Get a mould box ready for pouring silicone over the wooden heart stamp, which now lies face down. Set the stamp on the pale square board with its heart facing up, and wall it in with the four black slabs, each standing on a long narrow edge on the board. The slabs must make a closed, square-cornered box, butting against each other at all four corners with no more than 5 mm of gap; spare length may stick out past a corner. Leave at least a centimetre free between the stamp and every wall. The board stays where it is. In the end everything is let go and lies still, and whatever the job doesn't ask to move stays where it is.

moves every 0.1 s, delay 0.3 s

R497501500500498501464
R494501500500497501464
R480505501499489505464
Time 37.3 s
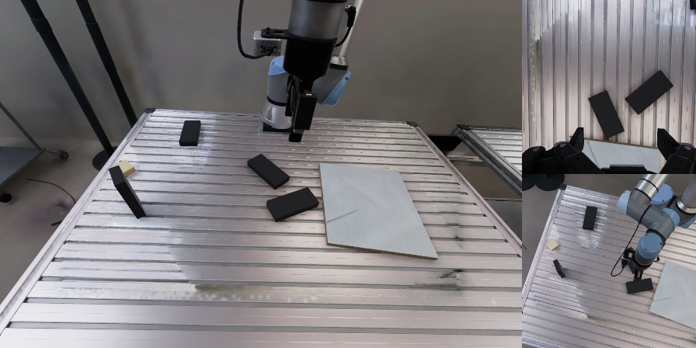C546 R520567346498600502499498600088

R466508502499481508490
R448513503497470513479
R434515503496462517493
R426517504494457518500
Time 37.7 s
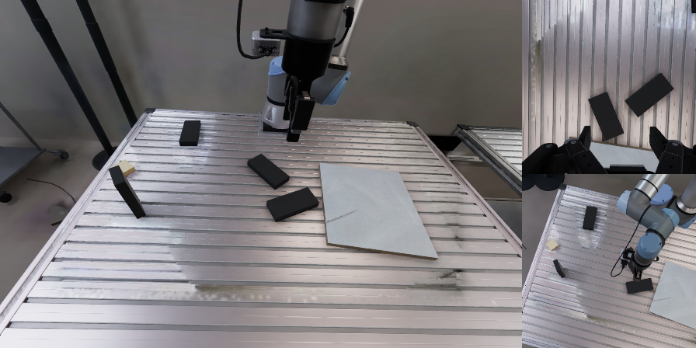C546 R518568346496600501494499600059

R422518504493455519500
R422518504491456518500
R423517504490456518500
R425517504488457516500
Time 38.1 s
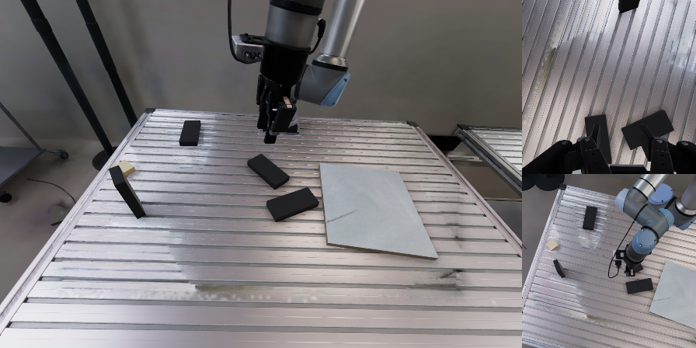C546 R502571347484598494463500593052

R427516504487458515500
R429515503486459514500
R430515503485460513500
R431514503484460511500
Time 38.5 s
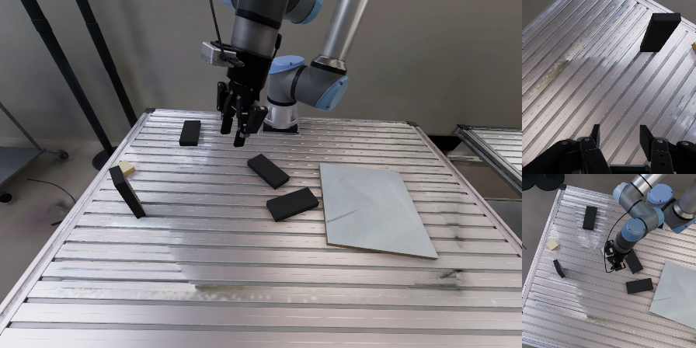C546 R484576347476594477432501574052

R432515503483460510500
R433514503482460508500
R433514503482461507500
R434513503481461506500
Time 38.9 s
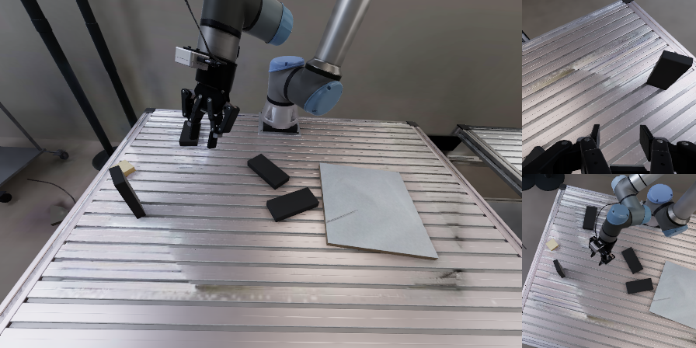C546 R467580348479588458412501547052

R434513504481462504500
R434512504481463502500
R435512504481463501500
R435512504481463499500
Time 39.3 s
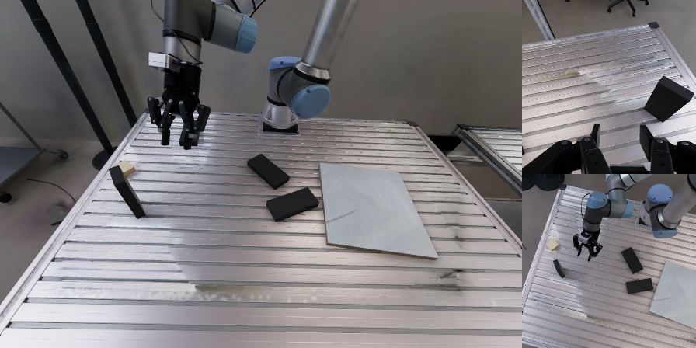C546 R452584348492580441401501515052

R436512504481463498500
R436513504481464496500
R437513504482464495500
R440514503483465494500
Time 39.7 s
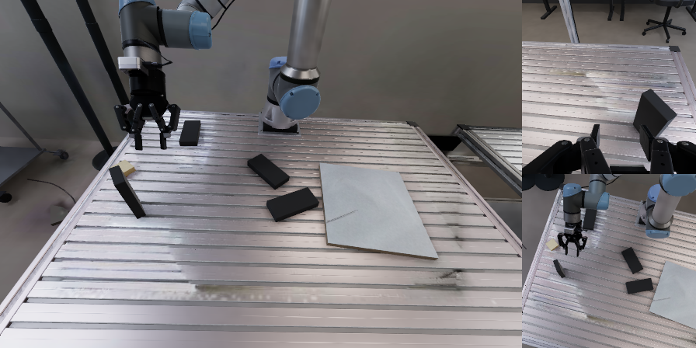C546 R436587349513571430402502483052

R442514502484466493500
R459518493486471493500
R474523484489476494500
R496528474492483496500
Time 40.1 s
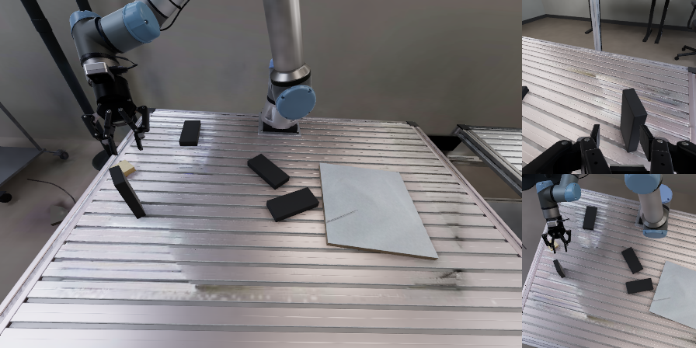C546 R422590350538559429411501454052

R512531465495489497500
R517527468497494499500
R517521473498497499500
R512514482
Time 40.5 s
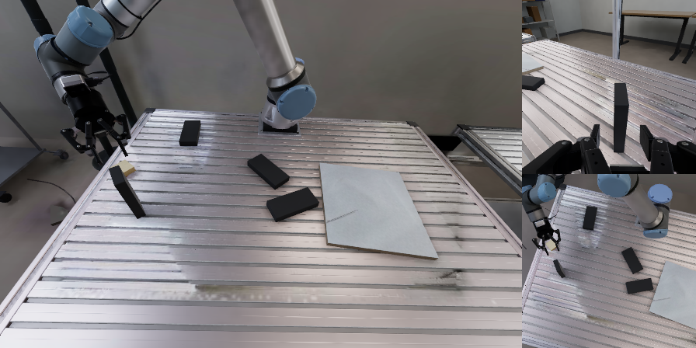C546 R416596346554551433422501438052

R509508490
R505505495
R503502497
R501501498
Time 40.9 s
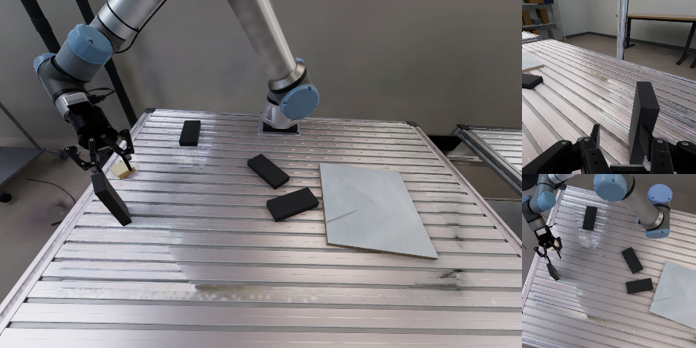C546 R420601340556550433423500436052

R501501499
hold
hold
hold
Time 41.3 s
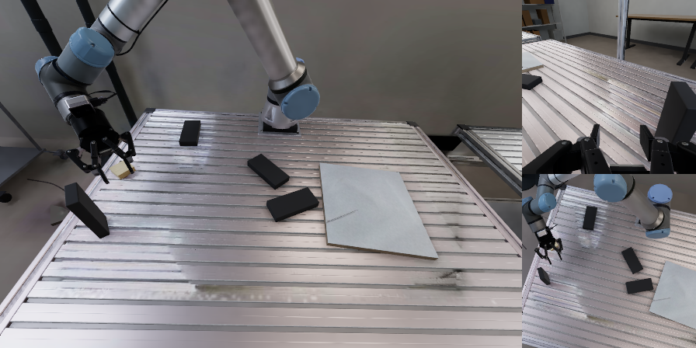C546 R421601339556550433423500436052

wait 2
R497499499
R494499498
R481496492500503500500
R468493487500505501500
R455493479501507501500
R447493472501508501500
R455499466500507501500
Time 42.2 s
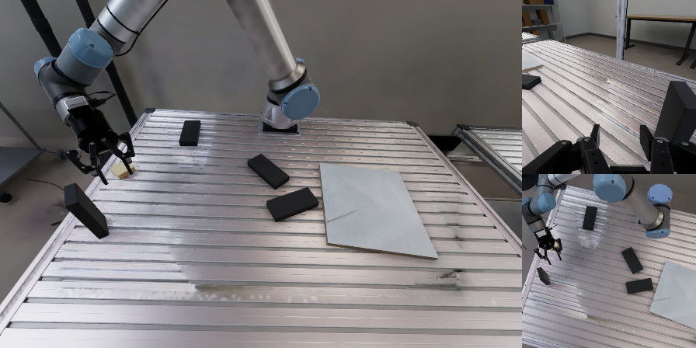C546 R419601338555549433423500437052

R466504462500507500500
R480507467500505500500
R491507474500503500500
R496505483
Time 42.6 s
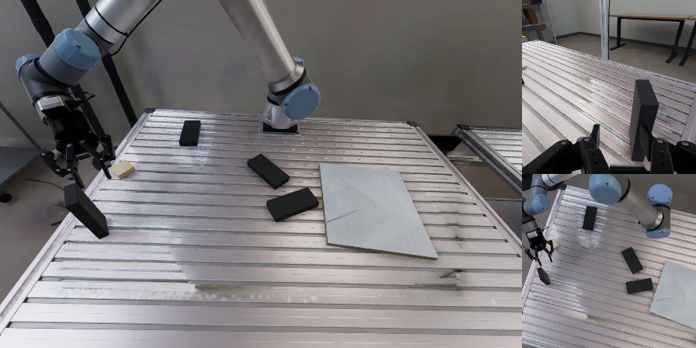C546 R407600331551550430419500442052

R499503490
R499501495
R499500497
hold
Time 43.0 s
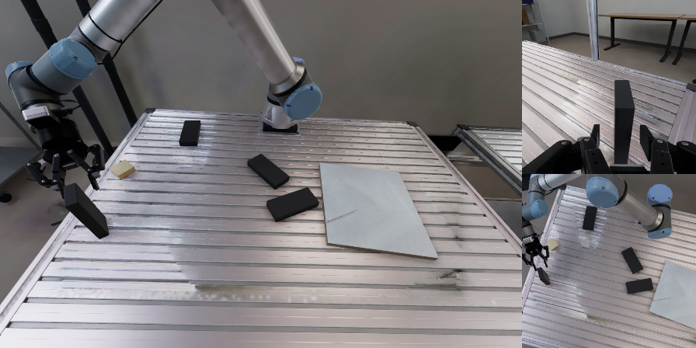C546 R405602325549550429417501444052

hold
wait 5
R503503497
R505506493
R508509489
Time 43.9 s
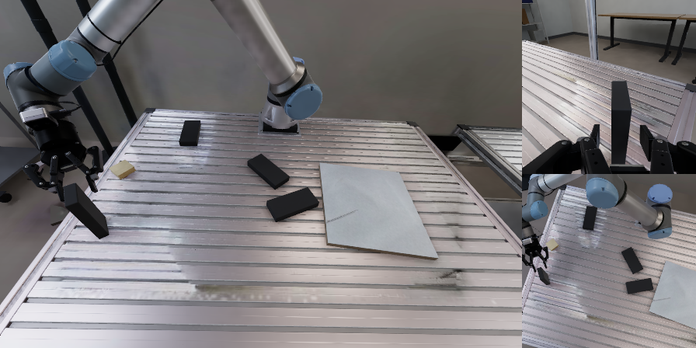C546 R405602325549550428417500444052

R510511487
R509509489500500500460
R507507492500500500460
R505504496500500500460
R503502498
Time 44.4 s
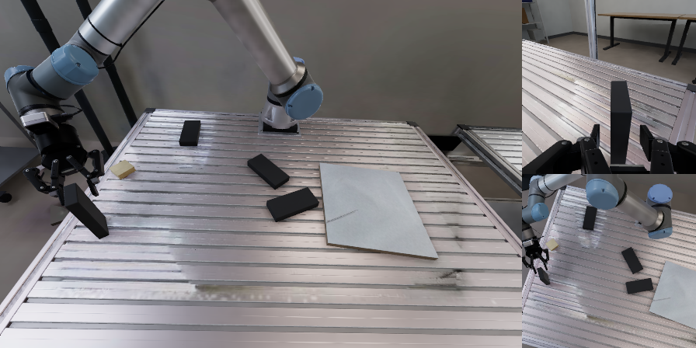C546 R407604322548550428417500444052

R502501499500500500462
R501501500500500499476
R502497500500500500480
R501494500500500500480
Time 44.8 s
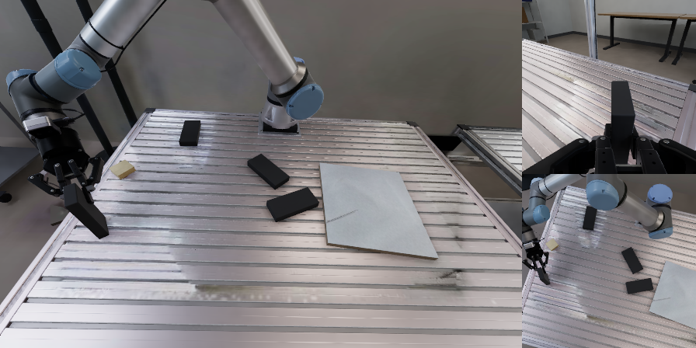C546 R407605321548550428417500444020

R507485501501502500480
R512477501502504501490
R524475501506509503490
R536475501508514505490
R549477502512519507490
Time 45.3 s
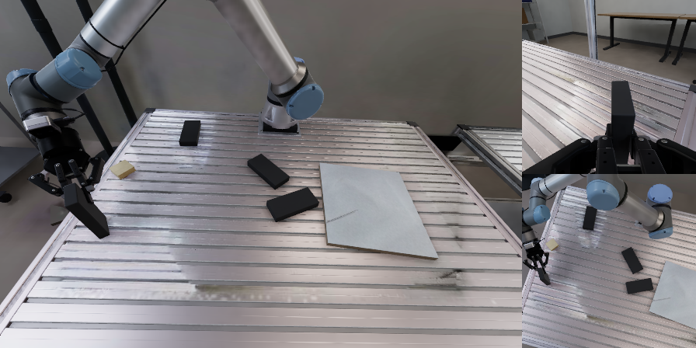C546 R408604321548550428417500444020

R560479502514523508490
R567481503516526507490
R572482503517528507490
R575483504518529506490
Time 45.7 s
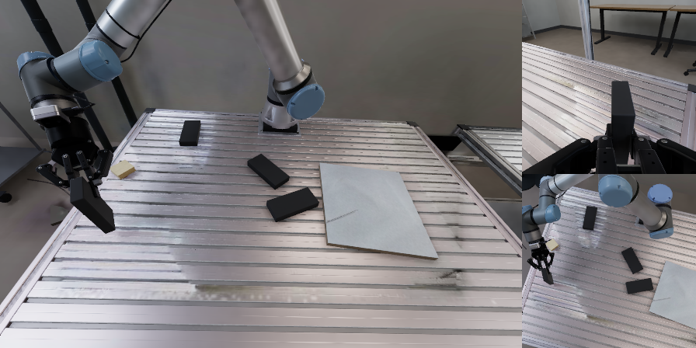C546 R416598321539557427412501453020

R577484504519530505490
R580485505520531504490
R581487505521532503490
R584488506522533502490
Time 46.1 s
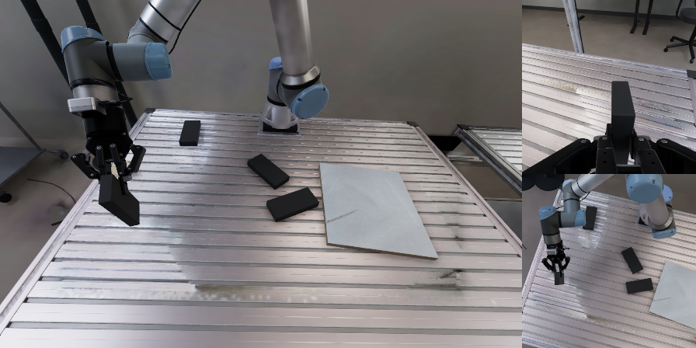C546 R435594322518570431403501476020

R587489506522534501490
R591491507523536499490
R595492507524537497490
R598495508524539495490
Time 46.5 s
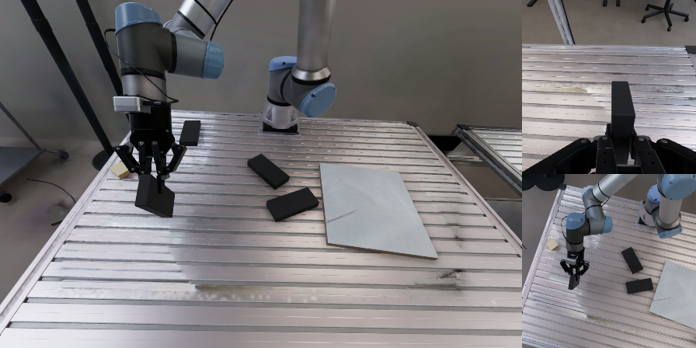C546 R456591322500583444400502502020

R601497508525539493490
R603498507524540491490
R605500507524540489490
R608503507523540486490
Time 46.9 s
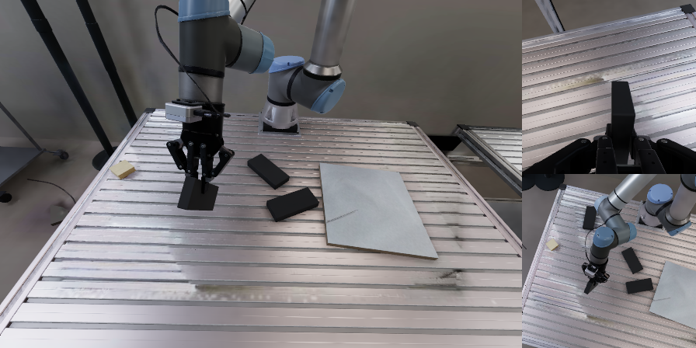C546 R479590324489593464406502533020

R610506507523541484490
R612510507521541482490
R613512507520542480490
R614515506518542478490
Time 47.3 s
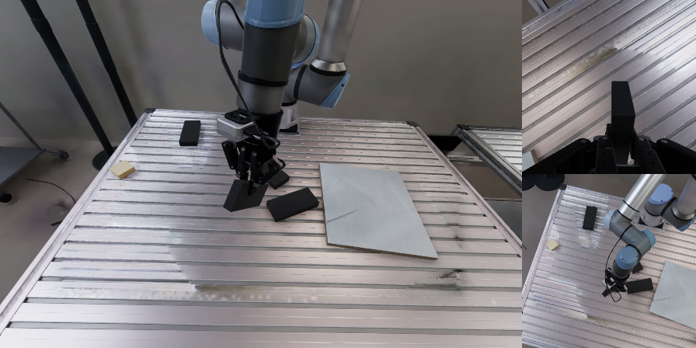C546 R505591325491599486422502563020

R614518506516542477490
R614521505514541475490
R613523504512541474490
R612525504509540473490
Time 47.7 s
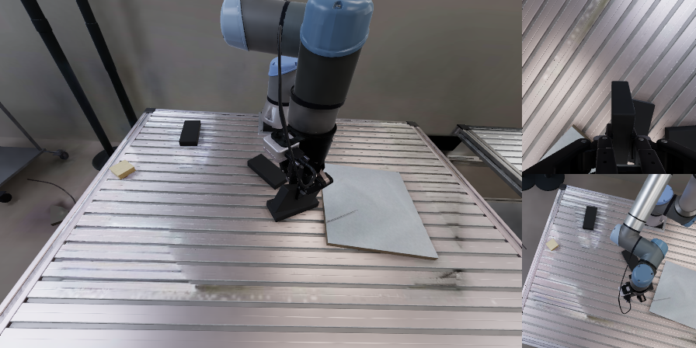C546 R532595327507600503449501586020

R611527504507540473490
R601526504504536475490
R590525503502533477490
R568519503501524482490
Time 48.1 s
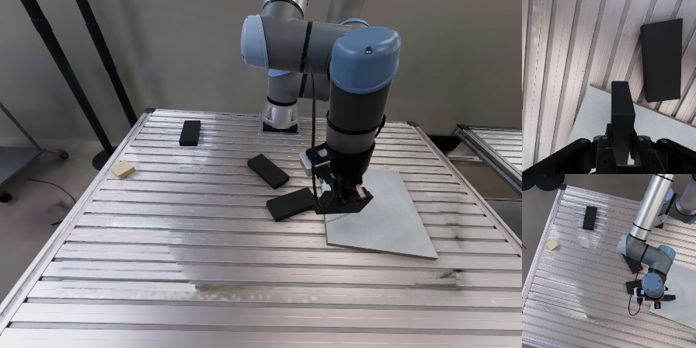C546 R559601327530595505481501598020

R548513502501517487490
R529508502500510492490
R516504501500506496490
R508502500500503498490
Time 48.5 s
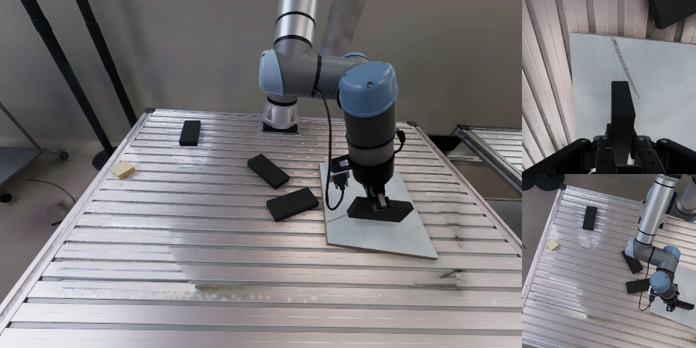C546 R579606328547588497506500600020

R503501500
hold
hold
hold
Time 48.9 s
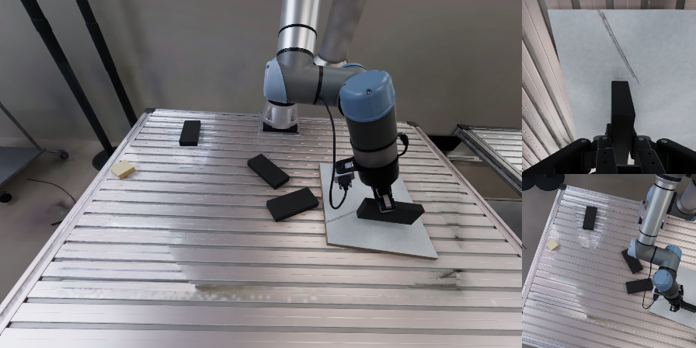C546 R583607328550587494511500599020

hold
R500501500
R500502500
R500507500
R500510500500499501490
R500511500
R500510500
R500507500
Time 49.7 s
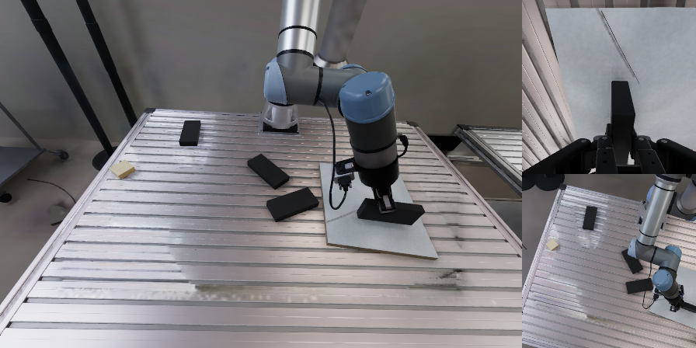C546 R583608328550587494511500599020

R500505500
R500503500
hold
hold
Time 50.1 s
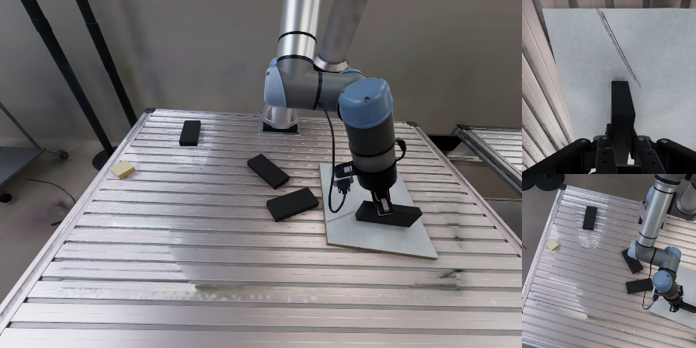C546 R583610328549587495511500599020

hold
hold
R500500501500499500522
R500500500500500500522
R500500500500500500522
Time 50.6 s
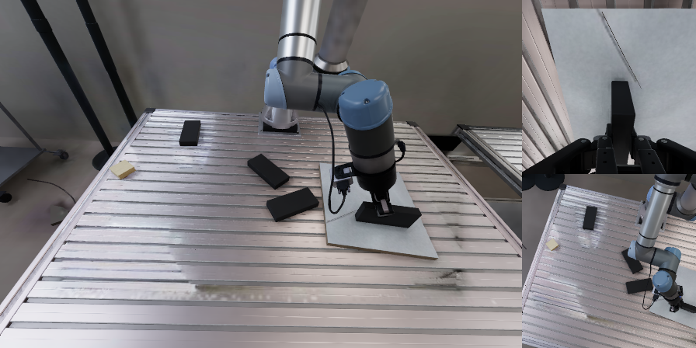C546 R583611328549587495511500599020

R500500500500500500522
R499496500500500500514
R498492501
R492479501
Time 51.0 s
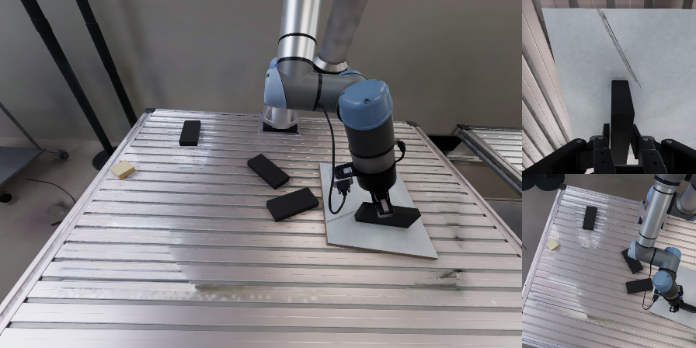C546 R583611328549587495510500599042

R486468501500500501500
R470466503500502505500
R455469506501503508500
R434480510502506513536
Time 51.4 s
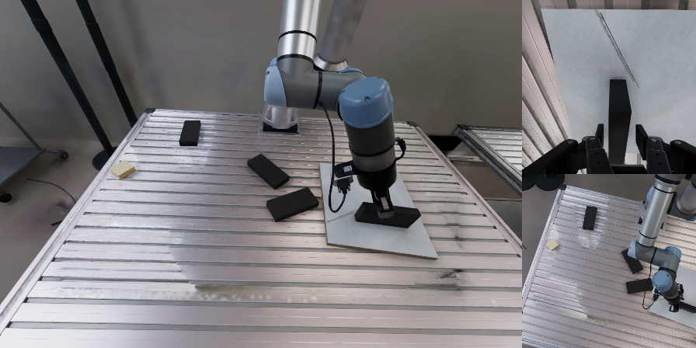C546 R583609329549587495510500599042

R418490513502507517536
R404497516503509520536
R396503519504509522536
R392505521504510523522
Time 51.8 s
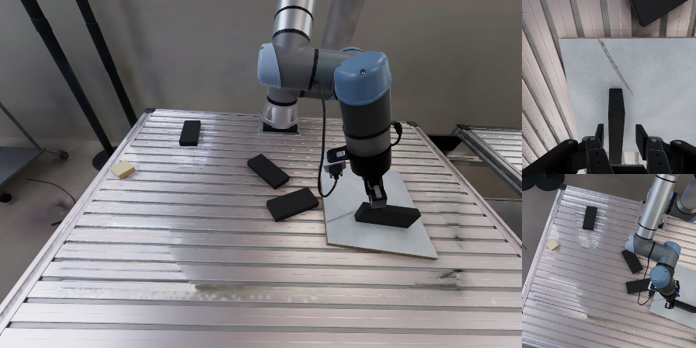C546 R571602330542591495513500599042

R390507522505510523508
R389507522506510523500
R388507522506510523500
R388507522507510523500
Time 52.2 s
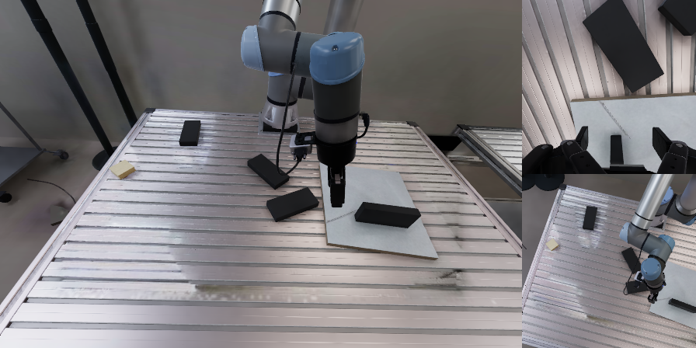C546 R546603335524597495521500598078

R387507523507510523500
R387506522507510523500
R387507523508510523500
R388507523508510523500
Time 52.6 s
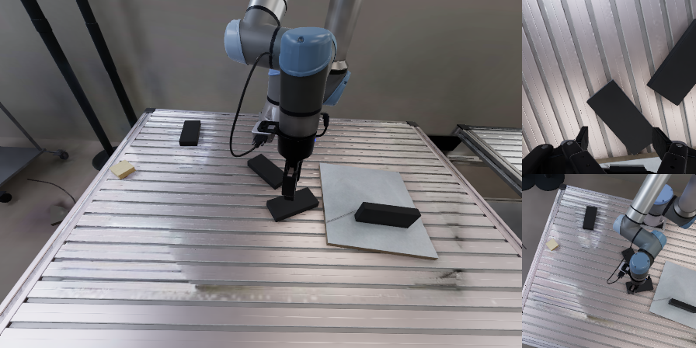C546 R519605340505600499529500596078

R388507523509510523500
R388506522509510523500
R387505521510510523500
R387505521510510522500
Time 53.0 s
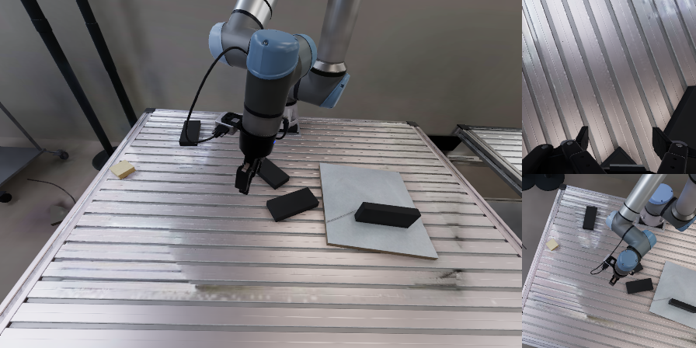C546 R493607345486599506537500593078

R387505522511510522500
R387506522511510522500
R387506522511510521500
R387506522512511521500
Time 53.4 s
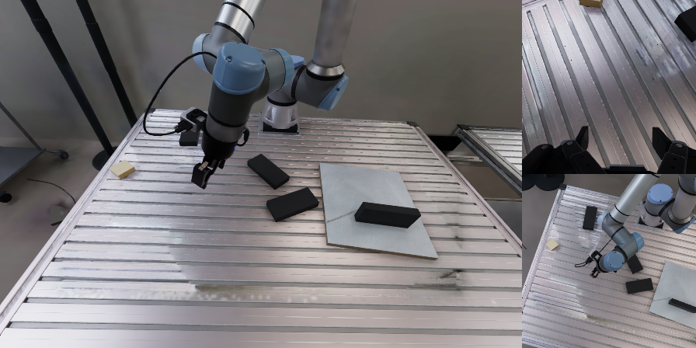C546 R466609350469594516544499590078

R387505522512511521500
R391507523512510520500
R394509523512509519500
R407516524510508515500
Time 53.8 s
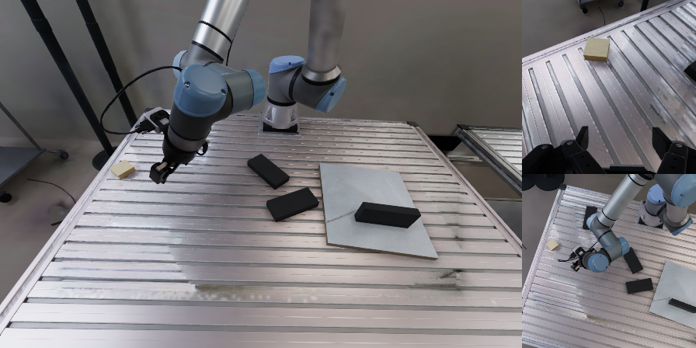C546 R439610355455585528552499586078

R418522525508506512500
R440521521506504508500
R458519517503503505500
R474513511502502503500
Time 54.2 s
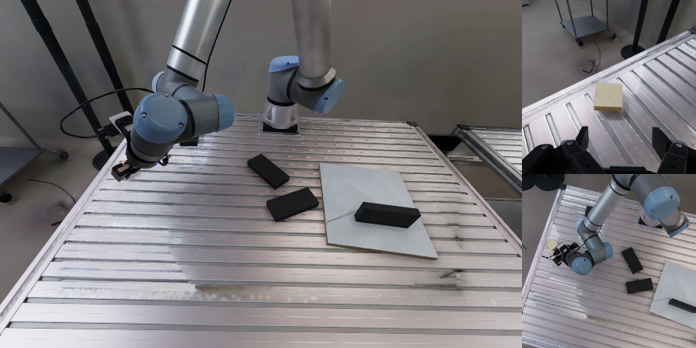C546 R415613361446574539558499582078

R485508507
R492504504
R495501502
R497500501
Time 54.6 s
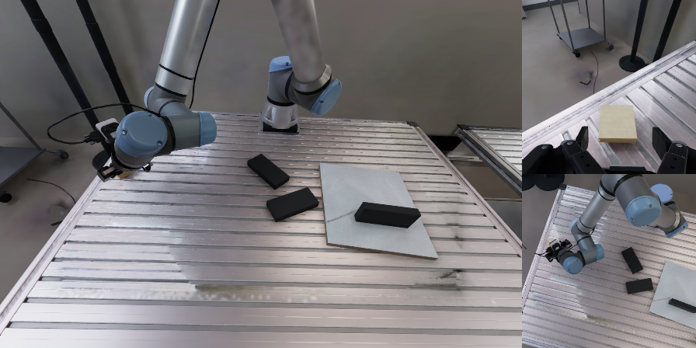C546 R405617364444571542560499580078

R498499500
hold
hold
hold
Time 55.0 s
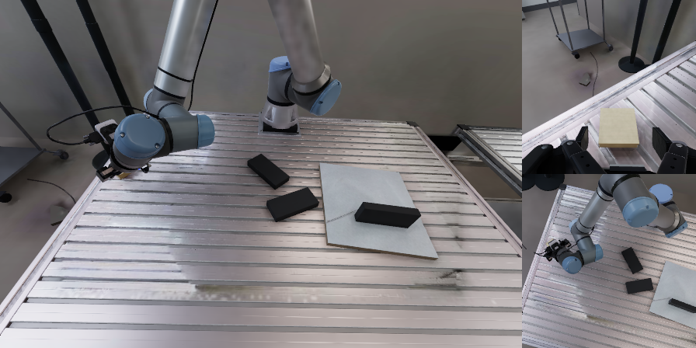C546 R404618365444571543560499580078

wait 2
R499502501
R497504502
R492510506
R488516509500499500500
R488516509
R489515508
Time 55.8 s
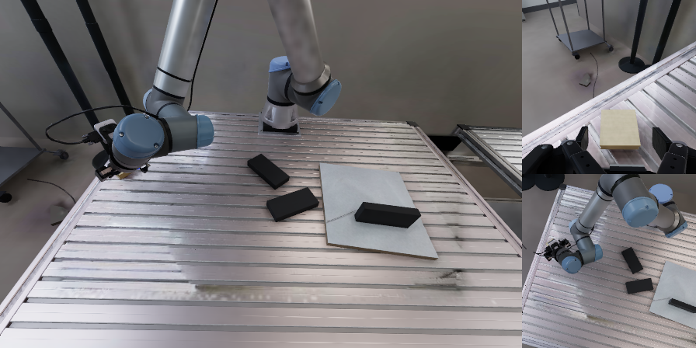C546 R403618365443571543560500580078

R493511506500499500460
R496507504500499500460
R498504502500499500460
R500503502
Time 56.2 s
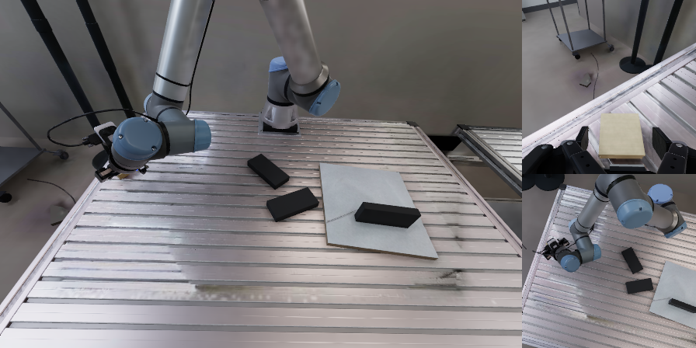C546 R400622367443570542560500580078

R501502501500500499460
R501502501500500499460
R502498501500500499460
R502495501500500499460
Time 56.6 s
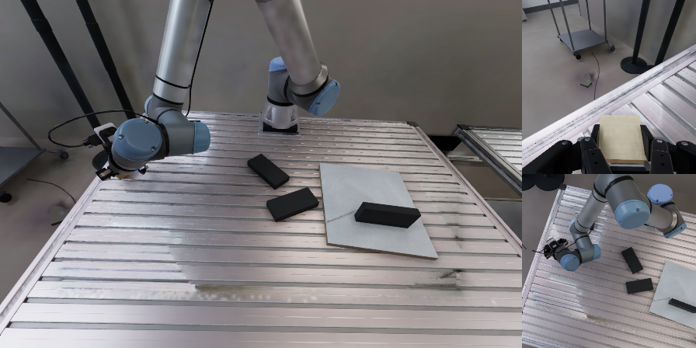C546 R400622368442570542559500581051

R512487499497501495490
R522479497494502491490
R545479494485504481490
R567482491478506473490
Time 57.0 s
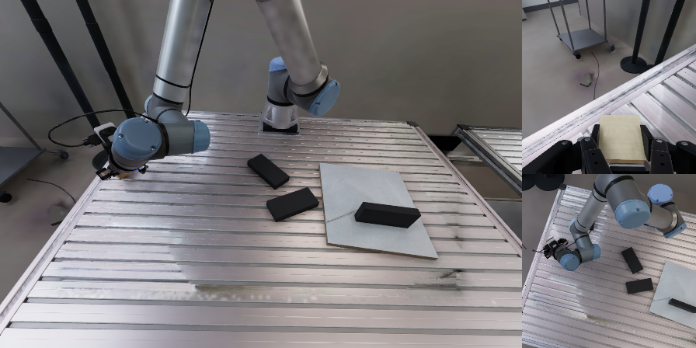C546 R400622368443571542559500581051

R588486488471508465490
R603490485466509459490
R613492484462510456490
R618493482460511455490
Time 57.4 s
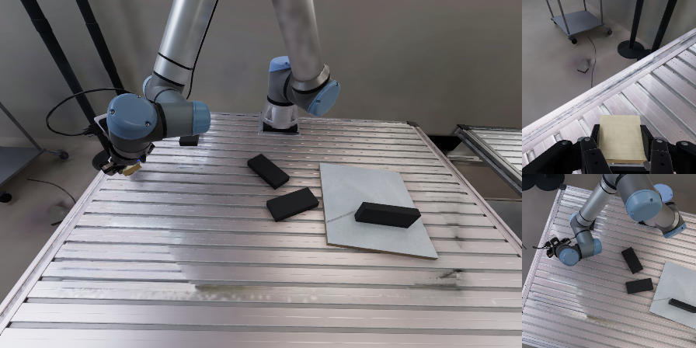C546 R411618366457584533562500579051

R620494481458511455490
R620495480457511456490
R619496480456511457490
R618497480455511458490
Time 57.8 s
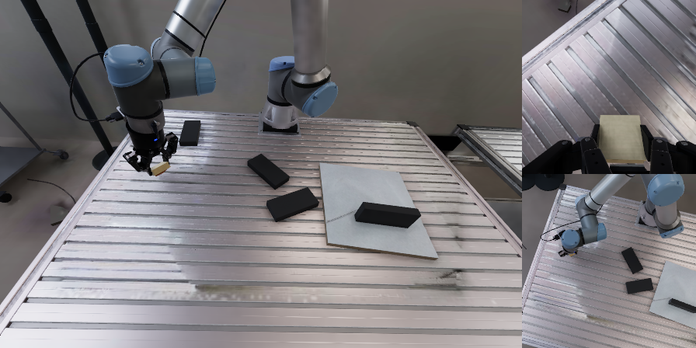C546 R438617363494600506568500573051

R607497481458510462490
R596498483461509467490
R571497486470507475490
R550497490478506483490
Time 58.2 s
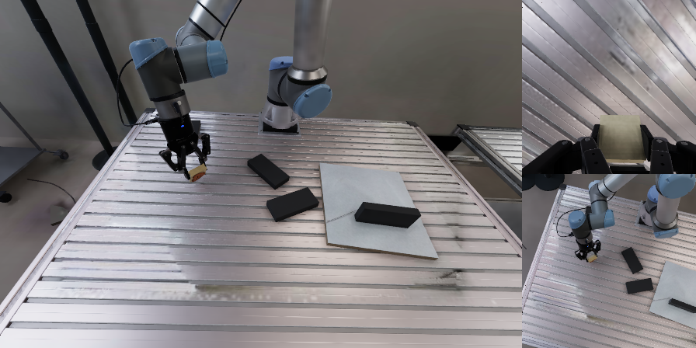C546 R467617359528591470574499567051

R530498494486504490490
R517498497492502494490
R509499498496501497490
R504499499
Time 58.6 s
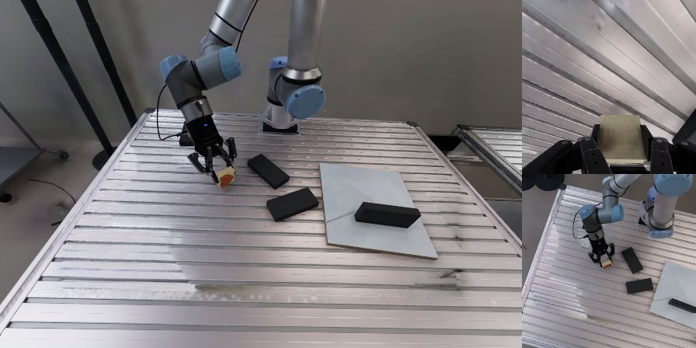C546 R483617355543574448578500563051

R502500500
hold
hold
hold
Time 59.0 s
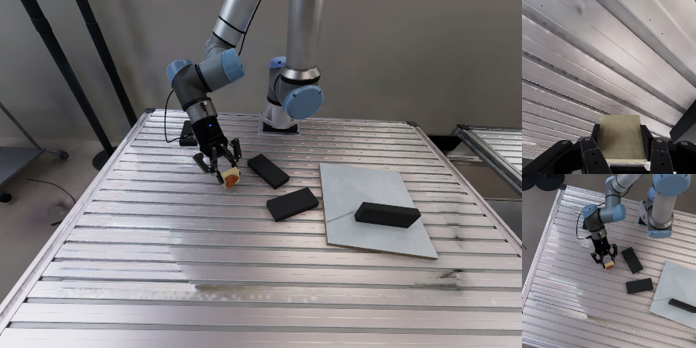C546 R485616355544571445578500562051

hold
R500501500
R500503500
R500508499
R500512499
R500512499
R500511499
R500507500500500500536
R500505500500500500536
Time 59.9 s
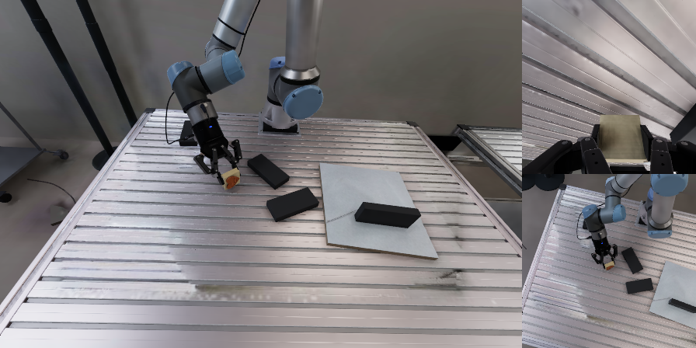C546 R486618355544571445578500562051

R500503500500500500536
R500501500500500500536
R500501500501500501529
R500500500503500502515
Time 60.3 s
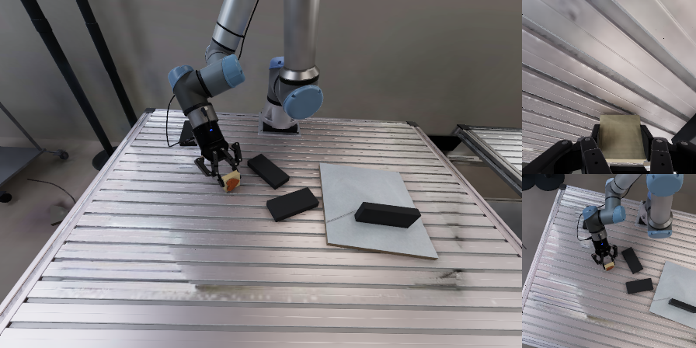C546 R486620355544571445578500562058

R500501500509500507500
R500501500514500512500
R499501500522500518500
R499501500528500523500
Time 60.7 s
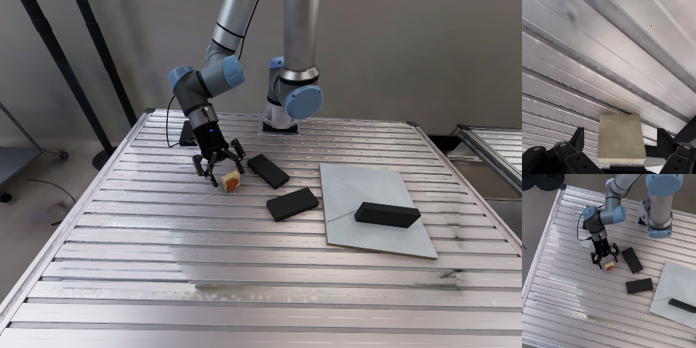C546 R486620355544571445578500562087

R499501500533500527500
R497499499536501530500
R496498499537501531500
R495497498537501532500
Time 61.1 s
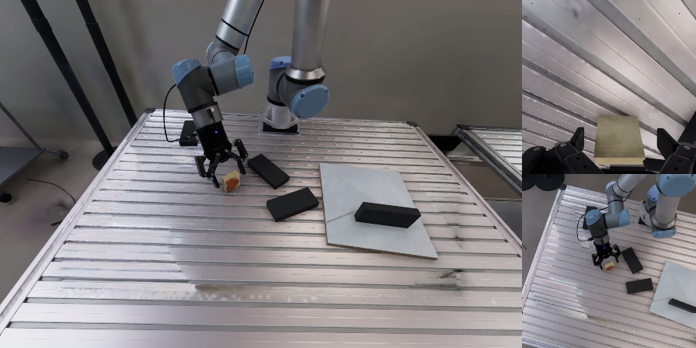C546 R486622356532587462578499563087

R495496498537500533500
R496496498537500533500
R497496498538500532500
R498496498538500532500
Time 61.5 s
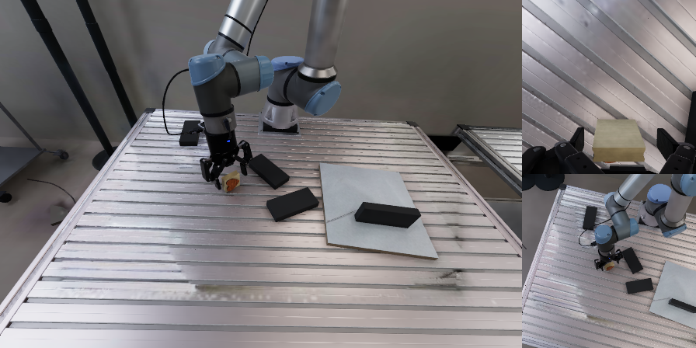C546 R486622356509599492578498562087

R498496498538500532500
R498495498538499532500
R499495497534499529500
R499495497531498527500
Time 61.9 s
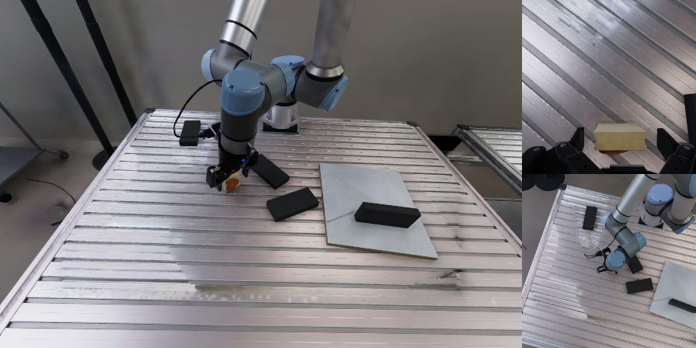C546 R485622356483596524579498561087

R499496497523498520485
R499497497517499515485
R499498497510499509485
R500499498506500505490
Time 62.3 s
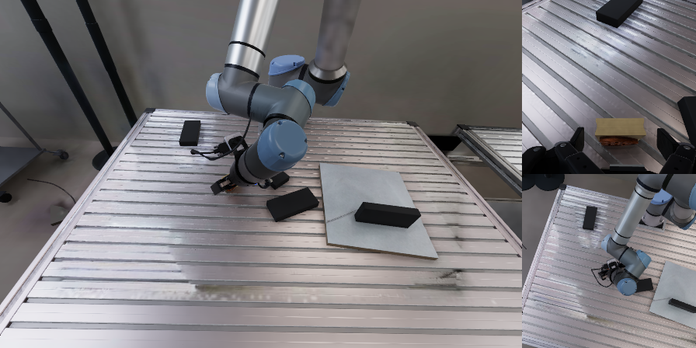C546 R485621356462578549579499562087

R500499498503500503500
hold
hold
hold
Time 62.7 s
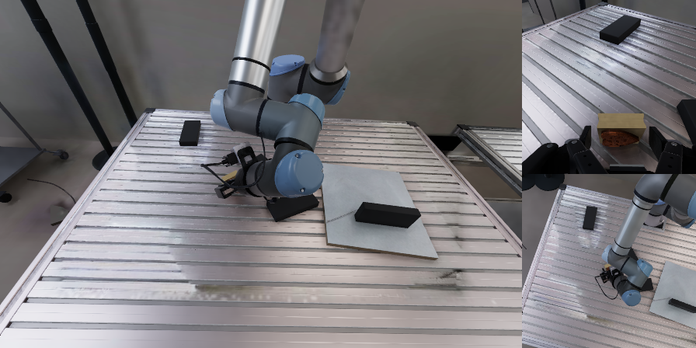C546 R485621356456571555578500562072

hold
hold
hold
R500500501499500499460
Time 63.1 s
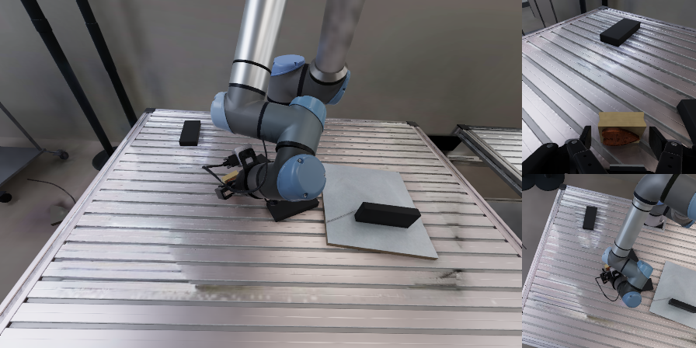C546 R485621356456570556578500562072

R500500501499500499460
R499500502500500499460
R499500502
R499500502500499500460
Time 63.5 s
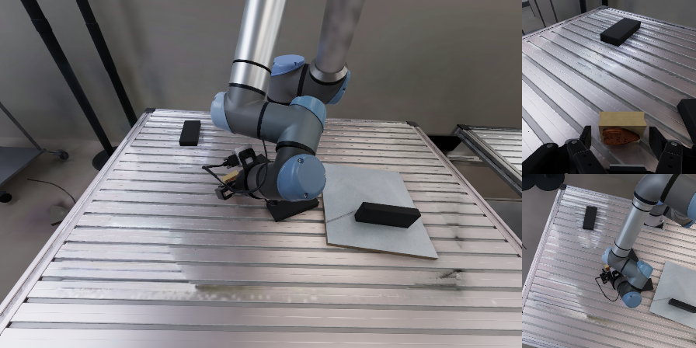C546 R485621355456570556578500562072

R500499502500499500460
R500496502500500500460
R501493501500500500460
R509483499497502498490
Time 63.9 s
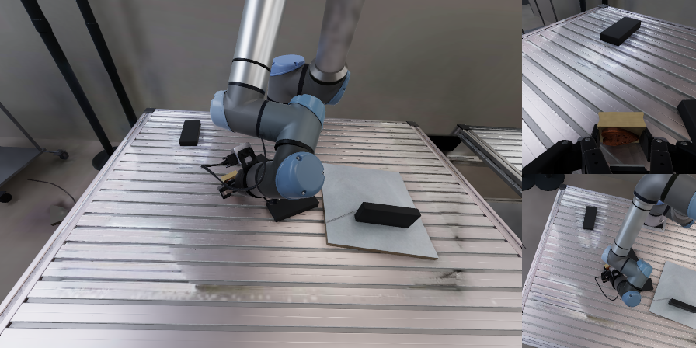C546 R485620356456571555578500562051

R518475498494504496490
R540470495486509490490
R559468492479513485490
R579470489471517481490
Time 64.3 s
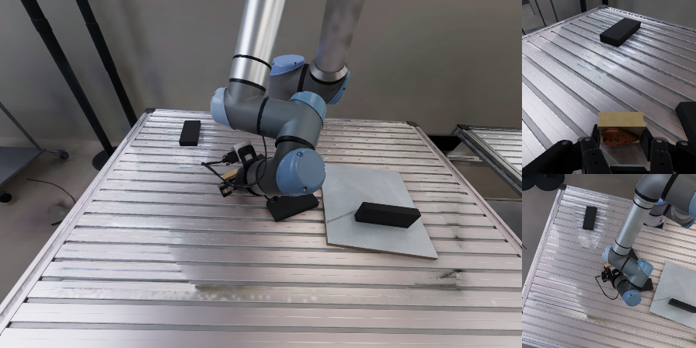C546 R486618356457572555579500562051

R594472488465520479490
R604477486460522479490
R610480484457524479490
R613486484455524480490
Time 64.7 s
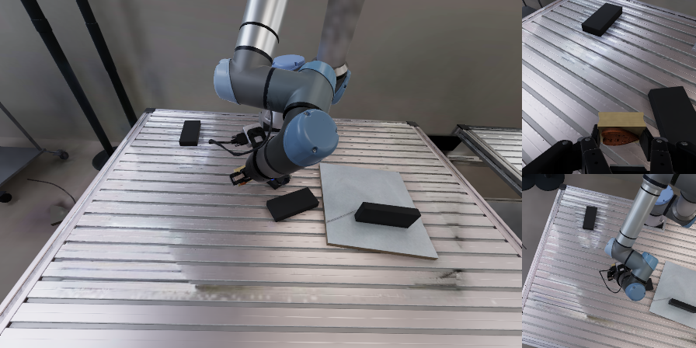C546 R500611354473586544585500552051

R614490484453525482490
R610496484454524485490
R605500485455523487490
R596504487459521490490
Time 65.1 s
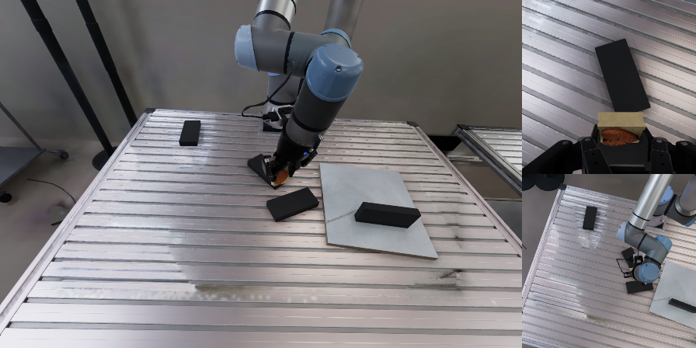C546 R527607350494599512594502534051

R588506490462519492490
R580508492465517494490
R574510493468516495490
R571513493468516497490
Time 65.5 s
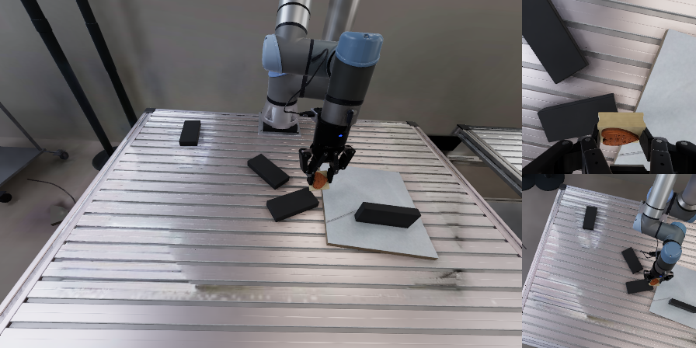C546 R551607346502597475599502515051

R570515493469516498490
R565516494471515499490
R560516495473513500490
R546513496479510500490
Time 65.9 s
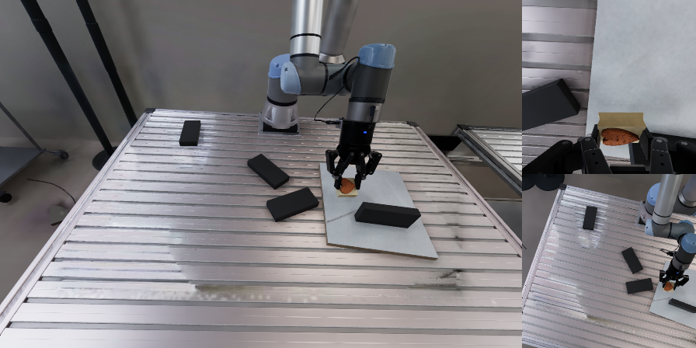C546 R569610343499587450600502501051

R534510497485507500490
R521506499491505499490
R512504499495503499490
R507502499497502500490
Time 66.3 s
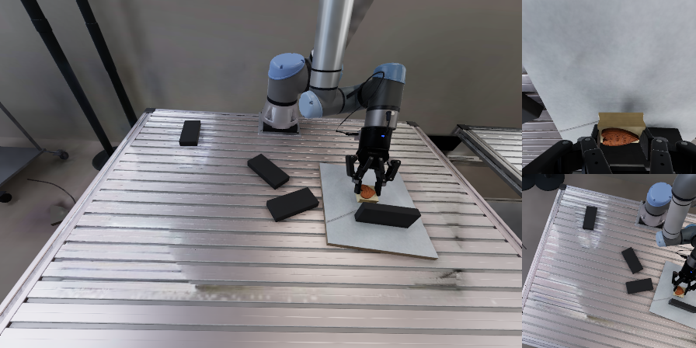C546 R582613342493574434600501491051

R504502499
R502501499
hold
hold
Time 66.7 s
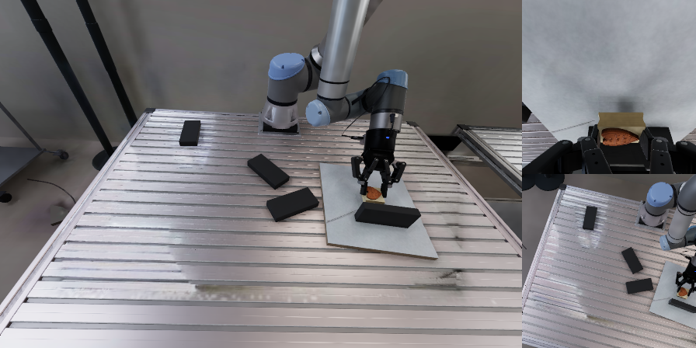C546 R584614342492571431599500489051

hold
hold
hold
hold
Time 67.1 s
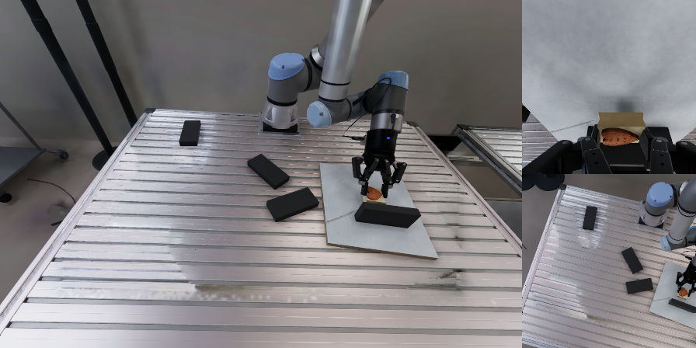C546 R585614342491571430599500488051

R500502501
R500504501
R500508501
R500512500501499499490
R500512500
R500511500
R499508500
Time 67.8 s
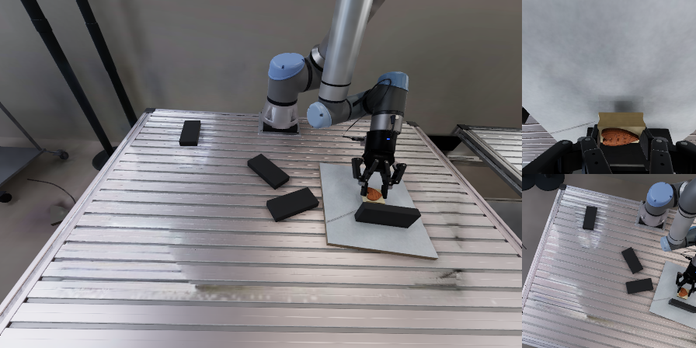C546 R585616342491571430599501488051

R499505501
R499503501
hold
hold
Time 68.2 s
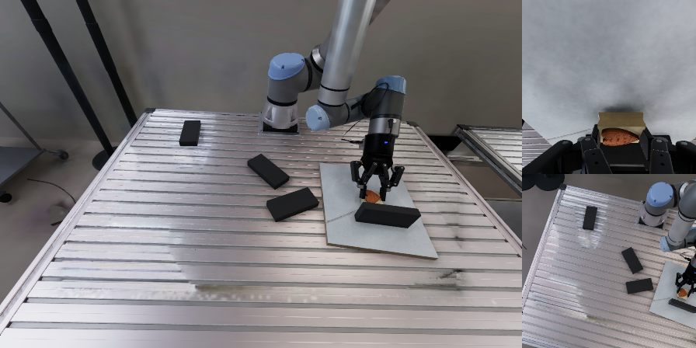C546 R585618342492572431599500489051

hold
hold
hold
R500499500500500501522
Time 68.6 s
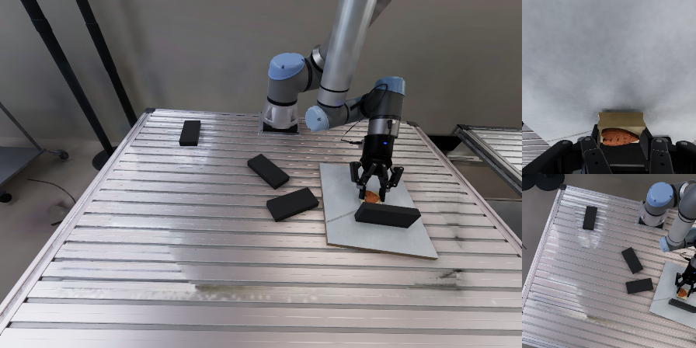C546 R585618342492572431599500489051

R500499500500500501522
R501500500500500501522
R501499499500500500522
R501496500500500500517
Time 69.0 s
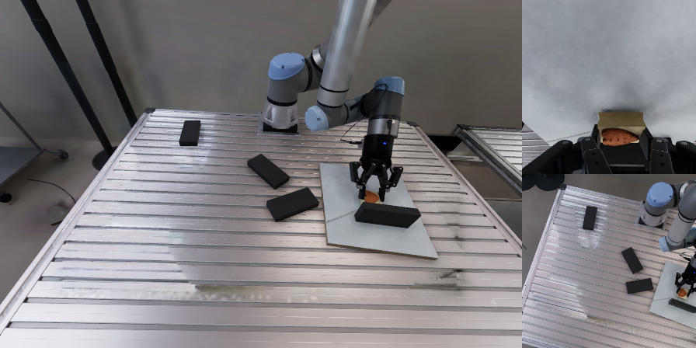C546 R584619342492572431599500489051

R501492502
R499481507500502500500
R497471511500503500500
R483470513503512499500
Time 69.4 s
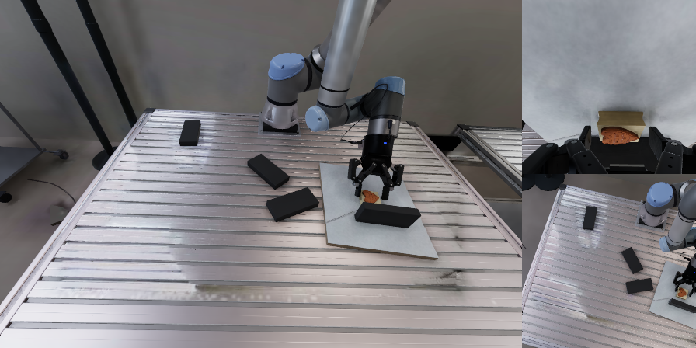C546 R585618342492572431599501489072

R469473512505520499500
R446483508508534497515
R428493504510545496515
R413500500511555494515
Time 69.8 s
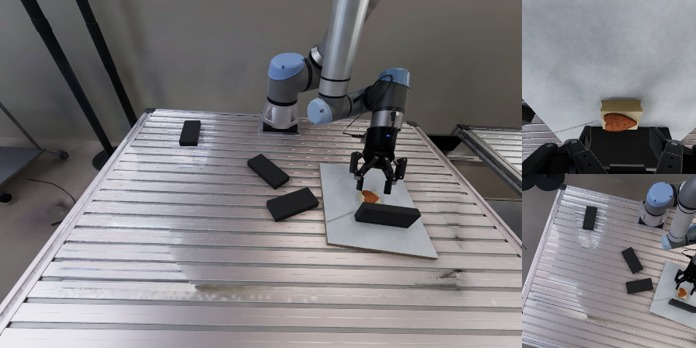C546 R583612344488573432599500484072

R404505499512560492515
R403510498511561491500
R404513497510559490500
R416521496507549492500
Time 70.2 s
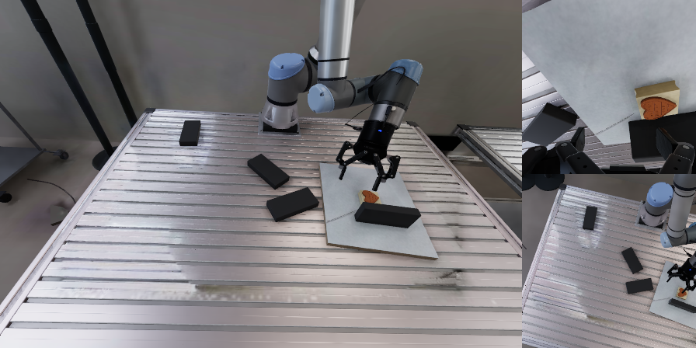C546 R565610345468579448585500448087

R427528494505539493500
R447527495503526495500
R464525495502516497500
R479518497501509498500
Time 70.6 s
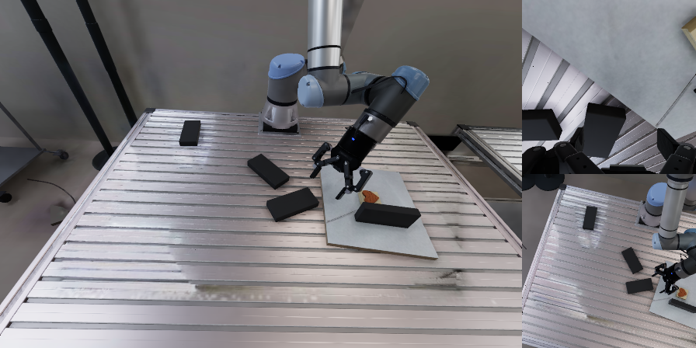C546 R543614344455585472554500416087

R489511497500505499500
R494507498
R497504499
R498502499
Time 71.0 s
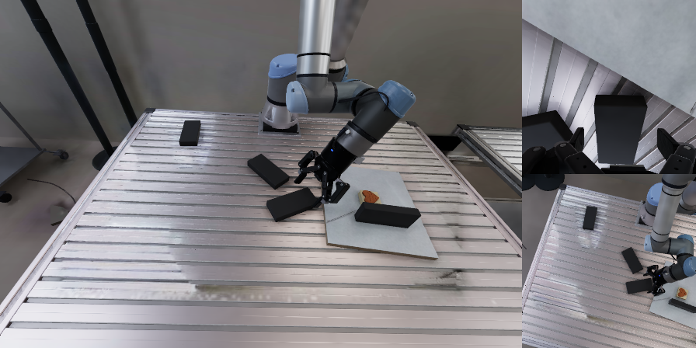C546 R535619343454586479542501409087

hold
hold
hold
hold
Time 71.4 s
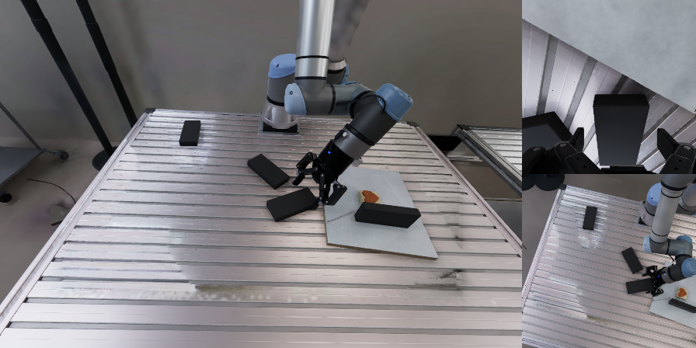C546 R534620343454586480541500409087

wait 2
R499504500
R497508499
R495511498
R493514498
R494511499501499500460
R496508500501499500460
R498505500501499500460
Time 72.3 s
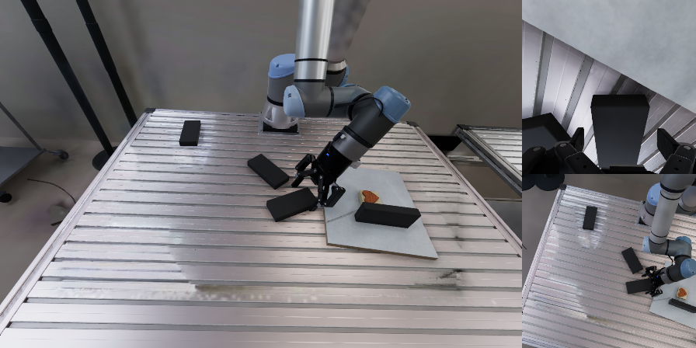C546 R534622342454586479541500409087

R499502501
R499501501500500500460
R500500501500500500460
R500496501500500500460
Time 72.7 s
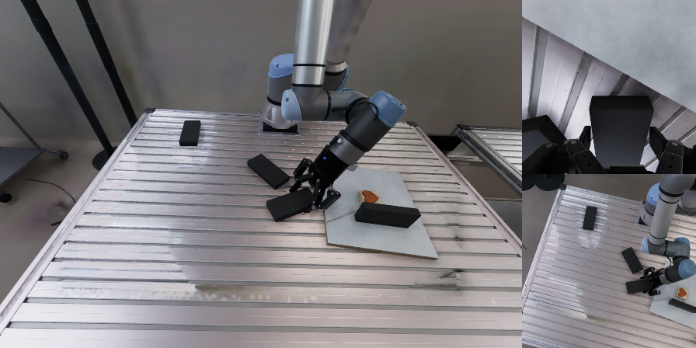C546 R533624342454587480541500409066

R500492501500500500460
R501478500
R501464499501501499490
R506457493503504494490
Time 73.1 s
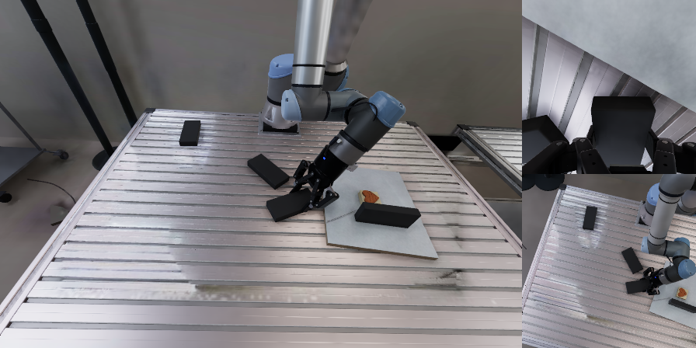C546 R533624342454587480541500409059

R511454487504508489490
R520457476507515479490
R529460466509522470490
R538463456510528460490
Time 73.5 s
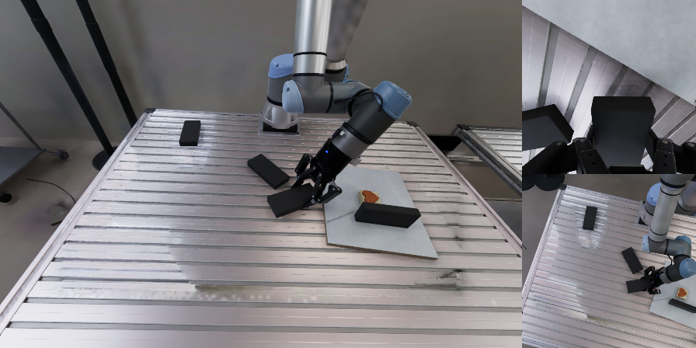C546 R533616341456588482540501408059

R545464449510533453490
R549465444507536448490
R551466441504537445490
R552469438499538443490
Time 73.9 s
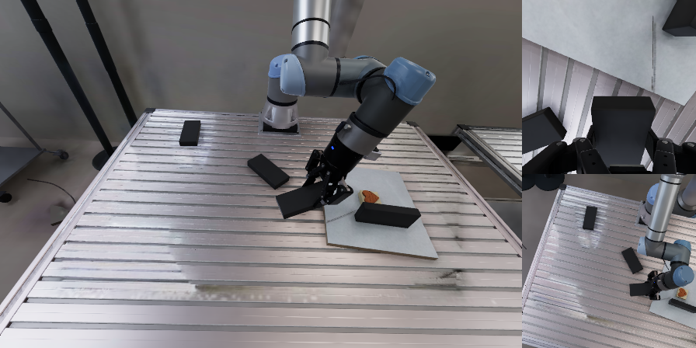C546 R541608333479598495522500403059

R552472436495538443490
R551476435490538444490
R550480435487537445490
R544485441485534451490
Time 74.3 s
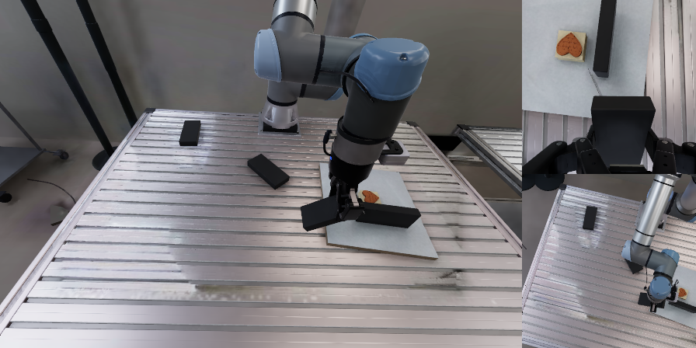C546 R553601319524597497491499400059

R540489448484530456490
R533493457484525464490
R528496464485522470490
R522504473488517477490
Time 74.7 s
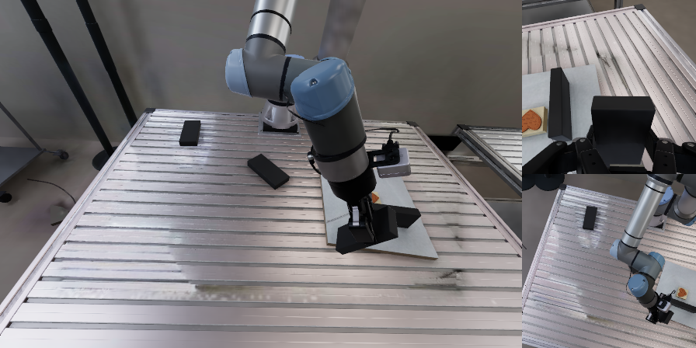C546 R564598305556580477463499407059

R518511480490513482490
R513514487493509488490
R509515492495506492490
R506511496497503495490
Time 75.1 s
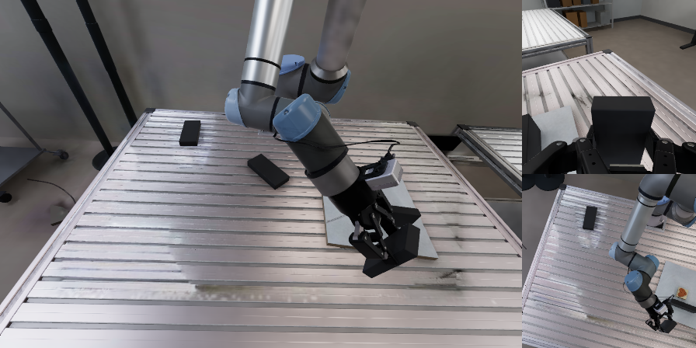C546 R571597294568557454444500417059

R504507499499502497490
R502504500
R502502500
hold
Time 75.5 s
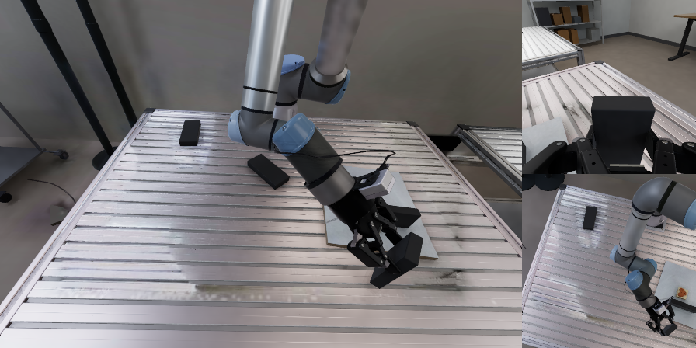C546 R573601293569551449440500420059

hold
hold
hold
hold
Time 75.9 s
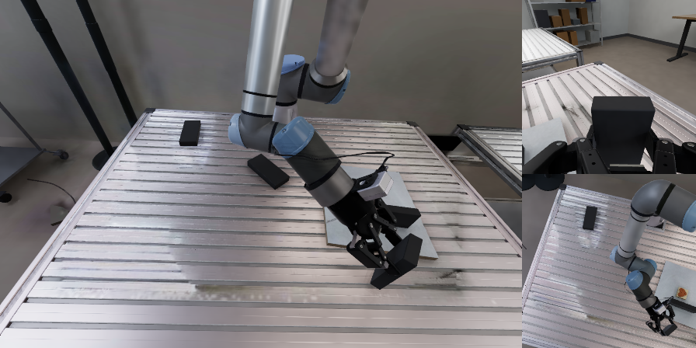C546 R573601293569550448440501420059

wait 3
R499501500
R499502500
R499506500
R498510500
R498510499
R498510499
R499507500499500501528
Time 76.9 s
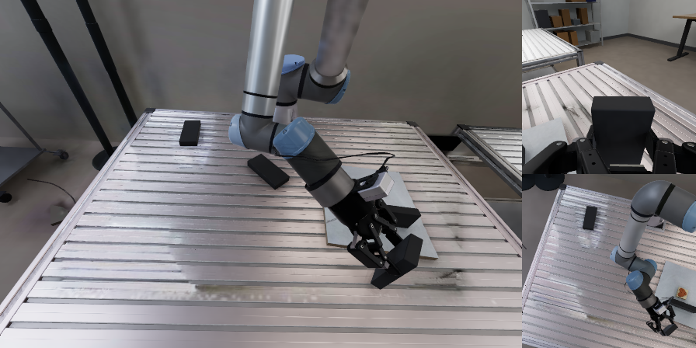C546 R574602293569550449440501420059

R499504500499500501528
R499503500499500501528
R500502500500500500528
R500502500500501500522
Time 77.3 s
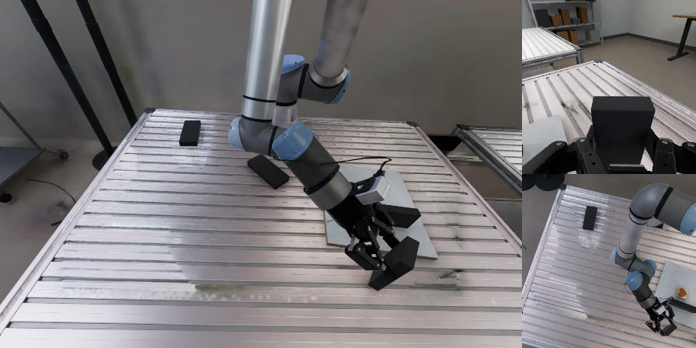C546 R573604293569550449440501420059

R500501501500503500508
R499501501500511500500
R499501501500518500500
R499501502500528500500
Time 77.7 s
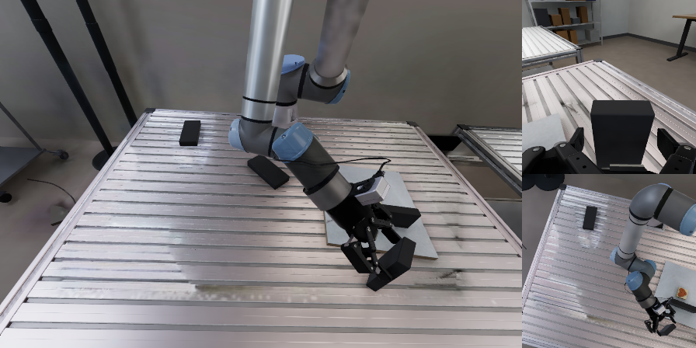C546 R573604292569550448440500420087

R498500502500536500500
R498499503500542499500
R498498503499546499500
R498498504499549499500
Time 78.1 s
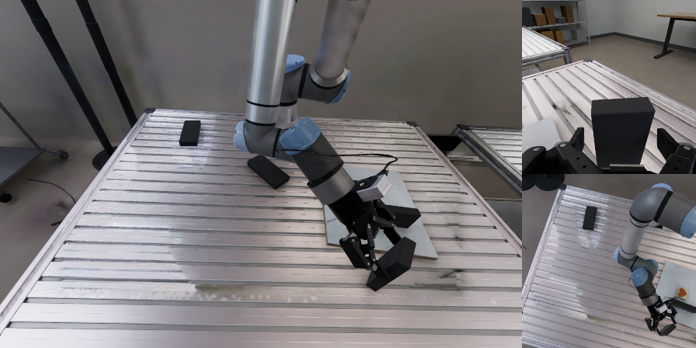C546 R573605293559551438427500431087

R498497504498550499500
R499497505498550499500
R500497505498550499500
R501497505498550499500
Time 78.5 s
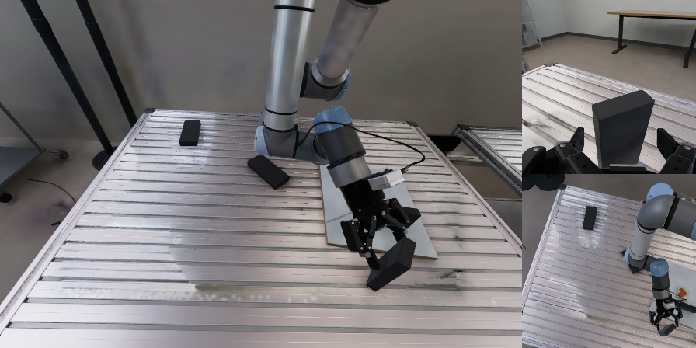C546 R573606293531552420407499463087

R502497505498550499500
R502498505498550500500
R503497504499549500500
R504497504499545501483
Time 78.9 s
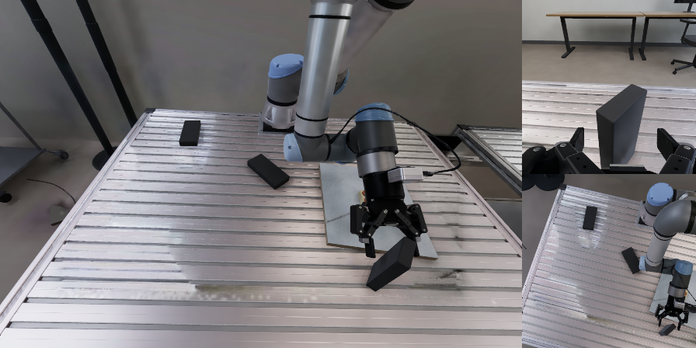C546 R572606294500551414400500499087

R505496503499541501483
R504496502499530501463
R503496501499522501463
R502497501499513501476
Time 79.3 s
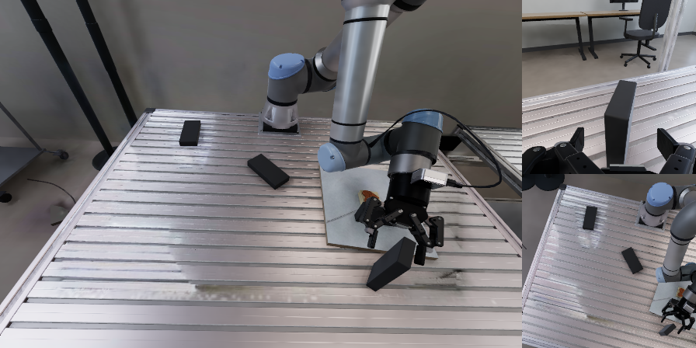C546 R573606294463551423410500544087

R502498500499507501480
R501499500500503501494
hold
hold
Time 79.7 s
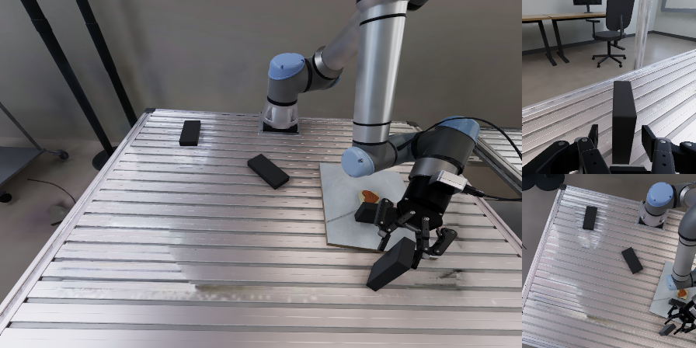C546 R573605295449550430419500559050

hold
hold
hold
hold
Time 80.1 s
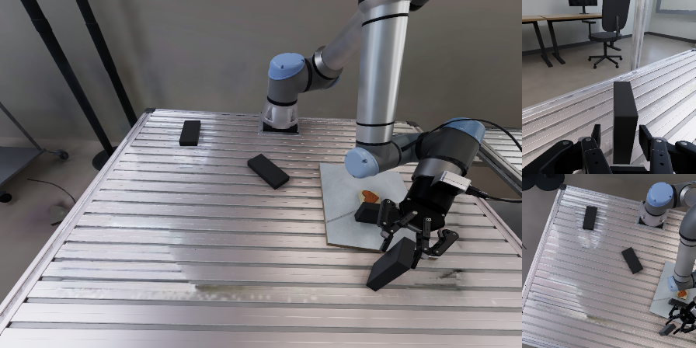C546 R574605295448550431420499560050

R500500500500500500460
R499500500499501499460
R498500501499501500460
R498500501
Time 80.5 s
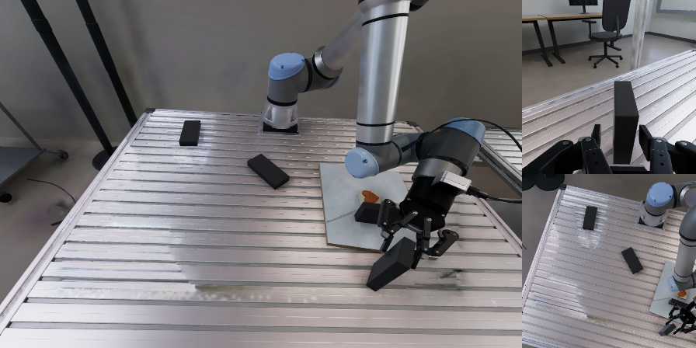C546 R574605295448550431420499559050

R498500501500501500464
R498501501500501500478
R498498501501501500480
R499494501501500500480
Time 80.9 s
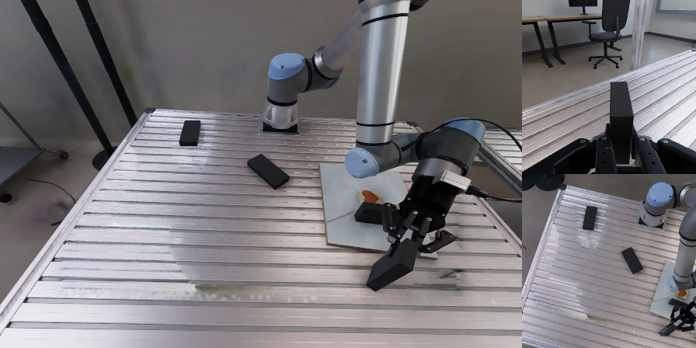C546 R574605295448550431420500560020

R501482503503499498480
R503470506504498497490
R508458513509496493490
R512450520514494489490
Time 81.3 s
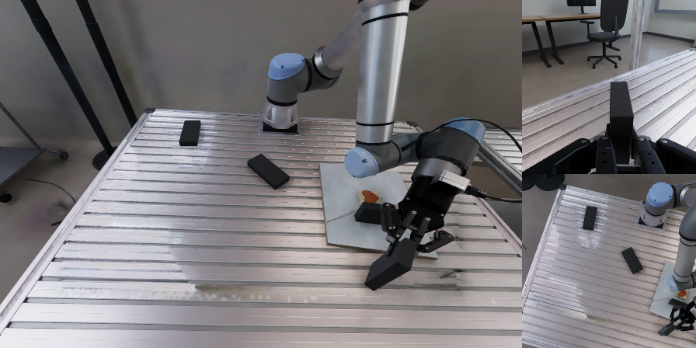C546 R573604295447550431420499560020

R518445529521491485490
R521442537527489482490
R525443545532487480490
R527445550536486479490
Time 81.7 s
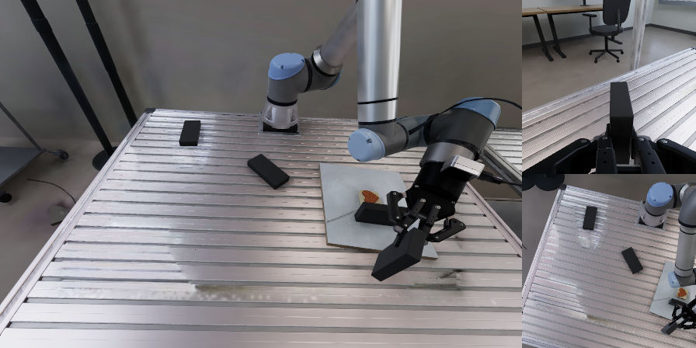C546 R575594298453559434418499558020

R530451555540485478490
R531457559543484478490
R534469564547483478490
R536479569551482478490
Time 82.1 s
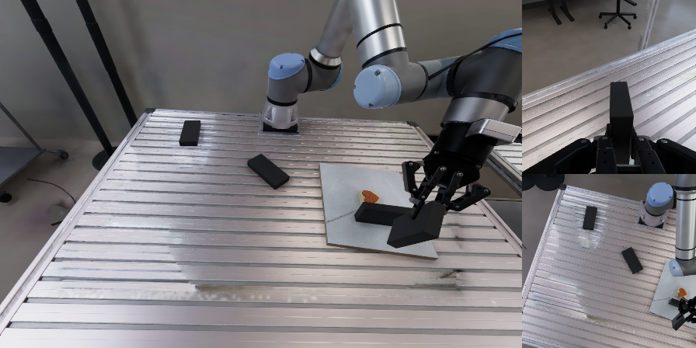C546 R581582308471581450412499548020

R538497572554481479490
R539511574557481480490
R537529571556481482490
R536543568555482485490
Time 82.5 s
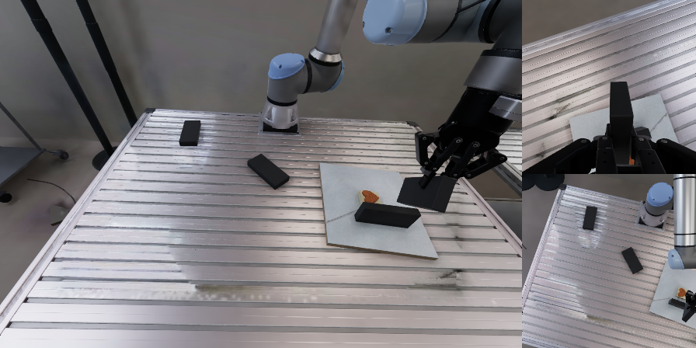C546 R589577323492598484406497534020

R529556553545486489490
R523565540536489492490
R515568524524492495490
R510568512515495496490
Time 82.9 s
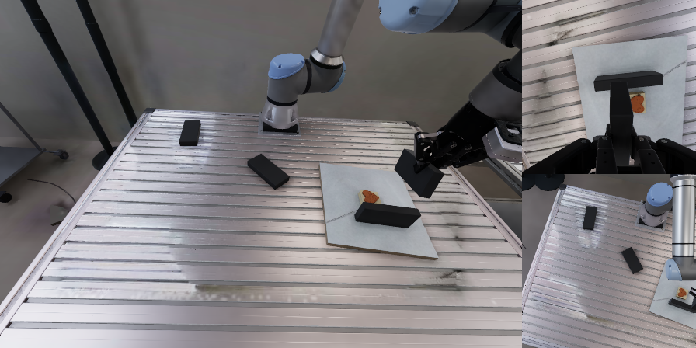C546 R597585340504595530402498518020

R506555505508497498490
R503542501504498498490
R502527501
R501515500
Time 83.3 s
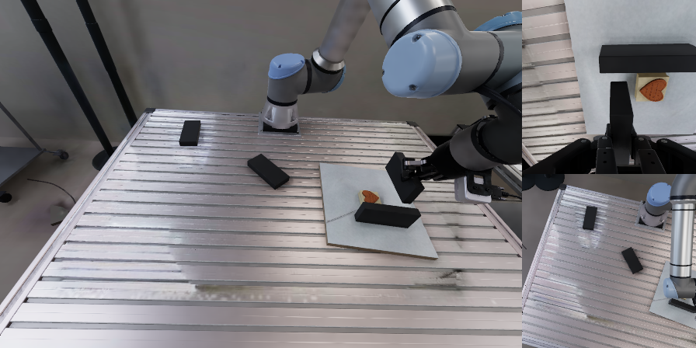C546 R600601345505587549401499512020

R501507500
R501503500
hold
hold
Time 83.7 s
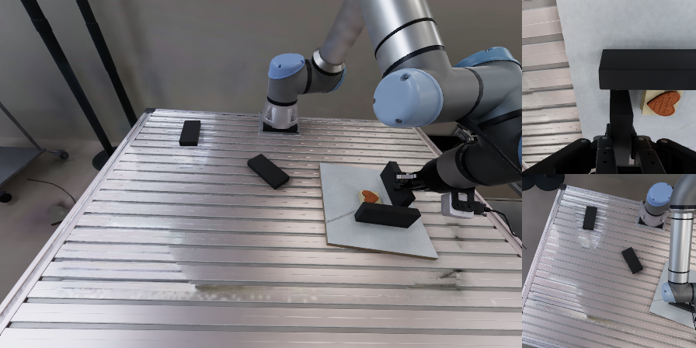C546 R601607346505586550401500511020

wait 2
R501501499
hold
R500504496500501500490
R500507493500502501490
R499509490500503501490
R499510487500504501490
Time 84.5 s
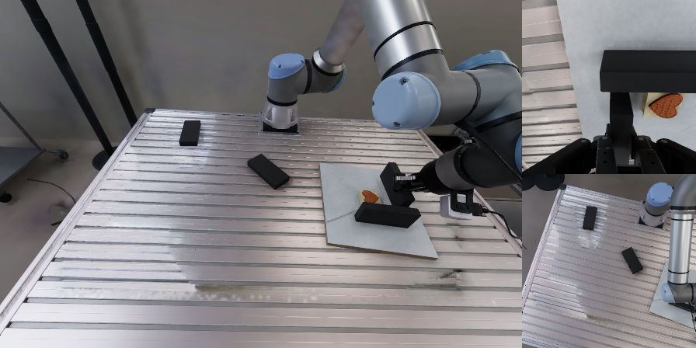C546 R601608346506586550401500511020

R499509489500503500490
R499507491
R500504493
R500502495
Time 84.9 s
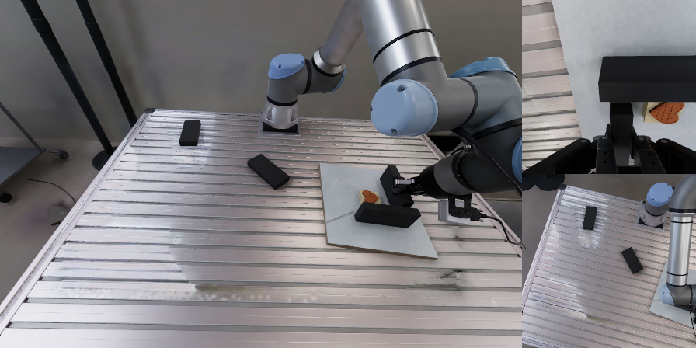C546 R601610344506586550401500513020

R500500497
R500500498
hold
hold
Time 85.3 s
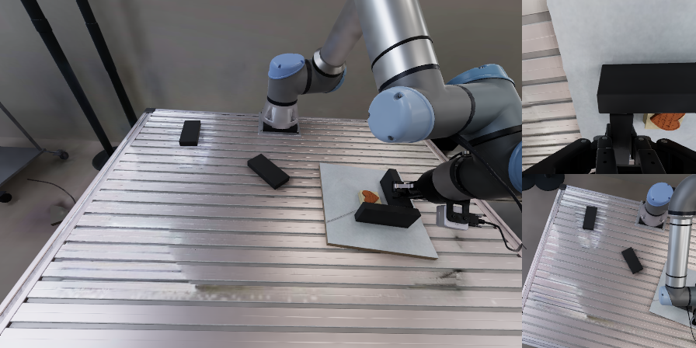C546 R601611342507586550401500514020

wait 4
R500500500500500500522
R500500500500500500522
R500500500500500500522
R500500500500500500522
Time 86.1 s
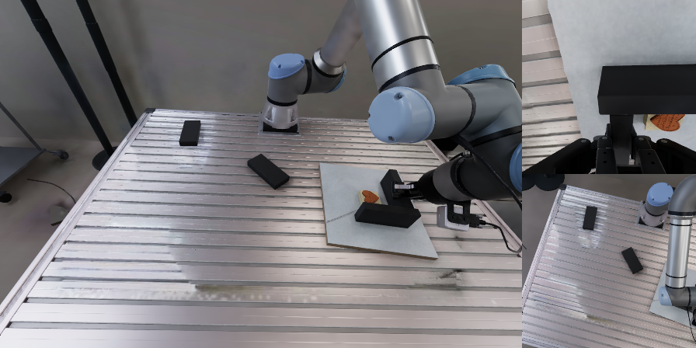C546 R601611342507586550401500514020

R500496500500500500514
R500491500
R499475500
R499459501
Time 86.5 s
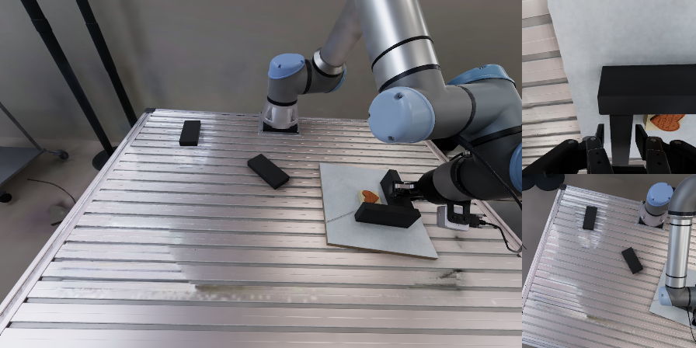C546 R601611342507586550401500514042

R490453504
R481451508
R459465518500498500540
R440478526500497500540
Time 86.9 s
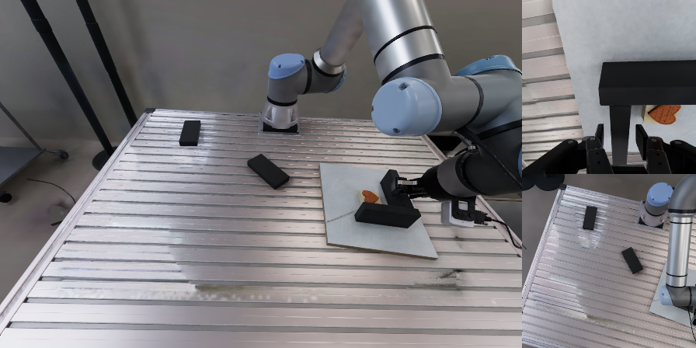C546 R600605342507586550401500514042

R421493535500496500540
R409502541500496500540
R402507544500496500531
R398510546500495500517
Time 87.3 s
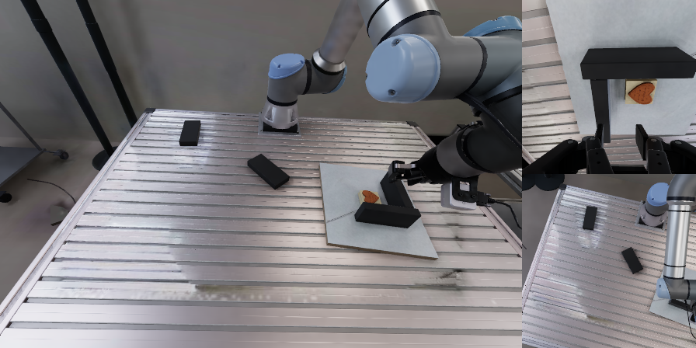C546 R590597346506586550401500513056

R396511547500495500505
R396511548500495500505
R395512548500495500500
R396512548500495500500
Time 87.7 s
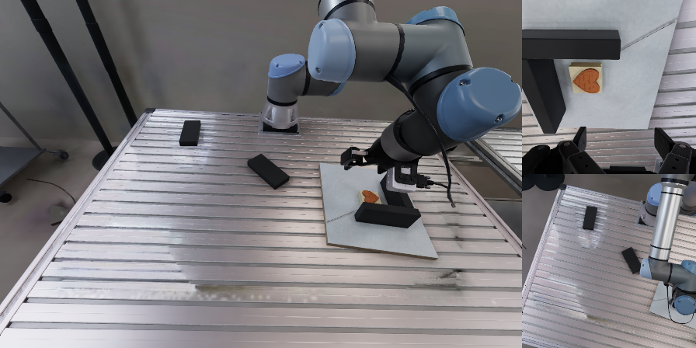C546 R566599356505586550400500509087

R396512548500495500500
R396512549500495500500
R396512549500495500500
R396512549500495500500
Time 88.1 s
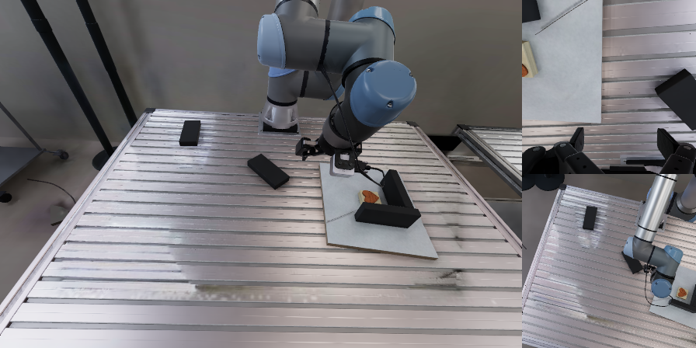C546 R540602366502587550400500505087

R396512548501495500500
R396512548501495500500
R396512548501495500500
R395512548500495499500
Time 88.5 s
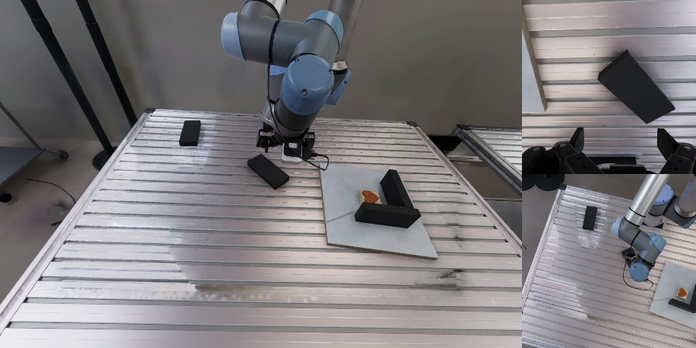C546 R518604376501587550400500502087

R395512549500495499500
R395511549500496499500
R396512549500496500500
R396512549501496500500
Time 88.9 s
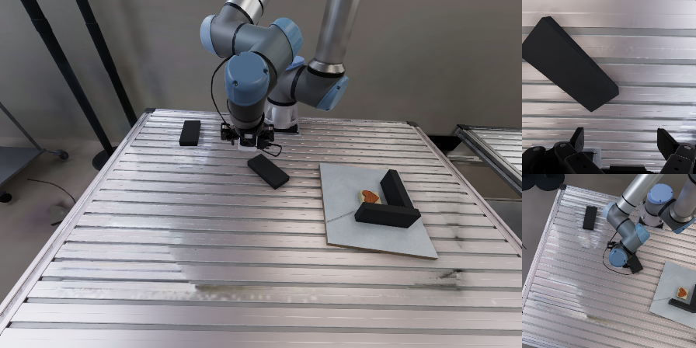C546 R489607388498587550400500497087

R400514548501495500500
R403515548501495500500
R418522545500496500500
R433530543500497500500
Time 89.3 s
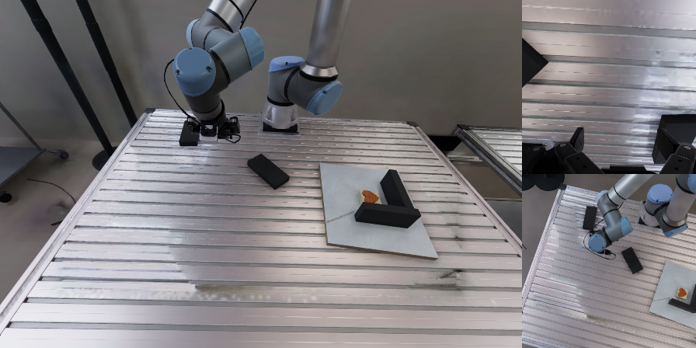C546 R464610399497587550400500494087

R455529535
R473526527
R487519517
R494512510
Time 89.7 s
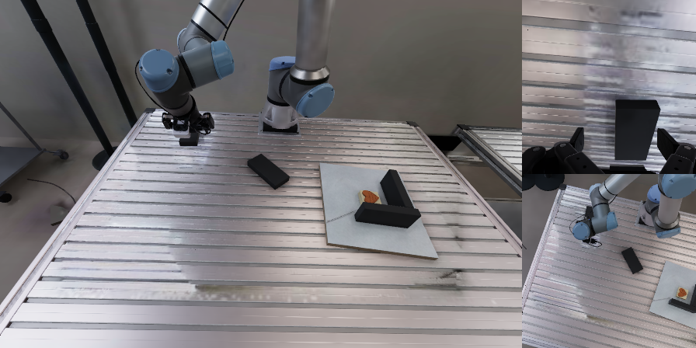C546 R445616409495587550400500491087

R498507505
R500504503
R501502502
R501501501
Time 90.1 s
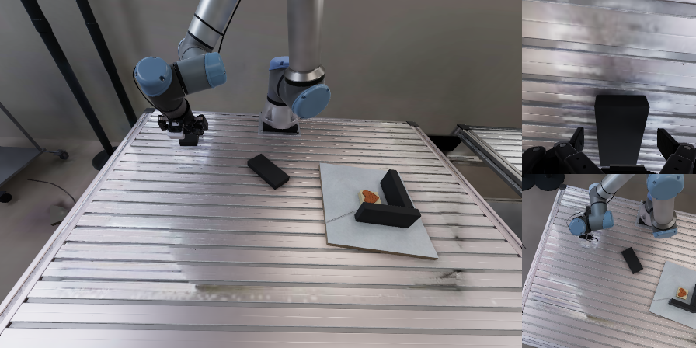C546 R441620413495587550400500490087

hold
hold
hold
R500504502
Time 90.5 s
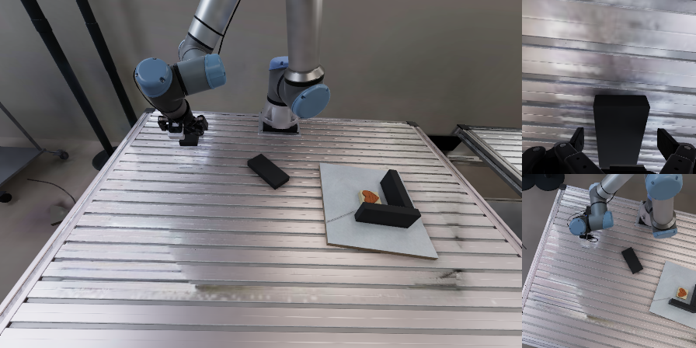C546 R441620414495587550401500490087

R500507504
R499511506
R499513508
R499511506500500500460
R499507505500500500460
R499504503500500500460
R499501501
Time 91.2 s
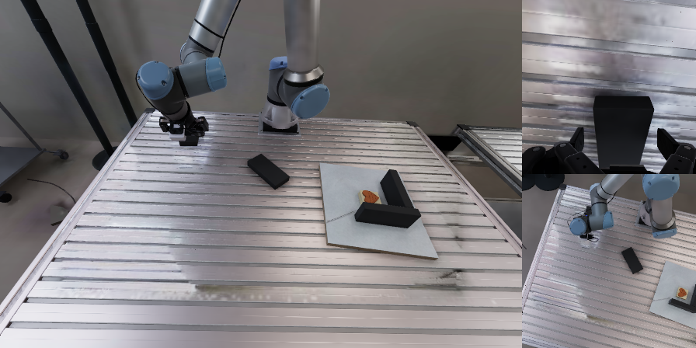C546 R441623415495587550401500490087

R500500501500500500460
R500500500500501500460
R500496500500500500460
R500493500500500500460
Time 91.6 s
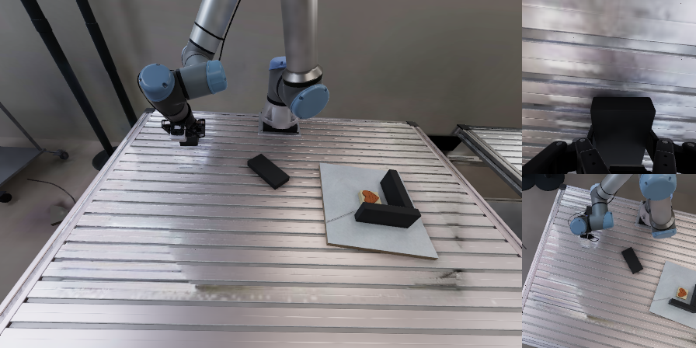C546 R441624416495587550401500490060

R505483497495499499490
R508473494491497499490
R520467487478492497490
R531465482468488495490
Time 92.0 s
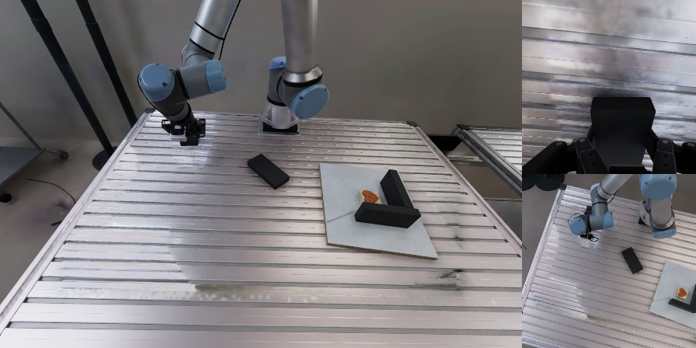C546 R441623416496587550400501490060

R543463476456484492490
R552462470448481489490
R557463467443480486490
R559465465441479485490
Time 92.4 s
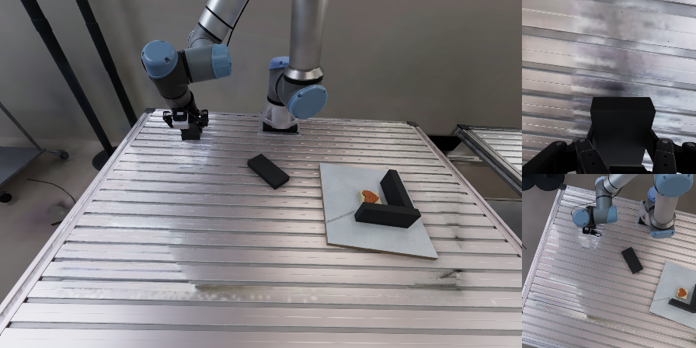C546 R447615413496595532401502484060

R560468464441479482490
R559471463441479480490
R560475463442480477490
R560478464442480474490
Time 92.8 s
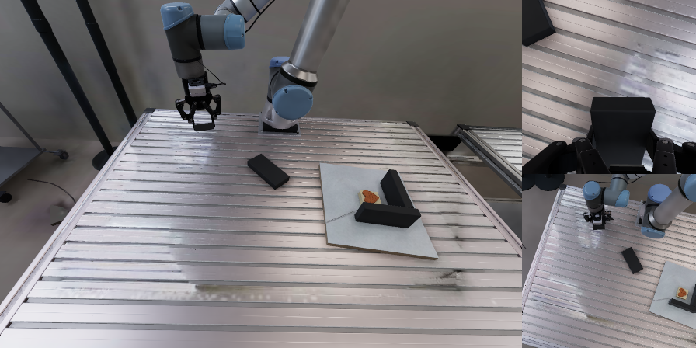C546 R461608406509599486406504466060

R554482467448482473490
R549486471453484474490
R537490479465488479490
R526493485475491485490
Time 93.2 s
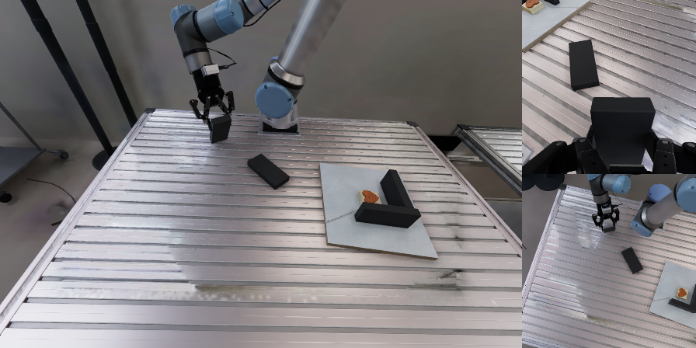C546 R477603398535577447415503448060

R515496492485495491490
R508497495492497495490
R503498498496499498490
hold
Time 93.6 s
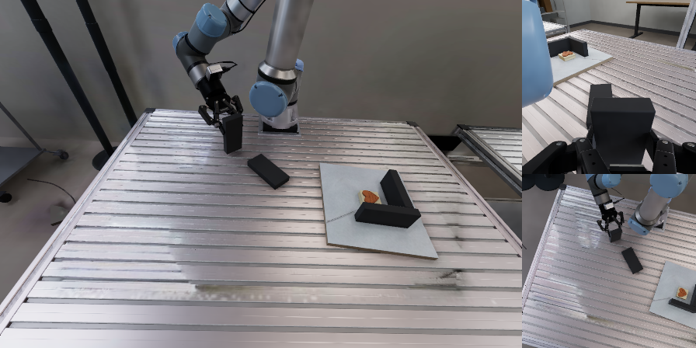C546 R485601393552553433421501439060

hold
hold
hold
hold
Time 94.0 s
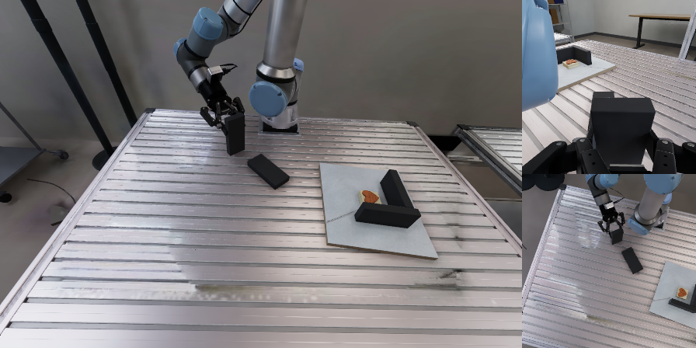C546 R486601392554550432422500438059

R500502500
R500503500
R500508499
R501512499
R502513499
R502512499
R502508499501500500528
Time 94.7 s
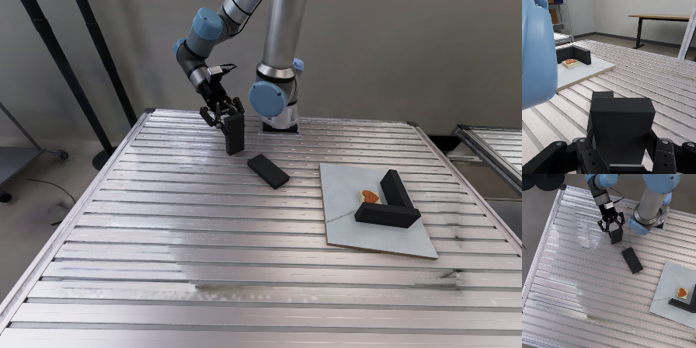C546 R486601392554550432421500438059

R502505499501500500528
R502503499501500500528
R502502499500500500528
R501502499500498500522
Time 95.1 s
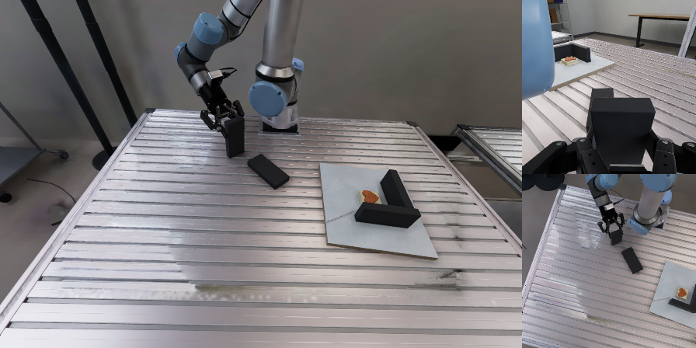C546 R486604392553550432421500438059

R501501500500497500508
R501501500500489500500
R499500502500482500500
R498500503500472500500
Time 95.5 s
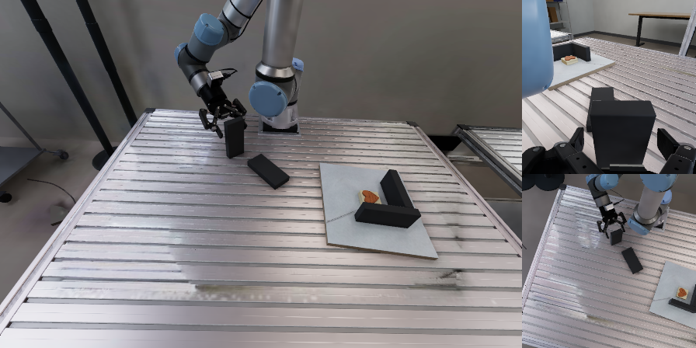C546 R486604392554550432422500438087

R498500503500463500500
R497500503500457500500
R496500503500453500500
R496500502500452500500
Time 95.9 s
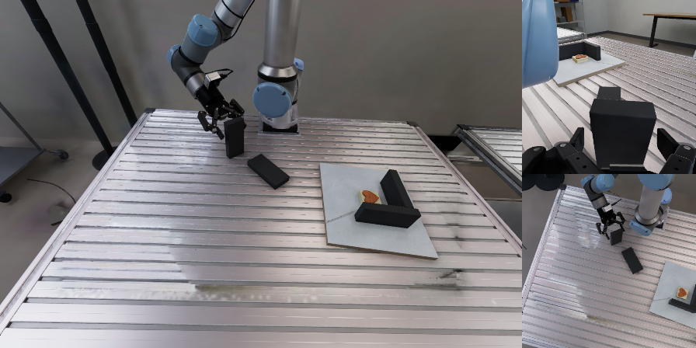C546 R486604392564550442433500426087

R495500502500451500500
R495500501500451500500
R494500500500450500500
R494500499500450499500
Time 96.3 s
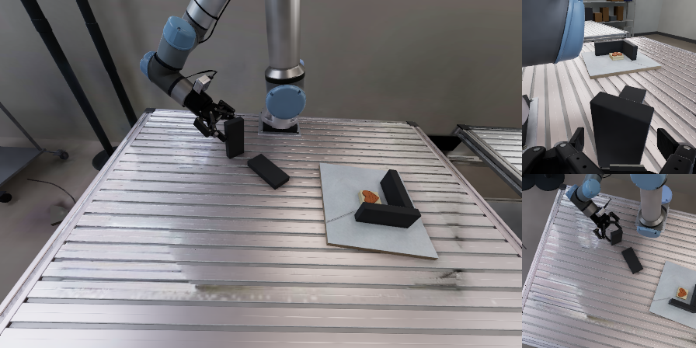C546 R486605393582550471467500406087

R494500498500450499500
R495500498500450499500
R495500497500450500500
R496500497500454500483
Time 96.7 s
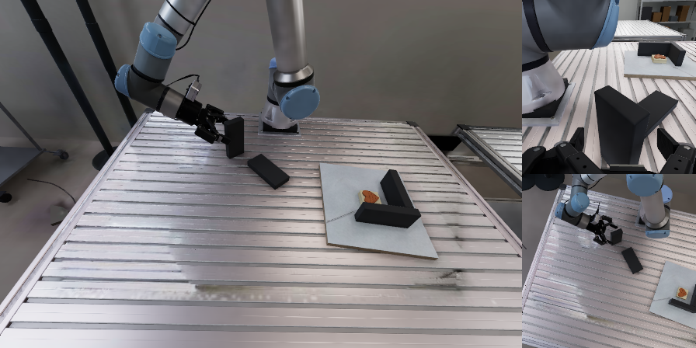C546 R485605393586550507508500400087

R496500496500459500483
R497500497500469500463
R498499498500478500463
R498499498500487500476
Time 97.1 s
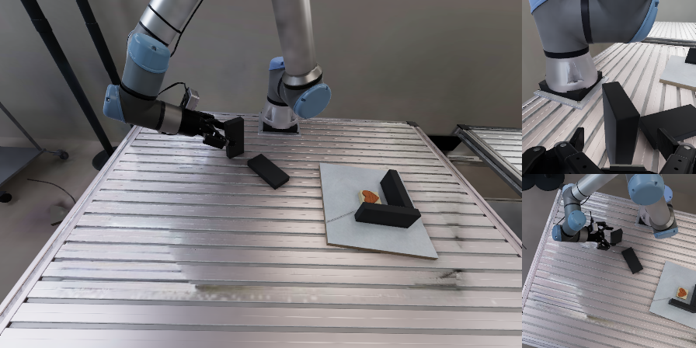C546 R484605393577550540546500411087

R499499499500492500480
R499499500500496499494
hold
hold
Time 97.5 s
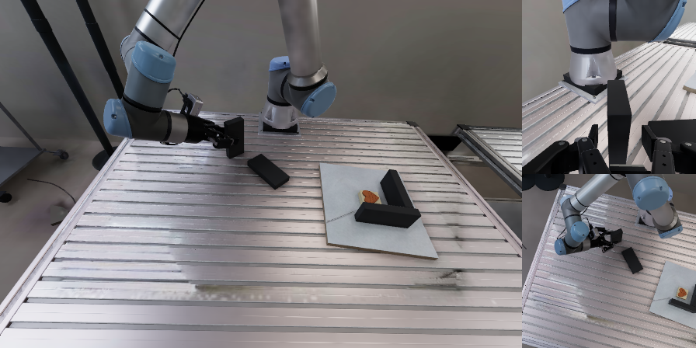C546 R484605392569550553561500421050

hold
hold
hold
hold
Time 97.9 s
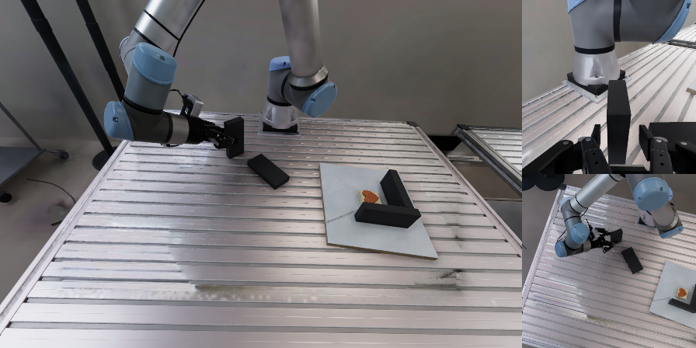C546 R484605392568549554563500422050

R499500500500501501460
R499500500500501501460
R499500501500501501460
hold
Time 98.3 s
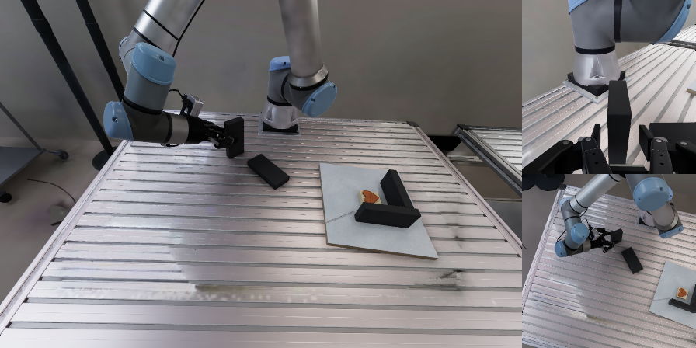C546 R484605392568549554563500422050

R499500501500500500464
R500500502500500500478
R500496501500500500480
R501493501500500500480
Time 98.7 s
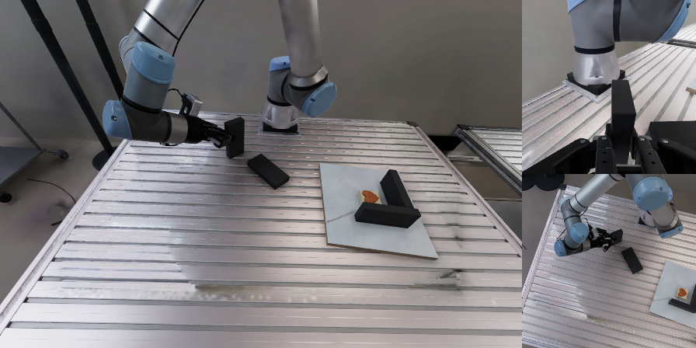C546 R483605392568550554562500421020

R507483499498501502480
R513475497497503504490
R528471491493506510490
R542469486489509515490
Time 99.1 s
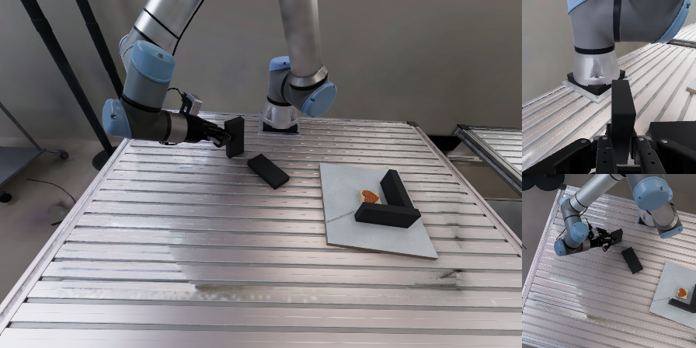C546 R483604393568550553562500421020

R556471481486512520490
R566473477484514524490
R572477475484515527490
R576481474484516529490
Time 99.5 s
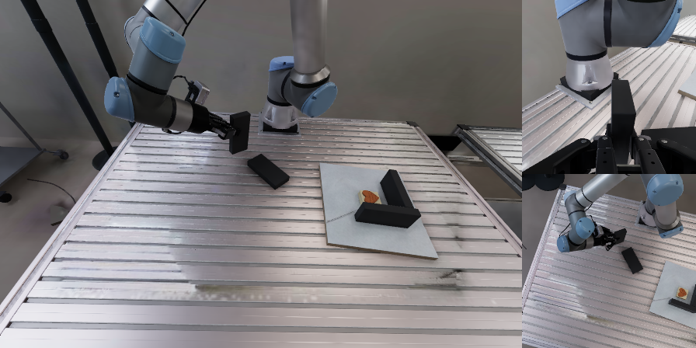C546 R490597390566559546557500418020

R577485474484516530490
R577489475485517530490
R576493475486516530490
R575497475487516531490
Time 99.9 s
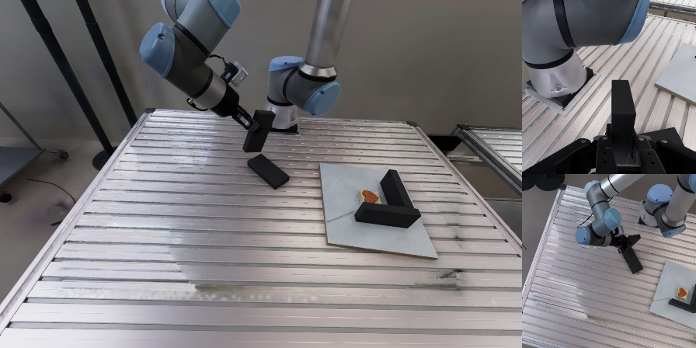C546 R507591384555578529546501411020

R574500476488516530490
R572503477489516530490
R570506478490515529490
R568508479491515529490
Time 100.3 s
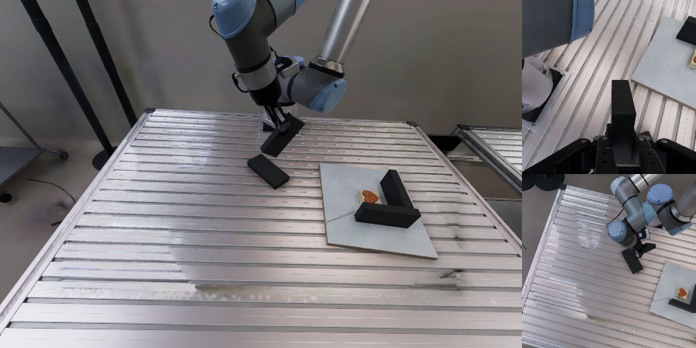C546 R525590378535593514533502406020

R567512479492515529490
R567514479493515529490
R567518479494515529490
R567520479495514529490
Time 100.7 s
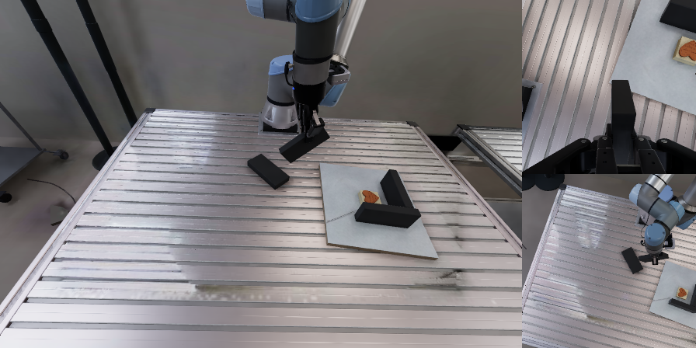C546 R542591373511599504520502402020

R567522478496514529490
R567524478497514529490
R567527478498514529490
R566529479498513529490
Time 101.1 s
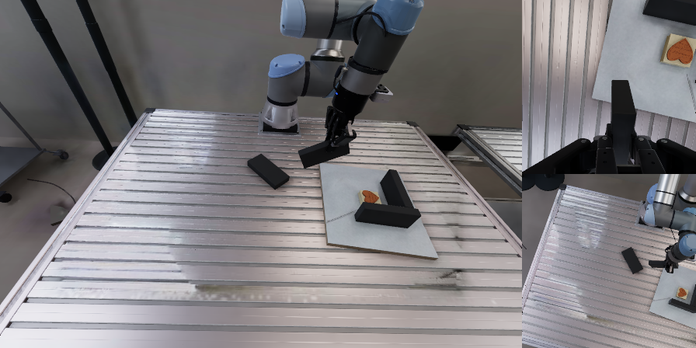C546 R557596368487599501508502400020

R559528482499512526490
R553527484500510523490
R540521488500507517490
R529516492500505512490
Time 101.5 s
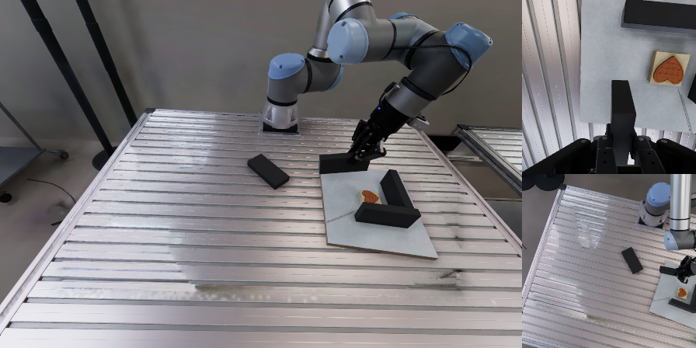C546 R572602363464593503495501400020

R518510495500503508490
R510505497500502505490
R505503499
R503501499
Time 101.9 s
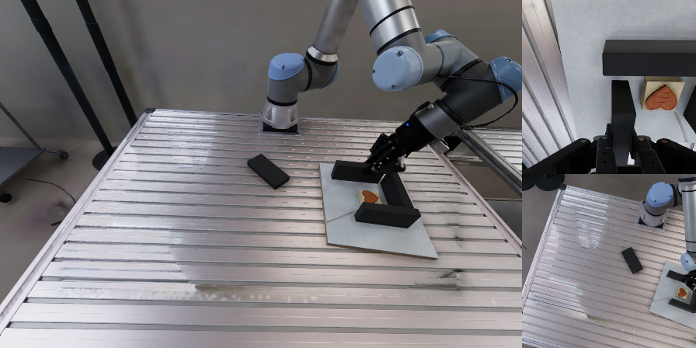C546 R581607360452588505489500401020

hold
hold
hold
hold
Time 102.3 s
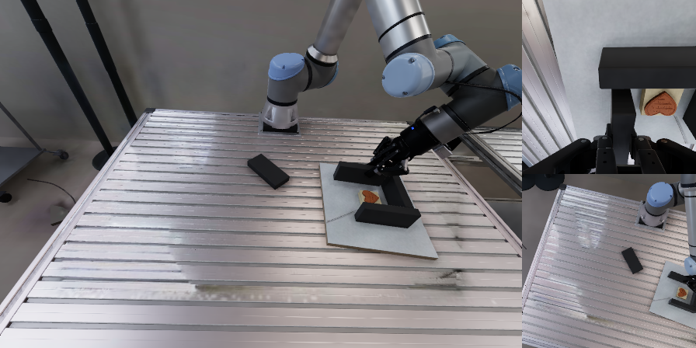C546 R582608360450587506488500401020

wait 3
R500501500
R501501500
R503504500500499499490
R506507500
R509510499
R510512500500498499490
R509510500
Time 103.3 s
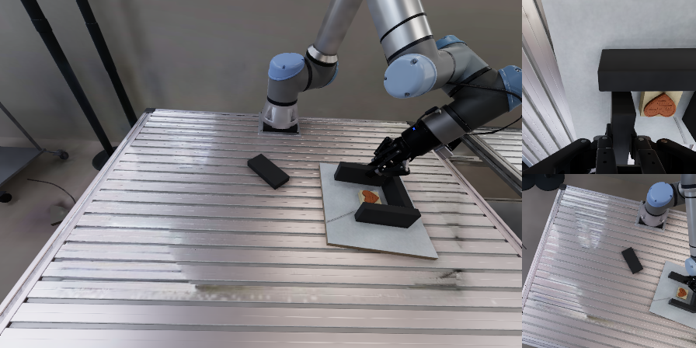C546 R583608359450587506488500401020

R507508499
R505505499
R503503499
R502501499
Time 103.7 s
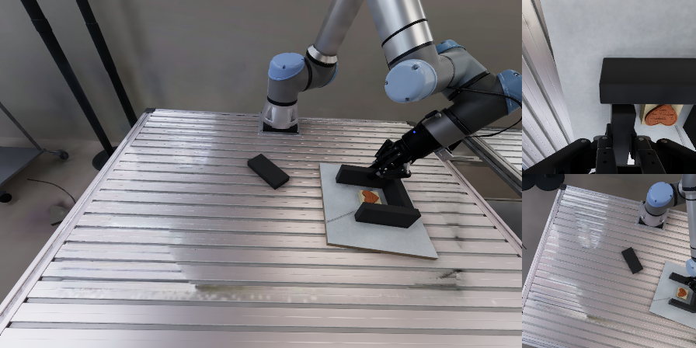C546 R585610359451587505490500401020

R501501500
hold
hold
R500500500500500500522
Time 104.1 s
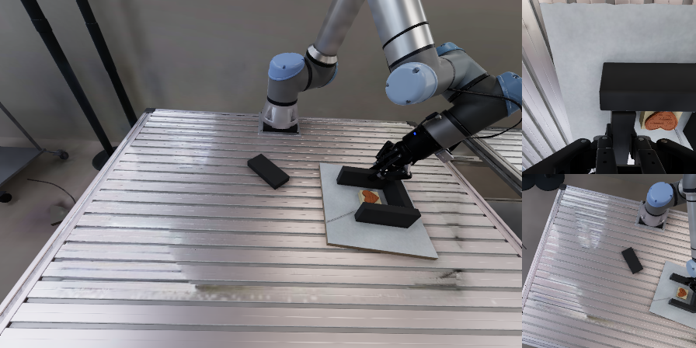C546 R586611359451587505490500400020

R500500500500500500522
R500500500500500500522
R500500500500500500522
R500496500500500500514
R500492500
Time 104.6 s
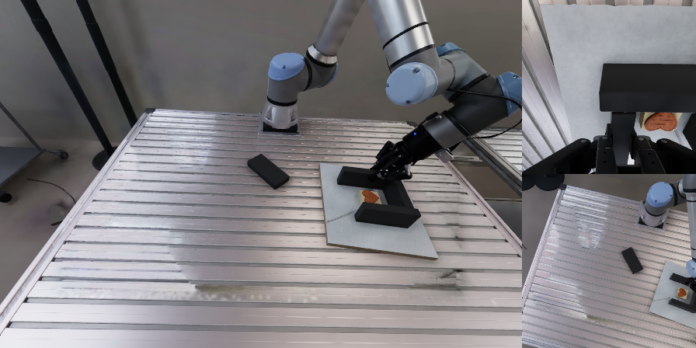C546 R586611359451587505490500400028

R499477500
R499462500
R492455501500503500500
R484453501500505500500
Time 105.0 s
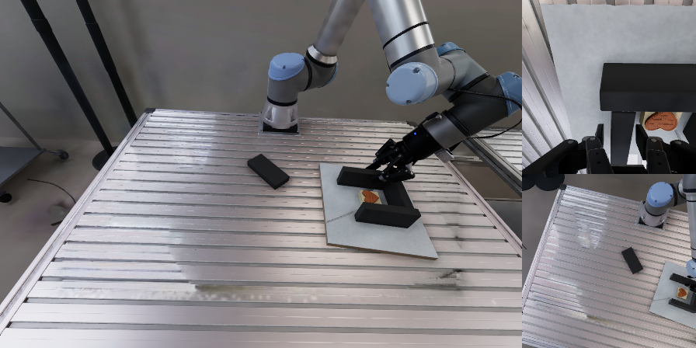C546 R586611359451587505490500400042

R463468503500512500500
R445484505500518500500
R425501506500524500540
R411514509500529500540
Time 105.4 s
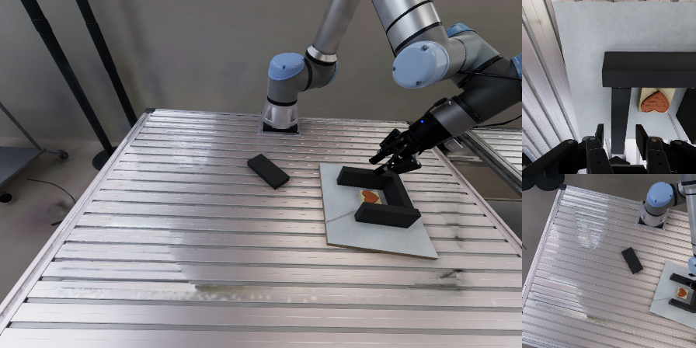C546 R584600359451587506488500401042

R402521510500532500540
R398525511500533500540
R396527512500534501531
R395528512501534501517
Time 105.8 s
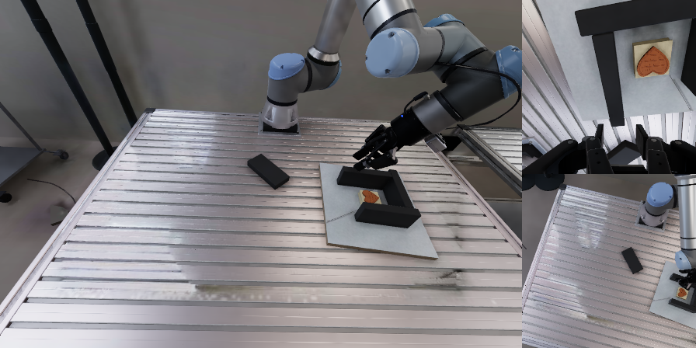C546 R565601360453587516468500405056

R398529513501533501505
R402531513501532501505
R416535516500526500500
R429540518500521500500
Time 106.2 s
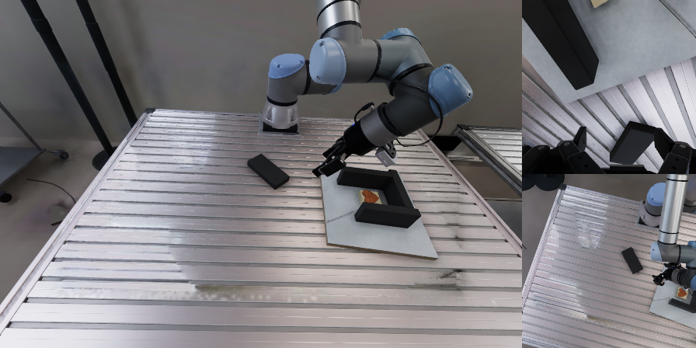C546 R540607362459587529443500418087

R450535517500513500500
R466529514500508500500
R481519510500504500500
R489511507
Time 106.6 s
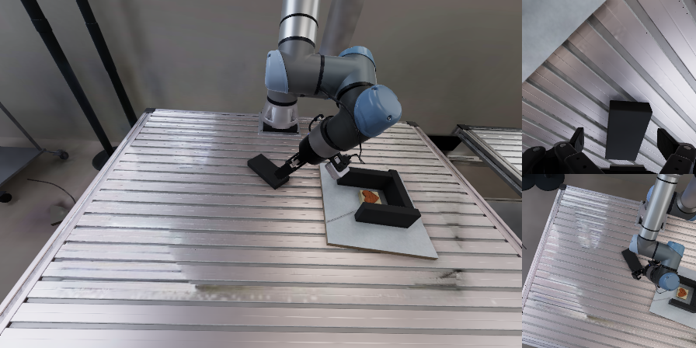C546 R521616366466587537427500432087

R495506504
R497503503
R499501502
hold
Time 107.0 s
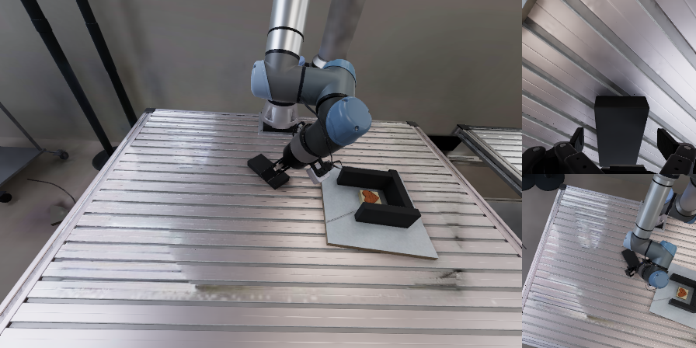C546 R516620368467587538425500434087

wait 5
R498504501
R497507503
R495511504
R495514505
R496511504500500500460
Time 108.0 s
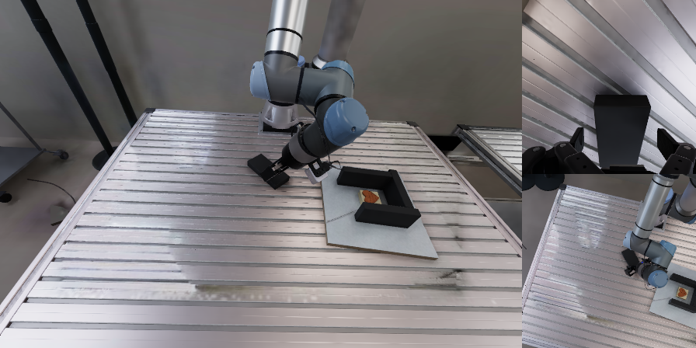C546 R516621368467587538425500434087

R497508503500500500460
R498505502500500500460
R499502501
R500501501500500500460
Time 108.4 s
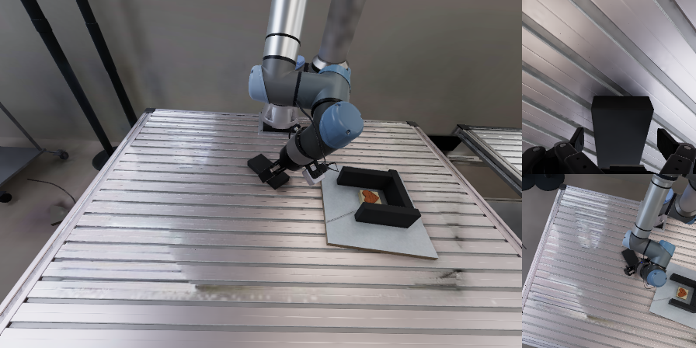C546 R515623369467587538425500434087

R500500500501500500460
R500497500500500500460
R500493500500500500460
R503483498496499496490
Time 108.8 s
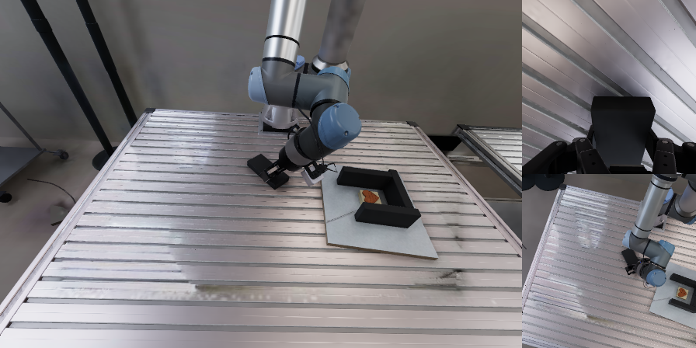C546 R515624370467587538425500434059

R505473495492497493490
R511466490482493484490
R517462488474489475490
R523460483466486466490
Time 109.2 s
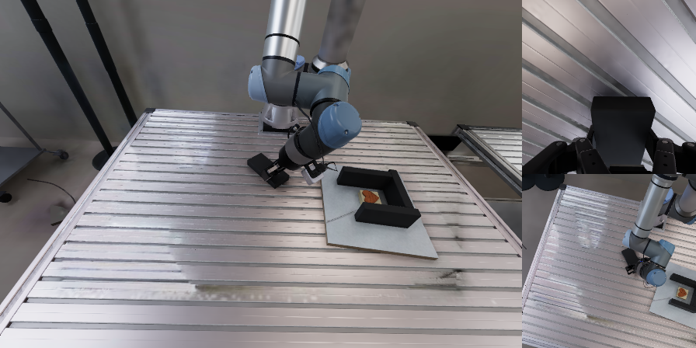C546 R515622370468588537425500434059

R527460479461483459490
R529462477459482455490
R530463476458481452490
R530467476460482451490
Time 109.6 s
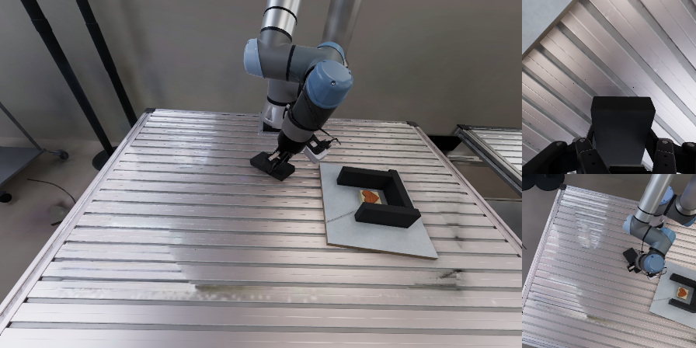C546 R519613367488598515431503428059

R529470476462483451490
R528475476464484450490
R527479477467485450490
R524485479471487453490
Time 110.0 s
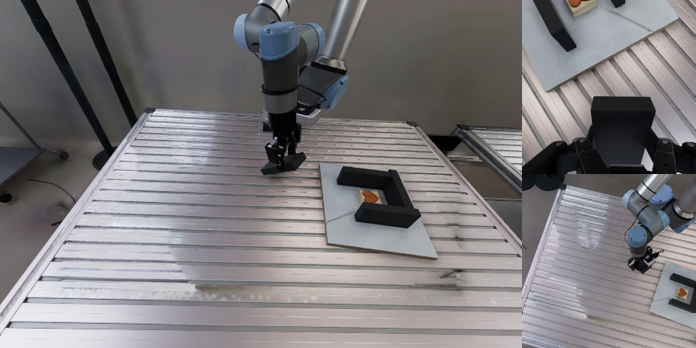C546 R527606363529594485445504417059

R520488481475488457490
R513491485481492467490
R509494489487494476490
R504496493492497485490
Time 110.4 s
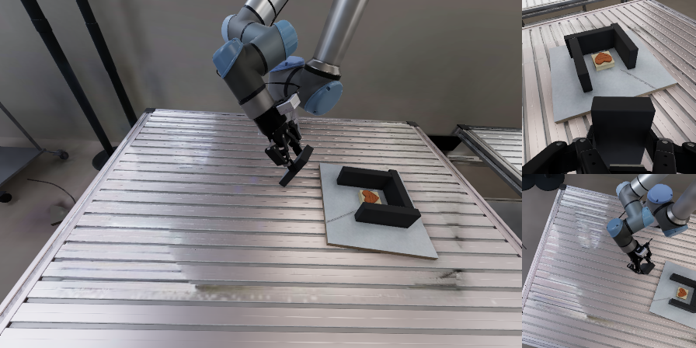C546 R534602358567568471458503409059

R502498496496498492490
R500498497498499496490
R500499498
R499499498
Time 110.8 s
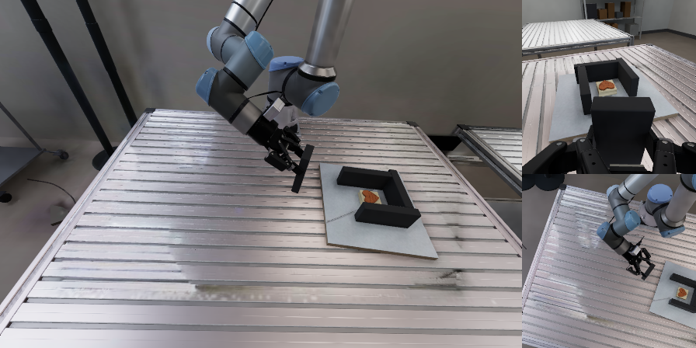C546 R536601356580551468463501407059

hold
hold
hold
hold
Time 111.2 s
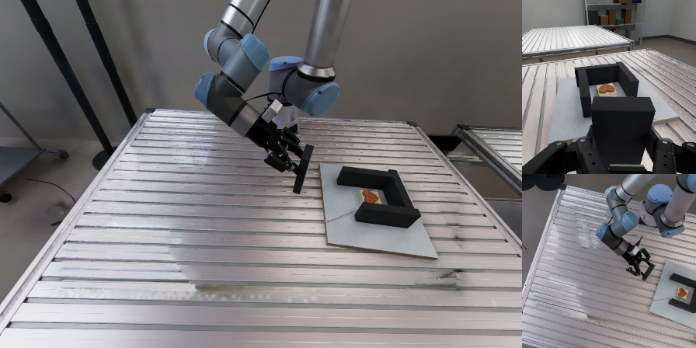C546 R536601355581549468463501407059

hold
R500501501
R500503501
R500507500
R501511500500501500490
R501512500
R501511500
R501508500500501499528
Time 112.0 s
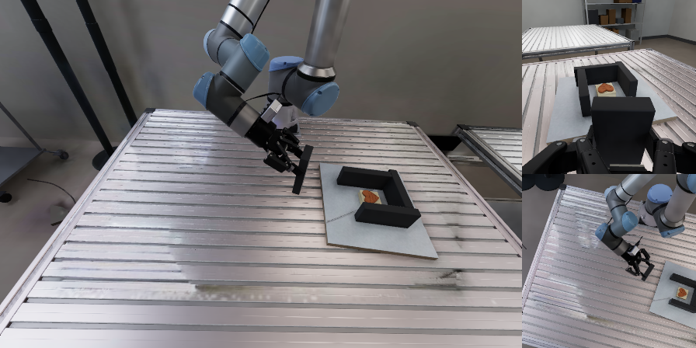C546 R536601355581550468463500407059

R501505500500501499528
R501503500500501499528
R501502500500501500528
R501501501500499500522
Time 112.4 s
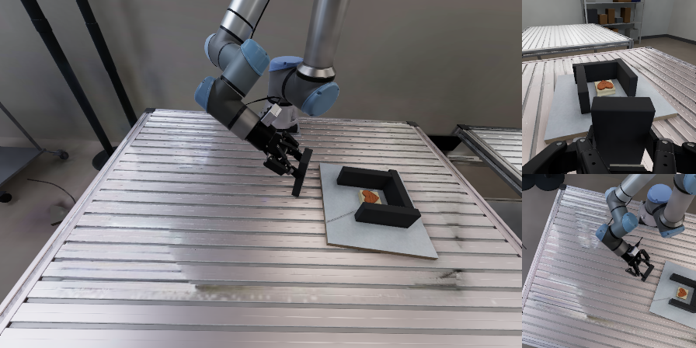C546 R536604355581550468463500407059

R501501501500497500508
R500500501500489500500
R499500502500482500500
R498500501500471500500
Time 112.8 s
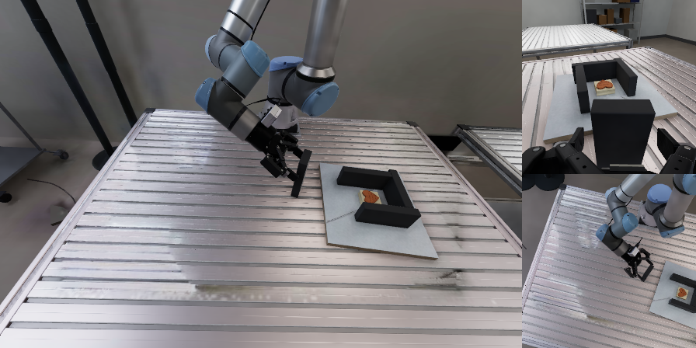C546 R536604355581549467462500407087

R497500502500463500500
R497500501500457500500
R497500501500453500500
R496500500500451500500
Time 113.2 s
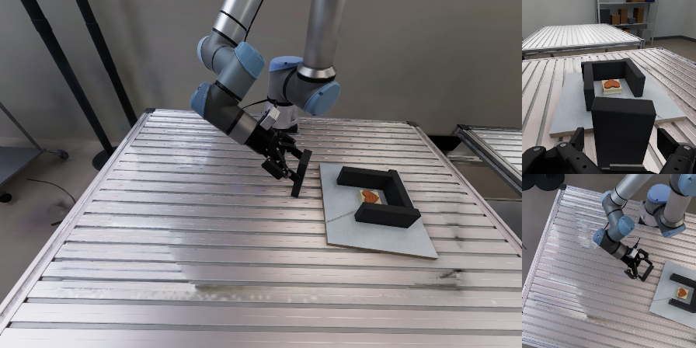C546 R536604355585549481478501402087

R496500499499450500500
R496500498499450500500
R496500498499449500500
R497500497500449500500
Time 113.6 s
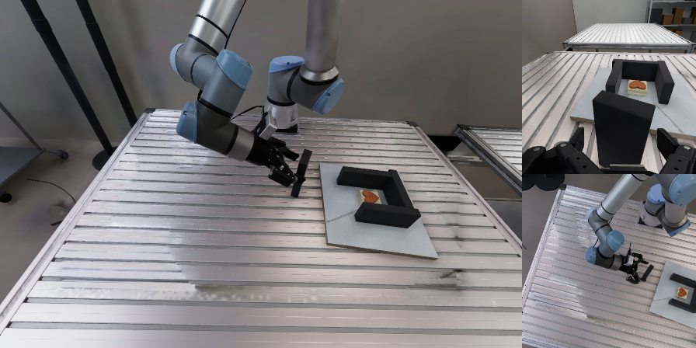C546 R535605356586550515517501401087

R497500496500449500500
R498500496500450500500
R499500495500450500500
R499499495500454500483
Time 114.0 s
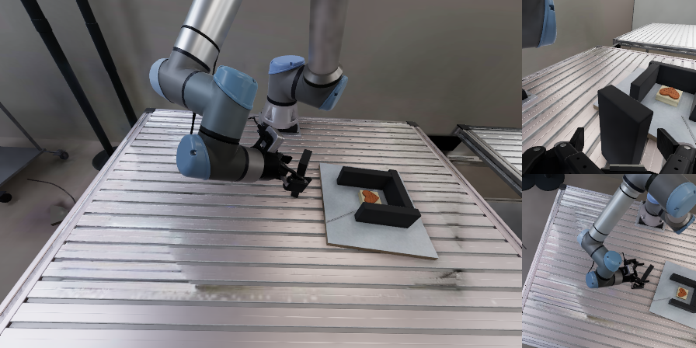C546 R535605356572550549556500417087

R500499495500458500483
R500499496500468500463
R500499497500477500463
R500499498500486500476
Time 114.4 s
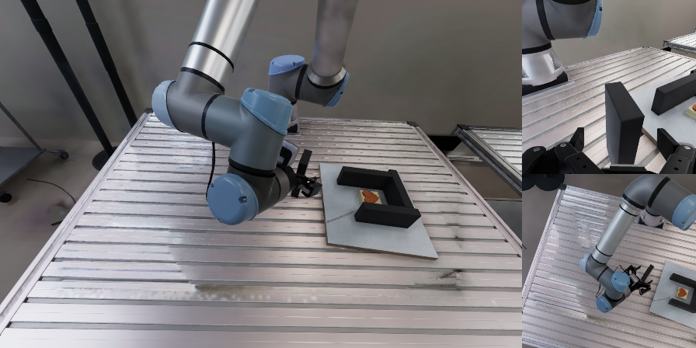C546 R534605355547550573584500446087

R500499498500492500480
R500499499500496500494
hold
hold
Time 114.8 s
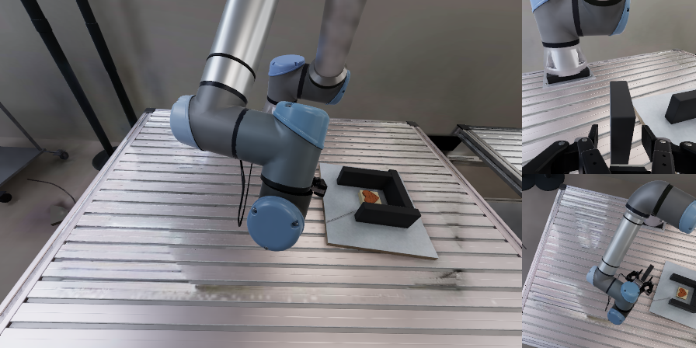C546 R534605354533550580592500462050

hold
hold
hold
hold
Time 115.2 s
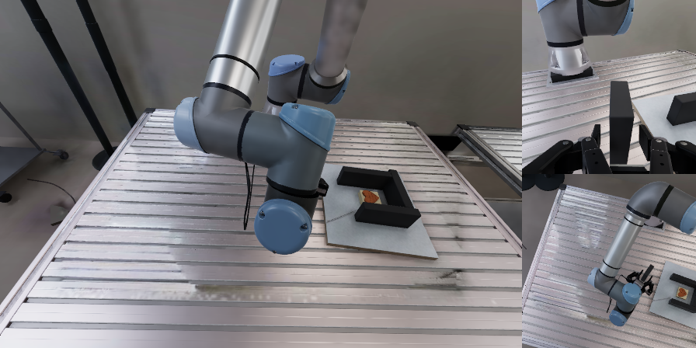C546 R534605354531550581593500464050

R499500500500501500460
R499500499500501500460
R499500499500501500460
R499500499
R499500499500500500464
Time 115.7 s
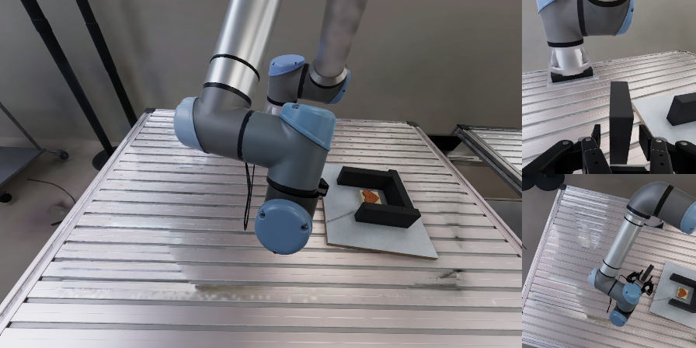C546 R534605354532550581593500463050

R498500499500500500478
R499496499500500500480
R499493500500500500480
R502484499496499501480
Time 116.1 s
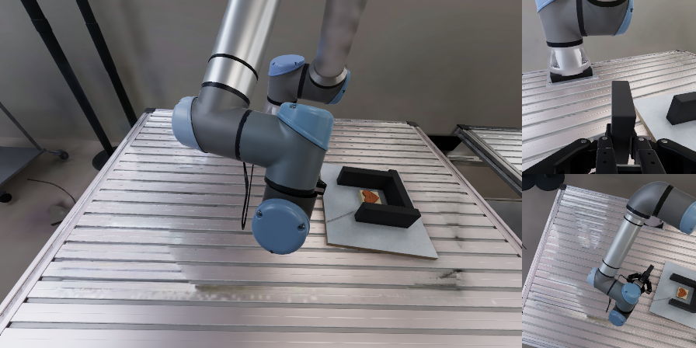C546 R534605354532550581593500463021

R505476497492498503490
R511474494481496507490
R518474491473495510490
R524479488463493513490
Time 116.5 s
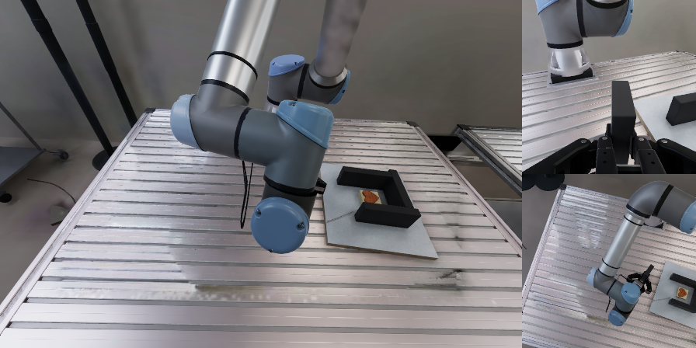C546 R534603353532551580593500463021

R528482485456492515490
R531487483450491516490
R533491481446490517490
R535497480444490516490
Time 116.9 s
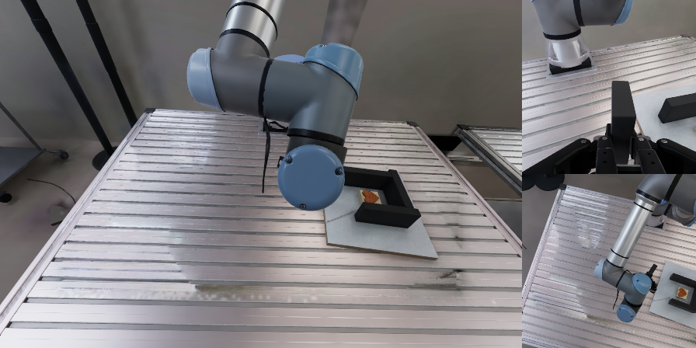C546 R538597351523571566594500467021

R536501480443490515490
R535505480445491513490
R533508482447491512490
R531511484451492510490
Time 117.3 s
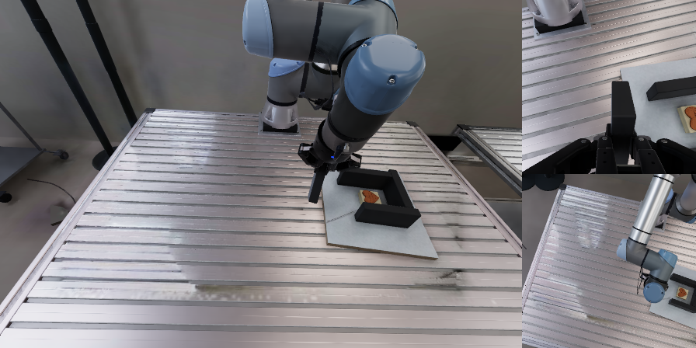C546 R546596346508595530597500475021

R529512485454492509490
R527514488459493507490
R526515491462493506490
R527519499470495504490
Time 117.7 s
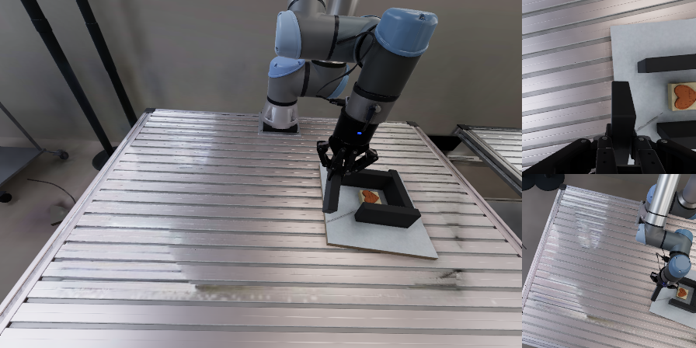C546 R554599341497599487598500482021

R529523506476496503490
R525522510484497502490
R521519511490498501490
R514513509495499501490
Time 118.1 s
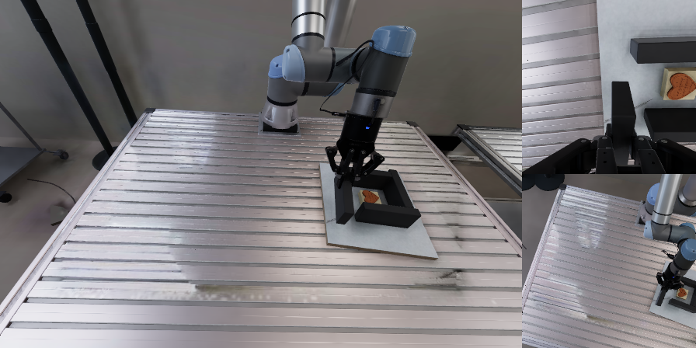C546 R560603339494591458599500487021

R508508506
R504504504
R502502503
R501501502
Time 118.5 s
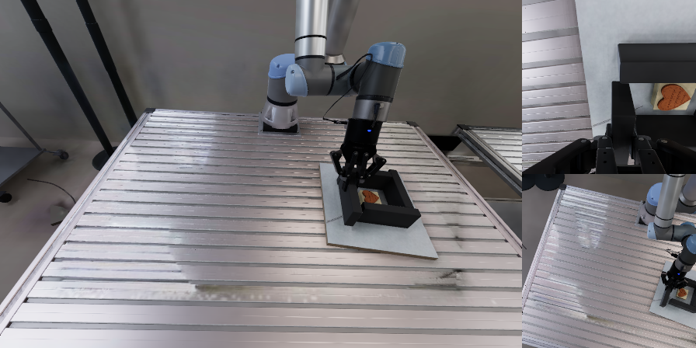C546 R564607341494587451599500488021

R501501502
hold
hold
hold
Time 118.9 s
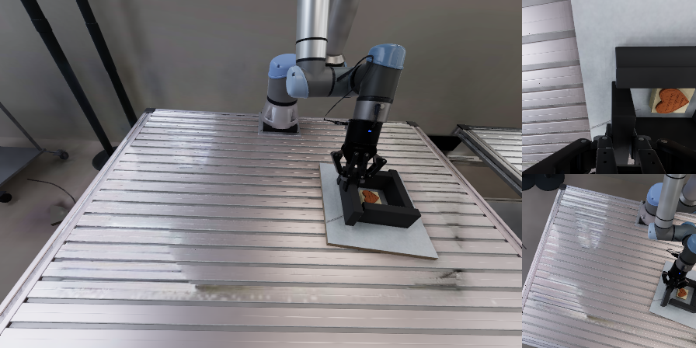C546 R565607342494587451599500488021

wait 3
R500501500
R501501501
R504504503
R507507506
R510510508
R512512509500499500490
R510510508
R508508506
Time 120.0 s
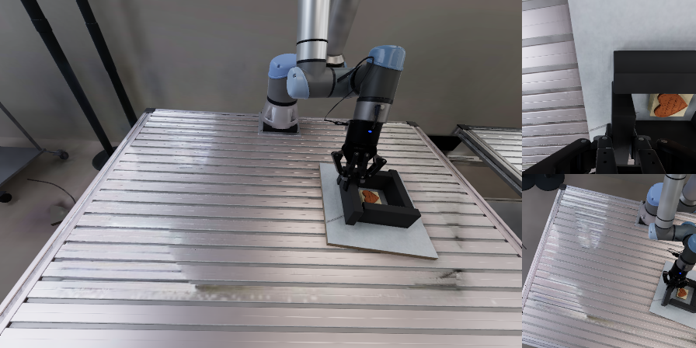C546 R566609342494587451599500488021

R505505504
R503503502
R502502501
R501501501
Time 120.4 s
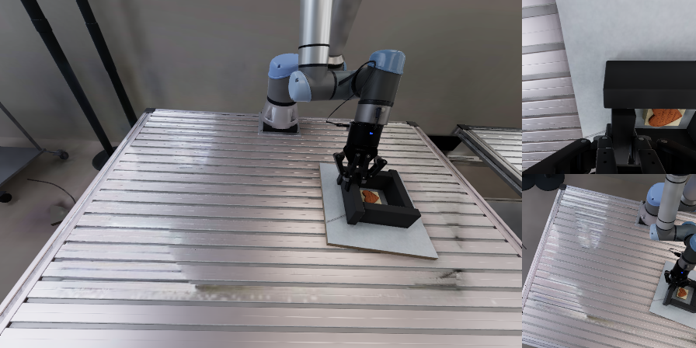C546 R569611344494587451599500489021

hold
hold
hold
hold
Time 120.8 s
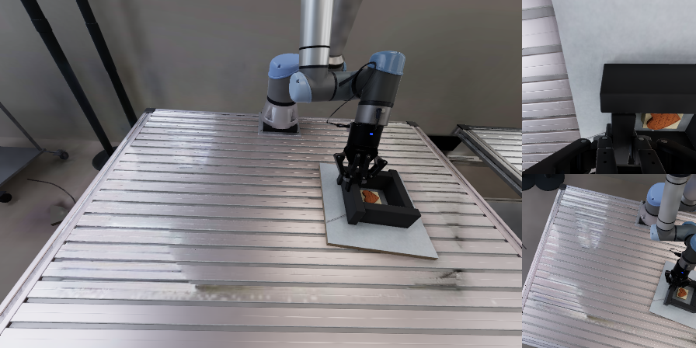C546 R569611345494587451599500489021

R499500500500500500522
R499500500500500500522
R500500500500500500522
R500500499500500500522
R500497500500500500514
R500494501
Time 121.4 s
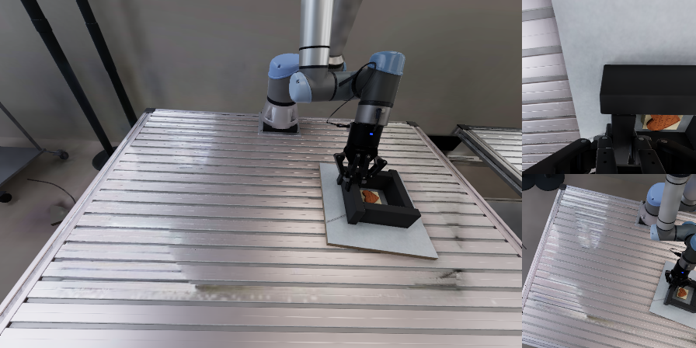C546 R569612345494587451599500489028

R501480504
R501468508
R502450512
R502435516
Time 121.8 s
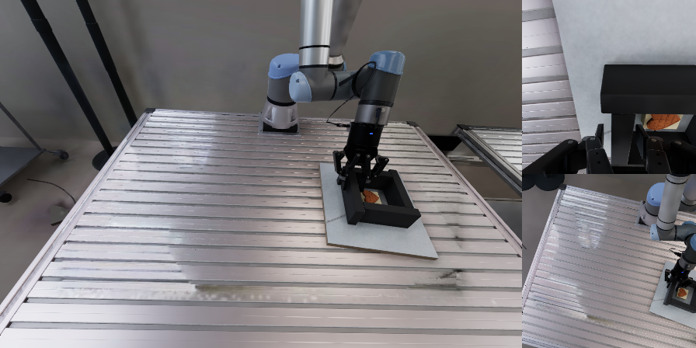C546 R569611345494587451599500489042

R502432518500500500540
R502433518500500500540
R502447515500500500540
R502461511500500500540
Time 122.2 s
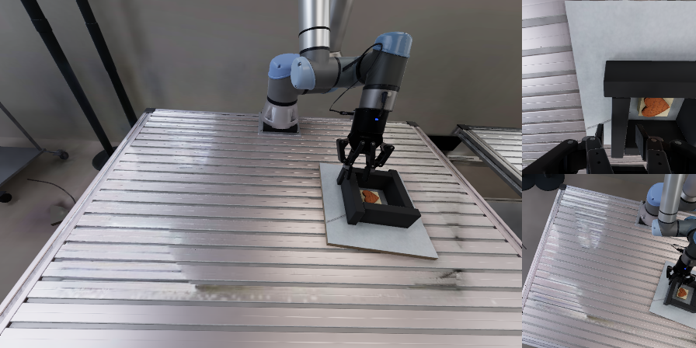C546 R569599348494587451599500489042

R501476507500500500531
R501486504500500500517
R501492501500500500505
R501496500500500500505
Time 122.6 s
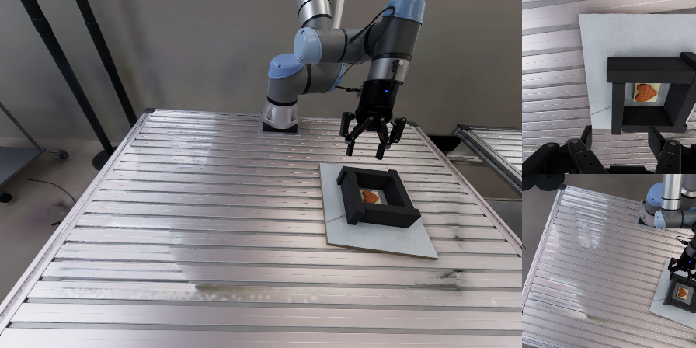C546 R570587351494587451599500489083

R500498500
R500498500
hold
hold
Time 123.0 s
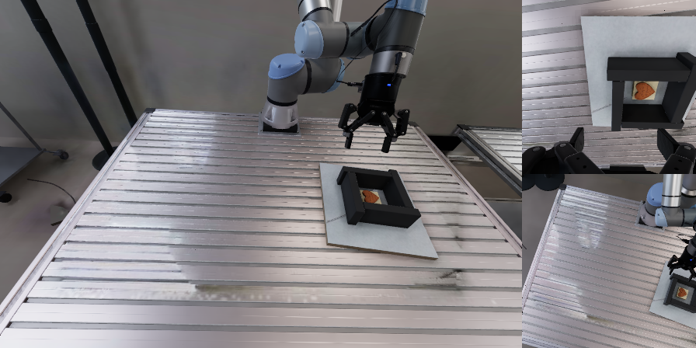C546 R570585352494587451599500489087

hold
hold
hold
hold
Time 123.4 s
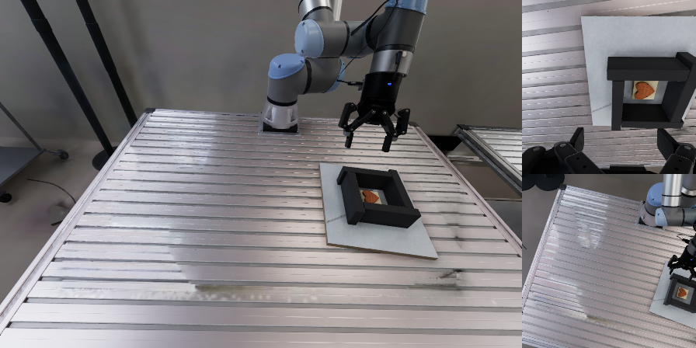C546 R570585352494587451599500489087

hold
hold
hold
hold
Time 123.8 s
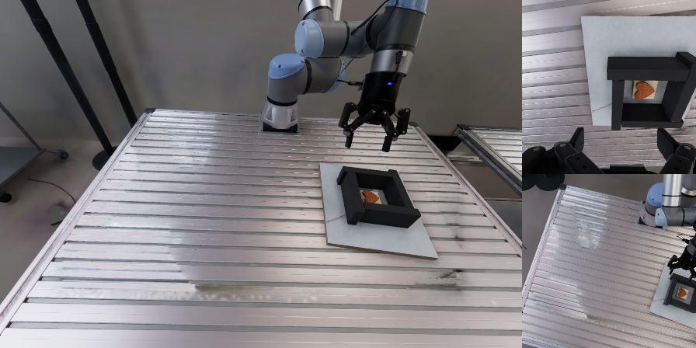C546 R570585352494587451599500489087

hold
hold
hold
hold
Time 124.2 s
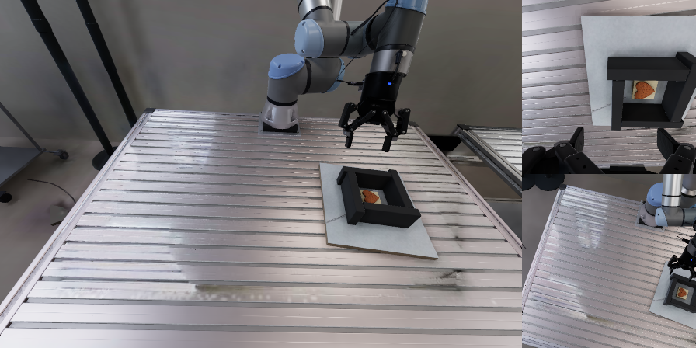C546 R570585352494587451599500489087

hold
hold
hold
hold
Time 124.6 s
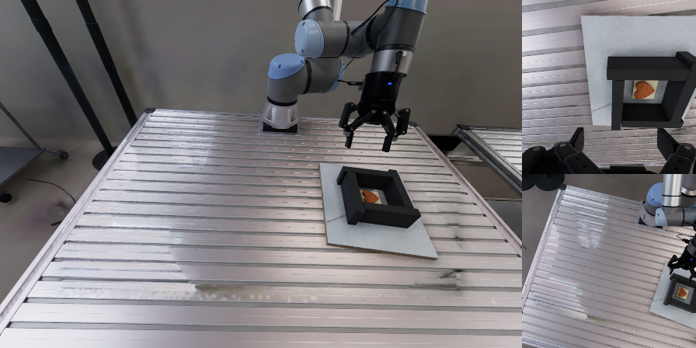C546 R570585352494587451599500489087

done
